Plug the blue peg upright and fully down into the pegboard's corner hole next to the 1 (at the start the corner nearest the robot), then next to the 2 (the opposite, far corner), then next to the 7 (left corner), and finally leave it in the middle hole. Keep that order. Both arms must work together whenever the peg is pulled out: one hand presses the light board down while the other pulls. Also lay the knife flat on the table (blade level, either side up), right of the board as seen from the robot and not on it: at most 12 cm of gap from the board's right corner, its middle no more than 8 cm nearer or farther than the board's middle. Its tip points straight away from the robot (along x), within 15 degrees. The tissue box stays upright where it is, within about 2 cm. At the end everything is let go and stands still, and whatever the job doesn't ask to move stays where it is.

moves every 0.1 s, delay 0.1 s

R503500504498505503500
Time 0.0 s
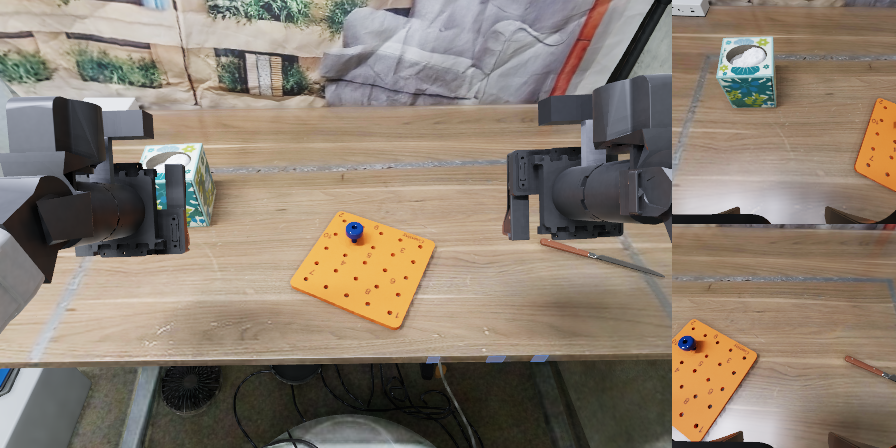C547 R563603343497569573600500505074 L441602340497568574600501503074

R505501508496510506500
R507502514493516510500
R511510516489520513500
R515519514485524514500
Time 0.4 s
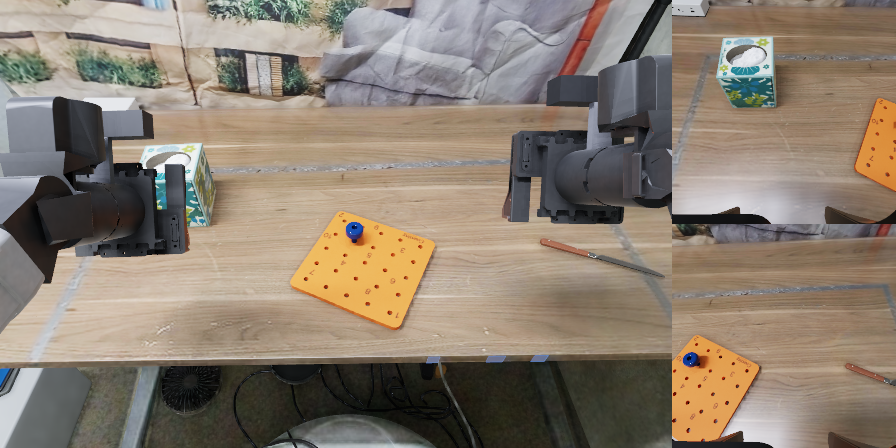C547 R563598348498567575600506498074 L441602340497568574600501503074

R516523510483525514500
R516523508483526514496
R517522508484527514500
R519523508484528514500
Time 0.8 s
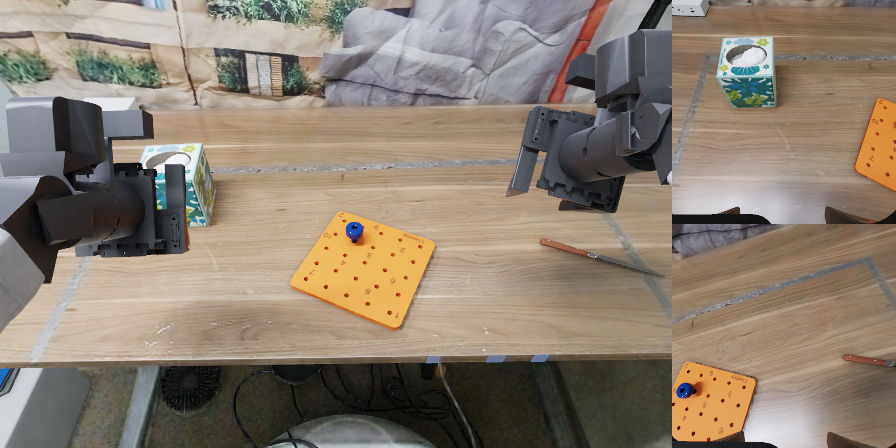C547 R567600355503573569595518476069 L441602340497568574600501503074

R520524508484529514500
R521526508484529513500
R521527507484529513500
R521528507485529512496
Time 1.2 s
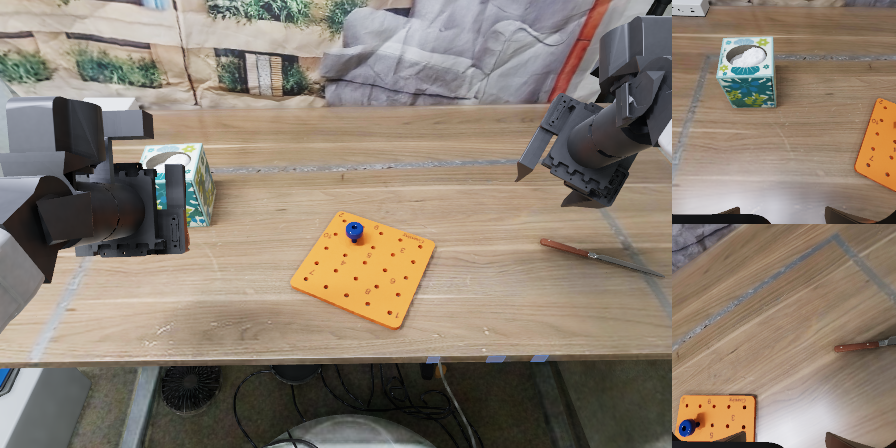C547 R572602361509579561584528452069 L441602340497568574600501503074

R522529507485530512500
R523530506485530512500
R524531506485530512500
R526532505485530511500
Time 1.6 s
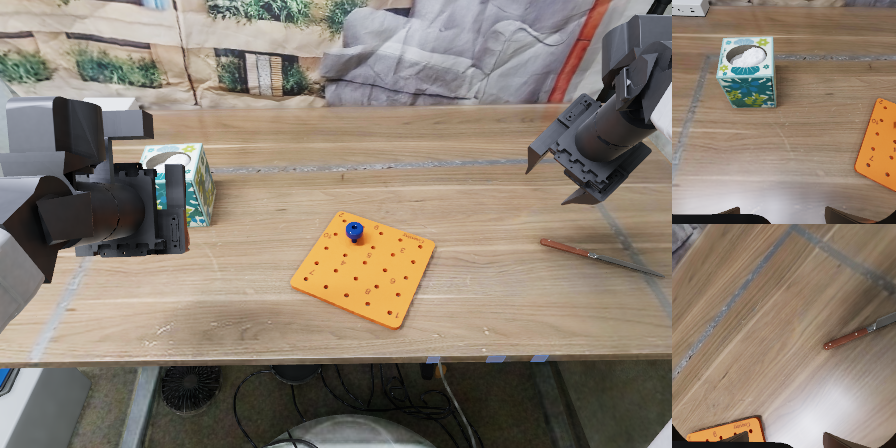C547 R578606368513584553565533431065 L441602340497568574600501503074

R526533504485530511500
R526534503486531510500
R527535502486531510500
R528537501486531509495
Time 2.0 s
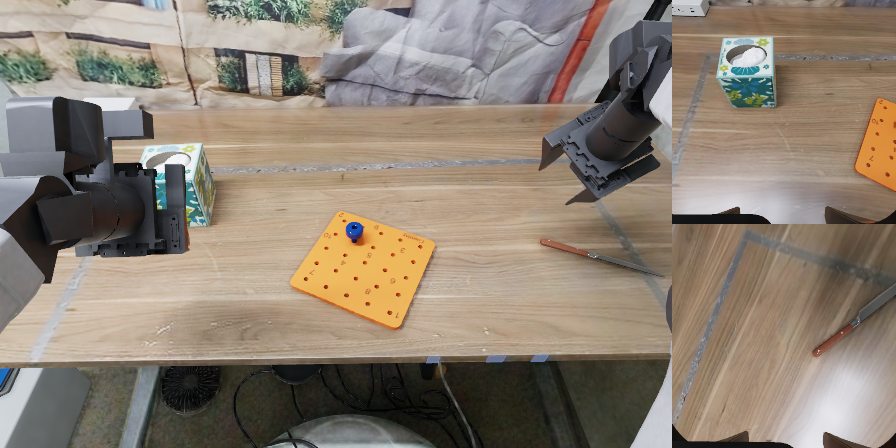C547 R585611373517589543541534415065 L441602340497568574600501503074

R529538501486531509495
R530539499486531509500
R530540498486531508500
R530541495486532508500
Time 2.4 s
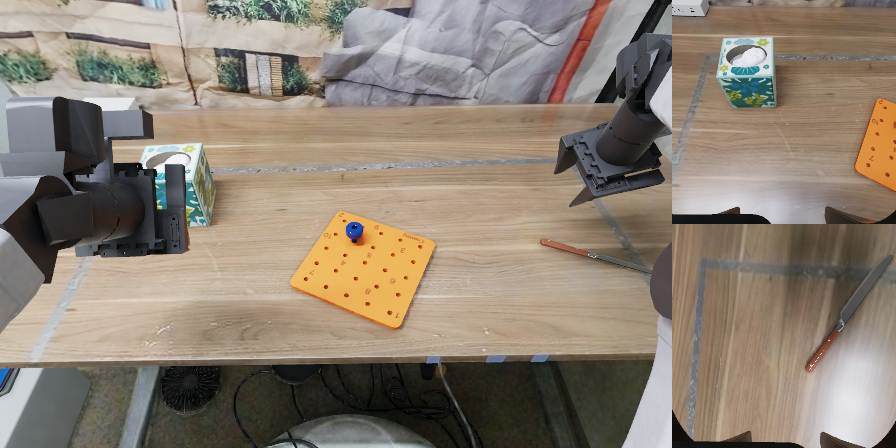C547 R593617378520592533514531406060 L441602340497568574600501503074

R530542494486532508500
R531546492486532507496
R531549491485531507500
R526556487483527506500
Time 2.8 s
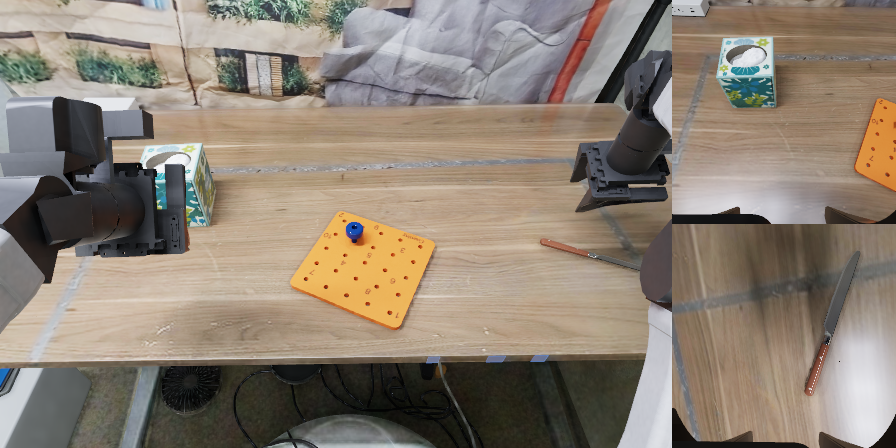C547 R602624381521595523485526405055 L441602340497568574600501503074

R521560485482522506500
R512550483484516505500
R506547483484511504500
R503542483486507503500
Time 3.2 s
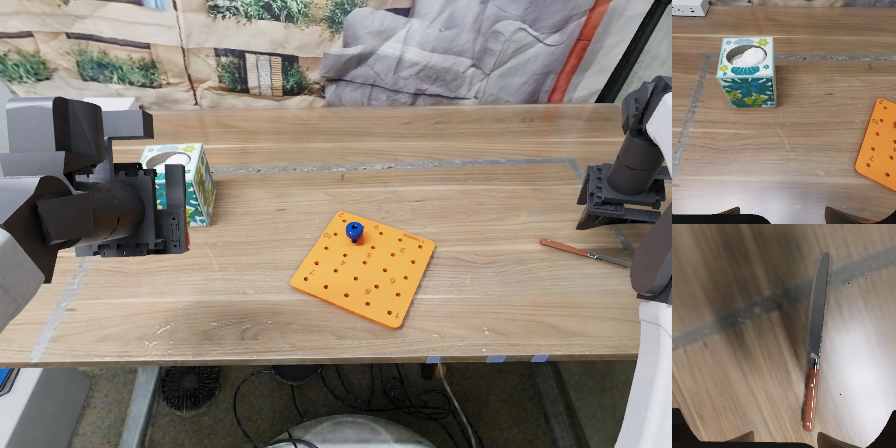C547 R608637380519598510466516407055 L441602340497568574600501503074

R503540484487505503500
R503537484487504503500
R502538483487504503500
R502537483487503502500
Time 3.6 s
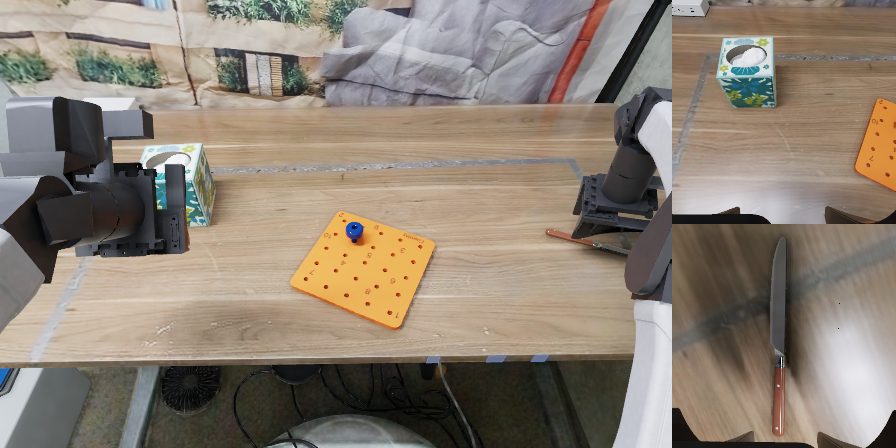C547 R608642380518598505463511408055 L441602340497568574600501503074

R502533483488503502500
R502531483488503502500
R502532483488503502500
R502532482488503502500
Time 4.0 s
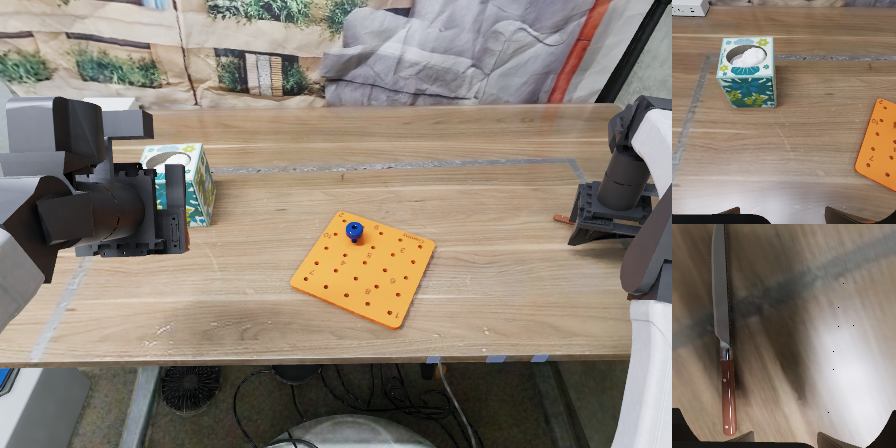C547 R608646380517599502463508407055 L441602340497568574600501503074

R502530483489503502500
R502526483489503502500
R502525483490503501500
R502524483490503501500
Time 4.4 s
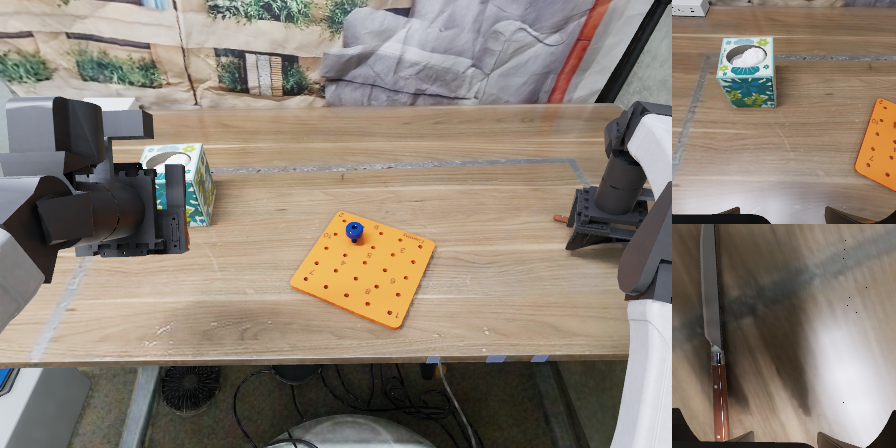C547 R608649379516599500463506407055 L441602340497568574600501503074

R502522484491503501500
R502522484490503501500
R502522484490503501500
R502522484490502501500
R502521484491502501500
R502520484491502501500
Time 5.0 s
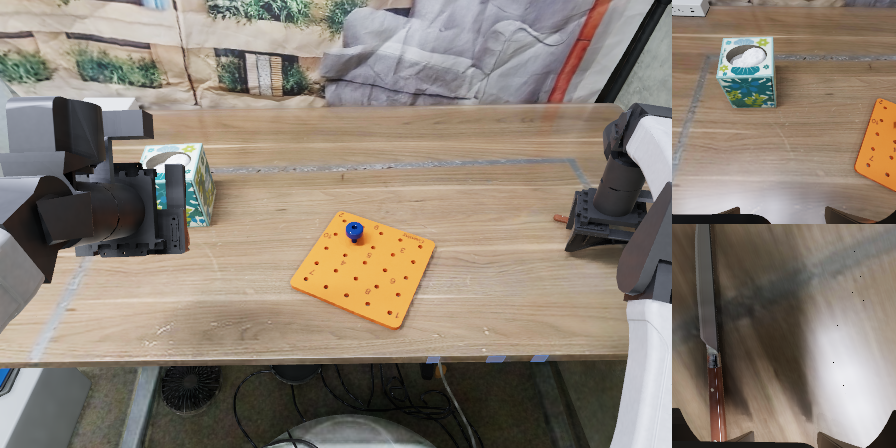C547 R608650379516599499462505407055 L441602340497568574600501503074

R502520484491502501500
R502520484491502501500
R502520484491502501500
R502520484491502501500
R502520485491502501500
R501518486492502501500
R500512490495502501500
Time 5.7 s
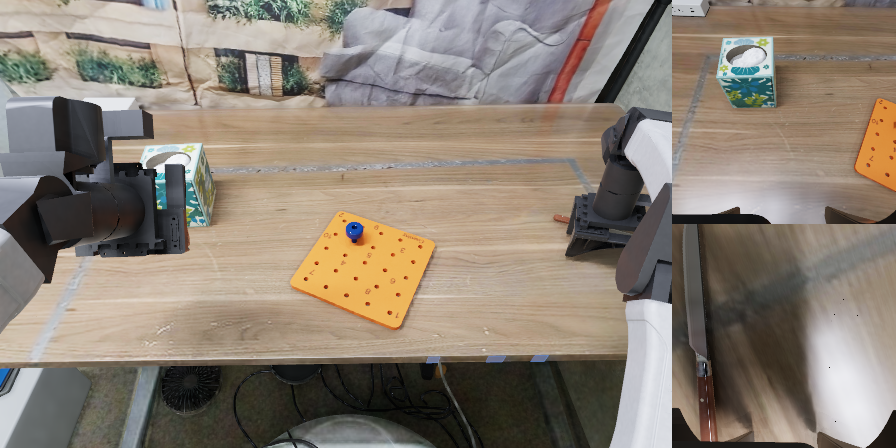C547 R608653377516599495462501408055 L441602340497568574600501503074

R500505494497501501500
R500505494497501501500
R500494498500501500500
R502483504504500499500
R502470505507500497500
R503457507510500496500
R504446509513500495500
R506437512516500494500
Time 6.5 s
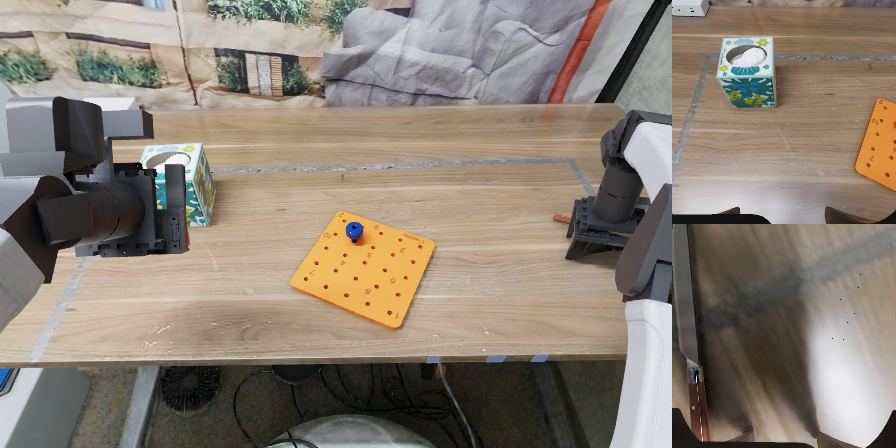C547 R609652377516599495462501408055 L441602340497568574600501503074

R515442521521500492500
R524454530524500490500
R532468538526500489500
R538477544528500487500
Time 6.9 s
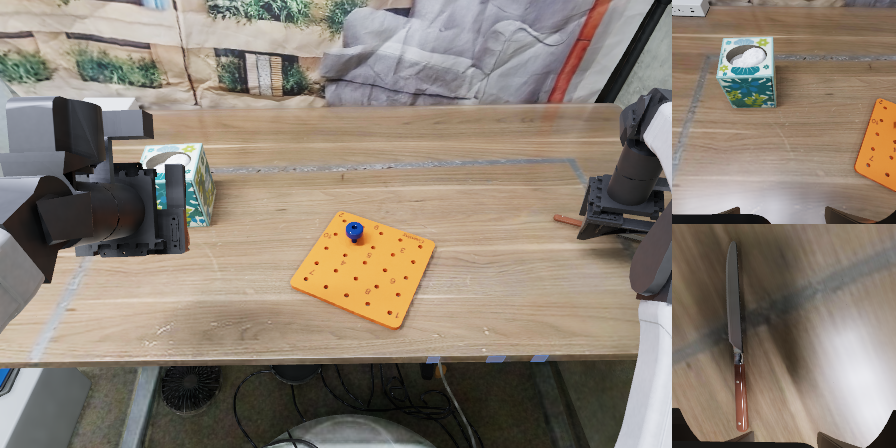C547 R612641380521598508461515409055 L441602340497568574600501503074

R532489540523499489500
R526495535518498490500
R517486529515497492500
R510494521510497494500
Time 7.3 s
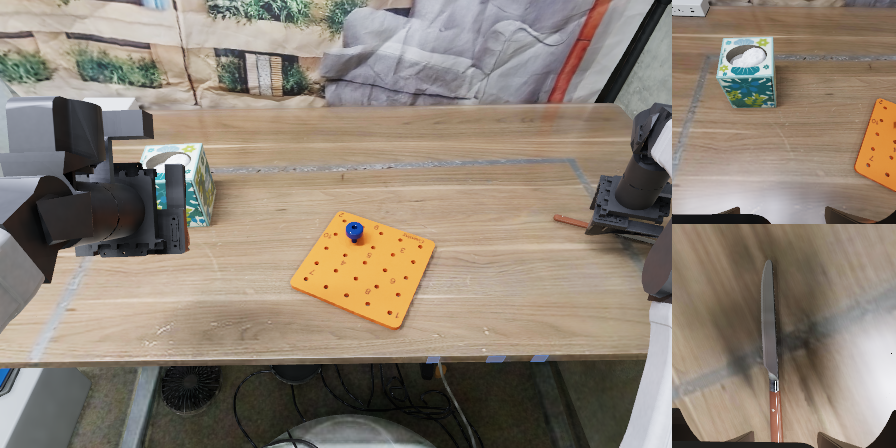C547 R620645387527594520460530414055 L441602340497568574600501503074

R505505512505497497500
R503511507501497498500
R502511506500497499500
R502513505500497499500
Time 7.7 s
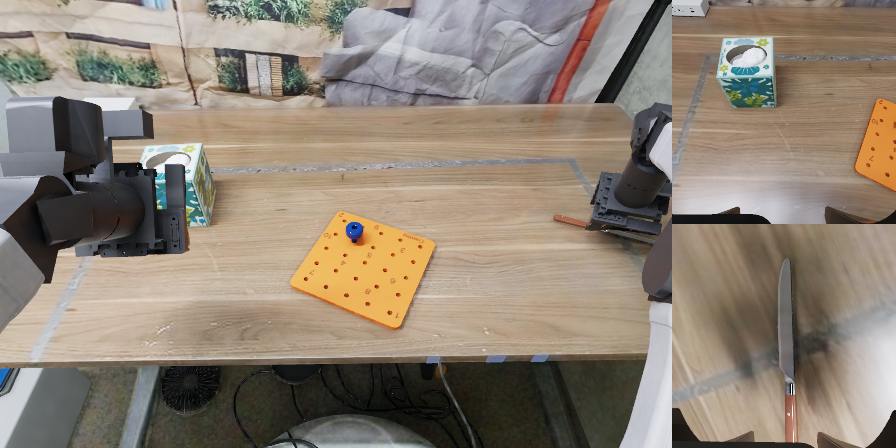C547 R621646390529593523460534415055 L441602340497568574600501503074

R502512506500497499500
R502508506501497499500
R502508506501497499500
R502508506501497499500
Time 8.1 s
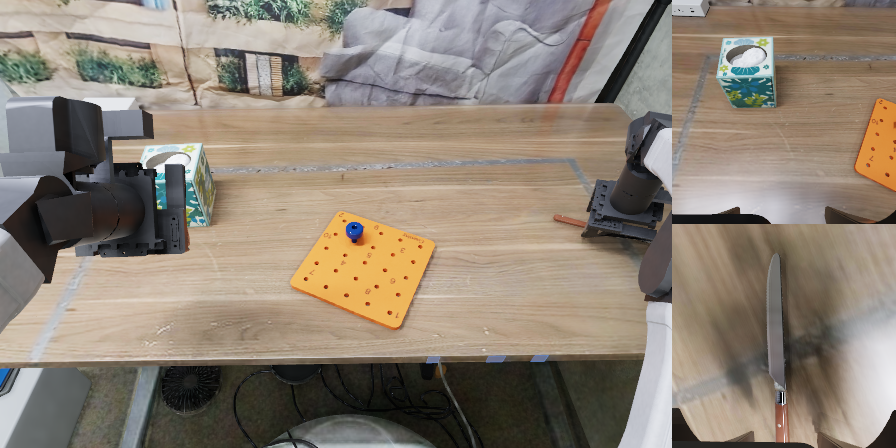C547 R621650389527594521460531414055 L441602340497568574600501503074

R502509506501497499500
R502508506501497499500
R502507506501497499500
R502507506501497499500
R502507506501497499500
R502507506501497499500
R502507506501497499500
R502507506501497499500
R502507506501497499500
R502507506501497499500
R502507506501497499460
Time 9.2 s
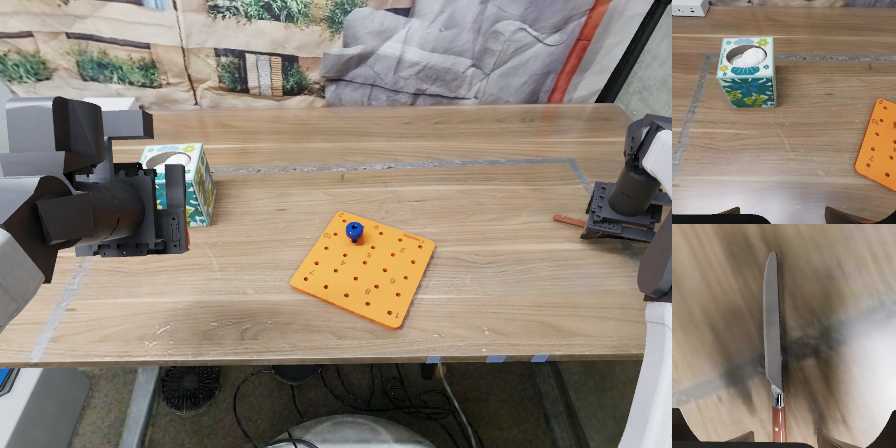C547 R621651389527594520460530413055 L441602340497568574600501503074

R502507506501497499460
R502505506502497498460
R503502507503498498480
R502502506502498499489
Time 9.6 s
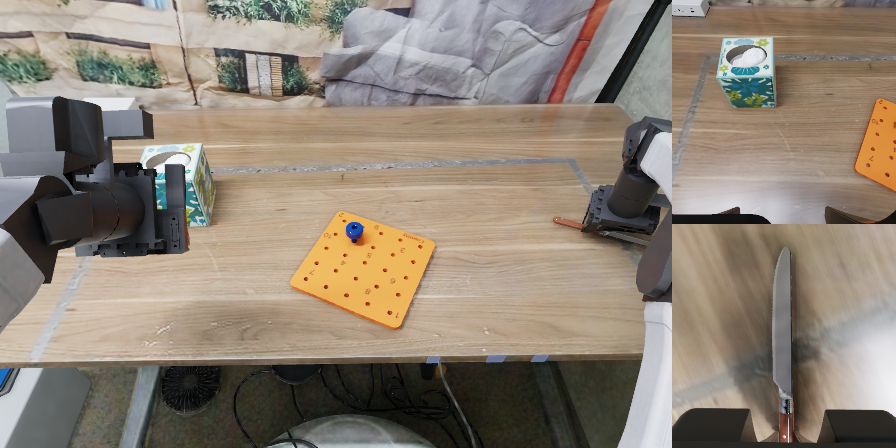C547 R621652389527594520461530413012 L441602340497568574600501503074

R502503504501498499489
R501503503501498499490
R502493504503498498490
R502483506504498498490
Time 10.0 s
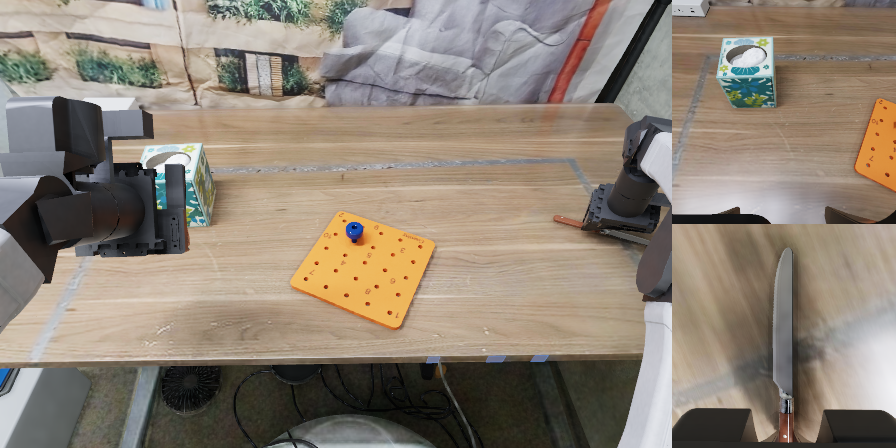C547 R621652390527594521461531413012 L441602340497568574600501503074

R503469507507498496490
R503454508510498495490
R501440509512497494490
R499427509514495493490
R486432507512487493490
R474443504508480493490
R464460500503474494490
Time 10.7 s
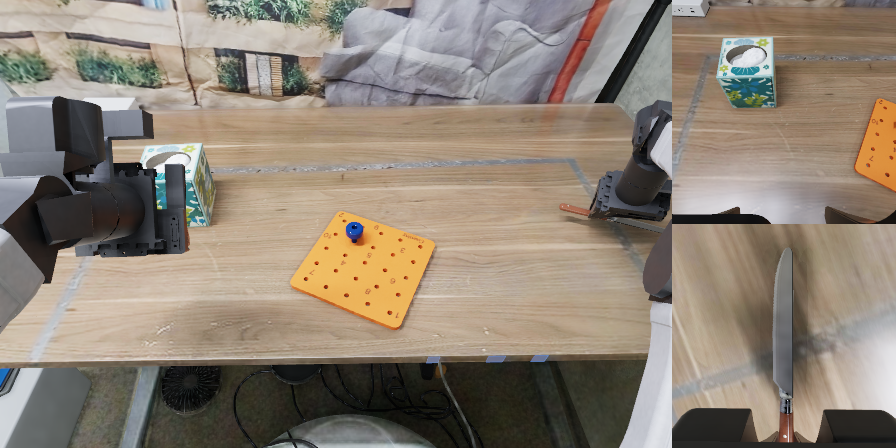C547 R621643390530592527466536413012 L441602340497568574600501503074

R457473500501470495490
R452479499500468496490
R452476498501467497490
R456470498503467497490
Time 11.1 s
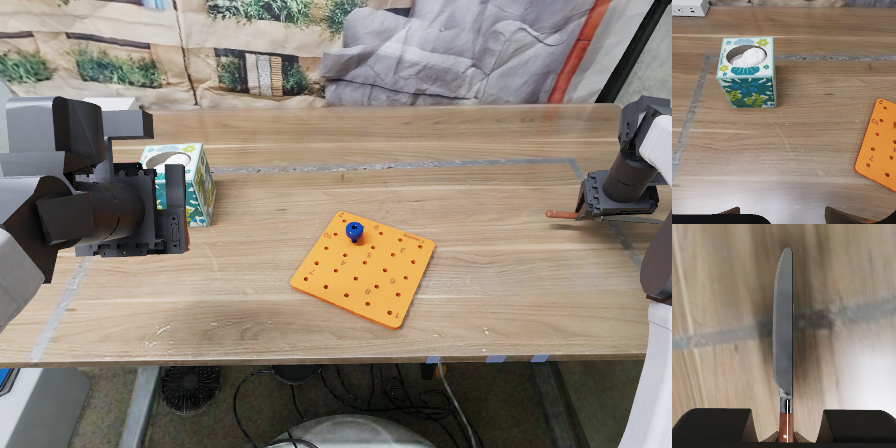C547 R611643387526593527489530405012 L441602340497568574600501503074

R459466498505467496490
R460466497505467496490
R459468497505467497490
R459470497505467497490
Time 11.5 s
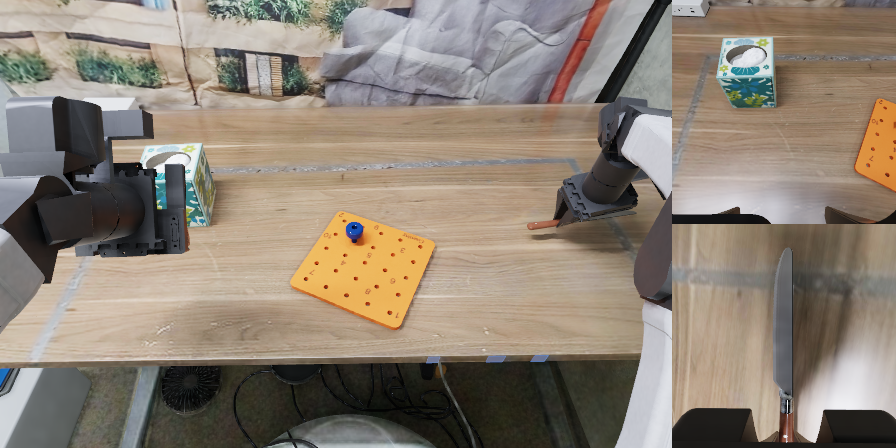C547 R601643384520594528517525405012 L441602340497568574600501503074

R459472494505467497490
R461473493505467497490
R462472493506467498490
R464472494507467498490
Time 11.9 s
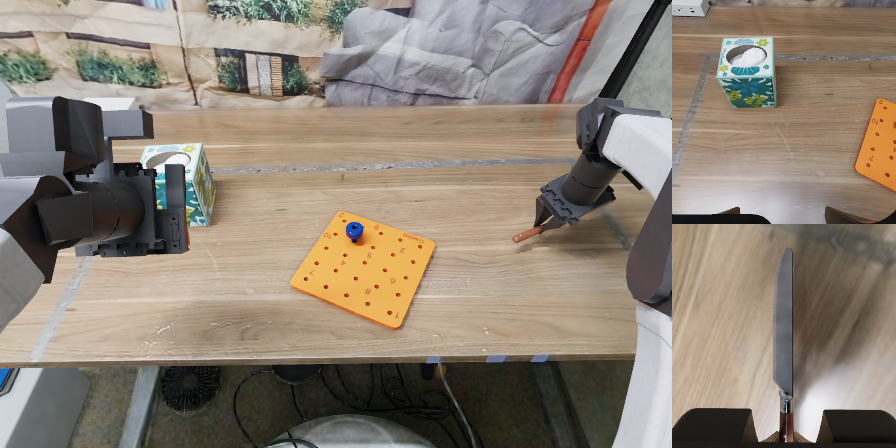C547 R591644380513595528544520412012 L441602340497568574600501503074

R464472492507467498490
R465473492508466498490
R465473492508466498490
R466474492508466499490
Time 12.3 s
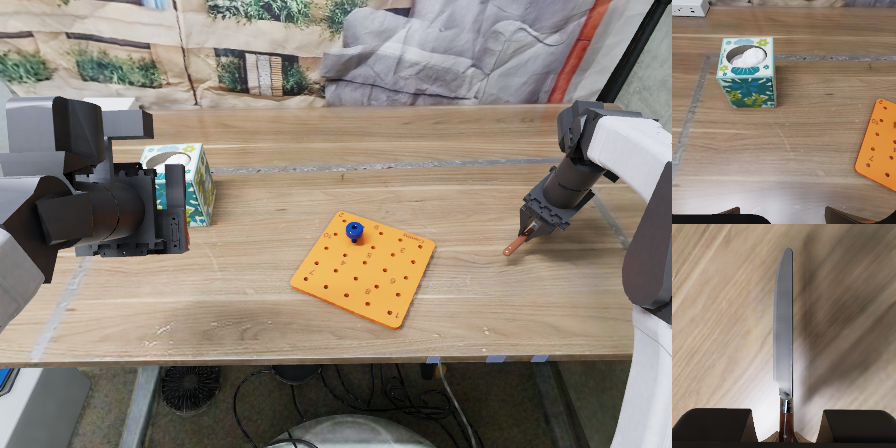C547 R582644375506596528567517428012 L441602340497568574600501503074

R467475492508467499490
R468476491509467499490
R469476491509467499490
R469476491509466500490
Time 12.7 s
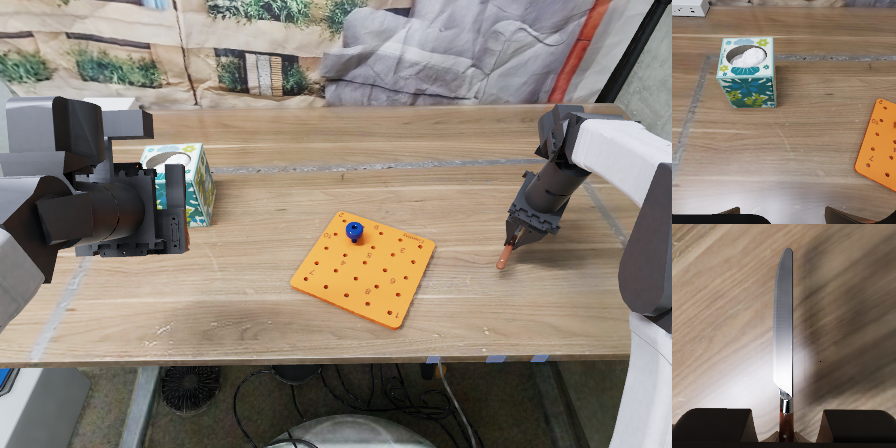C547 R575644370499596527585515450012 L441602340497568574600501503074

R470476492510466500490
R470477490510466500490
R471478489510467500490
R473487491508469501490
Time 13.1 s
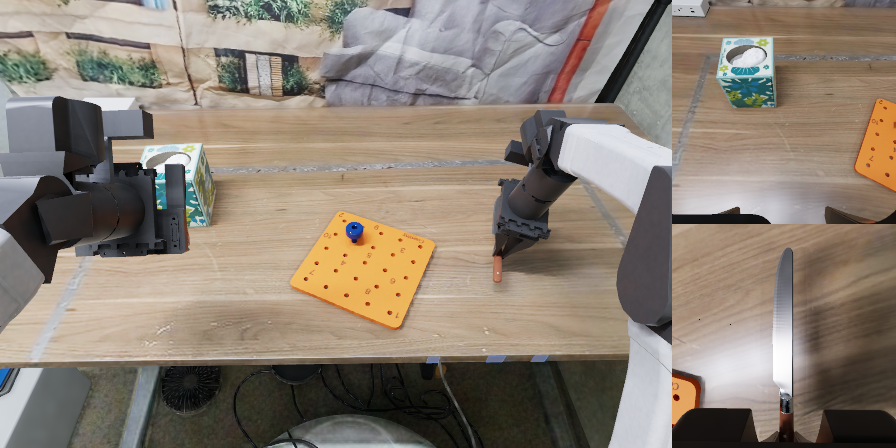C547 R568644365492596525596514476012 L441602340497568574600501503074

R475497492505471502490
R481507495502479503490
R486512497500485503490
R489515499499491503490
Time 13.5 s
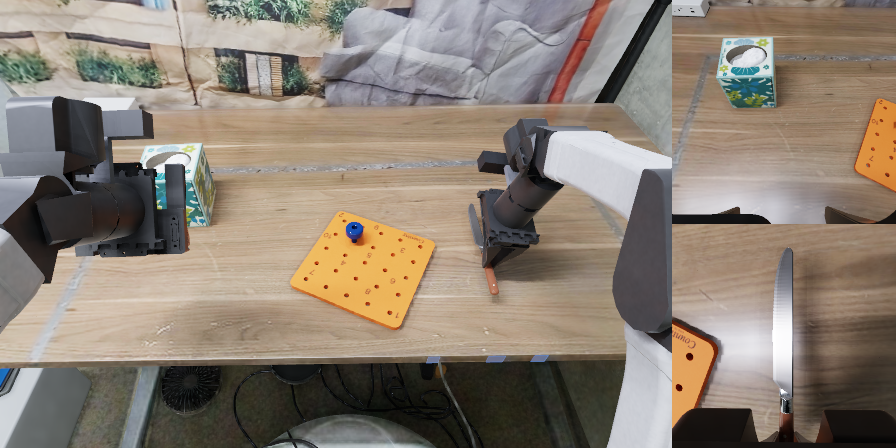C547 R563646361487597522599514498012 L441602340497568574600501503074

R490516499498493503490
R490515499498495503490
R489512499499495504490
R489509500499496504490
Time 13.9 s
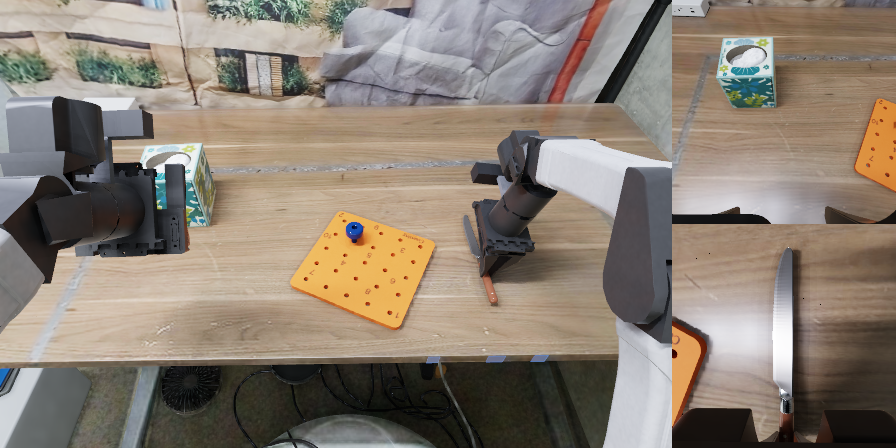C547 R563651360486598516599514501012 L441602340497568574600501503074

R489509500500496504490
R490508500500496504490
R490510499499496503490
R490513499498496503490
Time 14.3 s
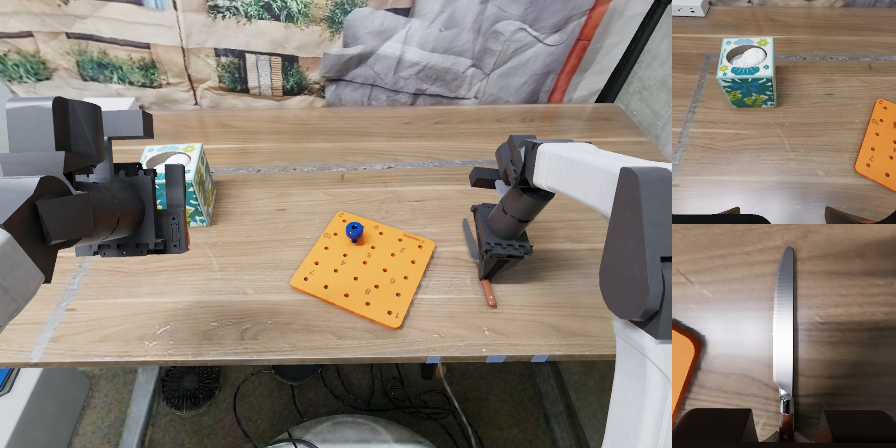C547 R563653359486598515599514501011 L441602340497568574600501503074

R490513498498496503490
R490513499498496503490
R490513499498496503490
R490513499498496503490
R490513499498496503490
R490513499498496503490
R490513499498496503490
R490513499498496503490
R490513499498496503490
R495507499499498502526
R500500500500500500526
R499500500500500500524
hold
R503494502503500498500
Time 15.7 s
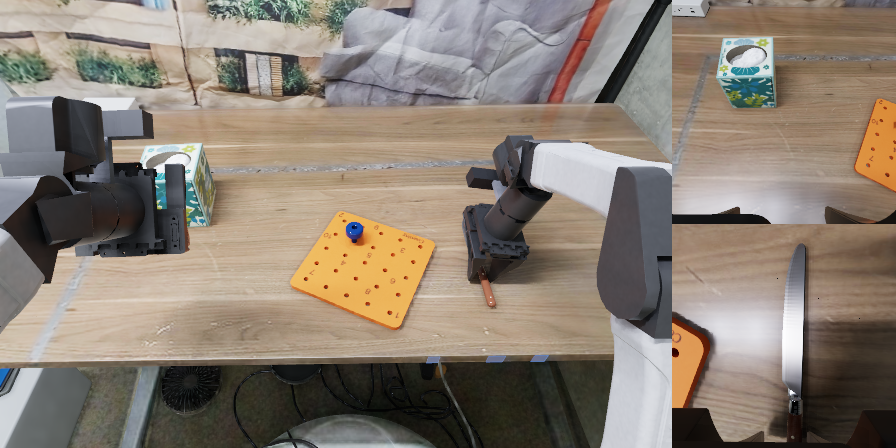C547 R561653359484598514599516501037 L441602340497568574600501503074

R503487504505500498500
R503477506507500498500 L509501513500503500500
R502466508510500498500 L517501525500506500500
R502466508511500499500 L516501525500505500500
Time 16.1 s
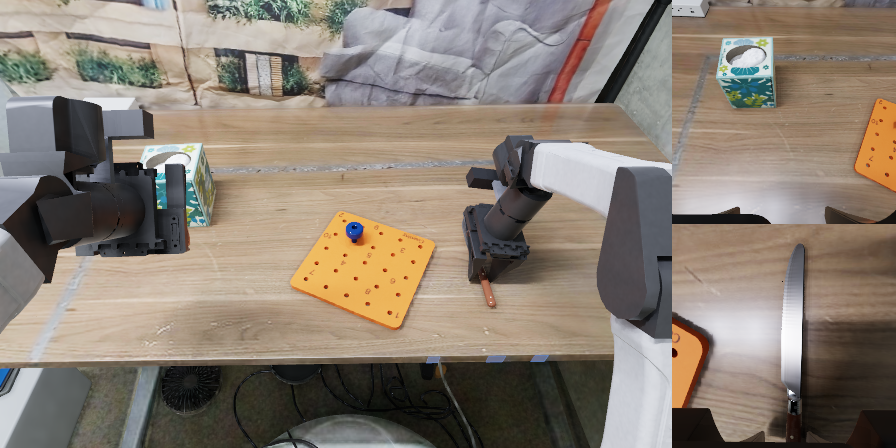C547 R562653359484598514599516501037 L442602340498568574600501502074

R501459509513499499500 L519505531500506501500
R500454509515499500500 L522507532499507501500
R499453509515498500500 L527507539499508501500
R499460508513498500500 L521506533500507501500
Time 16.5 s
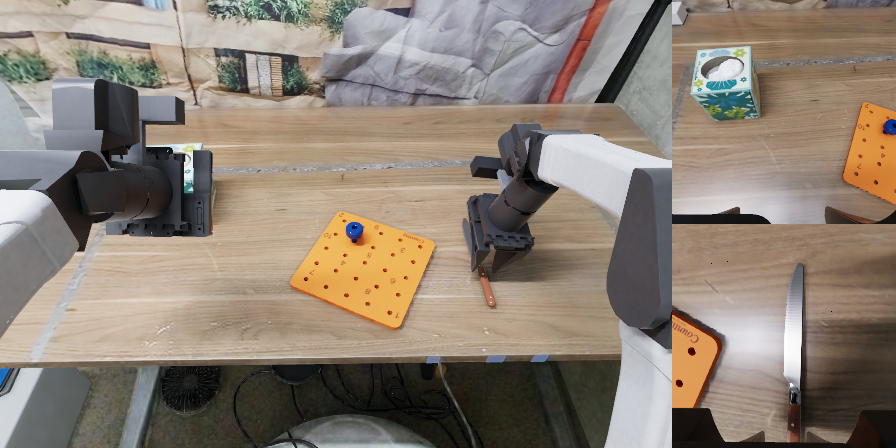C547 R562646360485597521599515502037 L448603348503568573600501495074

R494470509513494501495 L522509531500506501500
R490479512513490502495 L525510530500507501500
R485482515514487503500 L531512536500509501500
R485481513514488503500 L525511529500507501500
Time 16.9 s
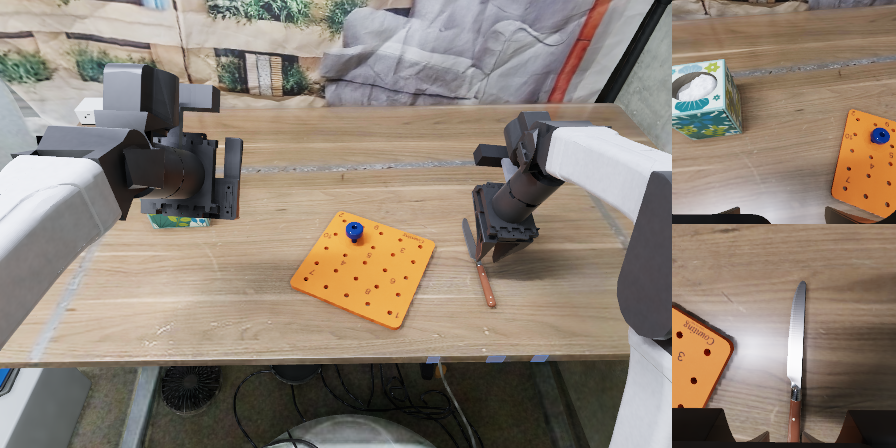C547 R562642362485595526599514506030 L456604357508568573599501488074

R482482514514487505500 L525514527500507501500
R478482514515485505500 L527514527500507501500
R474482516516482506500 L534516532501508501500
R476481514515485505500 L528515526500507501500
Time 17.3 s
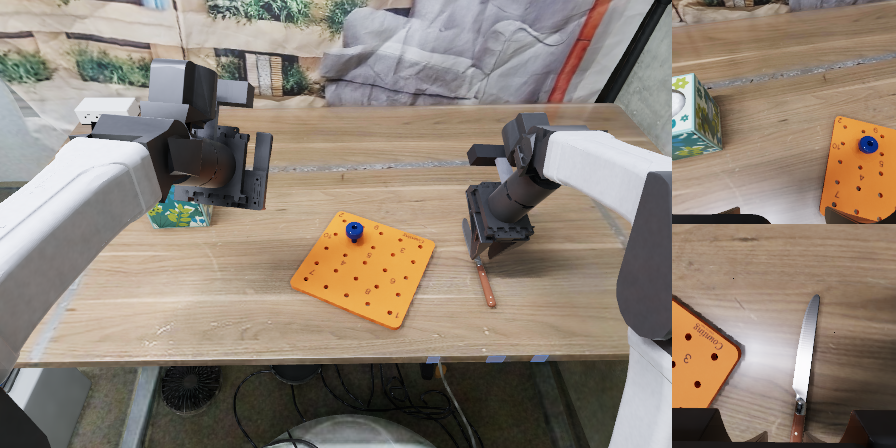C547 R560644365481593530598515515031 L464607365513568572598501482074

R476480515515484506492 L528519524500507501500
R476480515516484506492 L529519524500507501500
R474481516517482506500 L535521528500508501500
R477481513515485505500 L530519522500507501500
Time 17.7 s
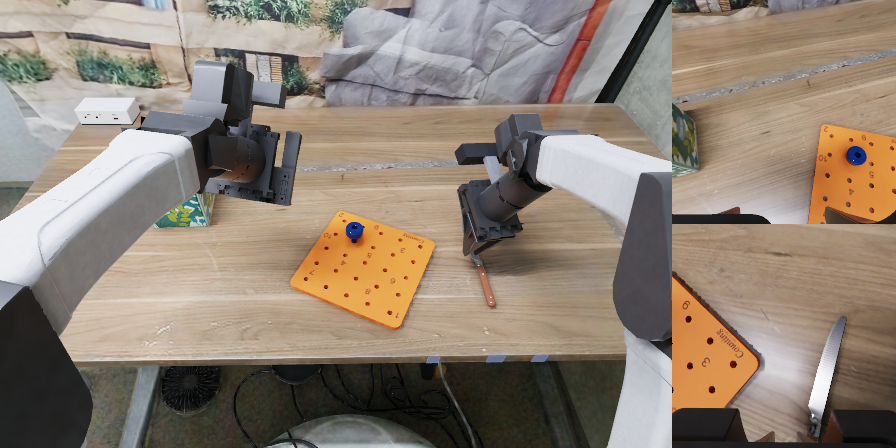C547 R556644367474590534595517527022 L473611371517568571597502475074

R475480513515484505494 L531522519499507501500
R475479514516484505500 L531523519499507501500
R473480514517482506500 L537525523500508501500
R477481511514485505500 L531524518500507501500
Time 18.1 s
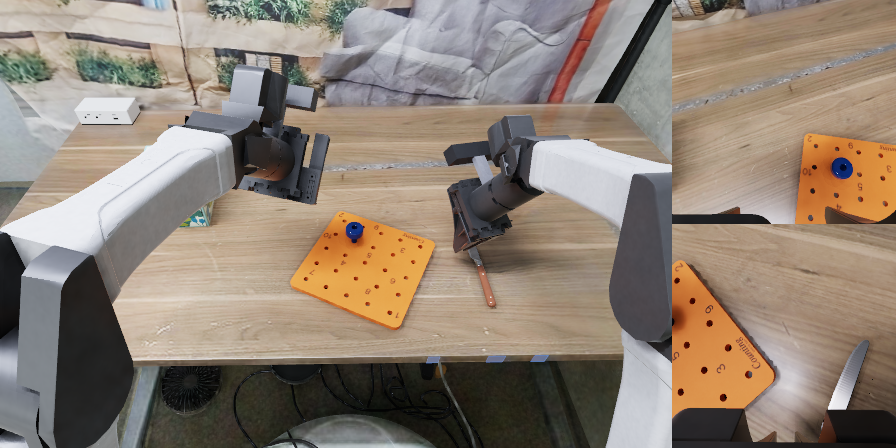C547 R552645370468587537591517539017 L482615377521568570595502469074

R476480511515485505500 L532528514499507502500
R475480512516484505500 L532529514499507501500
R473481512517482505500 L536531518500507501500
R476480510515485505500 L530528513499506501500
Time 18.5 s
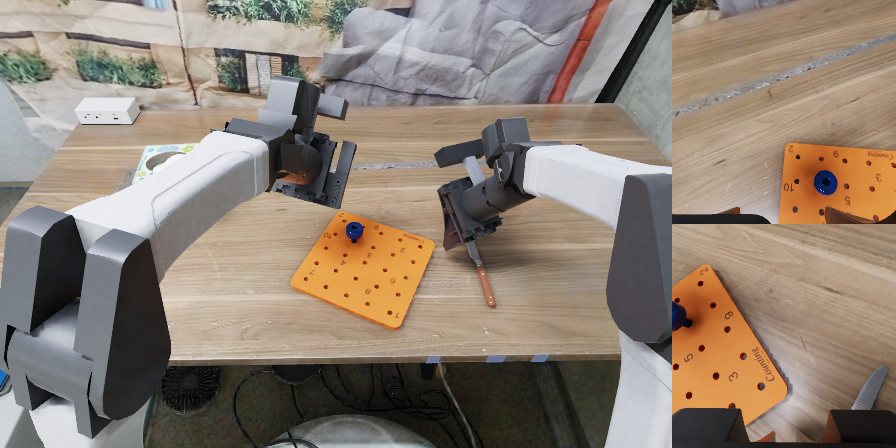C547 R548645372462583540586516549018 L492621380526568568593502463074

R472478511517482505492 L527534510498505501500
R469478513519480506492 L525538509498504501500
R472479510517482505500 L519532509499503500500
R469478510518481505500 L518539507498503500500
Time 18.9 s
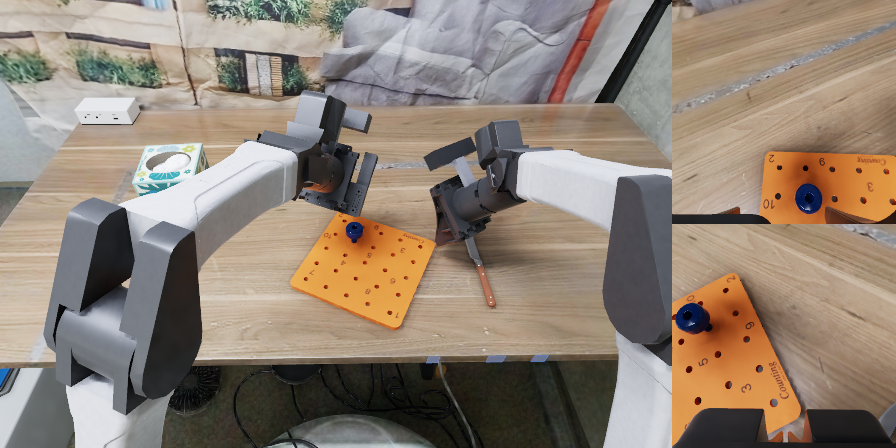C547 R544645374455579542578513561007 L500629383528569566591502459074

R467478511520479506500 L517543505497502500500
R463482510522476506492 L517549504496501500500
R461485510522474506492 L517557500495501500500
R469498505516479505500 L512548497495501500500
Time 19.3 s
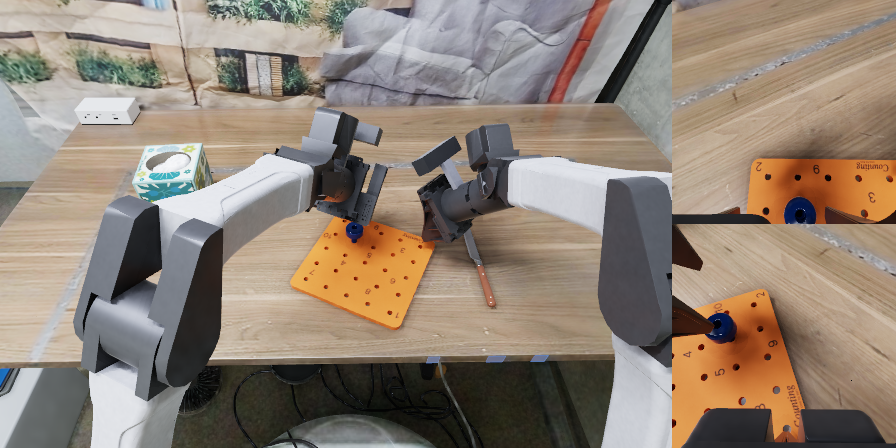C547 R537645376445572543567507574000 L504636385530569566590502457074

R477507503510485504500 L507536496495500500500
R485516500505490503500 L503526497496499500500
R491520495502492502500 L502522498497499500500
R494517492502494503500 L502522497496500500500
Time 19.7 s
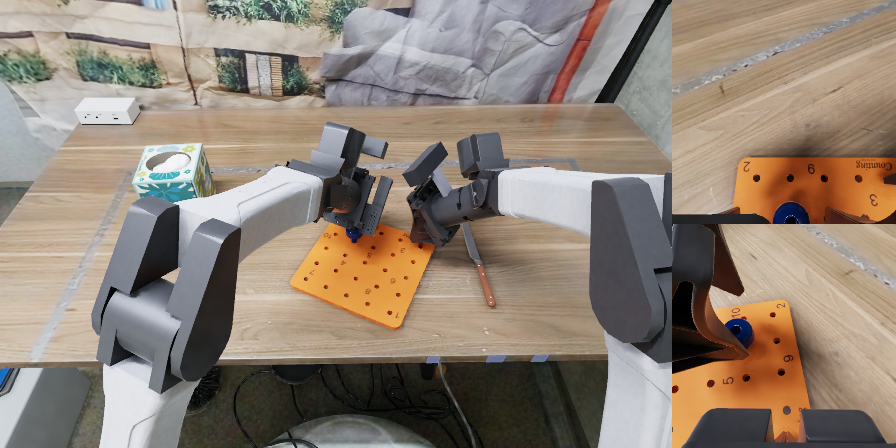C547 R533649377440568541558502581000 L506641385531570565590502456074

R496510493503494503500 L501523496496500501500
R495506494503495503500 L501524495495500501500
R497508490502496501500 L500524495495500501500
R498511489501496500500 L501524495495500501500
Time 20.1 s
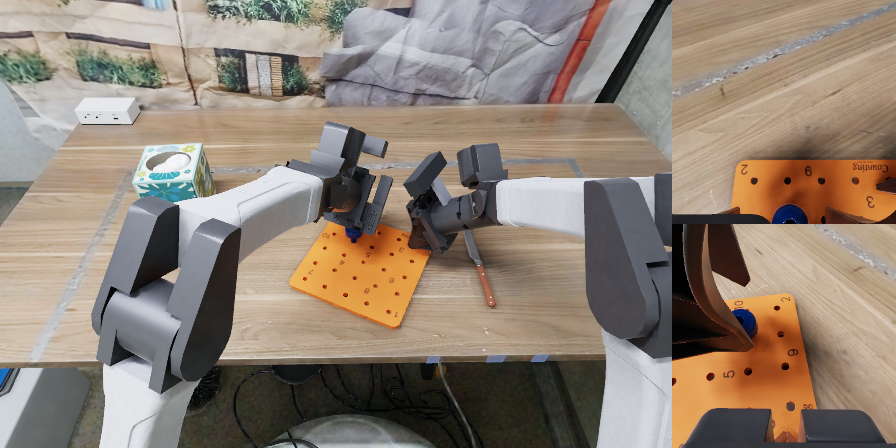C547 R532651377437566541556502583000 L507641385531569565590502456074

R500513487500497500500 L501524495495500501500
R501515486499497499500 L501524495495500501500
R502518484498497499500 L501524495495500501500
R503519483497498498500 L501524495495500501500
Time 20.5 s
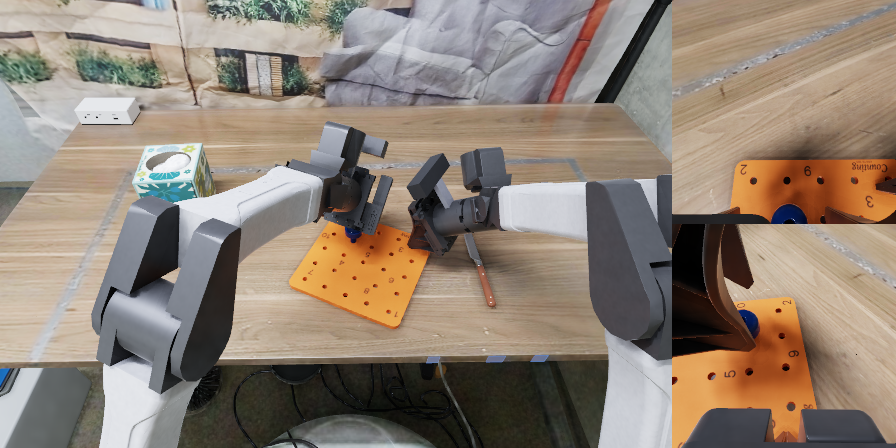C547 R532651377435563543555500584000 L507641385531569565590502456074

R502519483496498497500 L501522495496500501500
R502518483495499497500 L501516496497500500500
R502519483494499496500 L501508497
R502519483494499496500 L501502498
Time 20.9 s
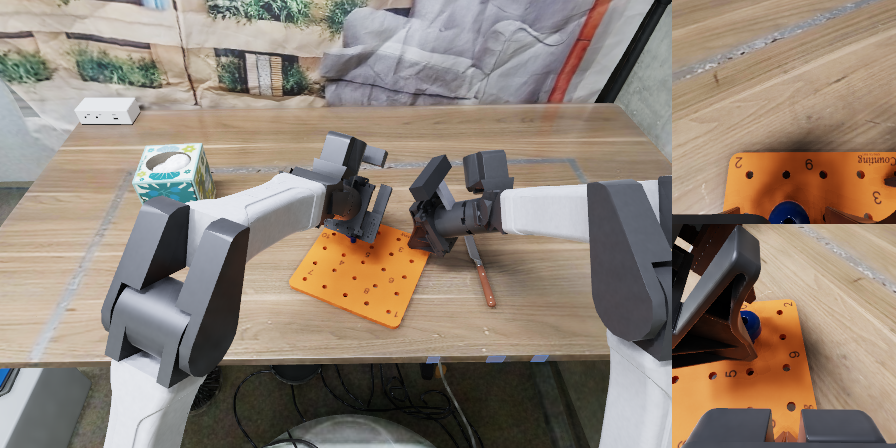C547 R532651377433561543554500584000 L506646384530572563590501456074

R502519483494499496500 L501502499
R502519483494499496500 L501502498
R502519483494499496500 L501502498
R502518483494499496500 L501502498
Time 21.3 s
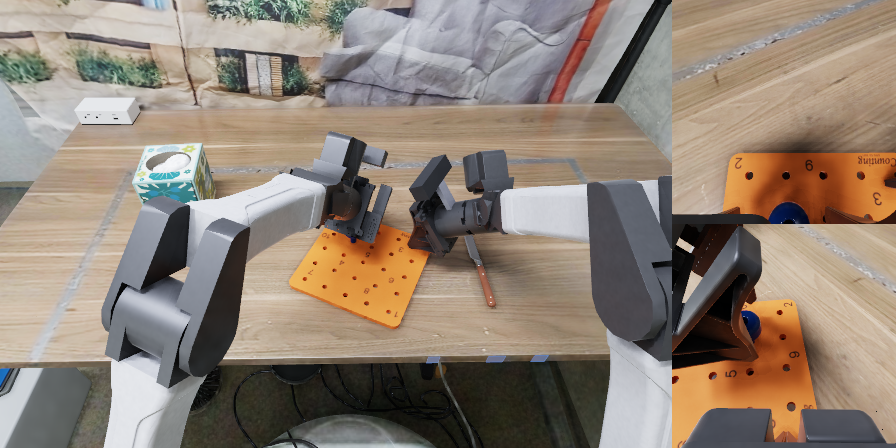C547 R532651377433561543554500584000 L506646384530571563590501456074

R502519483494499496500 L501502498
R502519483494499496500 L501502498
R502519483494499496500 L501502498
R502519483494499496500 L501501498
R502519483494499496500
R502519483494499496500
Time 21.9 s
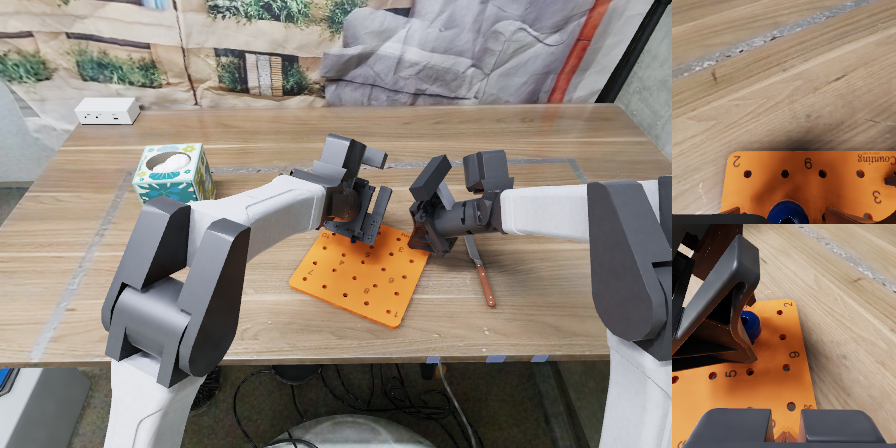C547 R532651377433561543554500584000 L507647384530572563590501456074

R502519483494499496500
R502519483494499496500
R502519483494499496500 L500499500500500500460
R502519483494499496500 L500500500500500500460
R502519483494499496500 L500500500500500500460
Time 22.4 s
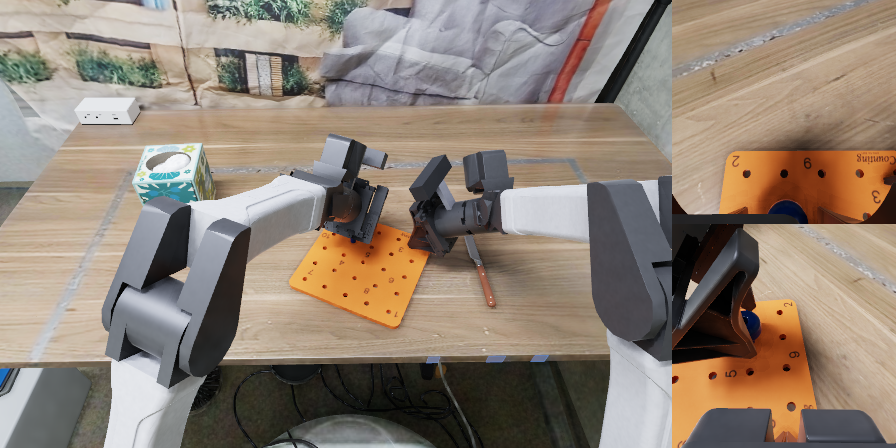C547 R532651377433561543554499584000 L507647384530572563590500456049

R502519483494499496500 L500500500500500500462
R502519483494499496500 L499500500500500500470
R502519483494499496500 L499500500500500500471
R502519483494499496500 L499500500500500500471
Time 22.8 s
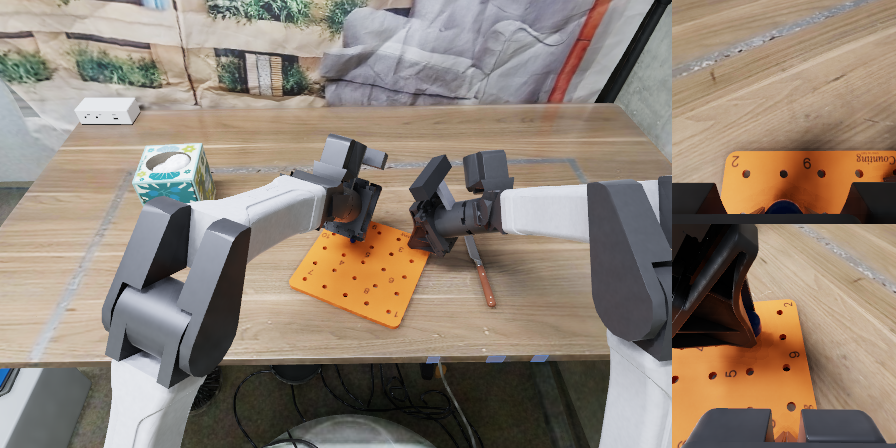C547 R532651377433561543554499584000 L507647384530572563590500456030

R502519483494499496500
R502519483494499496500
R502519483494499496500
R502519483494499496500
R502519483494499496500
R502518483494499496500 L500490501502500499490
R502519483494499496500 L501480502504500498490
R502519483494499496500 L501465503506500497490
R502519483494499496500 L501450503509500496490
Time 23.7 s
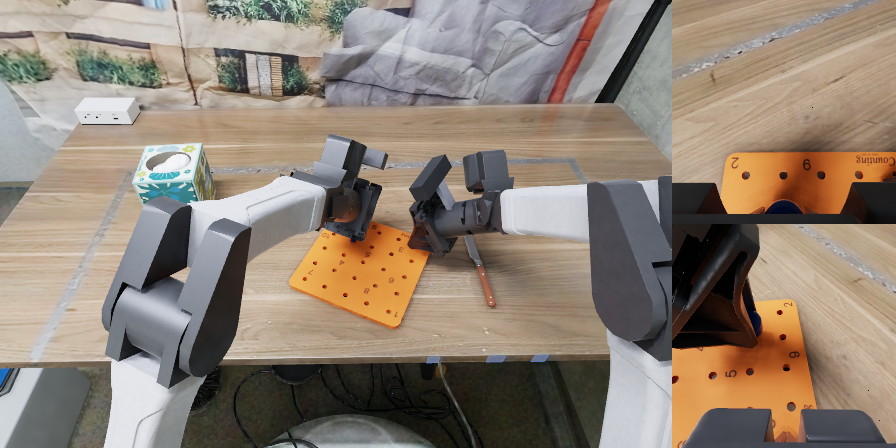C547 R532651377433561543554499584000 L507647384531571563590500456030

R502519483494499496500 L502437501511500495490
R502519483494499496500 L503426500513500494490
R502519483494499496500 L508432487511503496490
R502519483494499496500 L512446473508505498490
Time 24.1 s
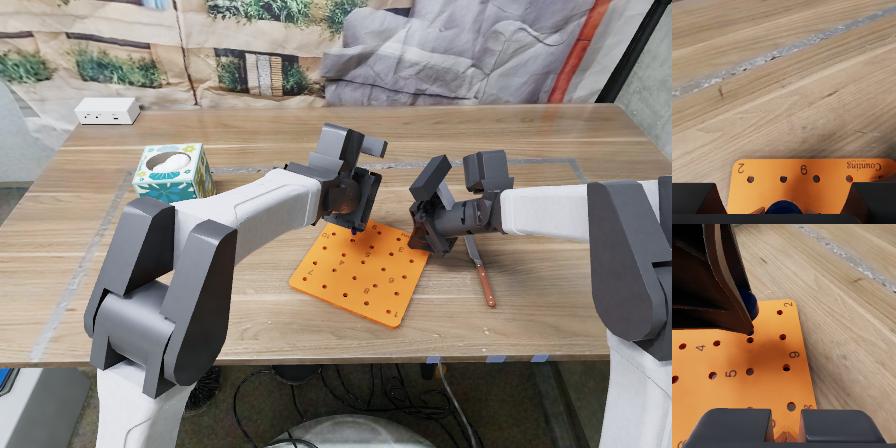C547 R532651377433561543554499584000 L507637384533567567590500456030

R502519483494499496500 L514462466504506500490
R502519483494499496500 L514473461503507502490
R502519483494499496500 L510477460502507503490
R502519483494499496500 L506478457502507503490
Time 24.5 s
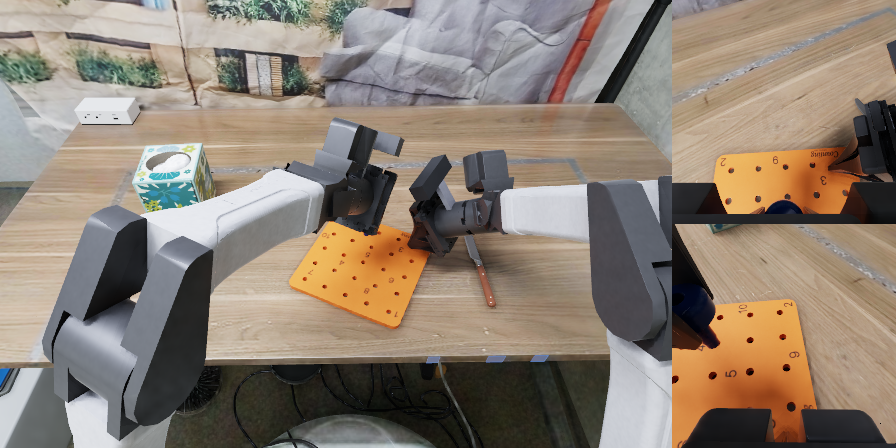C547 R532651377433561543554499584000 L512631373538566565586500450030

R502519483494499496500 L504475458503507504490
R502519483494499496500 L503475457503507504490
R502519483494499496500 L502477456503508505490
R502519483494499496500 L501487457502508505490
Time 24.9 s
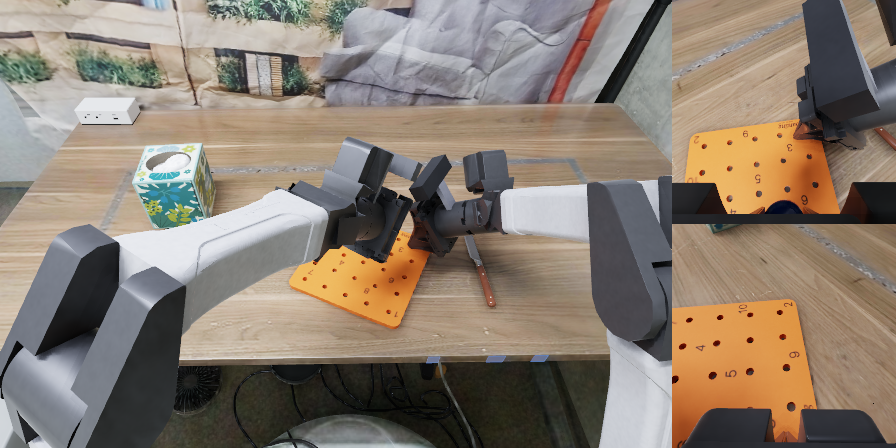C547 R532651377433561543554499584000 L516630359542568561582501443030

R502519483494499496500 L499495459502507505490
R502519483494499496500 L497498469502505505490
R502519483494499496500 L500502482502503504490
R502519483494499496500 L503500495504501502490
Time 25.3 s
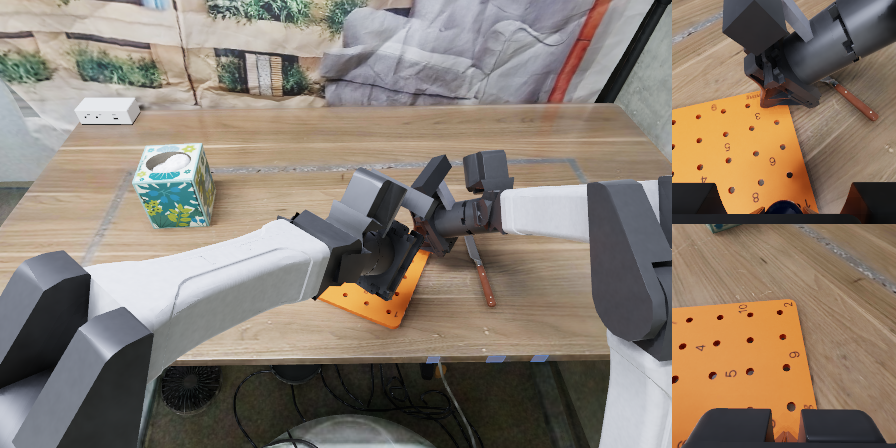C547 R532651377433561543554499584000 L517634345544572554577502436030

R502519483494499496500 L503500501505500501490
R502519483494499496500 L502500503505499500490
R502519483494499496500 L502501505504499500490
R502519483494499496500 L503501506504498501490
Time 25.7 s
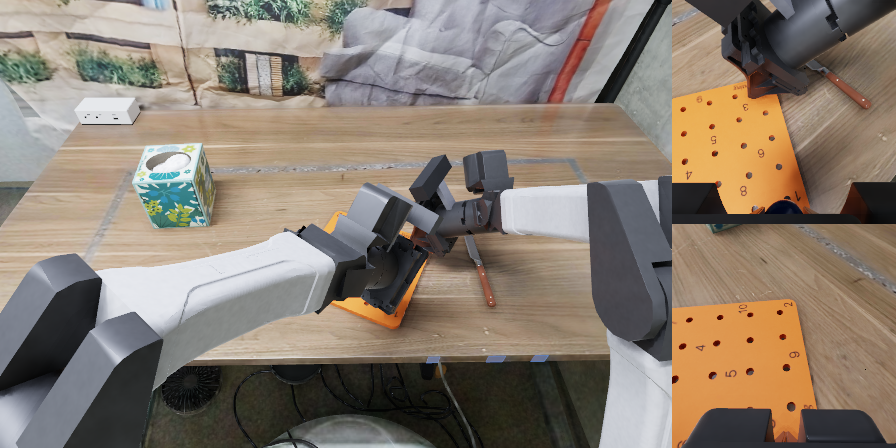C547 R532651377433561543554499584000 L518637342544573552575502434030

R502519483494499496500 L504502507504499501490
R502519483494499496500 L504505506503499501490
R502519483494499496500 L502508506503498502490
R502519483494499496500 L501509505502498502490
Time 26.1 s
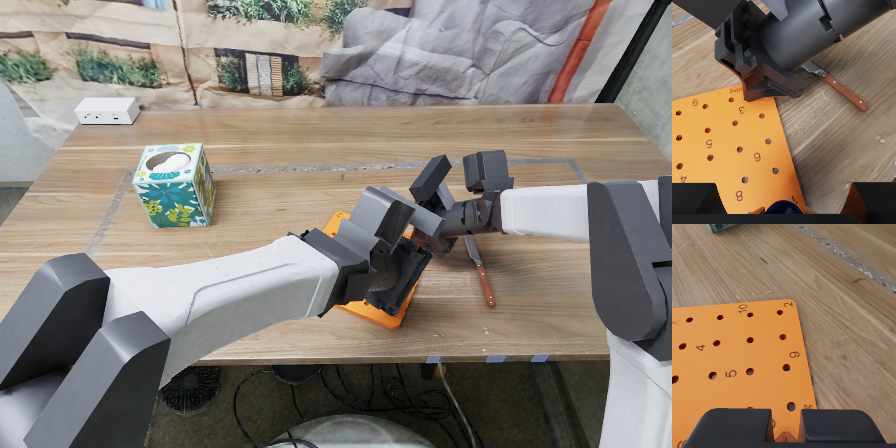C547 R532651377433561543554499584000 L520638342545572553575502433030

R502519483494499496500 L501509504502498502490
R502519483494499497500 L500505505502498501490
R502519483494499497500 L500502506503497501490
R502519483494499496500 L499500506503497501490
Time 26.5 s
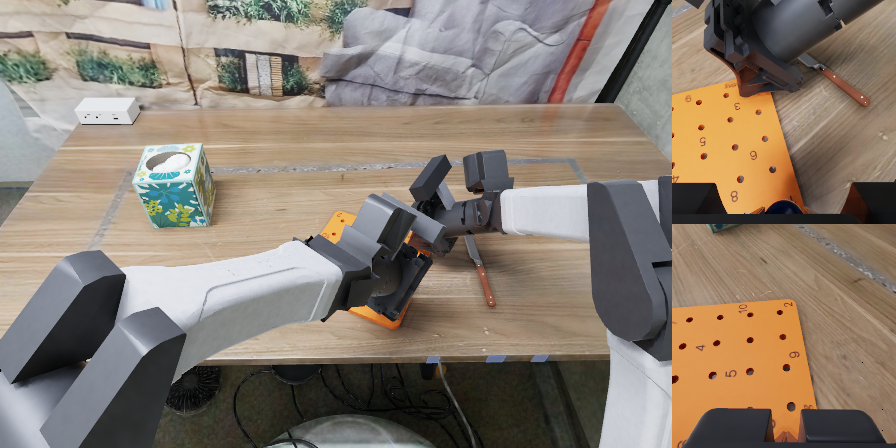C547 R532651377433561543554499584000 L520641342545572552574502433030

R502518483494499496500 L499499506503497501490
R502518483494499496500 L499500506502497502490
R502519483494499497500 L499500505502497502490
R502519483494499496500 L499500505502497502490
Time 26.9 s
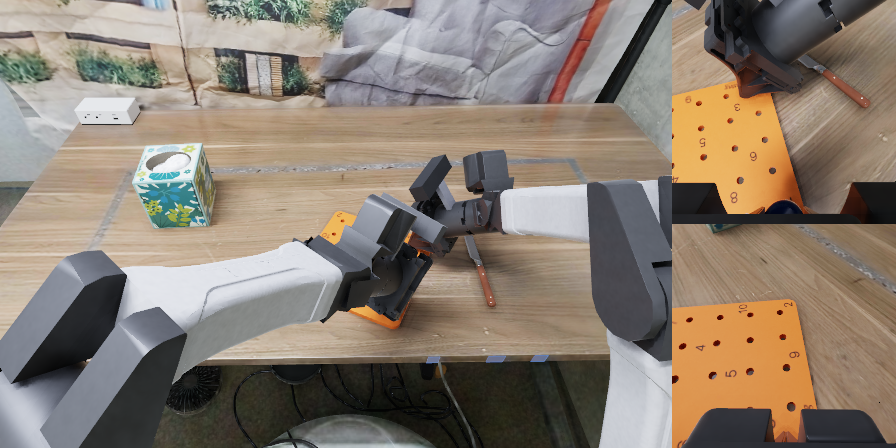C547 R532651377433561543554499584000 L521641342546572552574501433030

R502519483494499496500 L499499505502497502490
R502519483494499496500 L498499506502497502490
R502519483494499496500 L498499506503497502490
R502519483494499496500 L498499506503497502490
R502519483494499496500 L498499506502497502490
R502519483494499496500 L498499506502497502490
R502519483494499496500 L498499506502497502490
R502519483494499496500 L498499506502497502490
R502519483494499496500 L498499506502497502490
R502519483494499496500 L499498506502498501490
R502519483494499496500 L500497505
R502519483494499496500 L501495504
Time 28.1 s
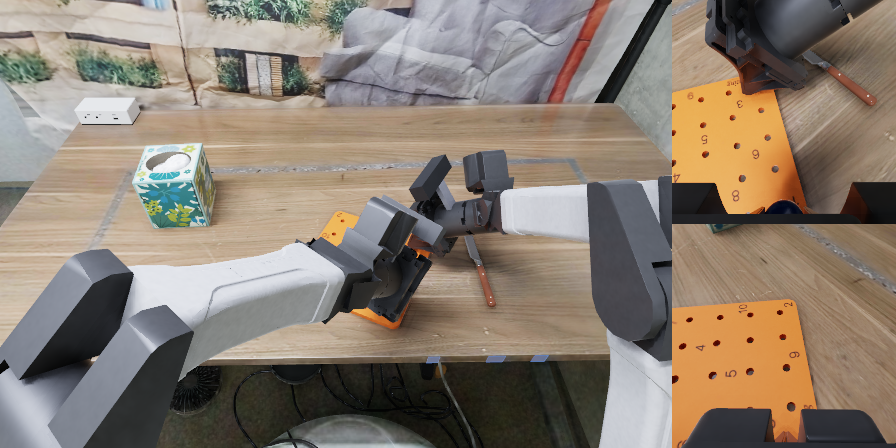C547 R532651377433561543554499584000 L520642342543573553575503434030

R502519483494499497500 L501495504
R502519483494499496500 L501495504
R502518483494499496500 L501495504
R502519483494499496500 L501495504
R502519483494499496500 L502495503
R502519483494499497500 L502495503
R502519483494499497500 L501498503502500500490
R502519483494499496500 L500501502502501501490
R502519483494499496500 L500502502
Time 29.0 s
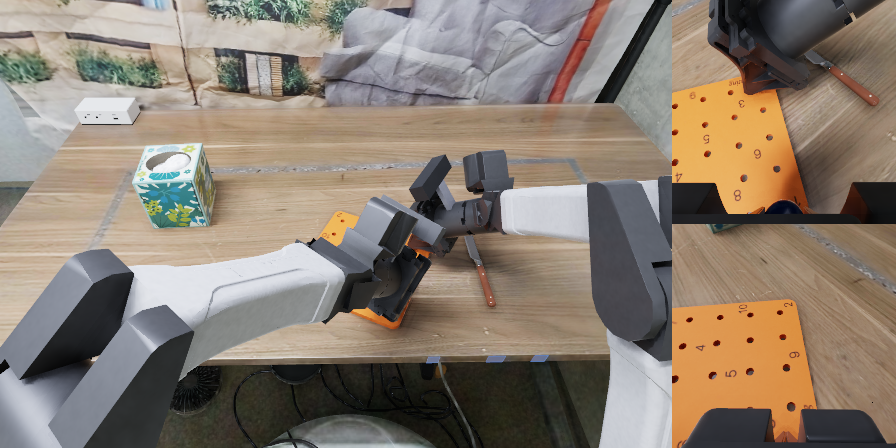C547 R532651377433561543554499584000 L520642342543573554576504435030

R502519483494499496500 L501504502501502502490
R502519483494499496500 L501506503501503502490
R502519483494499496500 L501508502501503503490
R502519483494499496500 L501506502501503502490
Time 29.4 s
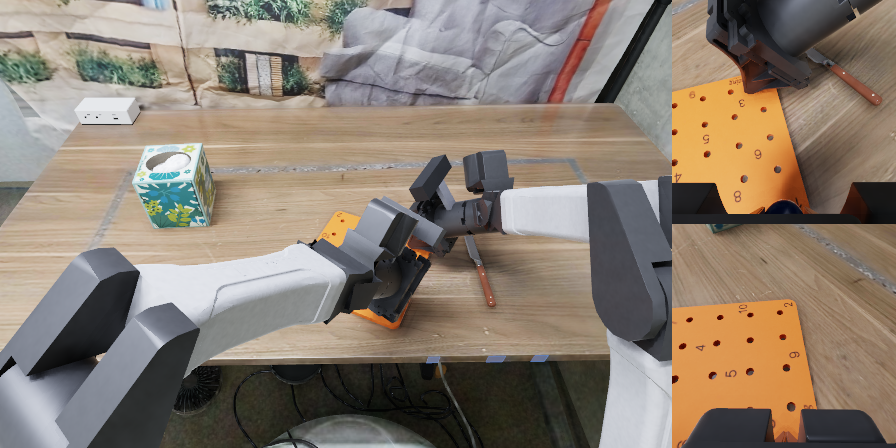C547 R532651377433561543554499584000 L520643343542573553576504435030

R502519483494499496500 L502504503502502501490
R502519483494499496500 L502504503
R502519483494499496500 L503505504
R502519483494499496500 L502507503
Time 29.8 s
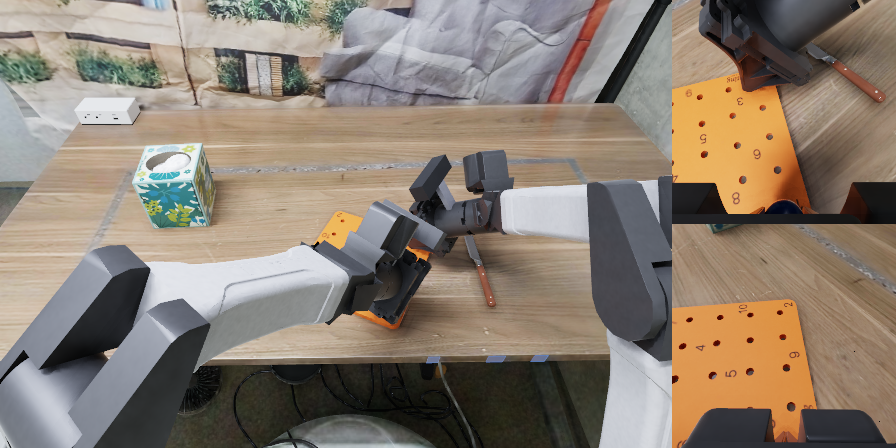C547 R532651377433561543554499584000 L520645343542573553575505434030

R502518483494499497500 L502508502
R502519483494499496500 L501509502500502502490
R502519483494499496500 L500511500499502503490
R502519483494499496500 L499513498498502503490
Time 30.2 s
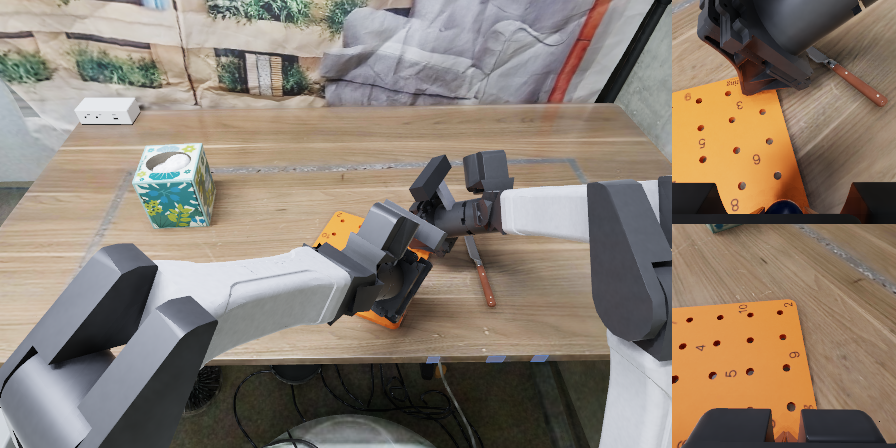C547 R532651377433561543554499584000 L521645344543572554575505435030

R502519483494499496500 L497515497498502504490
R502519483494499497500 L500500500500500500490
R502519483494499496500
R502519483494499496500 L500497500
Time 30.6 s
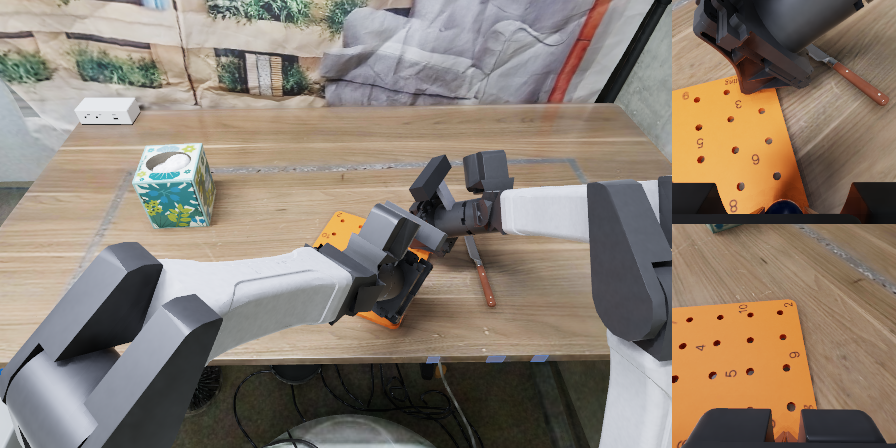C547 R532651377433561543554499584000 L521646344542573554575505435030

R502519483494499497500 L500497500
R502519483494499496500 L500497501
R502519483494499496500 L500496501
R502519483494499496500 L500496501
R502519483494499496500 L500496501
R502519483494499497500 L500496500
R502519483494499496500 L501497501
R502519483494499496500 L501499501
R502519483494499496500 L501501502
R502519483494499497500 L502503502
R502519483494499496500 L501505501500500500490
R502519483494499496500 L501507501499500500490
R502519483493499496500 L500508500499500501490
R502519483494499496500 L500509499498500501490
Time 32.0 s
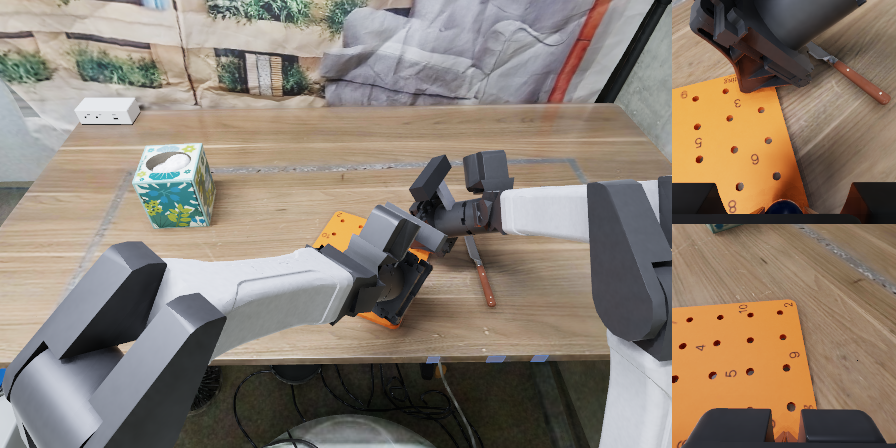C547 R532651377433561543554499584000 L521647344542573554575505435030

R502518483494499496500 L499510498
R502518483494499496500 L498512498497500502490
R502519483494499497500 L498512498497500502490
R502519483493499496500 L498512498497500502490
R502519483493499496500 L500500500500500500490
R502519483493499496500
R502519483493499496500
R502519483493499497500
R502519483493499497500 L500492501501500499490
R502519483493499496500 L501484502503500498490
R502519482493499496500 L502472503505500496490
R502519483493499497500 L503459503507500494490
R502519483493499497500 L502447507509499492490
R502519483493499496500 L502437511511499490490
R502519482493499496500 L500441524510497492490
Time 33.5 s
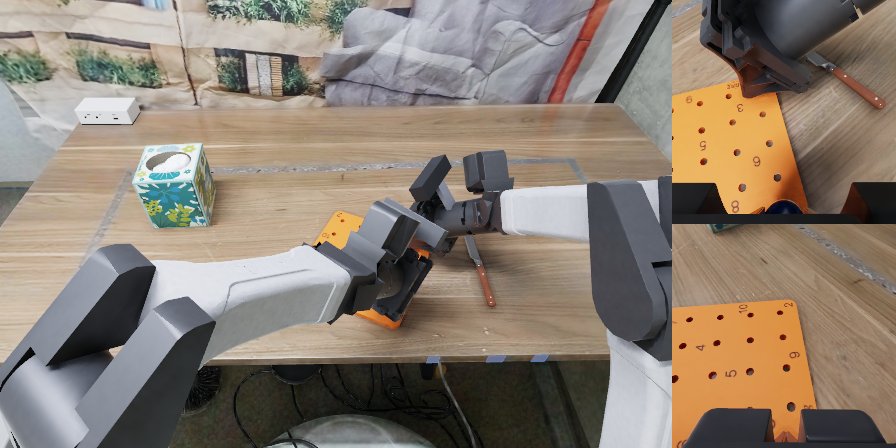C547 R532651377433561543554499584000 L521642345544571556576505435030

R502519483493499497500 L496451535507495495490
R502519483493499497500 L489464540503493498490
R502519483493499496500 L482481540499492502490
R502519483493499496500 L478500536495493505490
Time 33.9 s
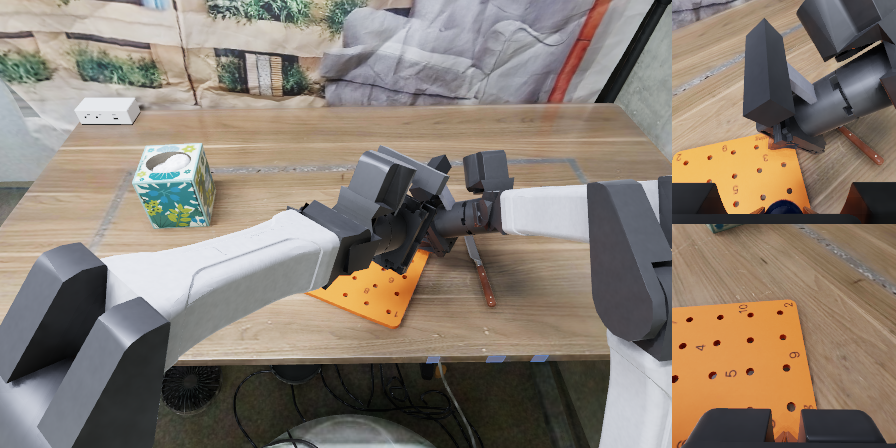C547 R532651377433561543554499584000 L523624357547559566579505439030

R502519483493499497500 L476511532492493507490
R502519483493499497500 L472511531492493507490
R502519483493499497500 L471505532493493507490
R502519483493499496500 L471501532494493506490
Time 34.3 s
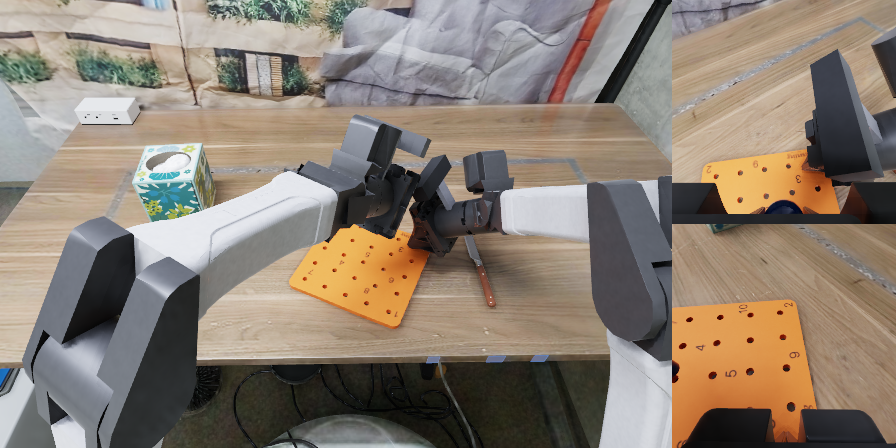C547 R532651377433561543554499584000 L518624370540562568584505446030

R502519483493499496500 L469500531495493506490
R502519483493499497500 L466504529494493506490
R502519483493499497500 L464507527493493506490
R502519483493499497500 L462512527492493506490
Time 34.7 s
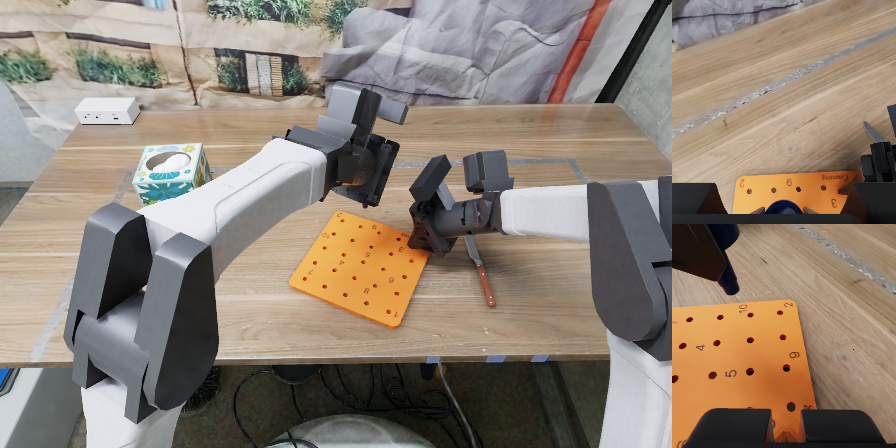C547 R532651377433561543554499584000 L511620383533563570589505454030

R502519483493499496500 L460515525492493506490
R502519482493499496500 L463516521492494506490
R502519483493499497500 L473527515492496506490
R502519483493499497500 L484536510492498505490
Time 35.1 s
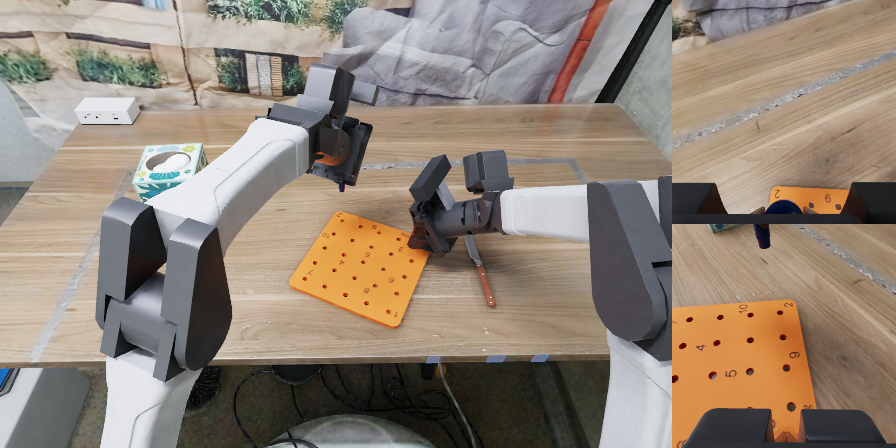C547 R532651377433561543554499584000 L501622394525566571592505462030

R502519483493499497500 L492534502492500504490
R502519483493499496500 L499535498493501504490
R502519483493499496500 L501529498495501503490
R502519483493499497500 L504523499497501501490
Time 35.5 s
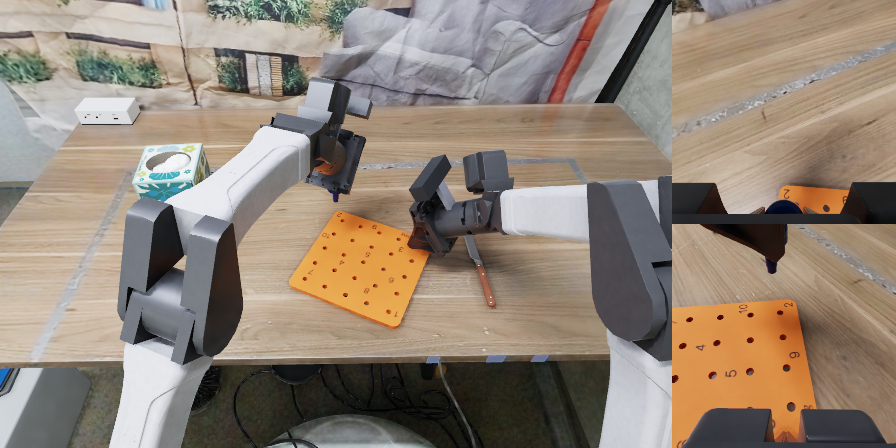C547 R532651377433561543554499584000 L499631396522570568593506463030

R502519483493499497500 L503520500497501501490
R502519482493499497500 L504521500
R502519483493499496500 L504522500
R502519483493499496500 L505519500
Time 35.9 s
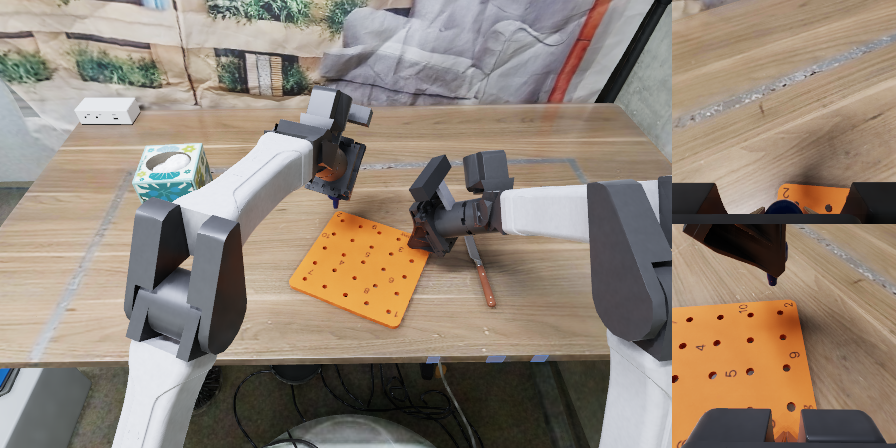C547 R532651377433561543554499584000 L499635397522572566593506463030

R502519482493499497500 L506518500
R502519482493499497500 L506519499
R502519483493499497500 L506523497497501501490
R502519483493499497500 L505525496496501501490
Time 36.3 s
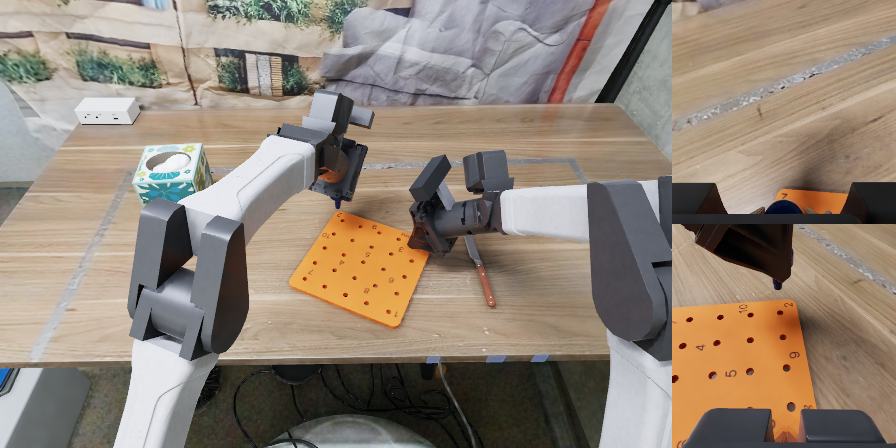C547 R532651377433561543554499584000 L500636398522571567593506463030

R502519482493499496500 L503523496496500501490
R502519482493499497500 L502518496497500500490
R502519483493499497500 L502513497
R502519482493499497500 L502511497
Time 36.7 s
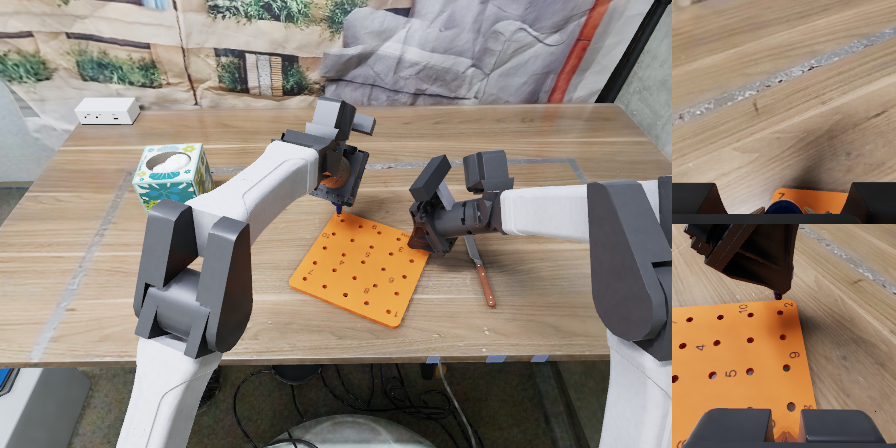C547 R532651377433561543554499584000 L500639397522572566593506463030

R502519483493499496500 L502511496
R502519482493499496500 L502511496
R502519482493499497500 L502511496
R502519482493499497500 L502511496
R502519483493499497500 L502511496
R502519483493499497500 L502511496
R502519483493499497500 L502511496
R502519482493499496500 L501510496
R502519483493499496500 L502508497
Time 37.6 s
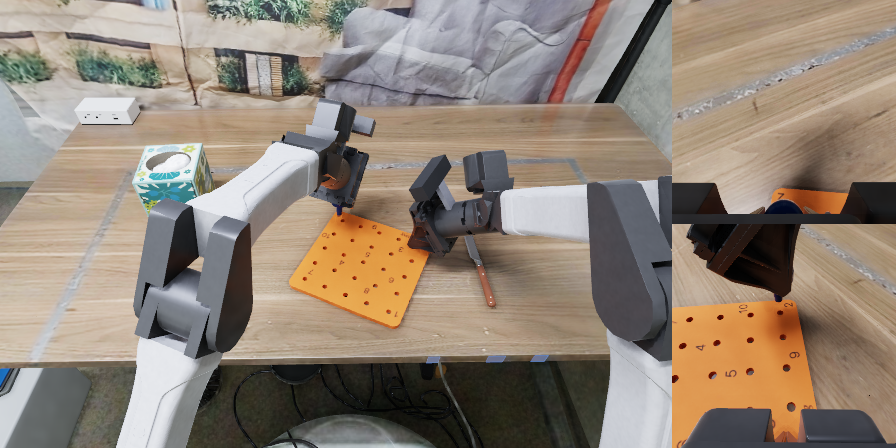C547 R532651377433561543554499584000 L501641397522572566593505463030

R502519482493499497500 L502505498
R502519483493499497500 L501503499
R502519482493499497500 L501503500
R502519482493499497500 L501503499
R502519482493499497500 L501503499
R502519482493499496500 L501503499
R502519483493499496500 L501503499
R502519483493499497500 L501503499
R502519483493499497500 L501503499
R502519482493499497500 L501502499
R502519482493499497500 L501502500
R502519483493499497500
R502519482493499496500 L501502500
R502519482493500496500 L501502500499499499490
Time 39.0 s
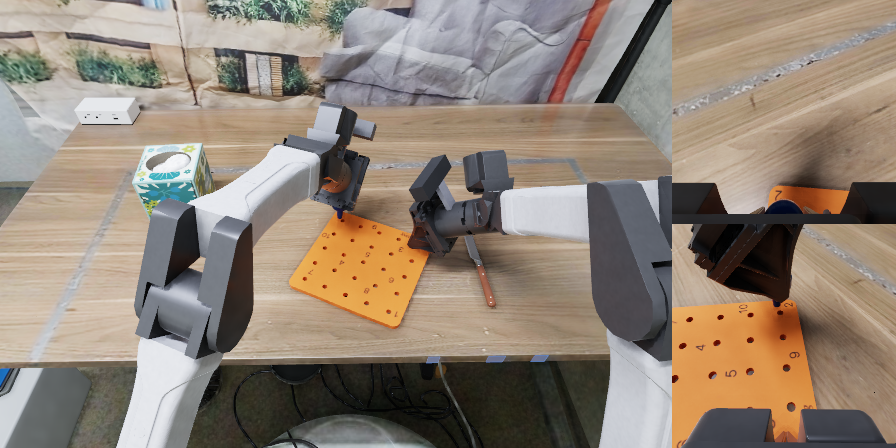C547 R532651377433561543553499584000 L501642397522573565593505463030

R502519482493499497500 L502503500
R502519483493499497500 L502505500499498498490
R502519482493499497500 L502506500
R502519482493499497500 L502506500499499499490
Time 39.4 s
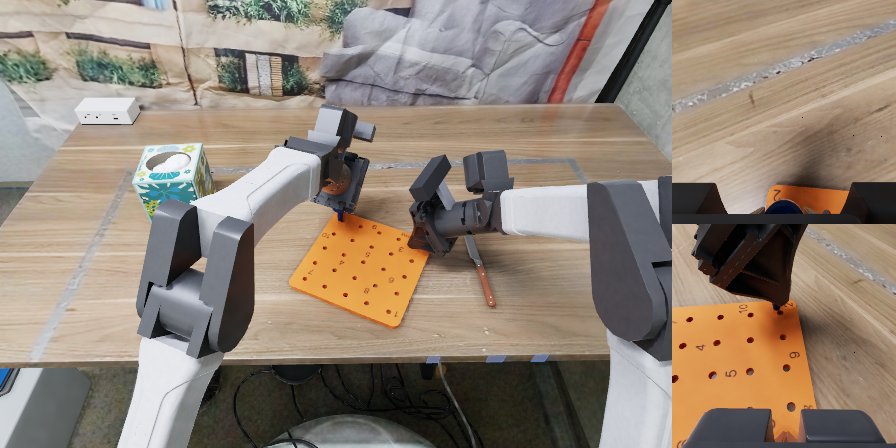C547 R532651377433561543553499584000 L501643396522573564593504464030

R502519482493499497500 L501507500
R502519482493499497500 L501508500
R502519482493499497500 L501508501
R502519483493500497500 L501507502
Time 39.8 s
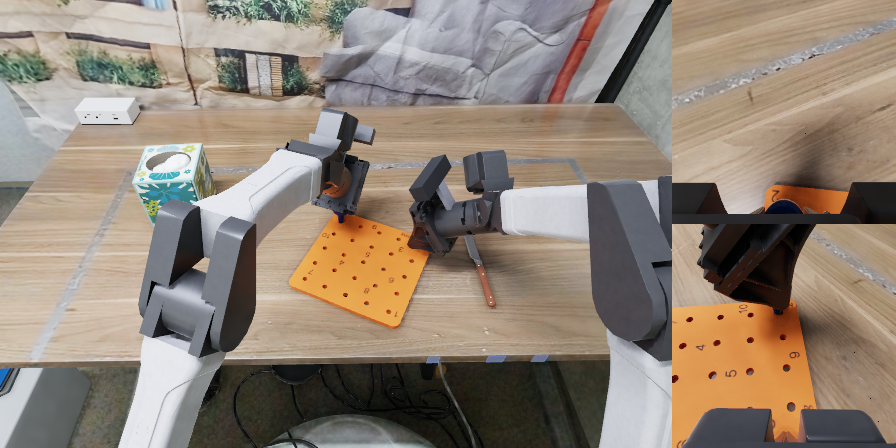C547 R532651377433561543553499584000 L501645396522574564593503465030

R502519483493500496500 L501508503
R502519482493499497500 L501510502
R502519482493499497500 L500512500498500500490
R502519482493499497500 L499514498497500501490
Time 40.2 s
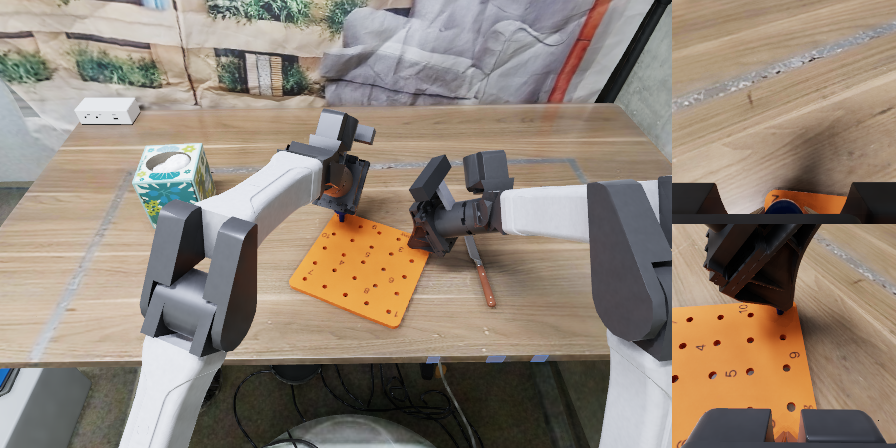C547 R532651377433561543553499584000 L502645397522573565593503465030

R502519482493499497500 L499516497496500501490
R502519483493499497500 L498518496495500502490
R502518483493500497500 L498521495495500502490
R502518483493500497500 L500500500500500500490
R502518483493500497500
R502518483493500497500
R502518483493500497500
R502518483493500497500 L500490501502500499490
R502518483493500497500 L500480502503500499490
R502518483493500497500 L501463502506500498490
R502518483493500497500 L501447503509500496490
R502518483493500497500 L500435503511500496490
R502518483493500497500 L499423502513500495490
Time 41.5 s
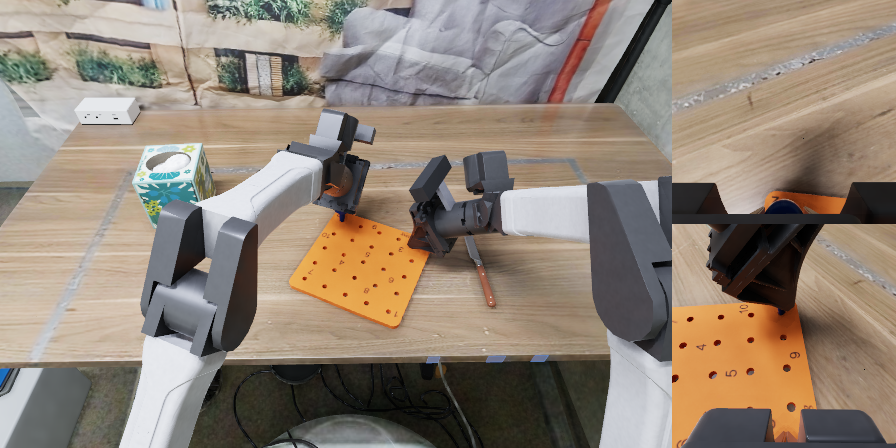C547 R532651378433560543553498585000 L502645398522572566594503465030

R502518483493500497500 L499427502512500495490
R502518483493500497500 L488437496506501498490
R503518483492500497500 L477452489500502502490
R503519483492500497500 L481476489496503503490
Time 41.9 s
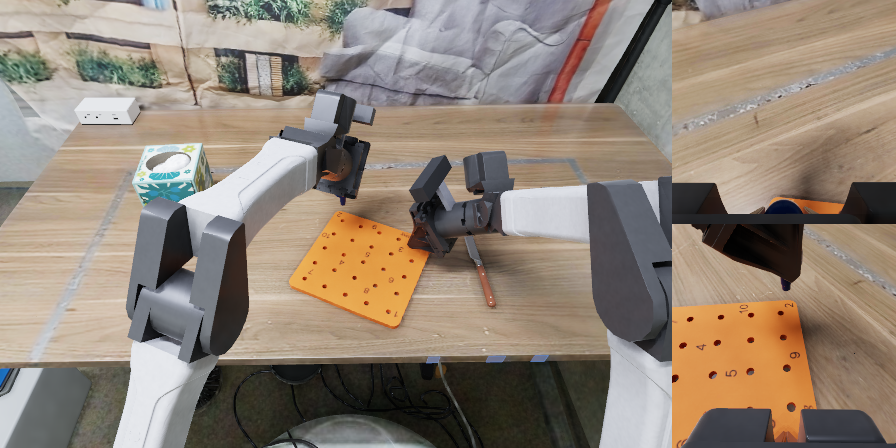C547 R532651378433560544553498585000 L502634398524568569594503465030

R502518483493500497500 L486489492496503502490
R502518483492500497500 L492486497
R502518483492500497500 L499492499500503499490
R502518483492500497500 L502498500500503499490
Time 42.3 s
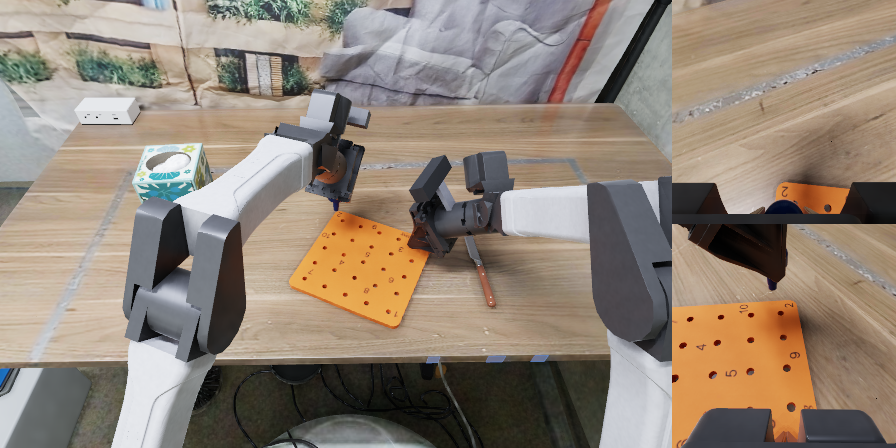C547 R532651378433560544553498585000 L499636396522572566594504465030

R502518483493500497500 L504504500499503499490
R502518483492500497500 L505506500499503499490
R502518483492500497500 L505510501499503499490
R502518483492500497500 L505510502499503499490
R502518483492500497500 L506508502500503498490
R502519483492500497500 L506507501500503498490
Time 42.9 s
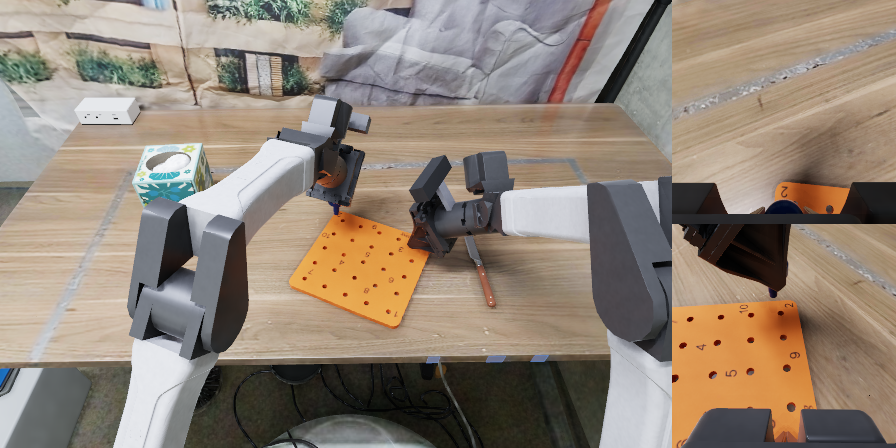C547 R532651378433560544553498585000 L499639396521573565594504465030

R502518483492500497500 L507506501500503498490
R502518483492500497500 L508507501500503498490
R502518483492500497500 L508507500500503498490
R502518483492500496500 L507505499499503498490
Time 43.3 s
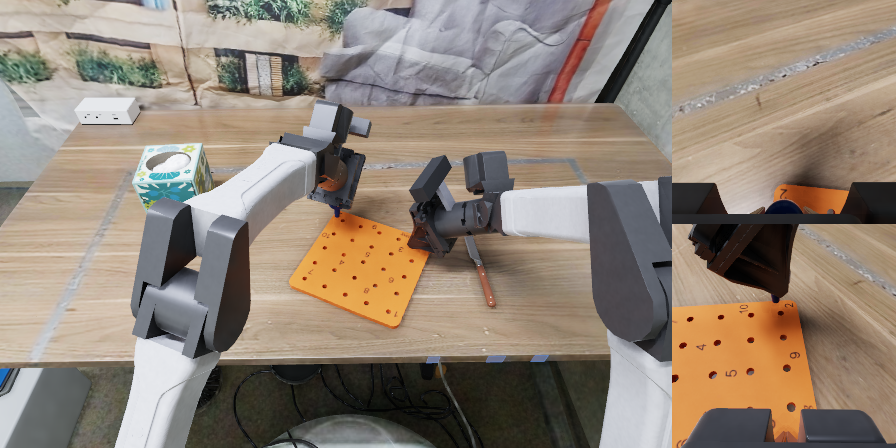C547 R532651378433560544553498585000 L500641397522573565594504465030

R502518483493500497500 L505502499499503498490
R503518483492500497500 L505500500500503498490
R503518483492500497500 L505499500500502498490
R502518483492500497500 L504498500
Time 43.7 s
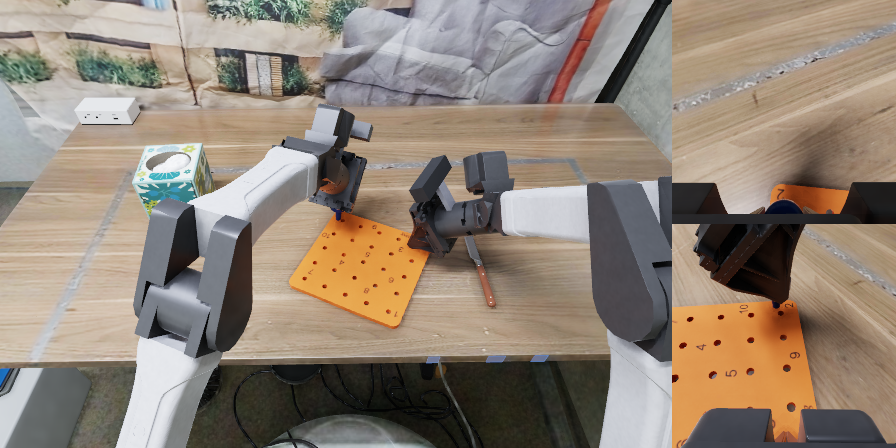C547 R532651378433560544553498585000 L500643397522573565593504464030

R502518483492500497500 L504498500
R502518483492500497500 L504498499
R502518483492500496500 L504498500
R502518483492500497500 L504498499
R502518483492500497500 L504498499
R503518483492500497500 L504498500
R502518483492500497500 L504498500
R502518483492500496500 L504498499
R502518483492500497500 L504498499
R503518483492500497500 L504498499
R503518483492500497500 L504498499
R502518483492500497500 L504498499
R502518483492500497500 L504498499
R502518483492500496500 L504498499
R502518483492500497500 L504498499
R503518483492500497500 L504498500
R503518483492500497500 L503498500
R502518483492500497500 L503498500
R502518482492500497500 L502498500
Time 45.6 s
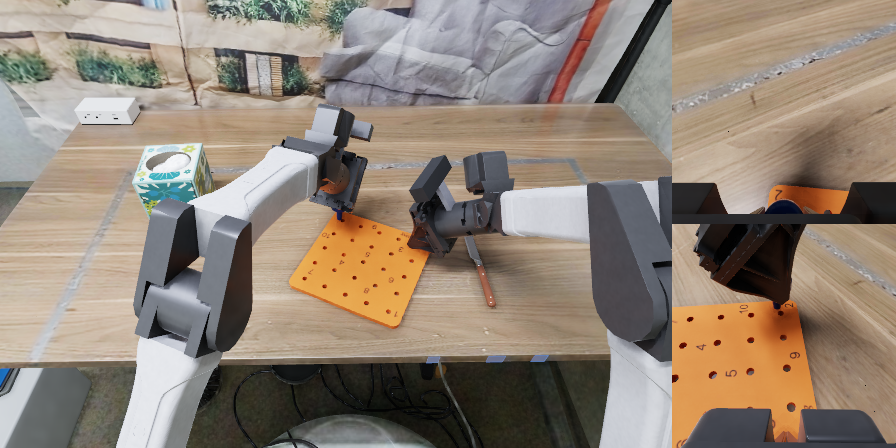C547 R532651378433560544553498585000 L501643397523573564593503464030

R502518483492500497500 L502498500
R502518483492500497500 L503500500499500498490
R502518483492500497500 L503503499499499497490
R502518483492500496500 L504505499498498497490
R502518483492500497500 L504507500498497496490
R503518483492500497500 L504508499498498497490
R503518483492500497500 L503508500498499498490
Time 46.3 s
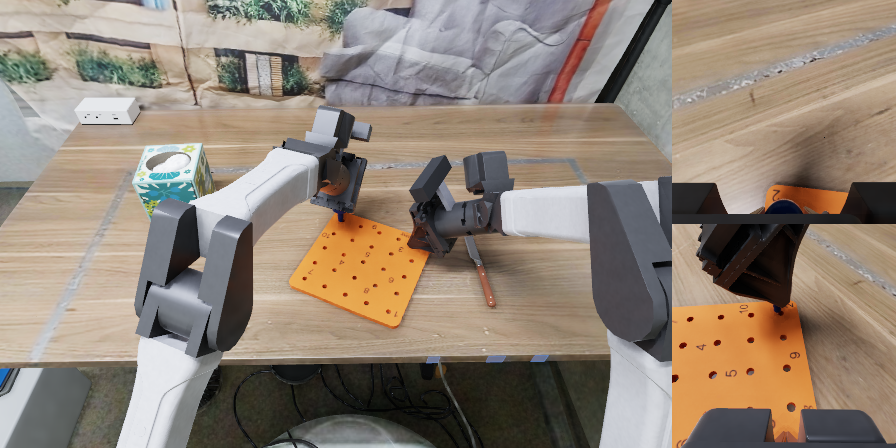C547 R532651378433560544553498585000 L501644397523573564594500466030

R502518483492500497500 L503508501
R502518483492500497500 L503508502
R502518483492500497500 L503509502
R502518483492500497500 L503511502
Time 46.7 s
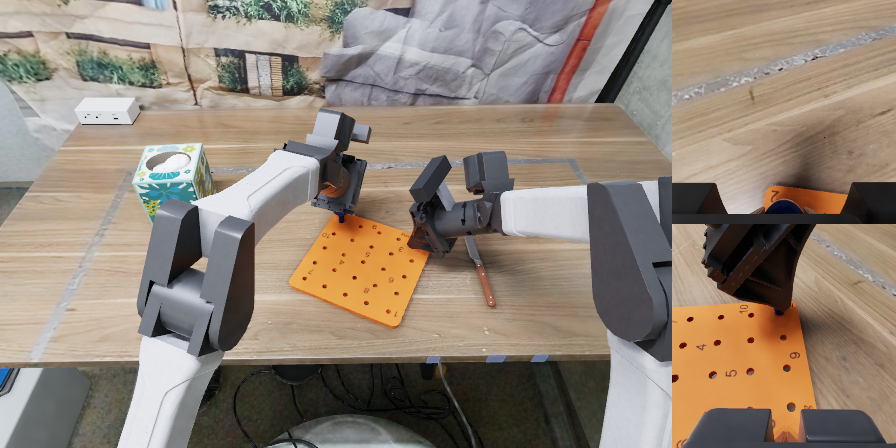C547 R532651378433560544553498585000 L501645397523573564594499467030

R502518483492500497500 L502513501
R502518483492500497500 L502511500
R502518483492500497500 L501511498497501500490
R502518483492500497500 L500513496496501500490
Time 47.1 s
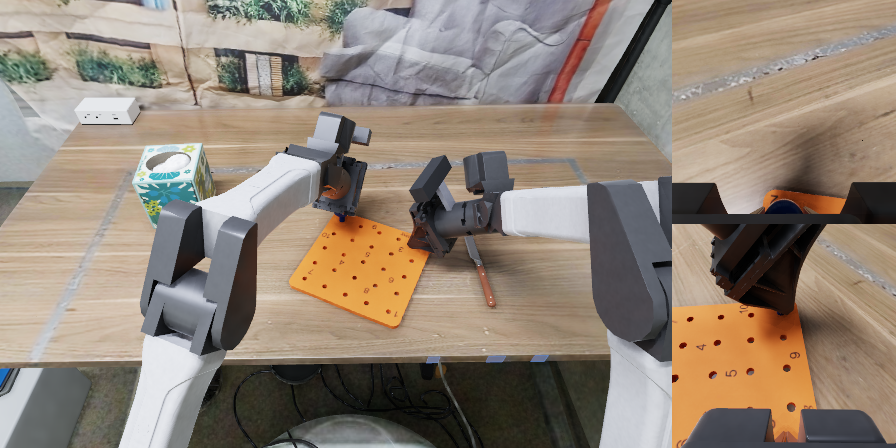C547 R532651378433560544553498585000 L502647398523573564594499467030

R502518483492500497500 L500515494495501501490
R502518483492500497500 L499517494495501501490
R502518483492500497500 L499517494495501501490
R502518482492500497500 L499517494495501501490
R502518483492500497500 L499517494495501501490
R502518483492500497500 L499517494495501501490
R502518483492500497500 L500500500500500500490
R502518483492500497500
R502518483492500497500
R502518482492500497500
R502518483492500497500 L500490501502500499490
R502518483492500497500 L501479502504500499490
R502518483492500497500 L501463503506500497490
R502518483492500497500 L501446504509500496490
R502518483492500497500 L501433503511500495490
R502518483492500497500 L500419502514500495490
R502518483492500497500 L500420502514500495490
R502518483492500497500 L500425502513500495490
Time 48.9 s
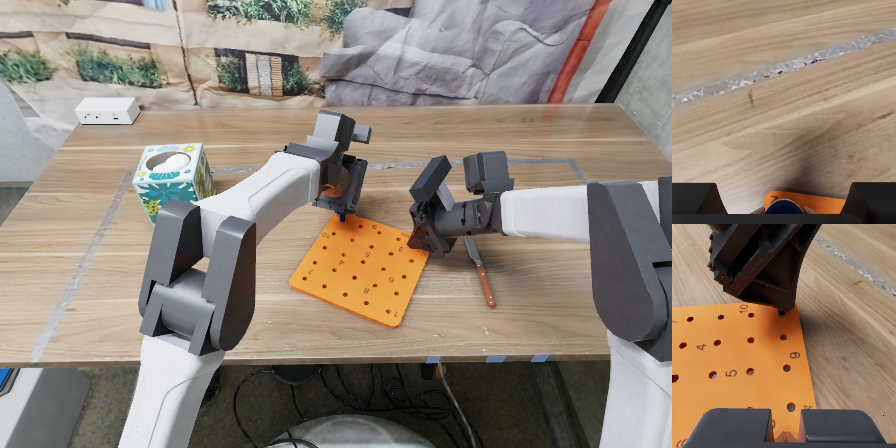C547 R532651378433560544553498585000 L502644398524572566594499467030

R502518483492500497500 L492432490511500497490
R502518483492500497500 L483441478508500498490
R502518483492500497500 L478444472507500499490
R502518483492500497500 L477441473509501499490
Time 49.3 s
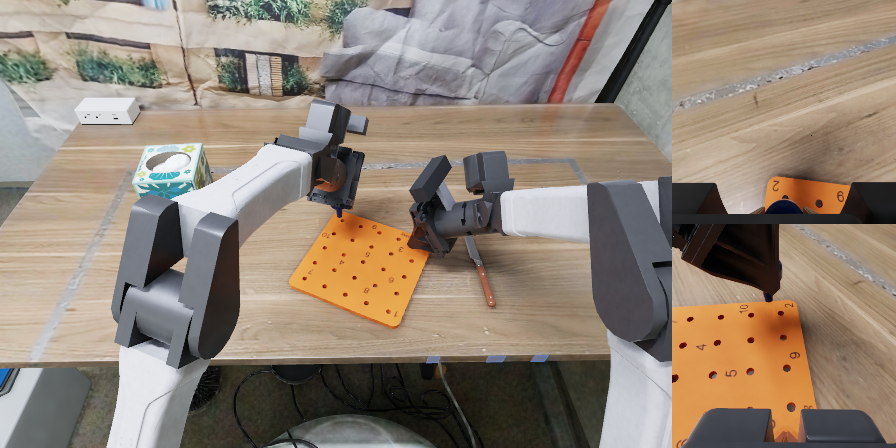C547 R532651378433560544553498585000 L499638392524572566594499467030

R502518483492500497500 L477441474511501499490
R502518482492500497500 L473445472511501500490
R502518483492500497500 L478449483511501499490
R502518483492500497500 L478454484511501499490
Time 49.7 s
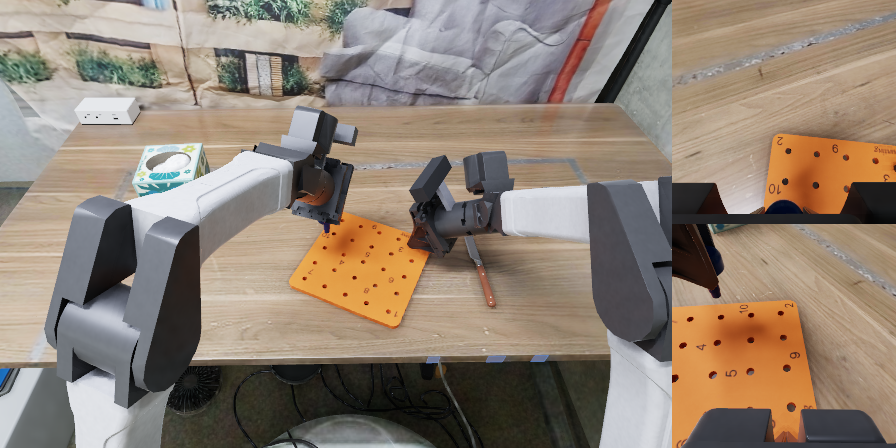C547 R532651378433560544553498585000 L494634380523574564594500466030

R502518483492500497500 L477459481511501500490
R502518483492500497500 L473464471509501501490
R502518482492500497500 L479461480509501500490
R502518483492500496500 L481465483510501499490
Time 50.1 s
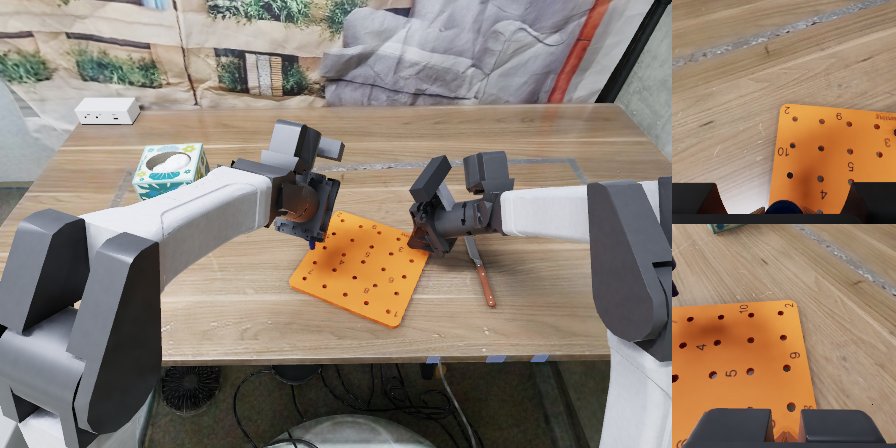C547 R532651378433560544553498585000 L488635370522575562594501466030

R502518483492500497500 L482472482510501499490
R503518483492500497500 L481479476508501500490
R503518483492500497500 L488485485508501500490
R502518483492500497500 L496486498509501498490
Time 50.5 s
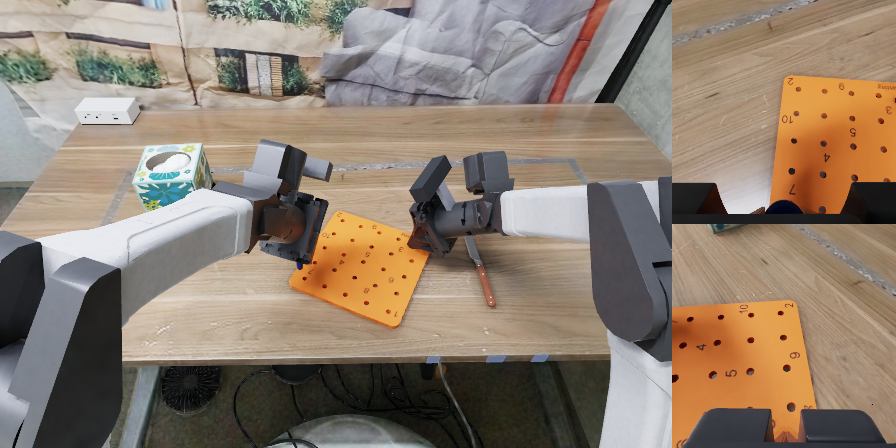C547 R532651378433560544553498585000 L483637360521577560594502465030

R502518483492500497500 L500486506510501498490
R502518482492500497500 L502482508510501497490
R502518483492500497500 L503483509510501497490
R502519483492500496500 L504484509509501497490
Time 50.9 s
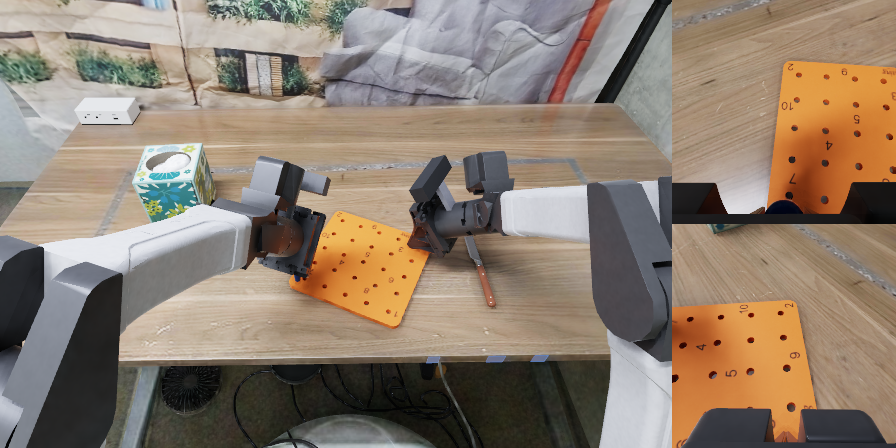C547 R532651378433560544553498585000 L482641359521577560594502465030

R502518483492500497500 L504487508508501498490
R503518483492500497500 L504488508507501498490
R503518483492500497500 L504490507506501498490
R502518483492500497500 L504494505505501499490
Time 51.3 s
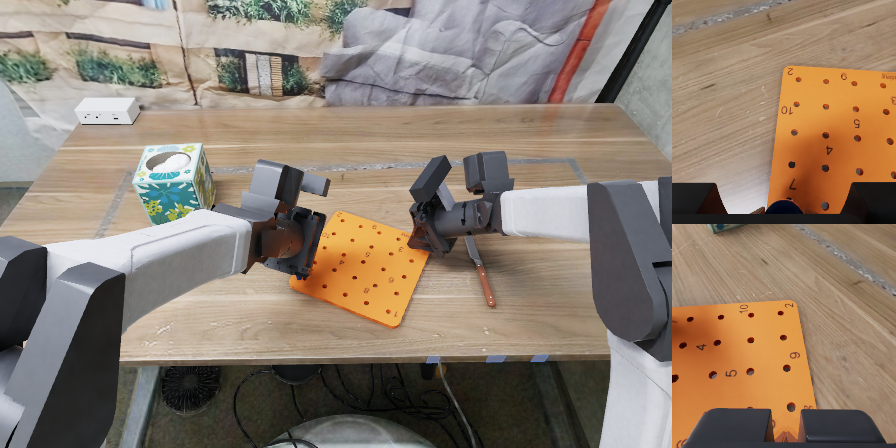C547 R532651378433560544553498585000 L483641360522575562594502465030

R502518483492500497500 L505496504504501499490
R502518483492500497500 L504495504504501499490
R502518483492500497500 L503492504504501499490
R502518483492500497500 L502488505505500499490
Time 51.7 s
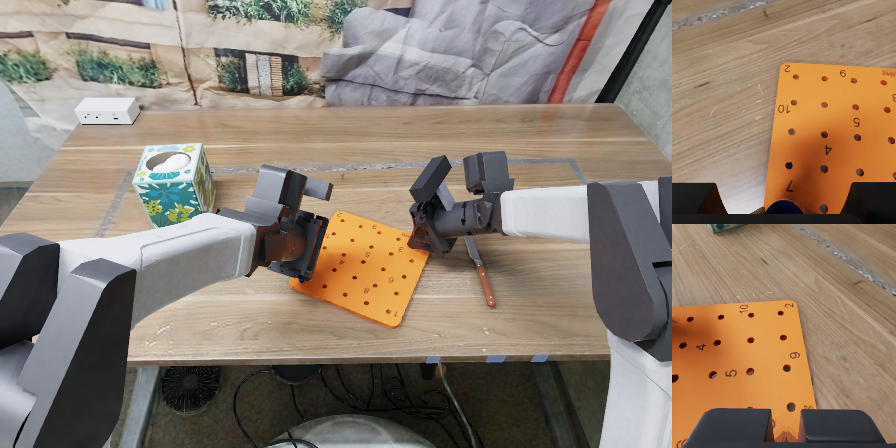C547 R532651378433560544553498585000 L483644360522575562594502465030

R502518483492500497500 L502487505505500498490
R502518482492500497500 L502487505505500498490
R502518483492500497500 L502487504505500499490
R502519483492500497500 L501488504504500499490
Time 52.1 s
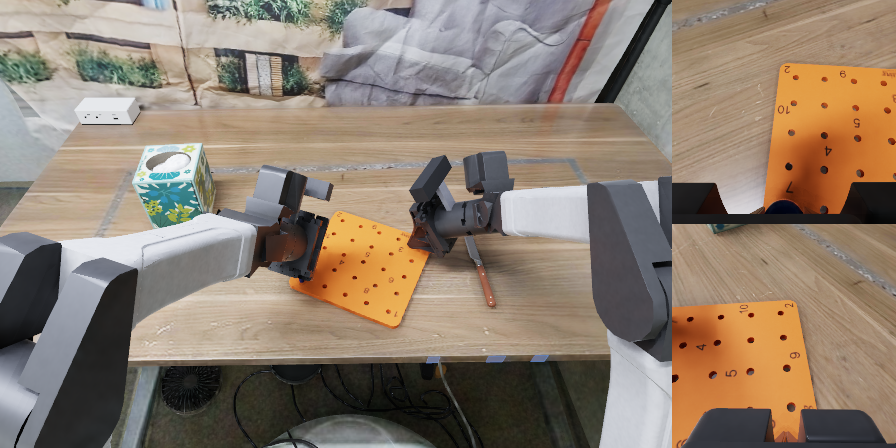C547 R532651378433560544553498585000 L484644360522575562593502465030

R502518483492500497500 L501488504504500499490
R502518483492500497500 L501488504504500499490
R502518483492500497500 L501488504504500499490
R502519482492500497500 L501487504504500499490
R502518483492500497500 L501487504504500499490
R502518483492500497500 L501487504504500499490
R502518483492500497500 L501488504504500499490
R502518483492500497500 L501488504504500499490
R502518483492500497500 L501488504504500499490
R502518483492500497500 L501488504504500499490
R502518483492500497500 L501488503504500499490
R502518483492500497500 L501488503504500499490
R502518483492500497500 L500489502503500499490
R502518483492500497500 L500489502503500499490
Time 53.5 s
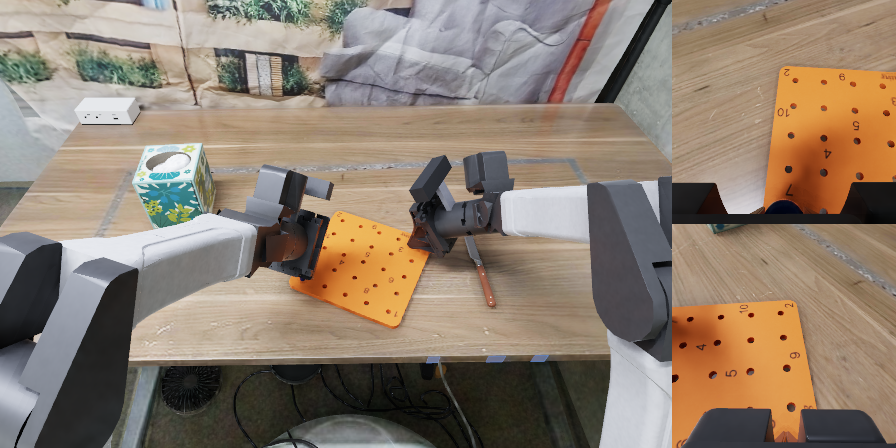C547 R532651378433560544553498585000 L484643361522574563593502465030

R502518483492500497500 L500490501
R502518483492500497500 L500490501
R502518483492500497500 L500490501
R502518482492500497500 L500490501
R502518483492500497500 L500490501
R502518483492500497500 L500493500
R502518483492500497500 L500496500501500500490
R502518483492500497500 L499499500
R502518483492500497500 L499502500499500500490
R502518483492500497500 L499505500
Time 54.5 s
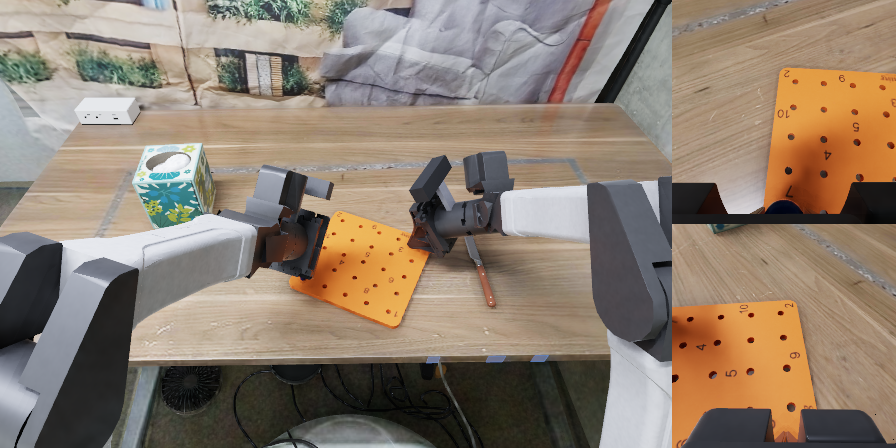C547 R532651378433560544553498585000 L484643361523574563593502465030

R502518483492500497500 L499507500498500501490
R502518483492500497500 L500510499
R502518483492500497500 L500513499497499501490
R502518483492500497500 L500514499497499501490
R502518483492500497500 L500512499497499500490
R502518483492500497500 L500511500
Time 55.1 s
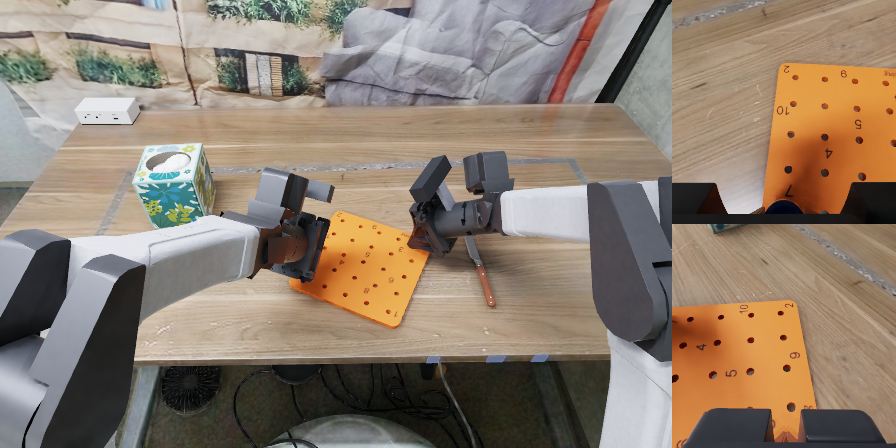C547 R532651378433560544553498585000 L484645361522575562593502465030

R502518483492500497500 L499513500
R502518483492500497500 L499515500497499501490
R502518483492500497500 L499517500497499501490
R502518483492500497500 L499516499497499501490
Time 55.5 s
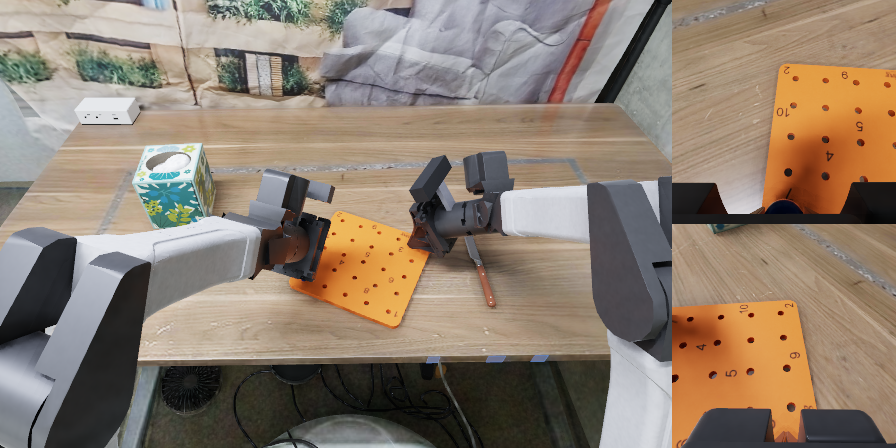C547 R532651378433560544553498585000 L484646361522575563594502465030

R502518483492500497500 L499514499497499501490
R502518483492500497500 L498516497496499501490
R502518483492500497500 L498517495495499502490
R502518482492500497500 L497519494494499502490
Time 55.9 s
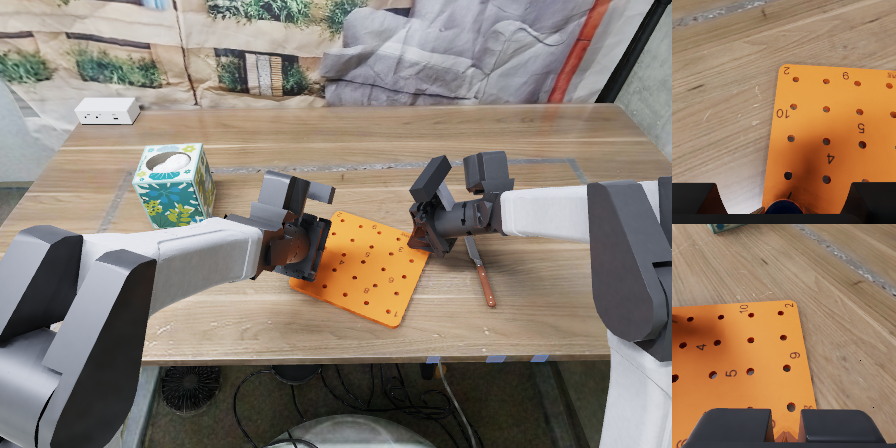C547 R532651378433560544553498585000 L485647362523574563594502465030

R502518483492500497500 L500500500500500500490
R502518483492500497500
R502518483492500497500
R502518482492500497500
R502518483492500497500 L500493501502500499490
R502518482492500497500 L501485502504500499490
R502518483492500497500 L501472503506500498490
R502518483492500497500 L502460504509500496490
R502518483492500497500 L506448507512501496490
R502518483492500497500 L510438509513502495490
R502518483492500497500 L522445513510505497490
R503518483492500497500 L533454517505507499490
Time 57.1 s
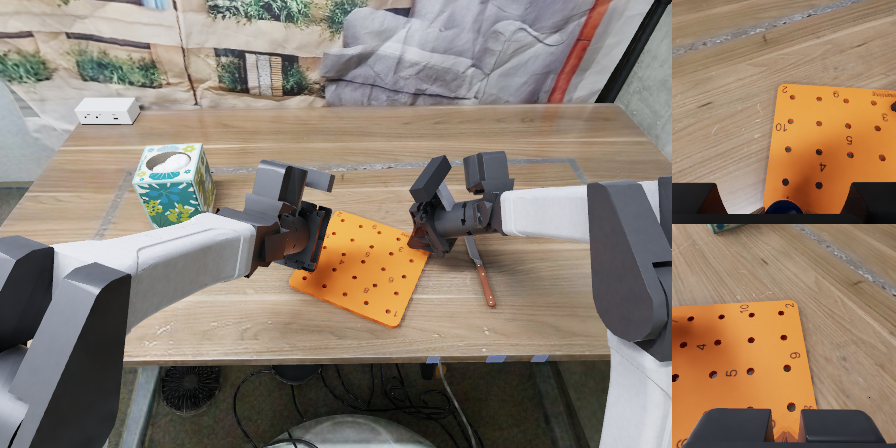C547 R532651378433560544553498585000 L486638364525569568593501464030

R503518483492500497500 L540463517501509501490
R503518483492500497500 L528483509498507503490
R503518483492500497500 L524509501493507506490
R503518483492500497500 L524525496489508508490
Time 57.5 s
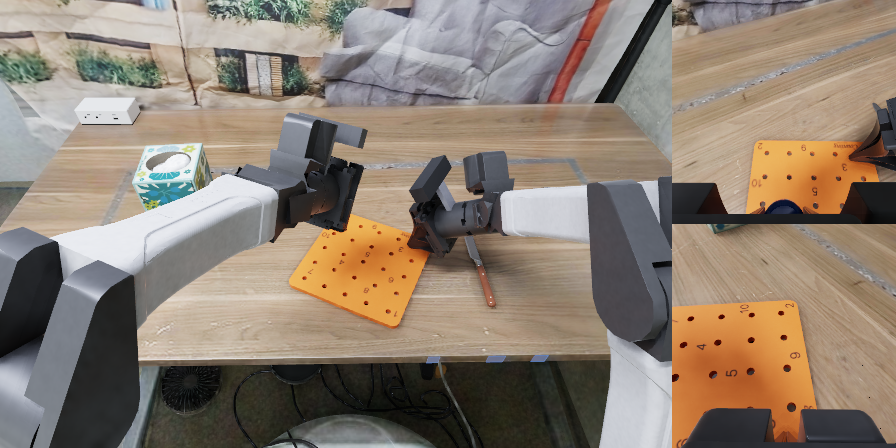C547 R532651378433560544553498585000 L500623371533561572590502457030

R503518483492500497500 L522524499490507507490
R503518483492500497500 L519524498492506505490
R503518483492500497500 L512522496494504503490
R503518483492500497500 L508521498496502502490
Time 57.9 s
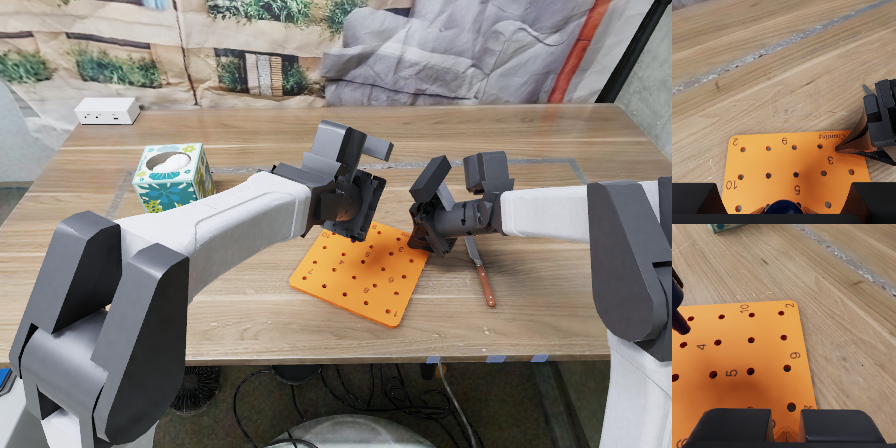C547 R532651378433560544553498585000 L507631371534568565588502452030

R503518483492500497500 L506517500497502502490
R503518483492500497500 L507514501
R503518483492500497500 L506512501
R503518483492500497500 L506511502499501500490
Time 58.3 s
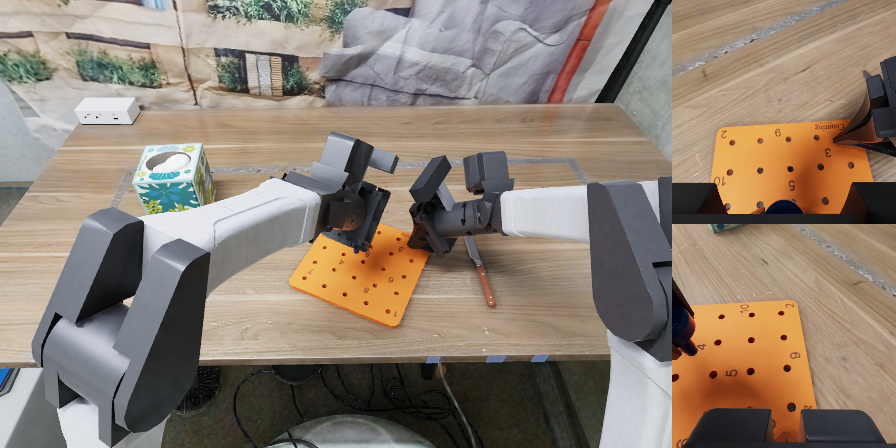C547 R532651378433560544553498585000 L508637370533571562587502451030

R503518483492500497500 L505511502
R503518483492500497500 L504513502
R503518483492500497500 L505514501
R503518483492500497500 L505514501
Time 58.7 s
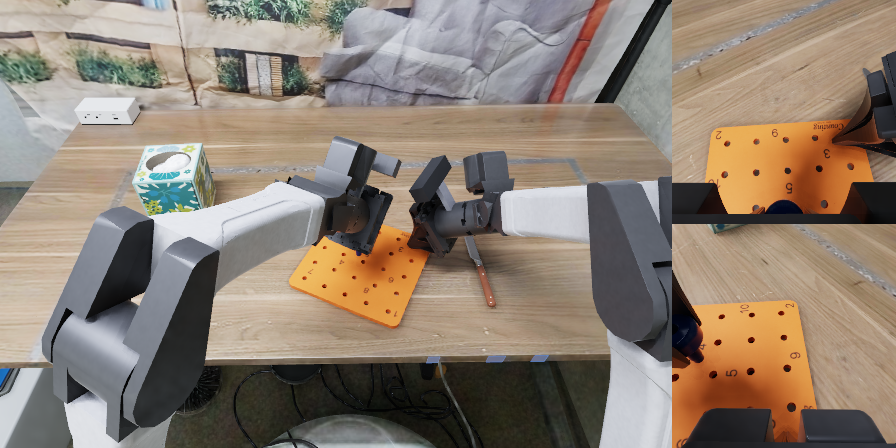C547 R532651378433560544553498585000 L509639370534571562587502450030

R503518483492500497500 L504512500
R503518483492500497500 L502511499
R503518483492500497500 L500510499
R503518483492500497500 L500510499
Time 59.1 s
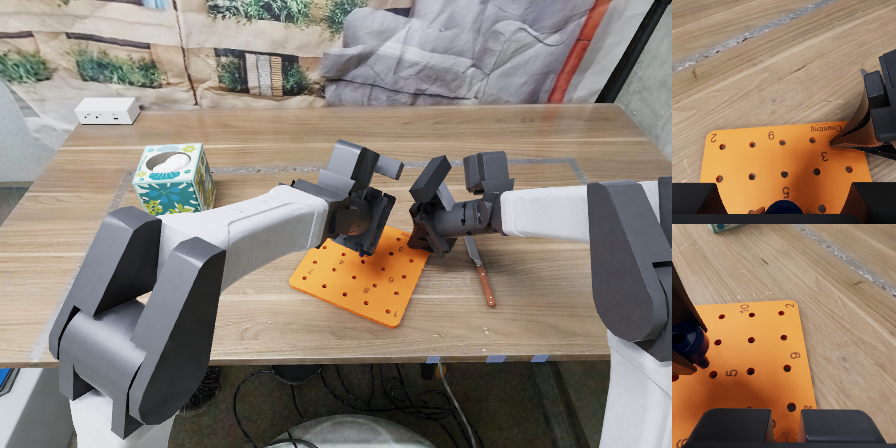C547 R532651378433560544553498585000 L511640370534571562586502450030

R503518483492500497500 L499510499
R503518483492500497500 L499510498
R503518483492500497500 L499510498
R503518483492500497500 L499510498
R503518483492500497500 L499510498
R503518483492500497500 L499510498
R503518483492500497500 L499510498
R504518483492500497500 L499510498
R503518483492500497500 L499510498
R503518483492500497500 L499509498
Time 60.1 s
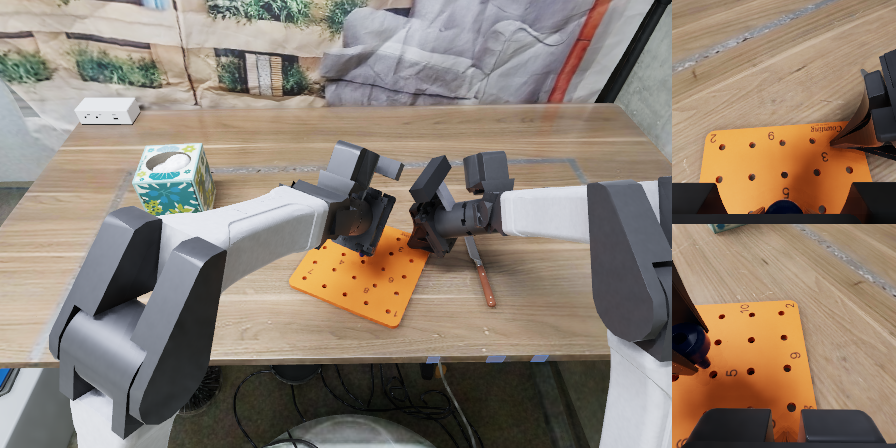C547 R532651378433560544553497585000 L511640370534571562586502450030

R503518483492500497500 L500506499
R503518483492500497500
R503518483492500497500
R503518483492500497500
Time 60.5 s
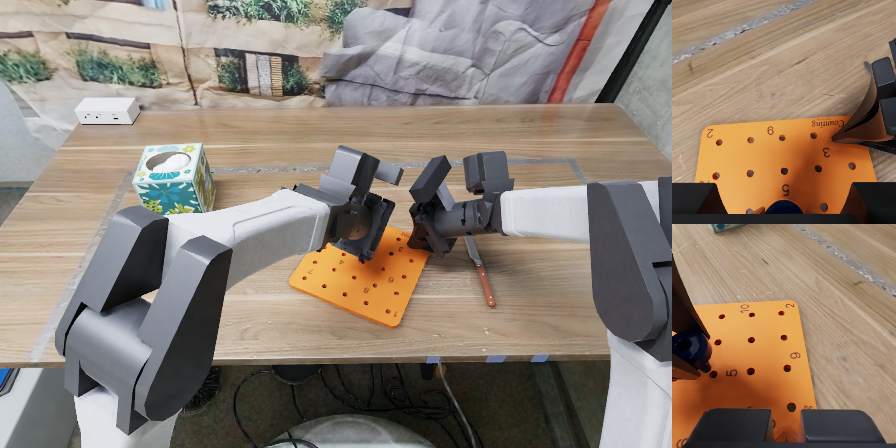C547 R532651378433560544553497585000 L510642370534572561587502450030

R503518483492500497500
R503518483492500497500
R503518483492500497500 L501501500499499499490
R503518483492501497500 L501502500
R503518483492500497500 L501504500499498499490
R503518483492500497500 L501506500498498499490
R504518483492501497500 L501506501
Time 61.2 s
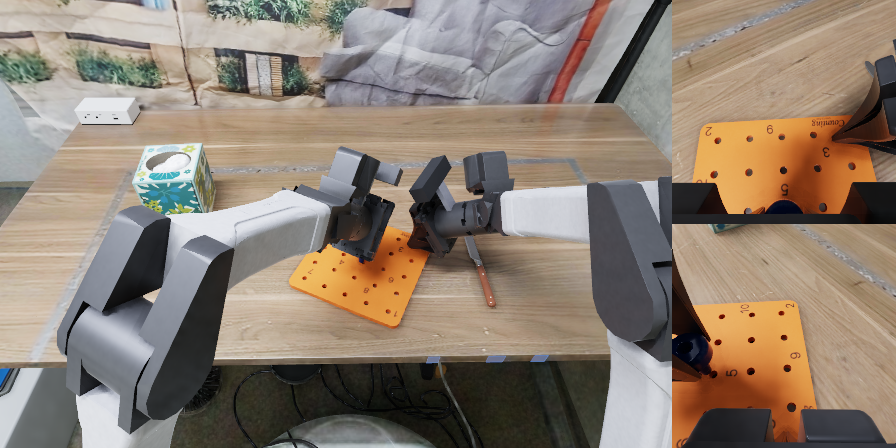C547 R532651378433560544553497585000 L511643370534572560587500451030

R503518483492501497500 L501507501
R503518483492501497500 L501506503
R504518483492501497500 L501504504
R504518483492501497500 L501506503
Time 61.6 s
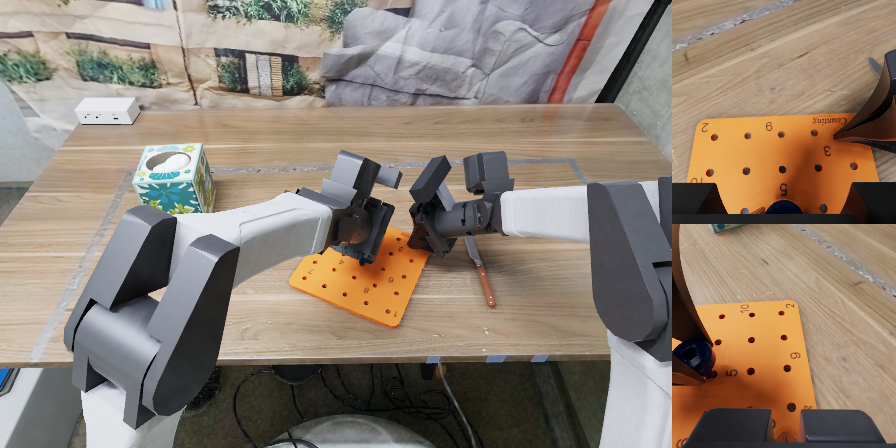C547 R532651378433560544553497585000 L511645370533573560588499452030

R504518483492501497500 L501509503
R503518483492501497500 L500511501
R503518483492501497500 L499511500498500501490
R504518483492501497500 L498508499
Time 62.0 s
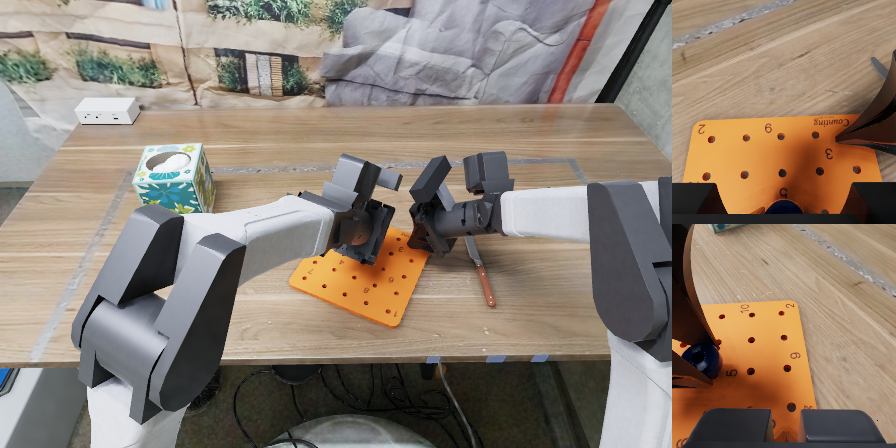C547 R532651378433560544553497585000 L511647371534572560588499452030

R504518483492501497500 L497510497497500502490
R504518483492501497500 L497513496496500502490
R504518483492501497500 L497515495496500502490
R504518483492501497500 L497515495496500502490
R504518483492501497500 L497515495496500502490
R503518483492501497500 L500500500500500500490
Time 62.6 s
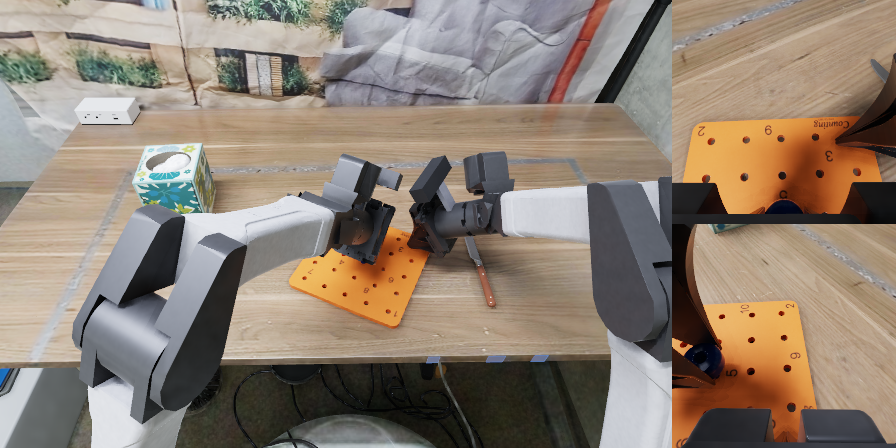C547 R532651378433560544553497585000 L512647371534572561588499452030

R503518483492501497500
R504518483491501497500
R504518483491501497500
R504518483491501497500
R503518483491501497500 L500499500
R504518483491501497500 L500499500500500500514
R504518483491501497500 L500499500500500500513
R504518483491501497500 L500499500500500500513
R503518483491500497500
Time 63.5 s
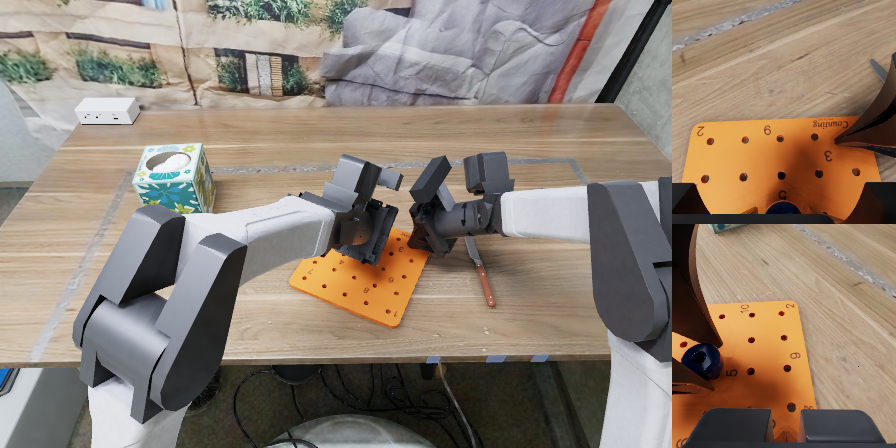C547 R532651378433560544553497585000 L512647371534572561588499452043

R503518483491501497500
R503518483491501497500
R503518483491500497500
R504518483491501497500
R503518483491501497500
R503518483491500497500
R503518483491501497500
R504518483491501497500
R503518483491501497500
R504518483491501497500
R504518483491501497500
R504518483491501497500
R501504492497500498500 L500491501502500499520
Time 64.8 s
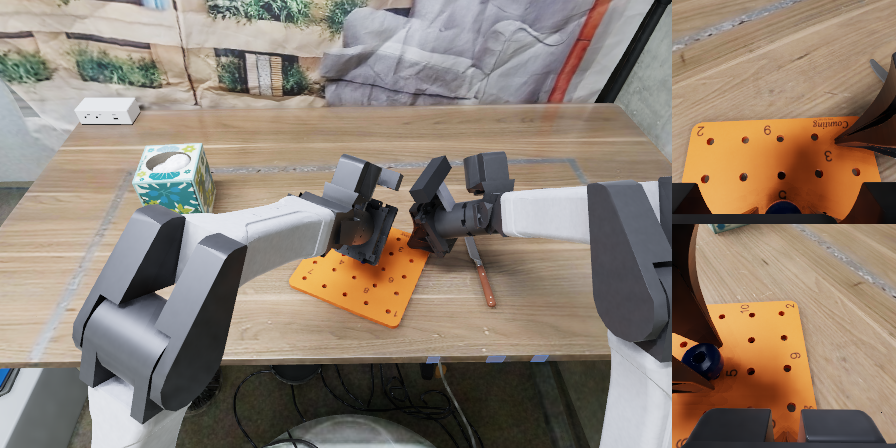C547 R532651378433560544553497585000 L512647371534572561588499452042

R499490502502500500500 L501482502503500498520
R501475504505501500500 L502468503506500497510
R502459506508502500500 L502453504509500495500
R510453507503507498500 L502442503510500494500
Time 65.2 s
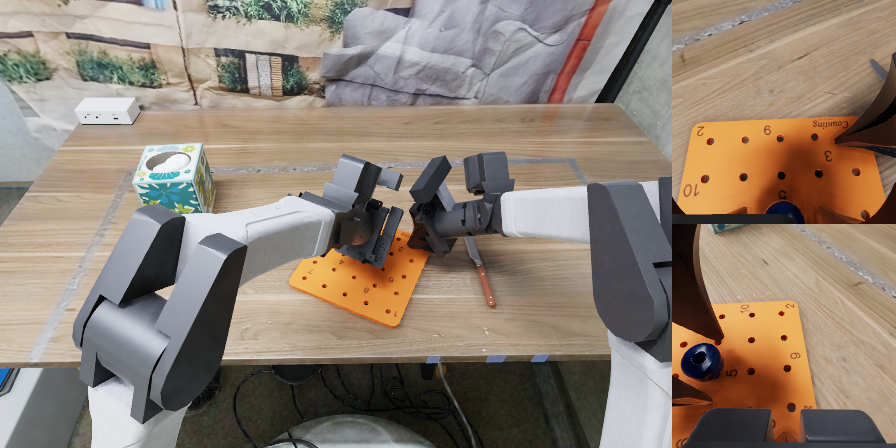C547 R532651378433560544553497585000 L512647371534572561588499452062

R519447509498512495500 L501432503512500493500
R526443510495515494500 L496439493505500498500
R531439511494518493500 L491452484497501502500
R534441504492520493500 L485466474490501507500
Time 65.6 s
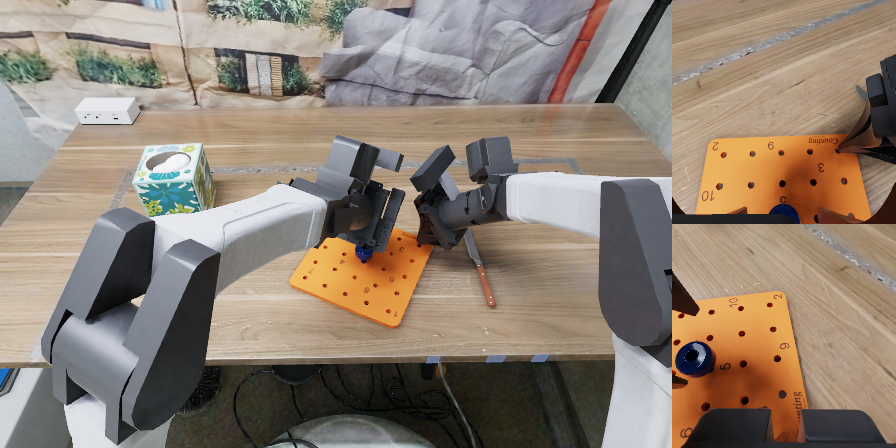C547 R537647378442569544560499580000 L512635371536567565588499452062

R535444495489520492500 L481475466485502510500
R534444488488520492500 L478478462484502510500
R534443484489520492500 L479477463485502510500
R524453486493516494500 L484479472490502507500
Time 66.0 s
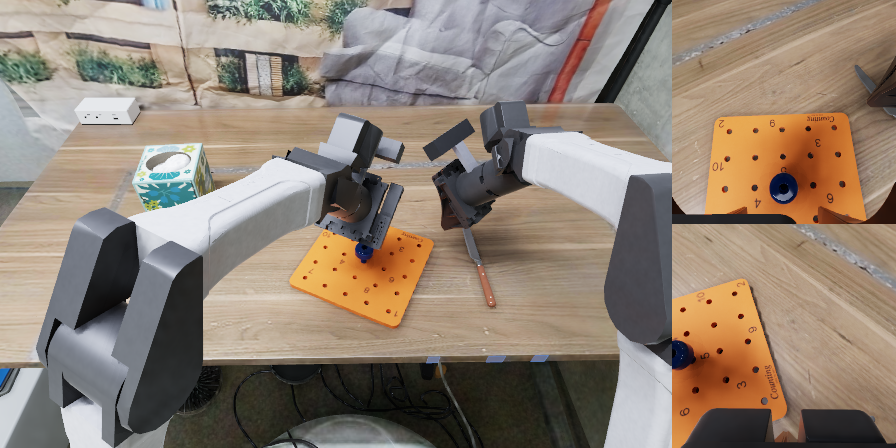C547 R548637377458580542573503568000 L508631365530578554588499452062

R522457484494514495500 L488481480495502504500
R519457484495513495500 L493483487498503502500
R518453487498512496500 L495482492
R516454493501511497500 L497480495502502500500
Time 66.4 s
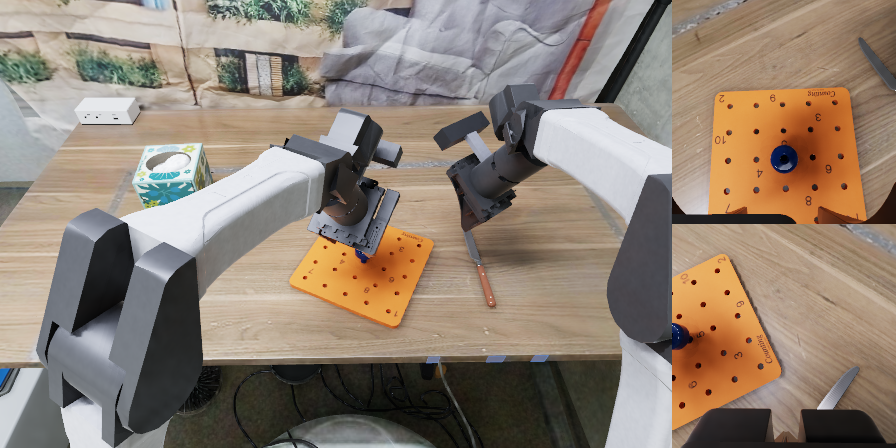C547 R554633371469588535580505559000 L505631360526584547588500452062

R514459493502510498500 L499479497503502499500
R511460494503508498500 L500478499504502498500
R508460497504507499500 L500478499504502498500
R506460500506506499500 L500478499504502498500
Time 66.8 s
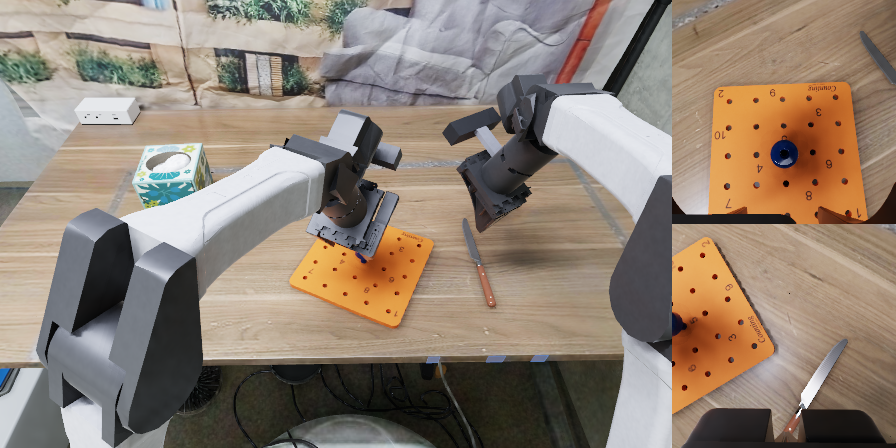C547 R558629367476592530584505554000 L505632359526585546588500452062

R506461502507506500500 L500478499504502498500
R506463502507506500500 L500478499504502498500
R506463502507506500500 L500478499504502498500
R505463504508506501500 L500479499504502498500
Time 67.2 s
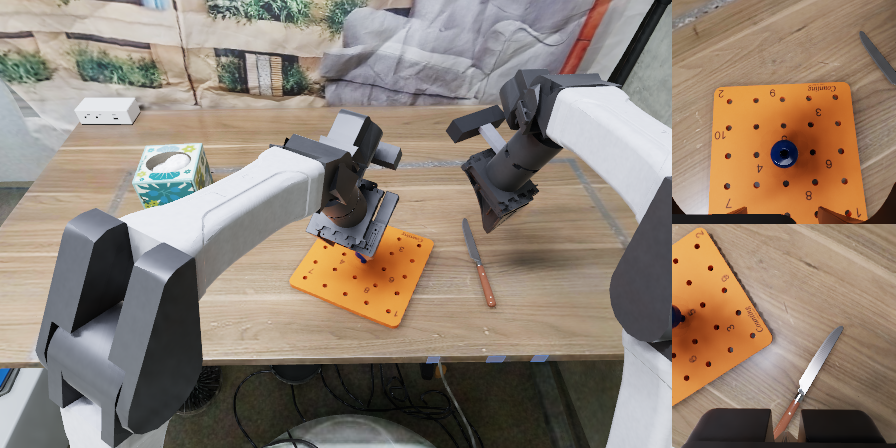C547 R560627365479594527586504551000 L505631359526585546587500451062

R502465506509505501500 L500482500504502499500
R501468507509504502500 L500490501
R500468509510503502500 L500497501
R499468510510503502500
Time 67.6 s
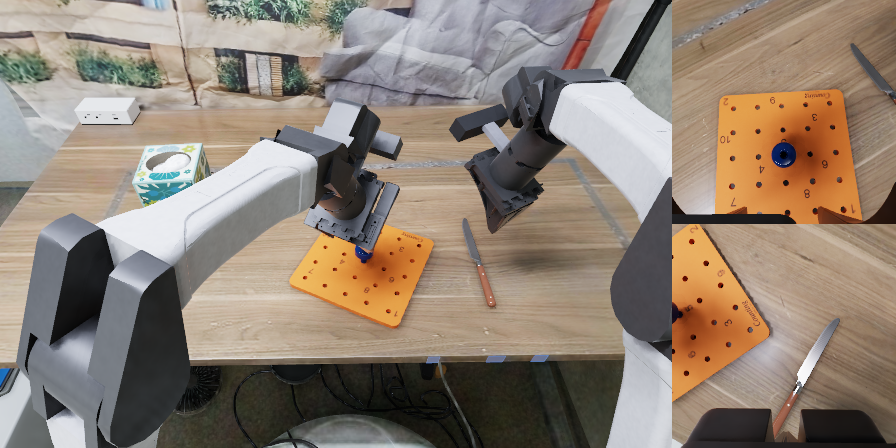C547 R561626364481595526587504549000 L505626359528583549587500450062

R499468511511503502500
R499469511511503502500
R499470510511503503500
R499470510511503503500
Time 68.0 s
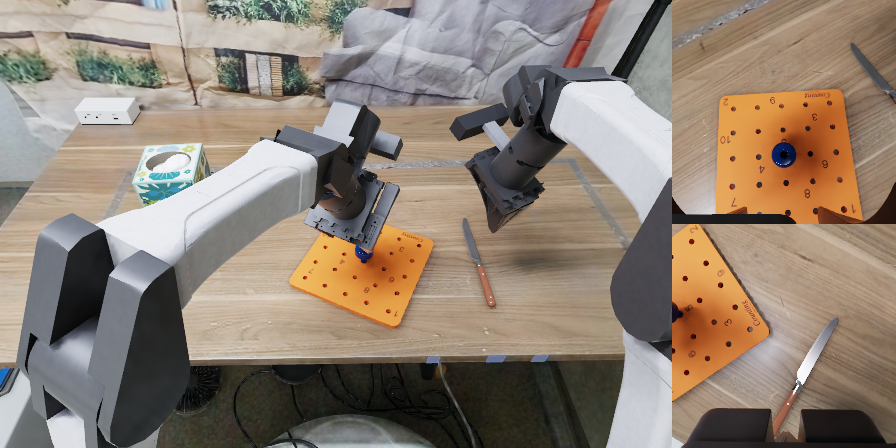C547 R561626364481595526587504549000 L505626359528583549587501450062

R499470510511503503500
R499470510511503503500
R498470510511503503500
R498471510510502502500
R498475510509501502500
R498481510508501501500
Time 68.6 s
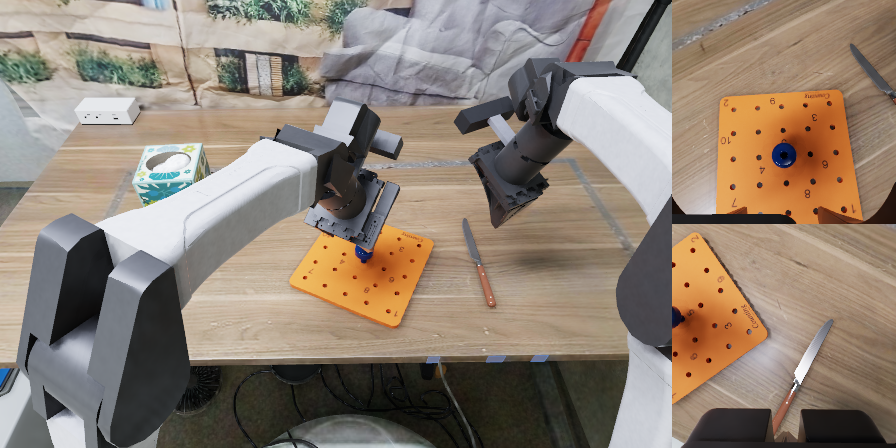C547 R562623364481594530588503547000 L505626359528583549586501450062

R498485507506501501500
R498486506506501501500
R498486506506500501500
R498486506506500502500
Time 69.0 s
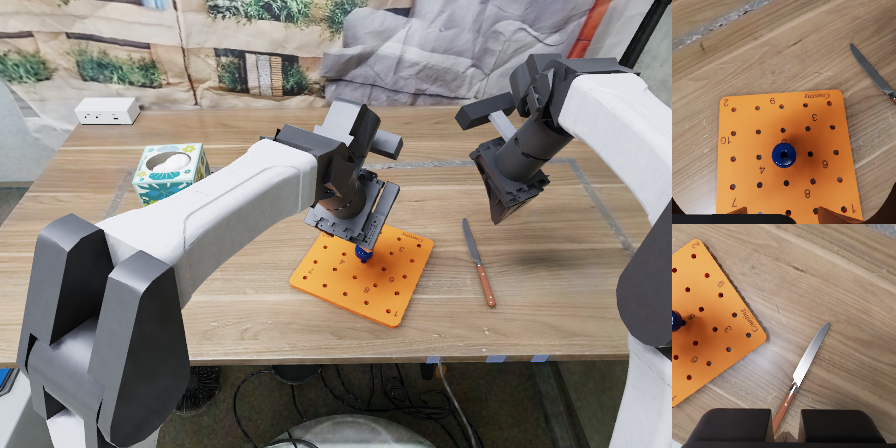C547 R562622365481593531588502547000 L505626359528583549586501450062

R498486506506500502500
R498486506506500501500
R498486506506500501500
R498486506506500501500
R498486506506500501500
R498486506506500501500
R498486506506500501500
R498487506505500501500
R498490506504500501500
R498494506503500501500
R498498505
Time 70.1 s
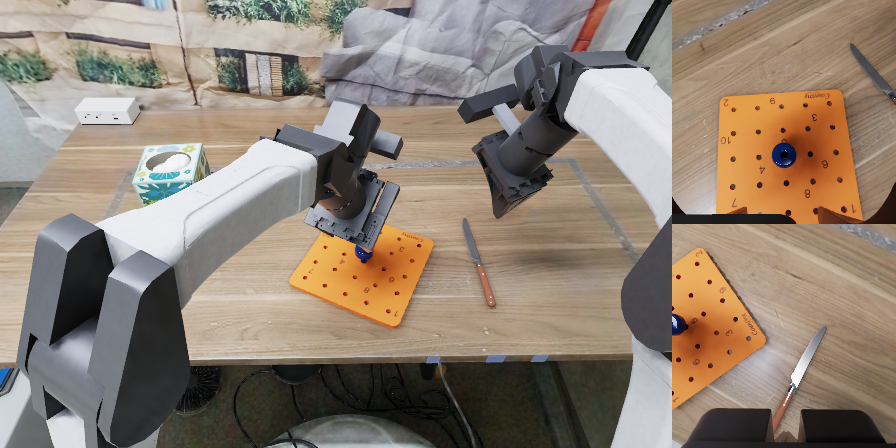C547 R562619365481592533588501547000 L505626359528583549586501450062

R498499504
R498499504
R498499504
R498499504
R498499504
R498499504
R499499504
R499499503
R499499502
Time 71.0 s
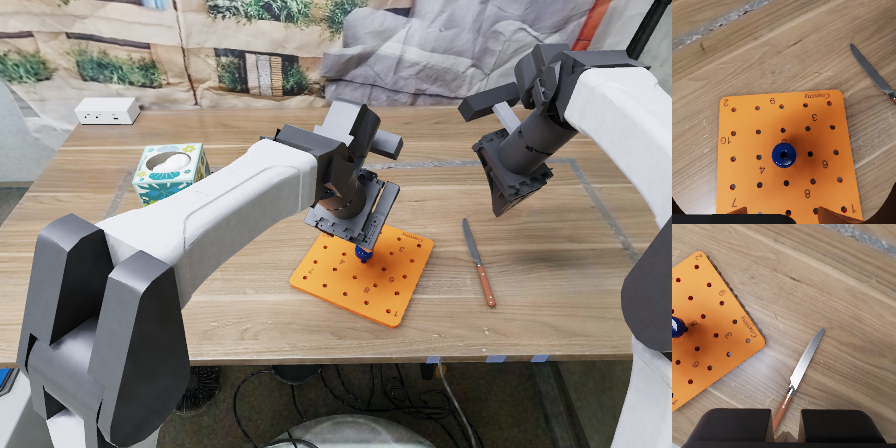C547 R562619366481592535588501547000 L505626359528583549586501450062

hold
hold
hold
hold
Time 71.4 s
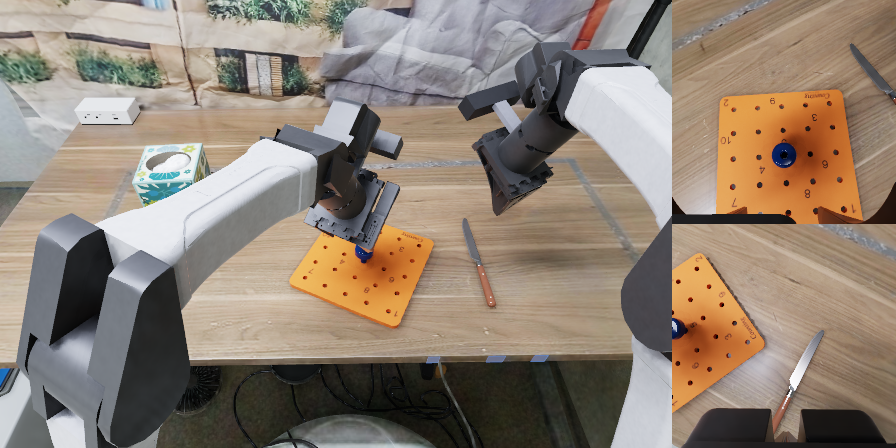C547 R562618366481592535588500547000 L505626359528583549586501450062

done
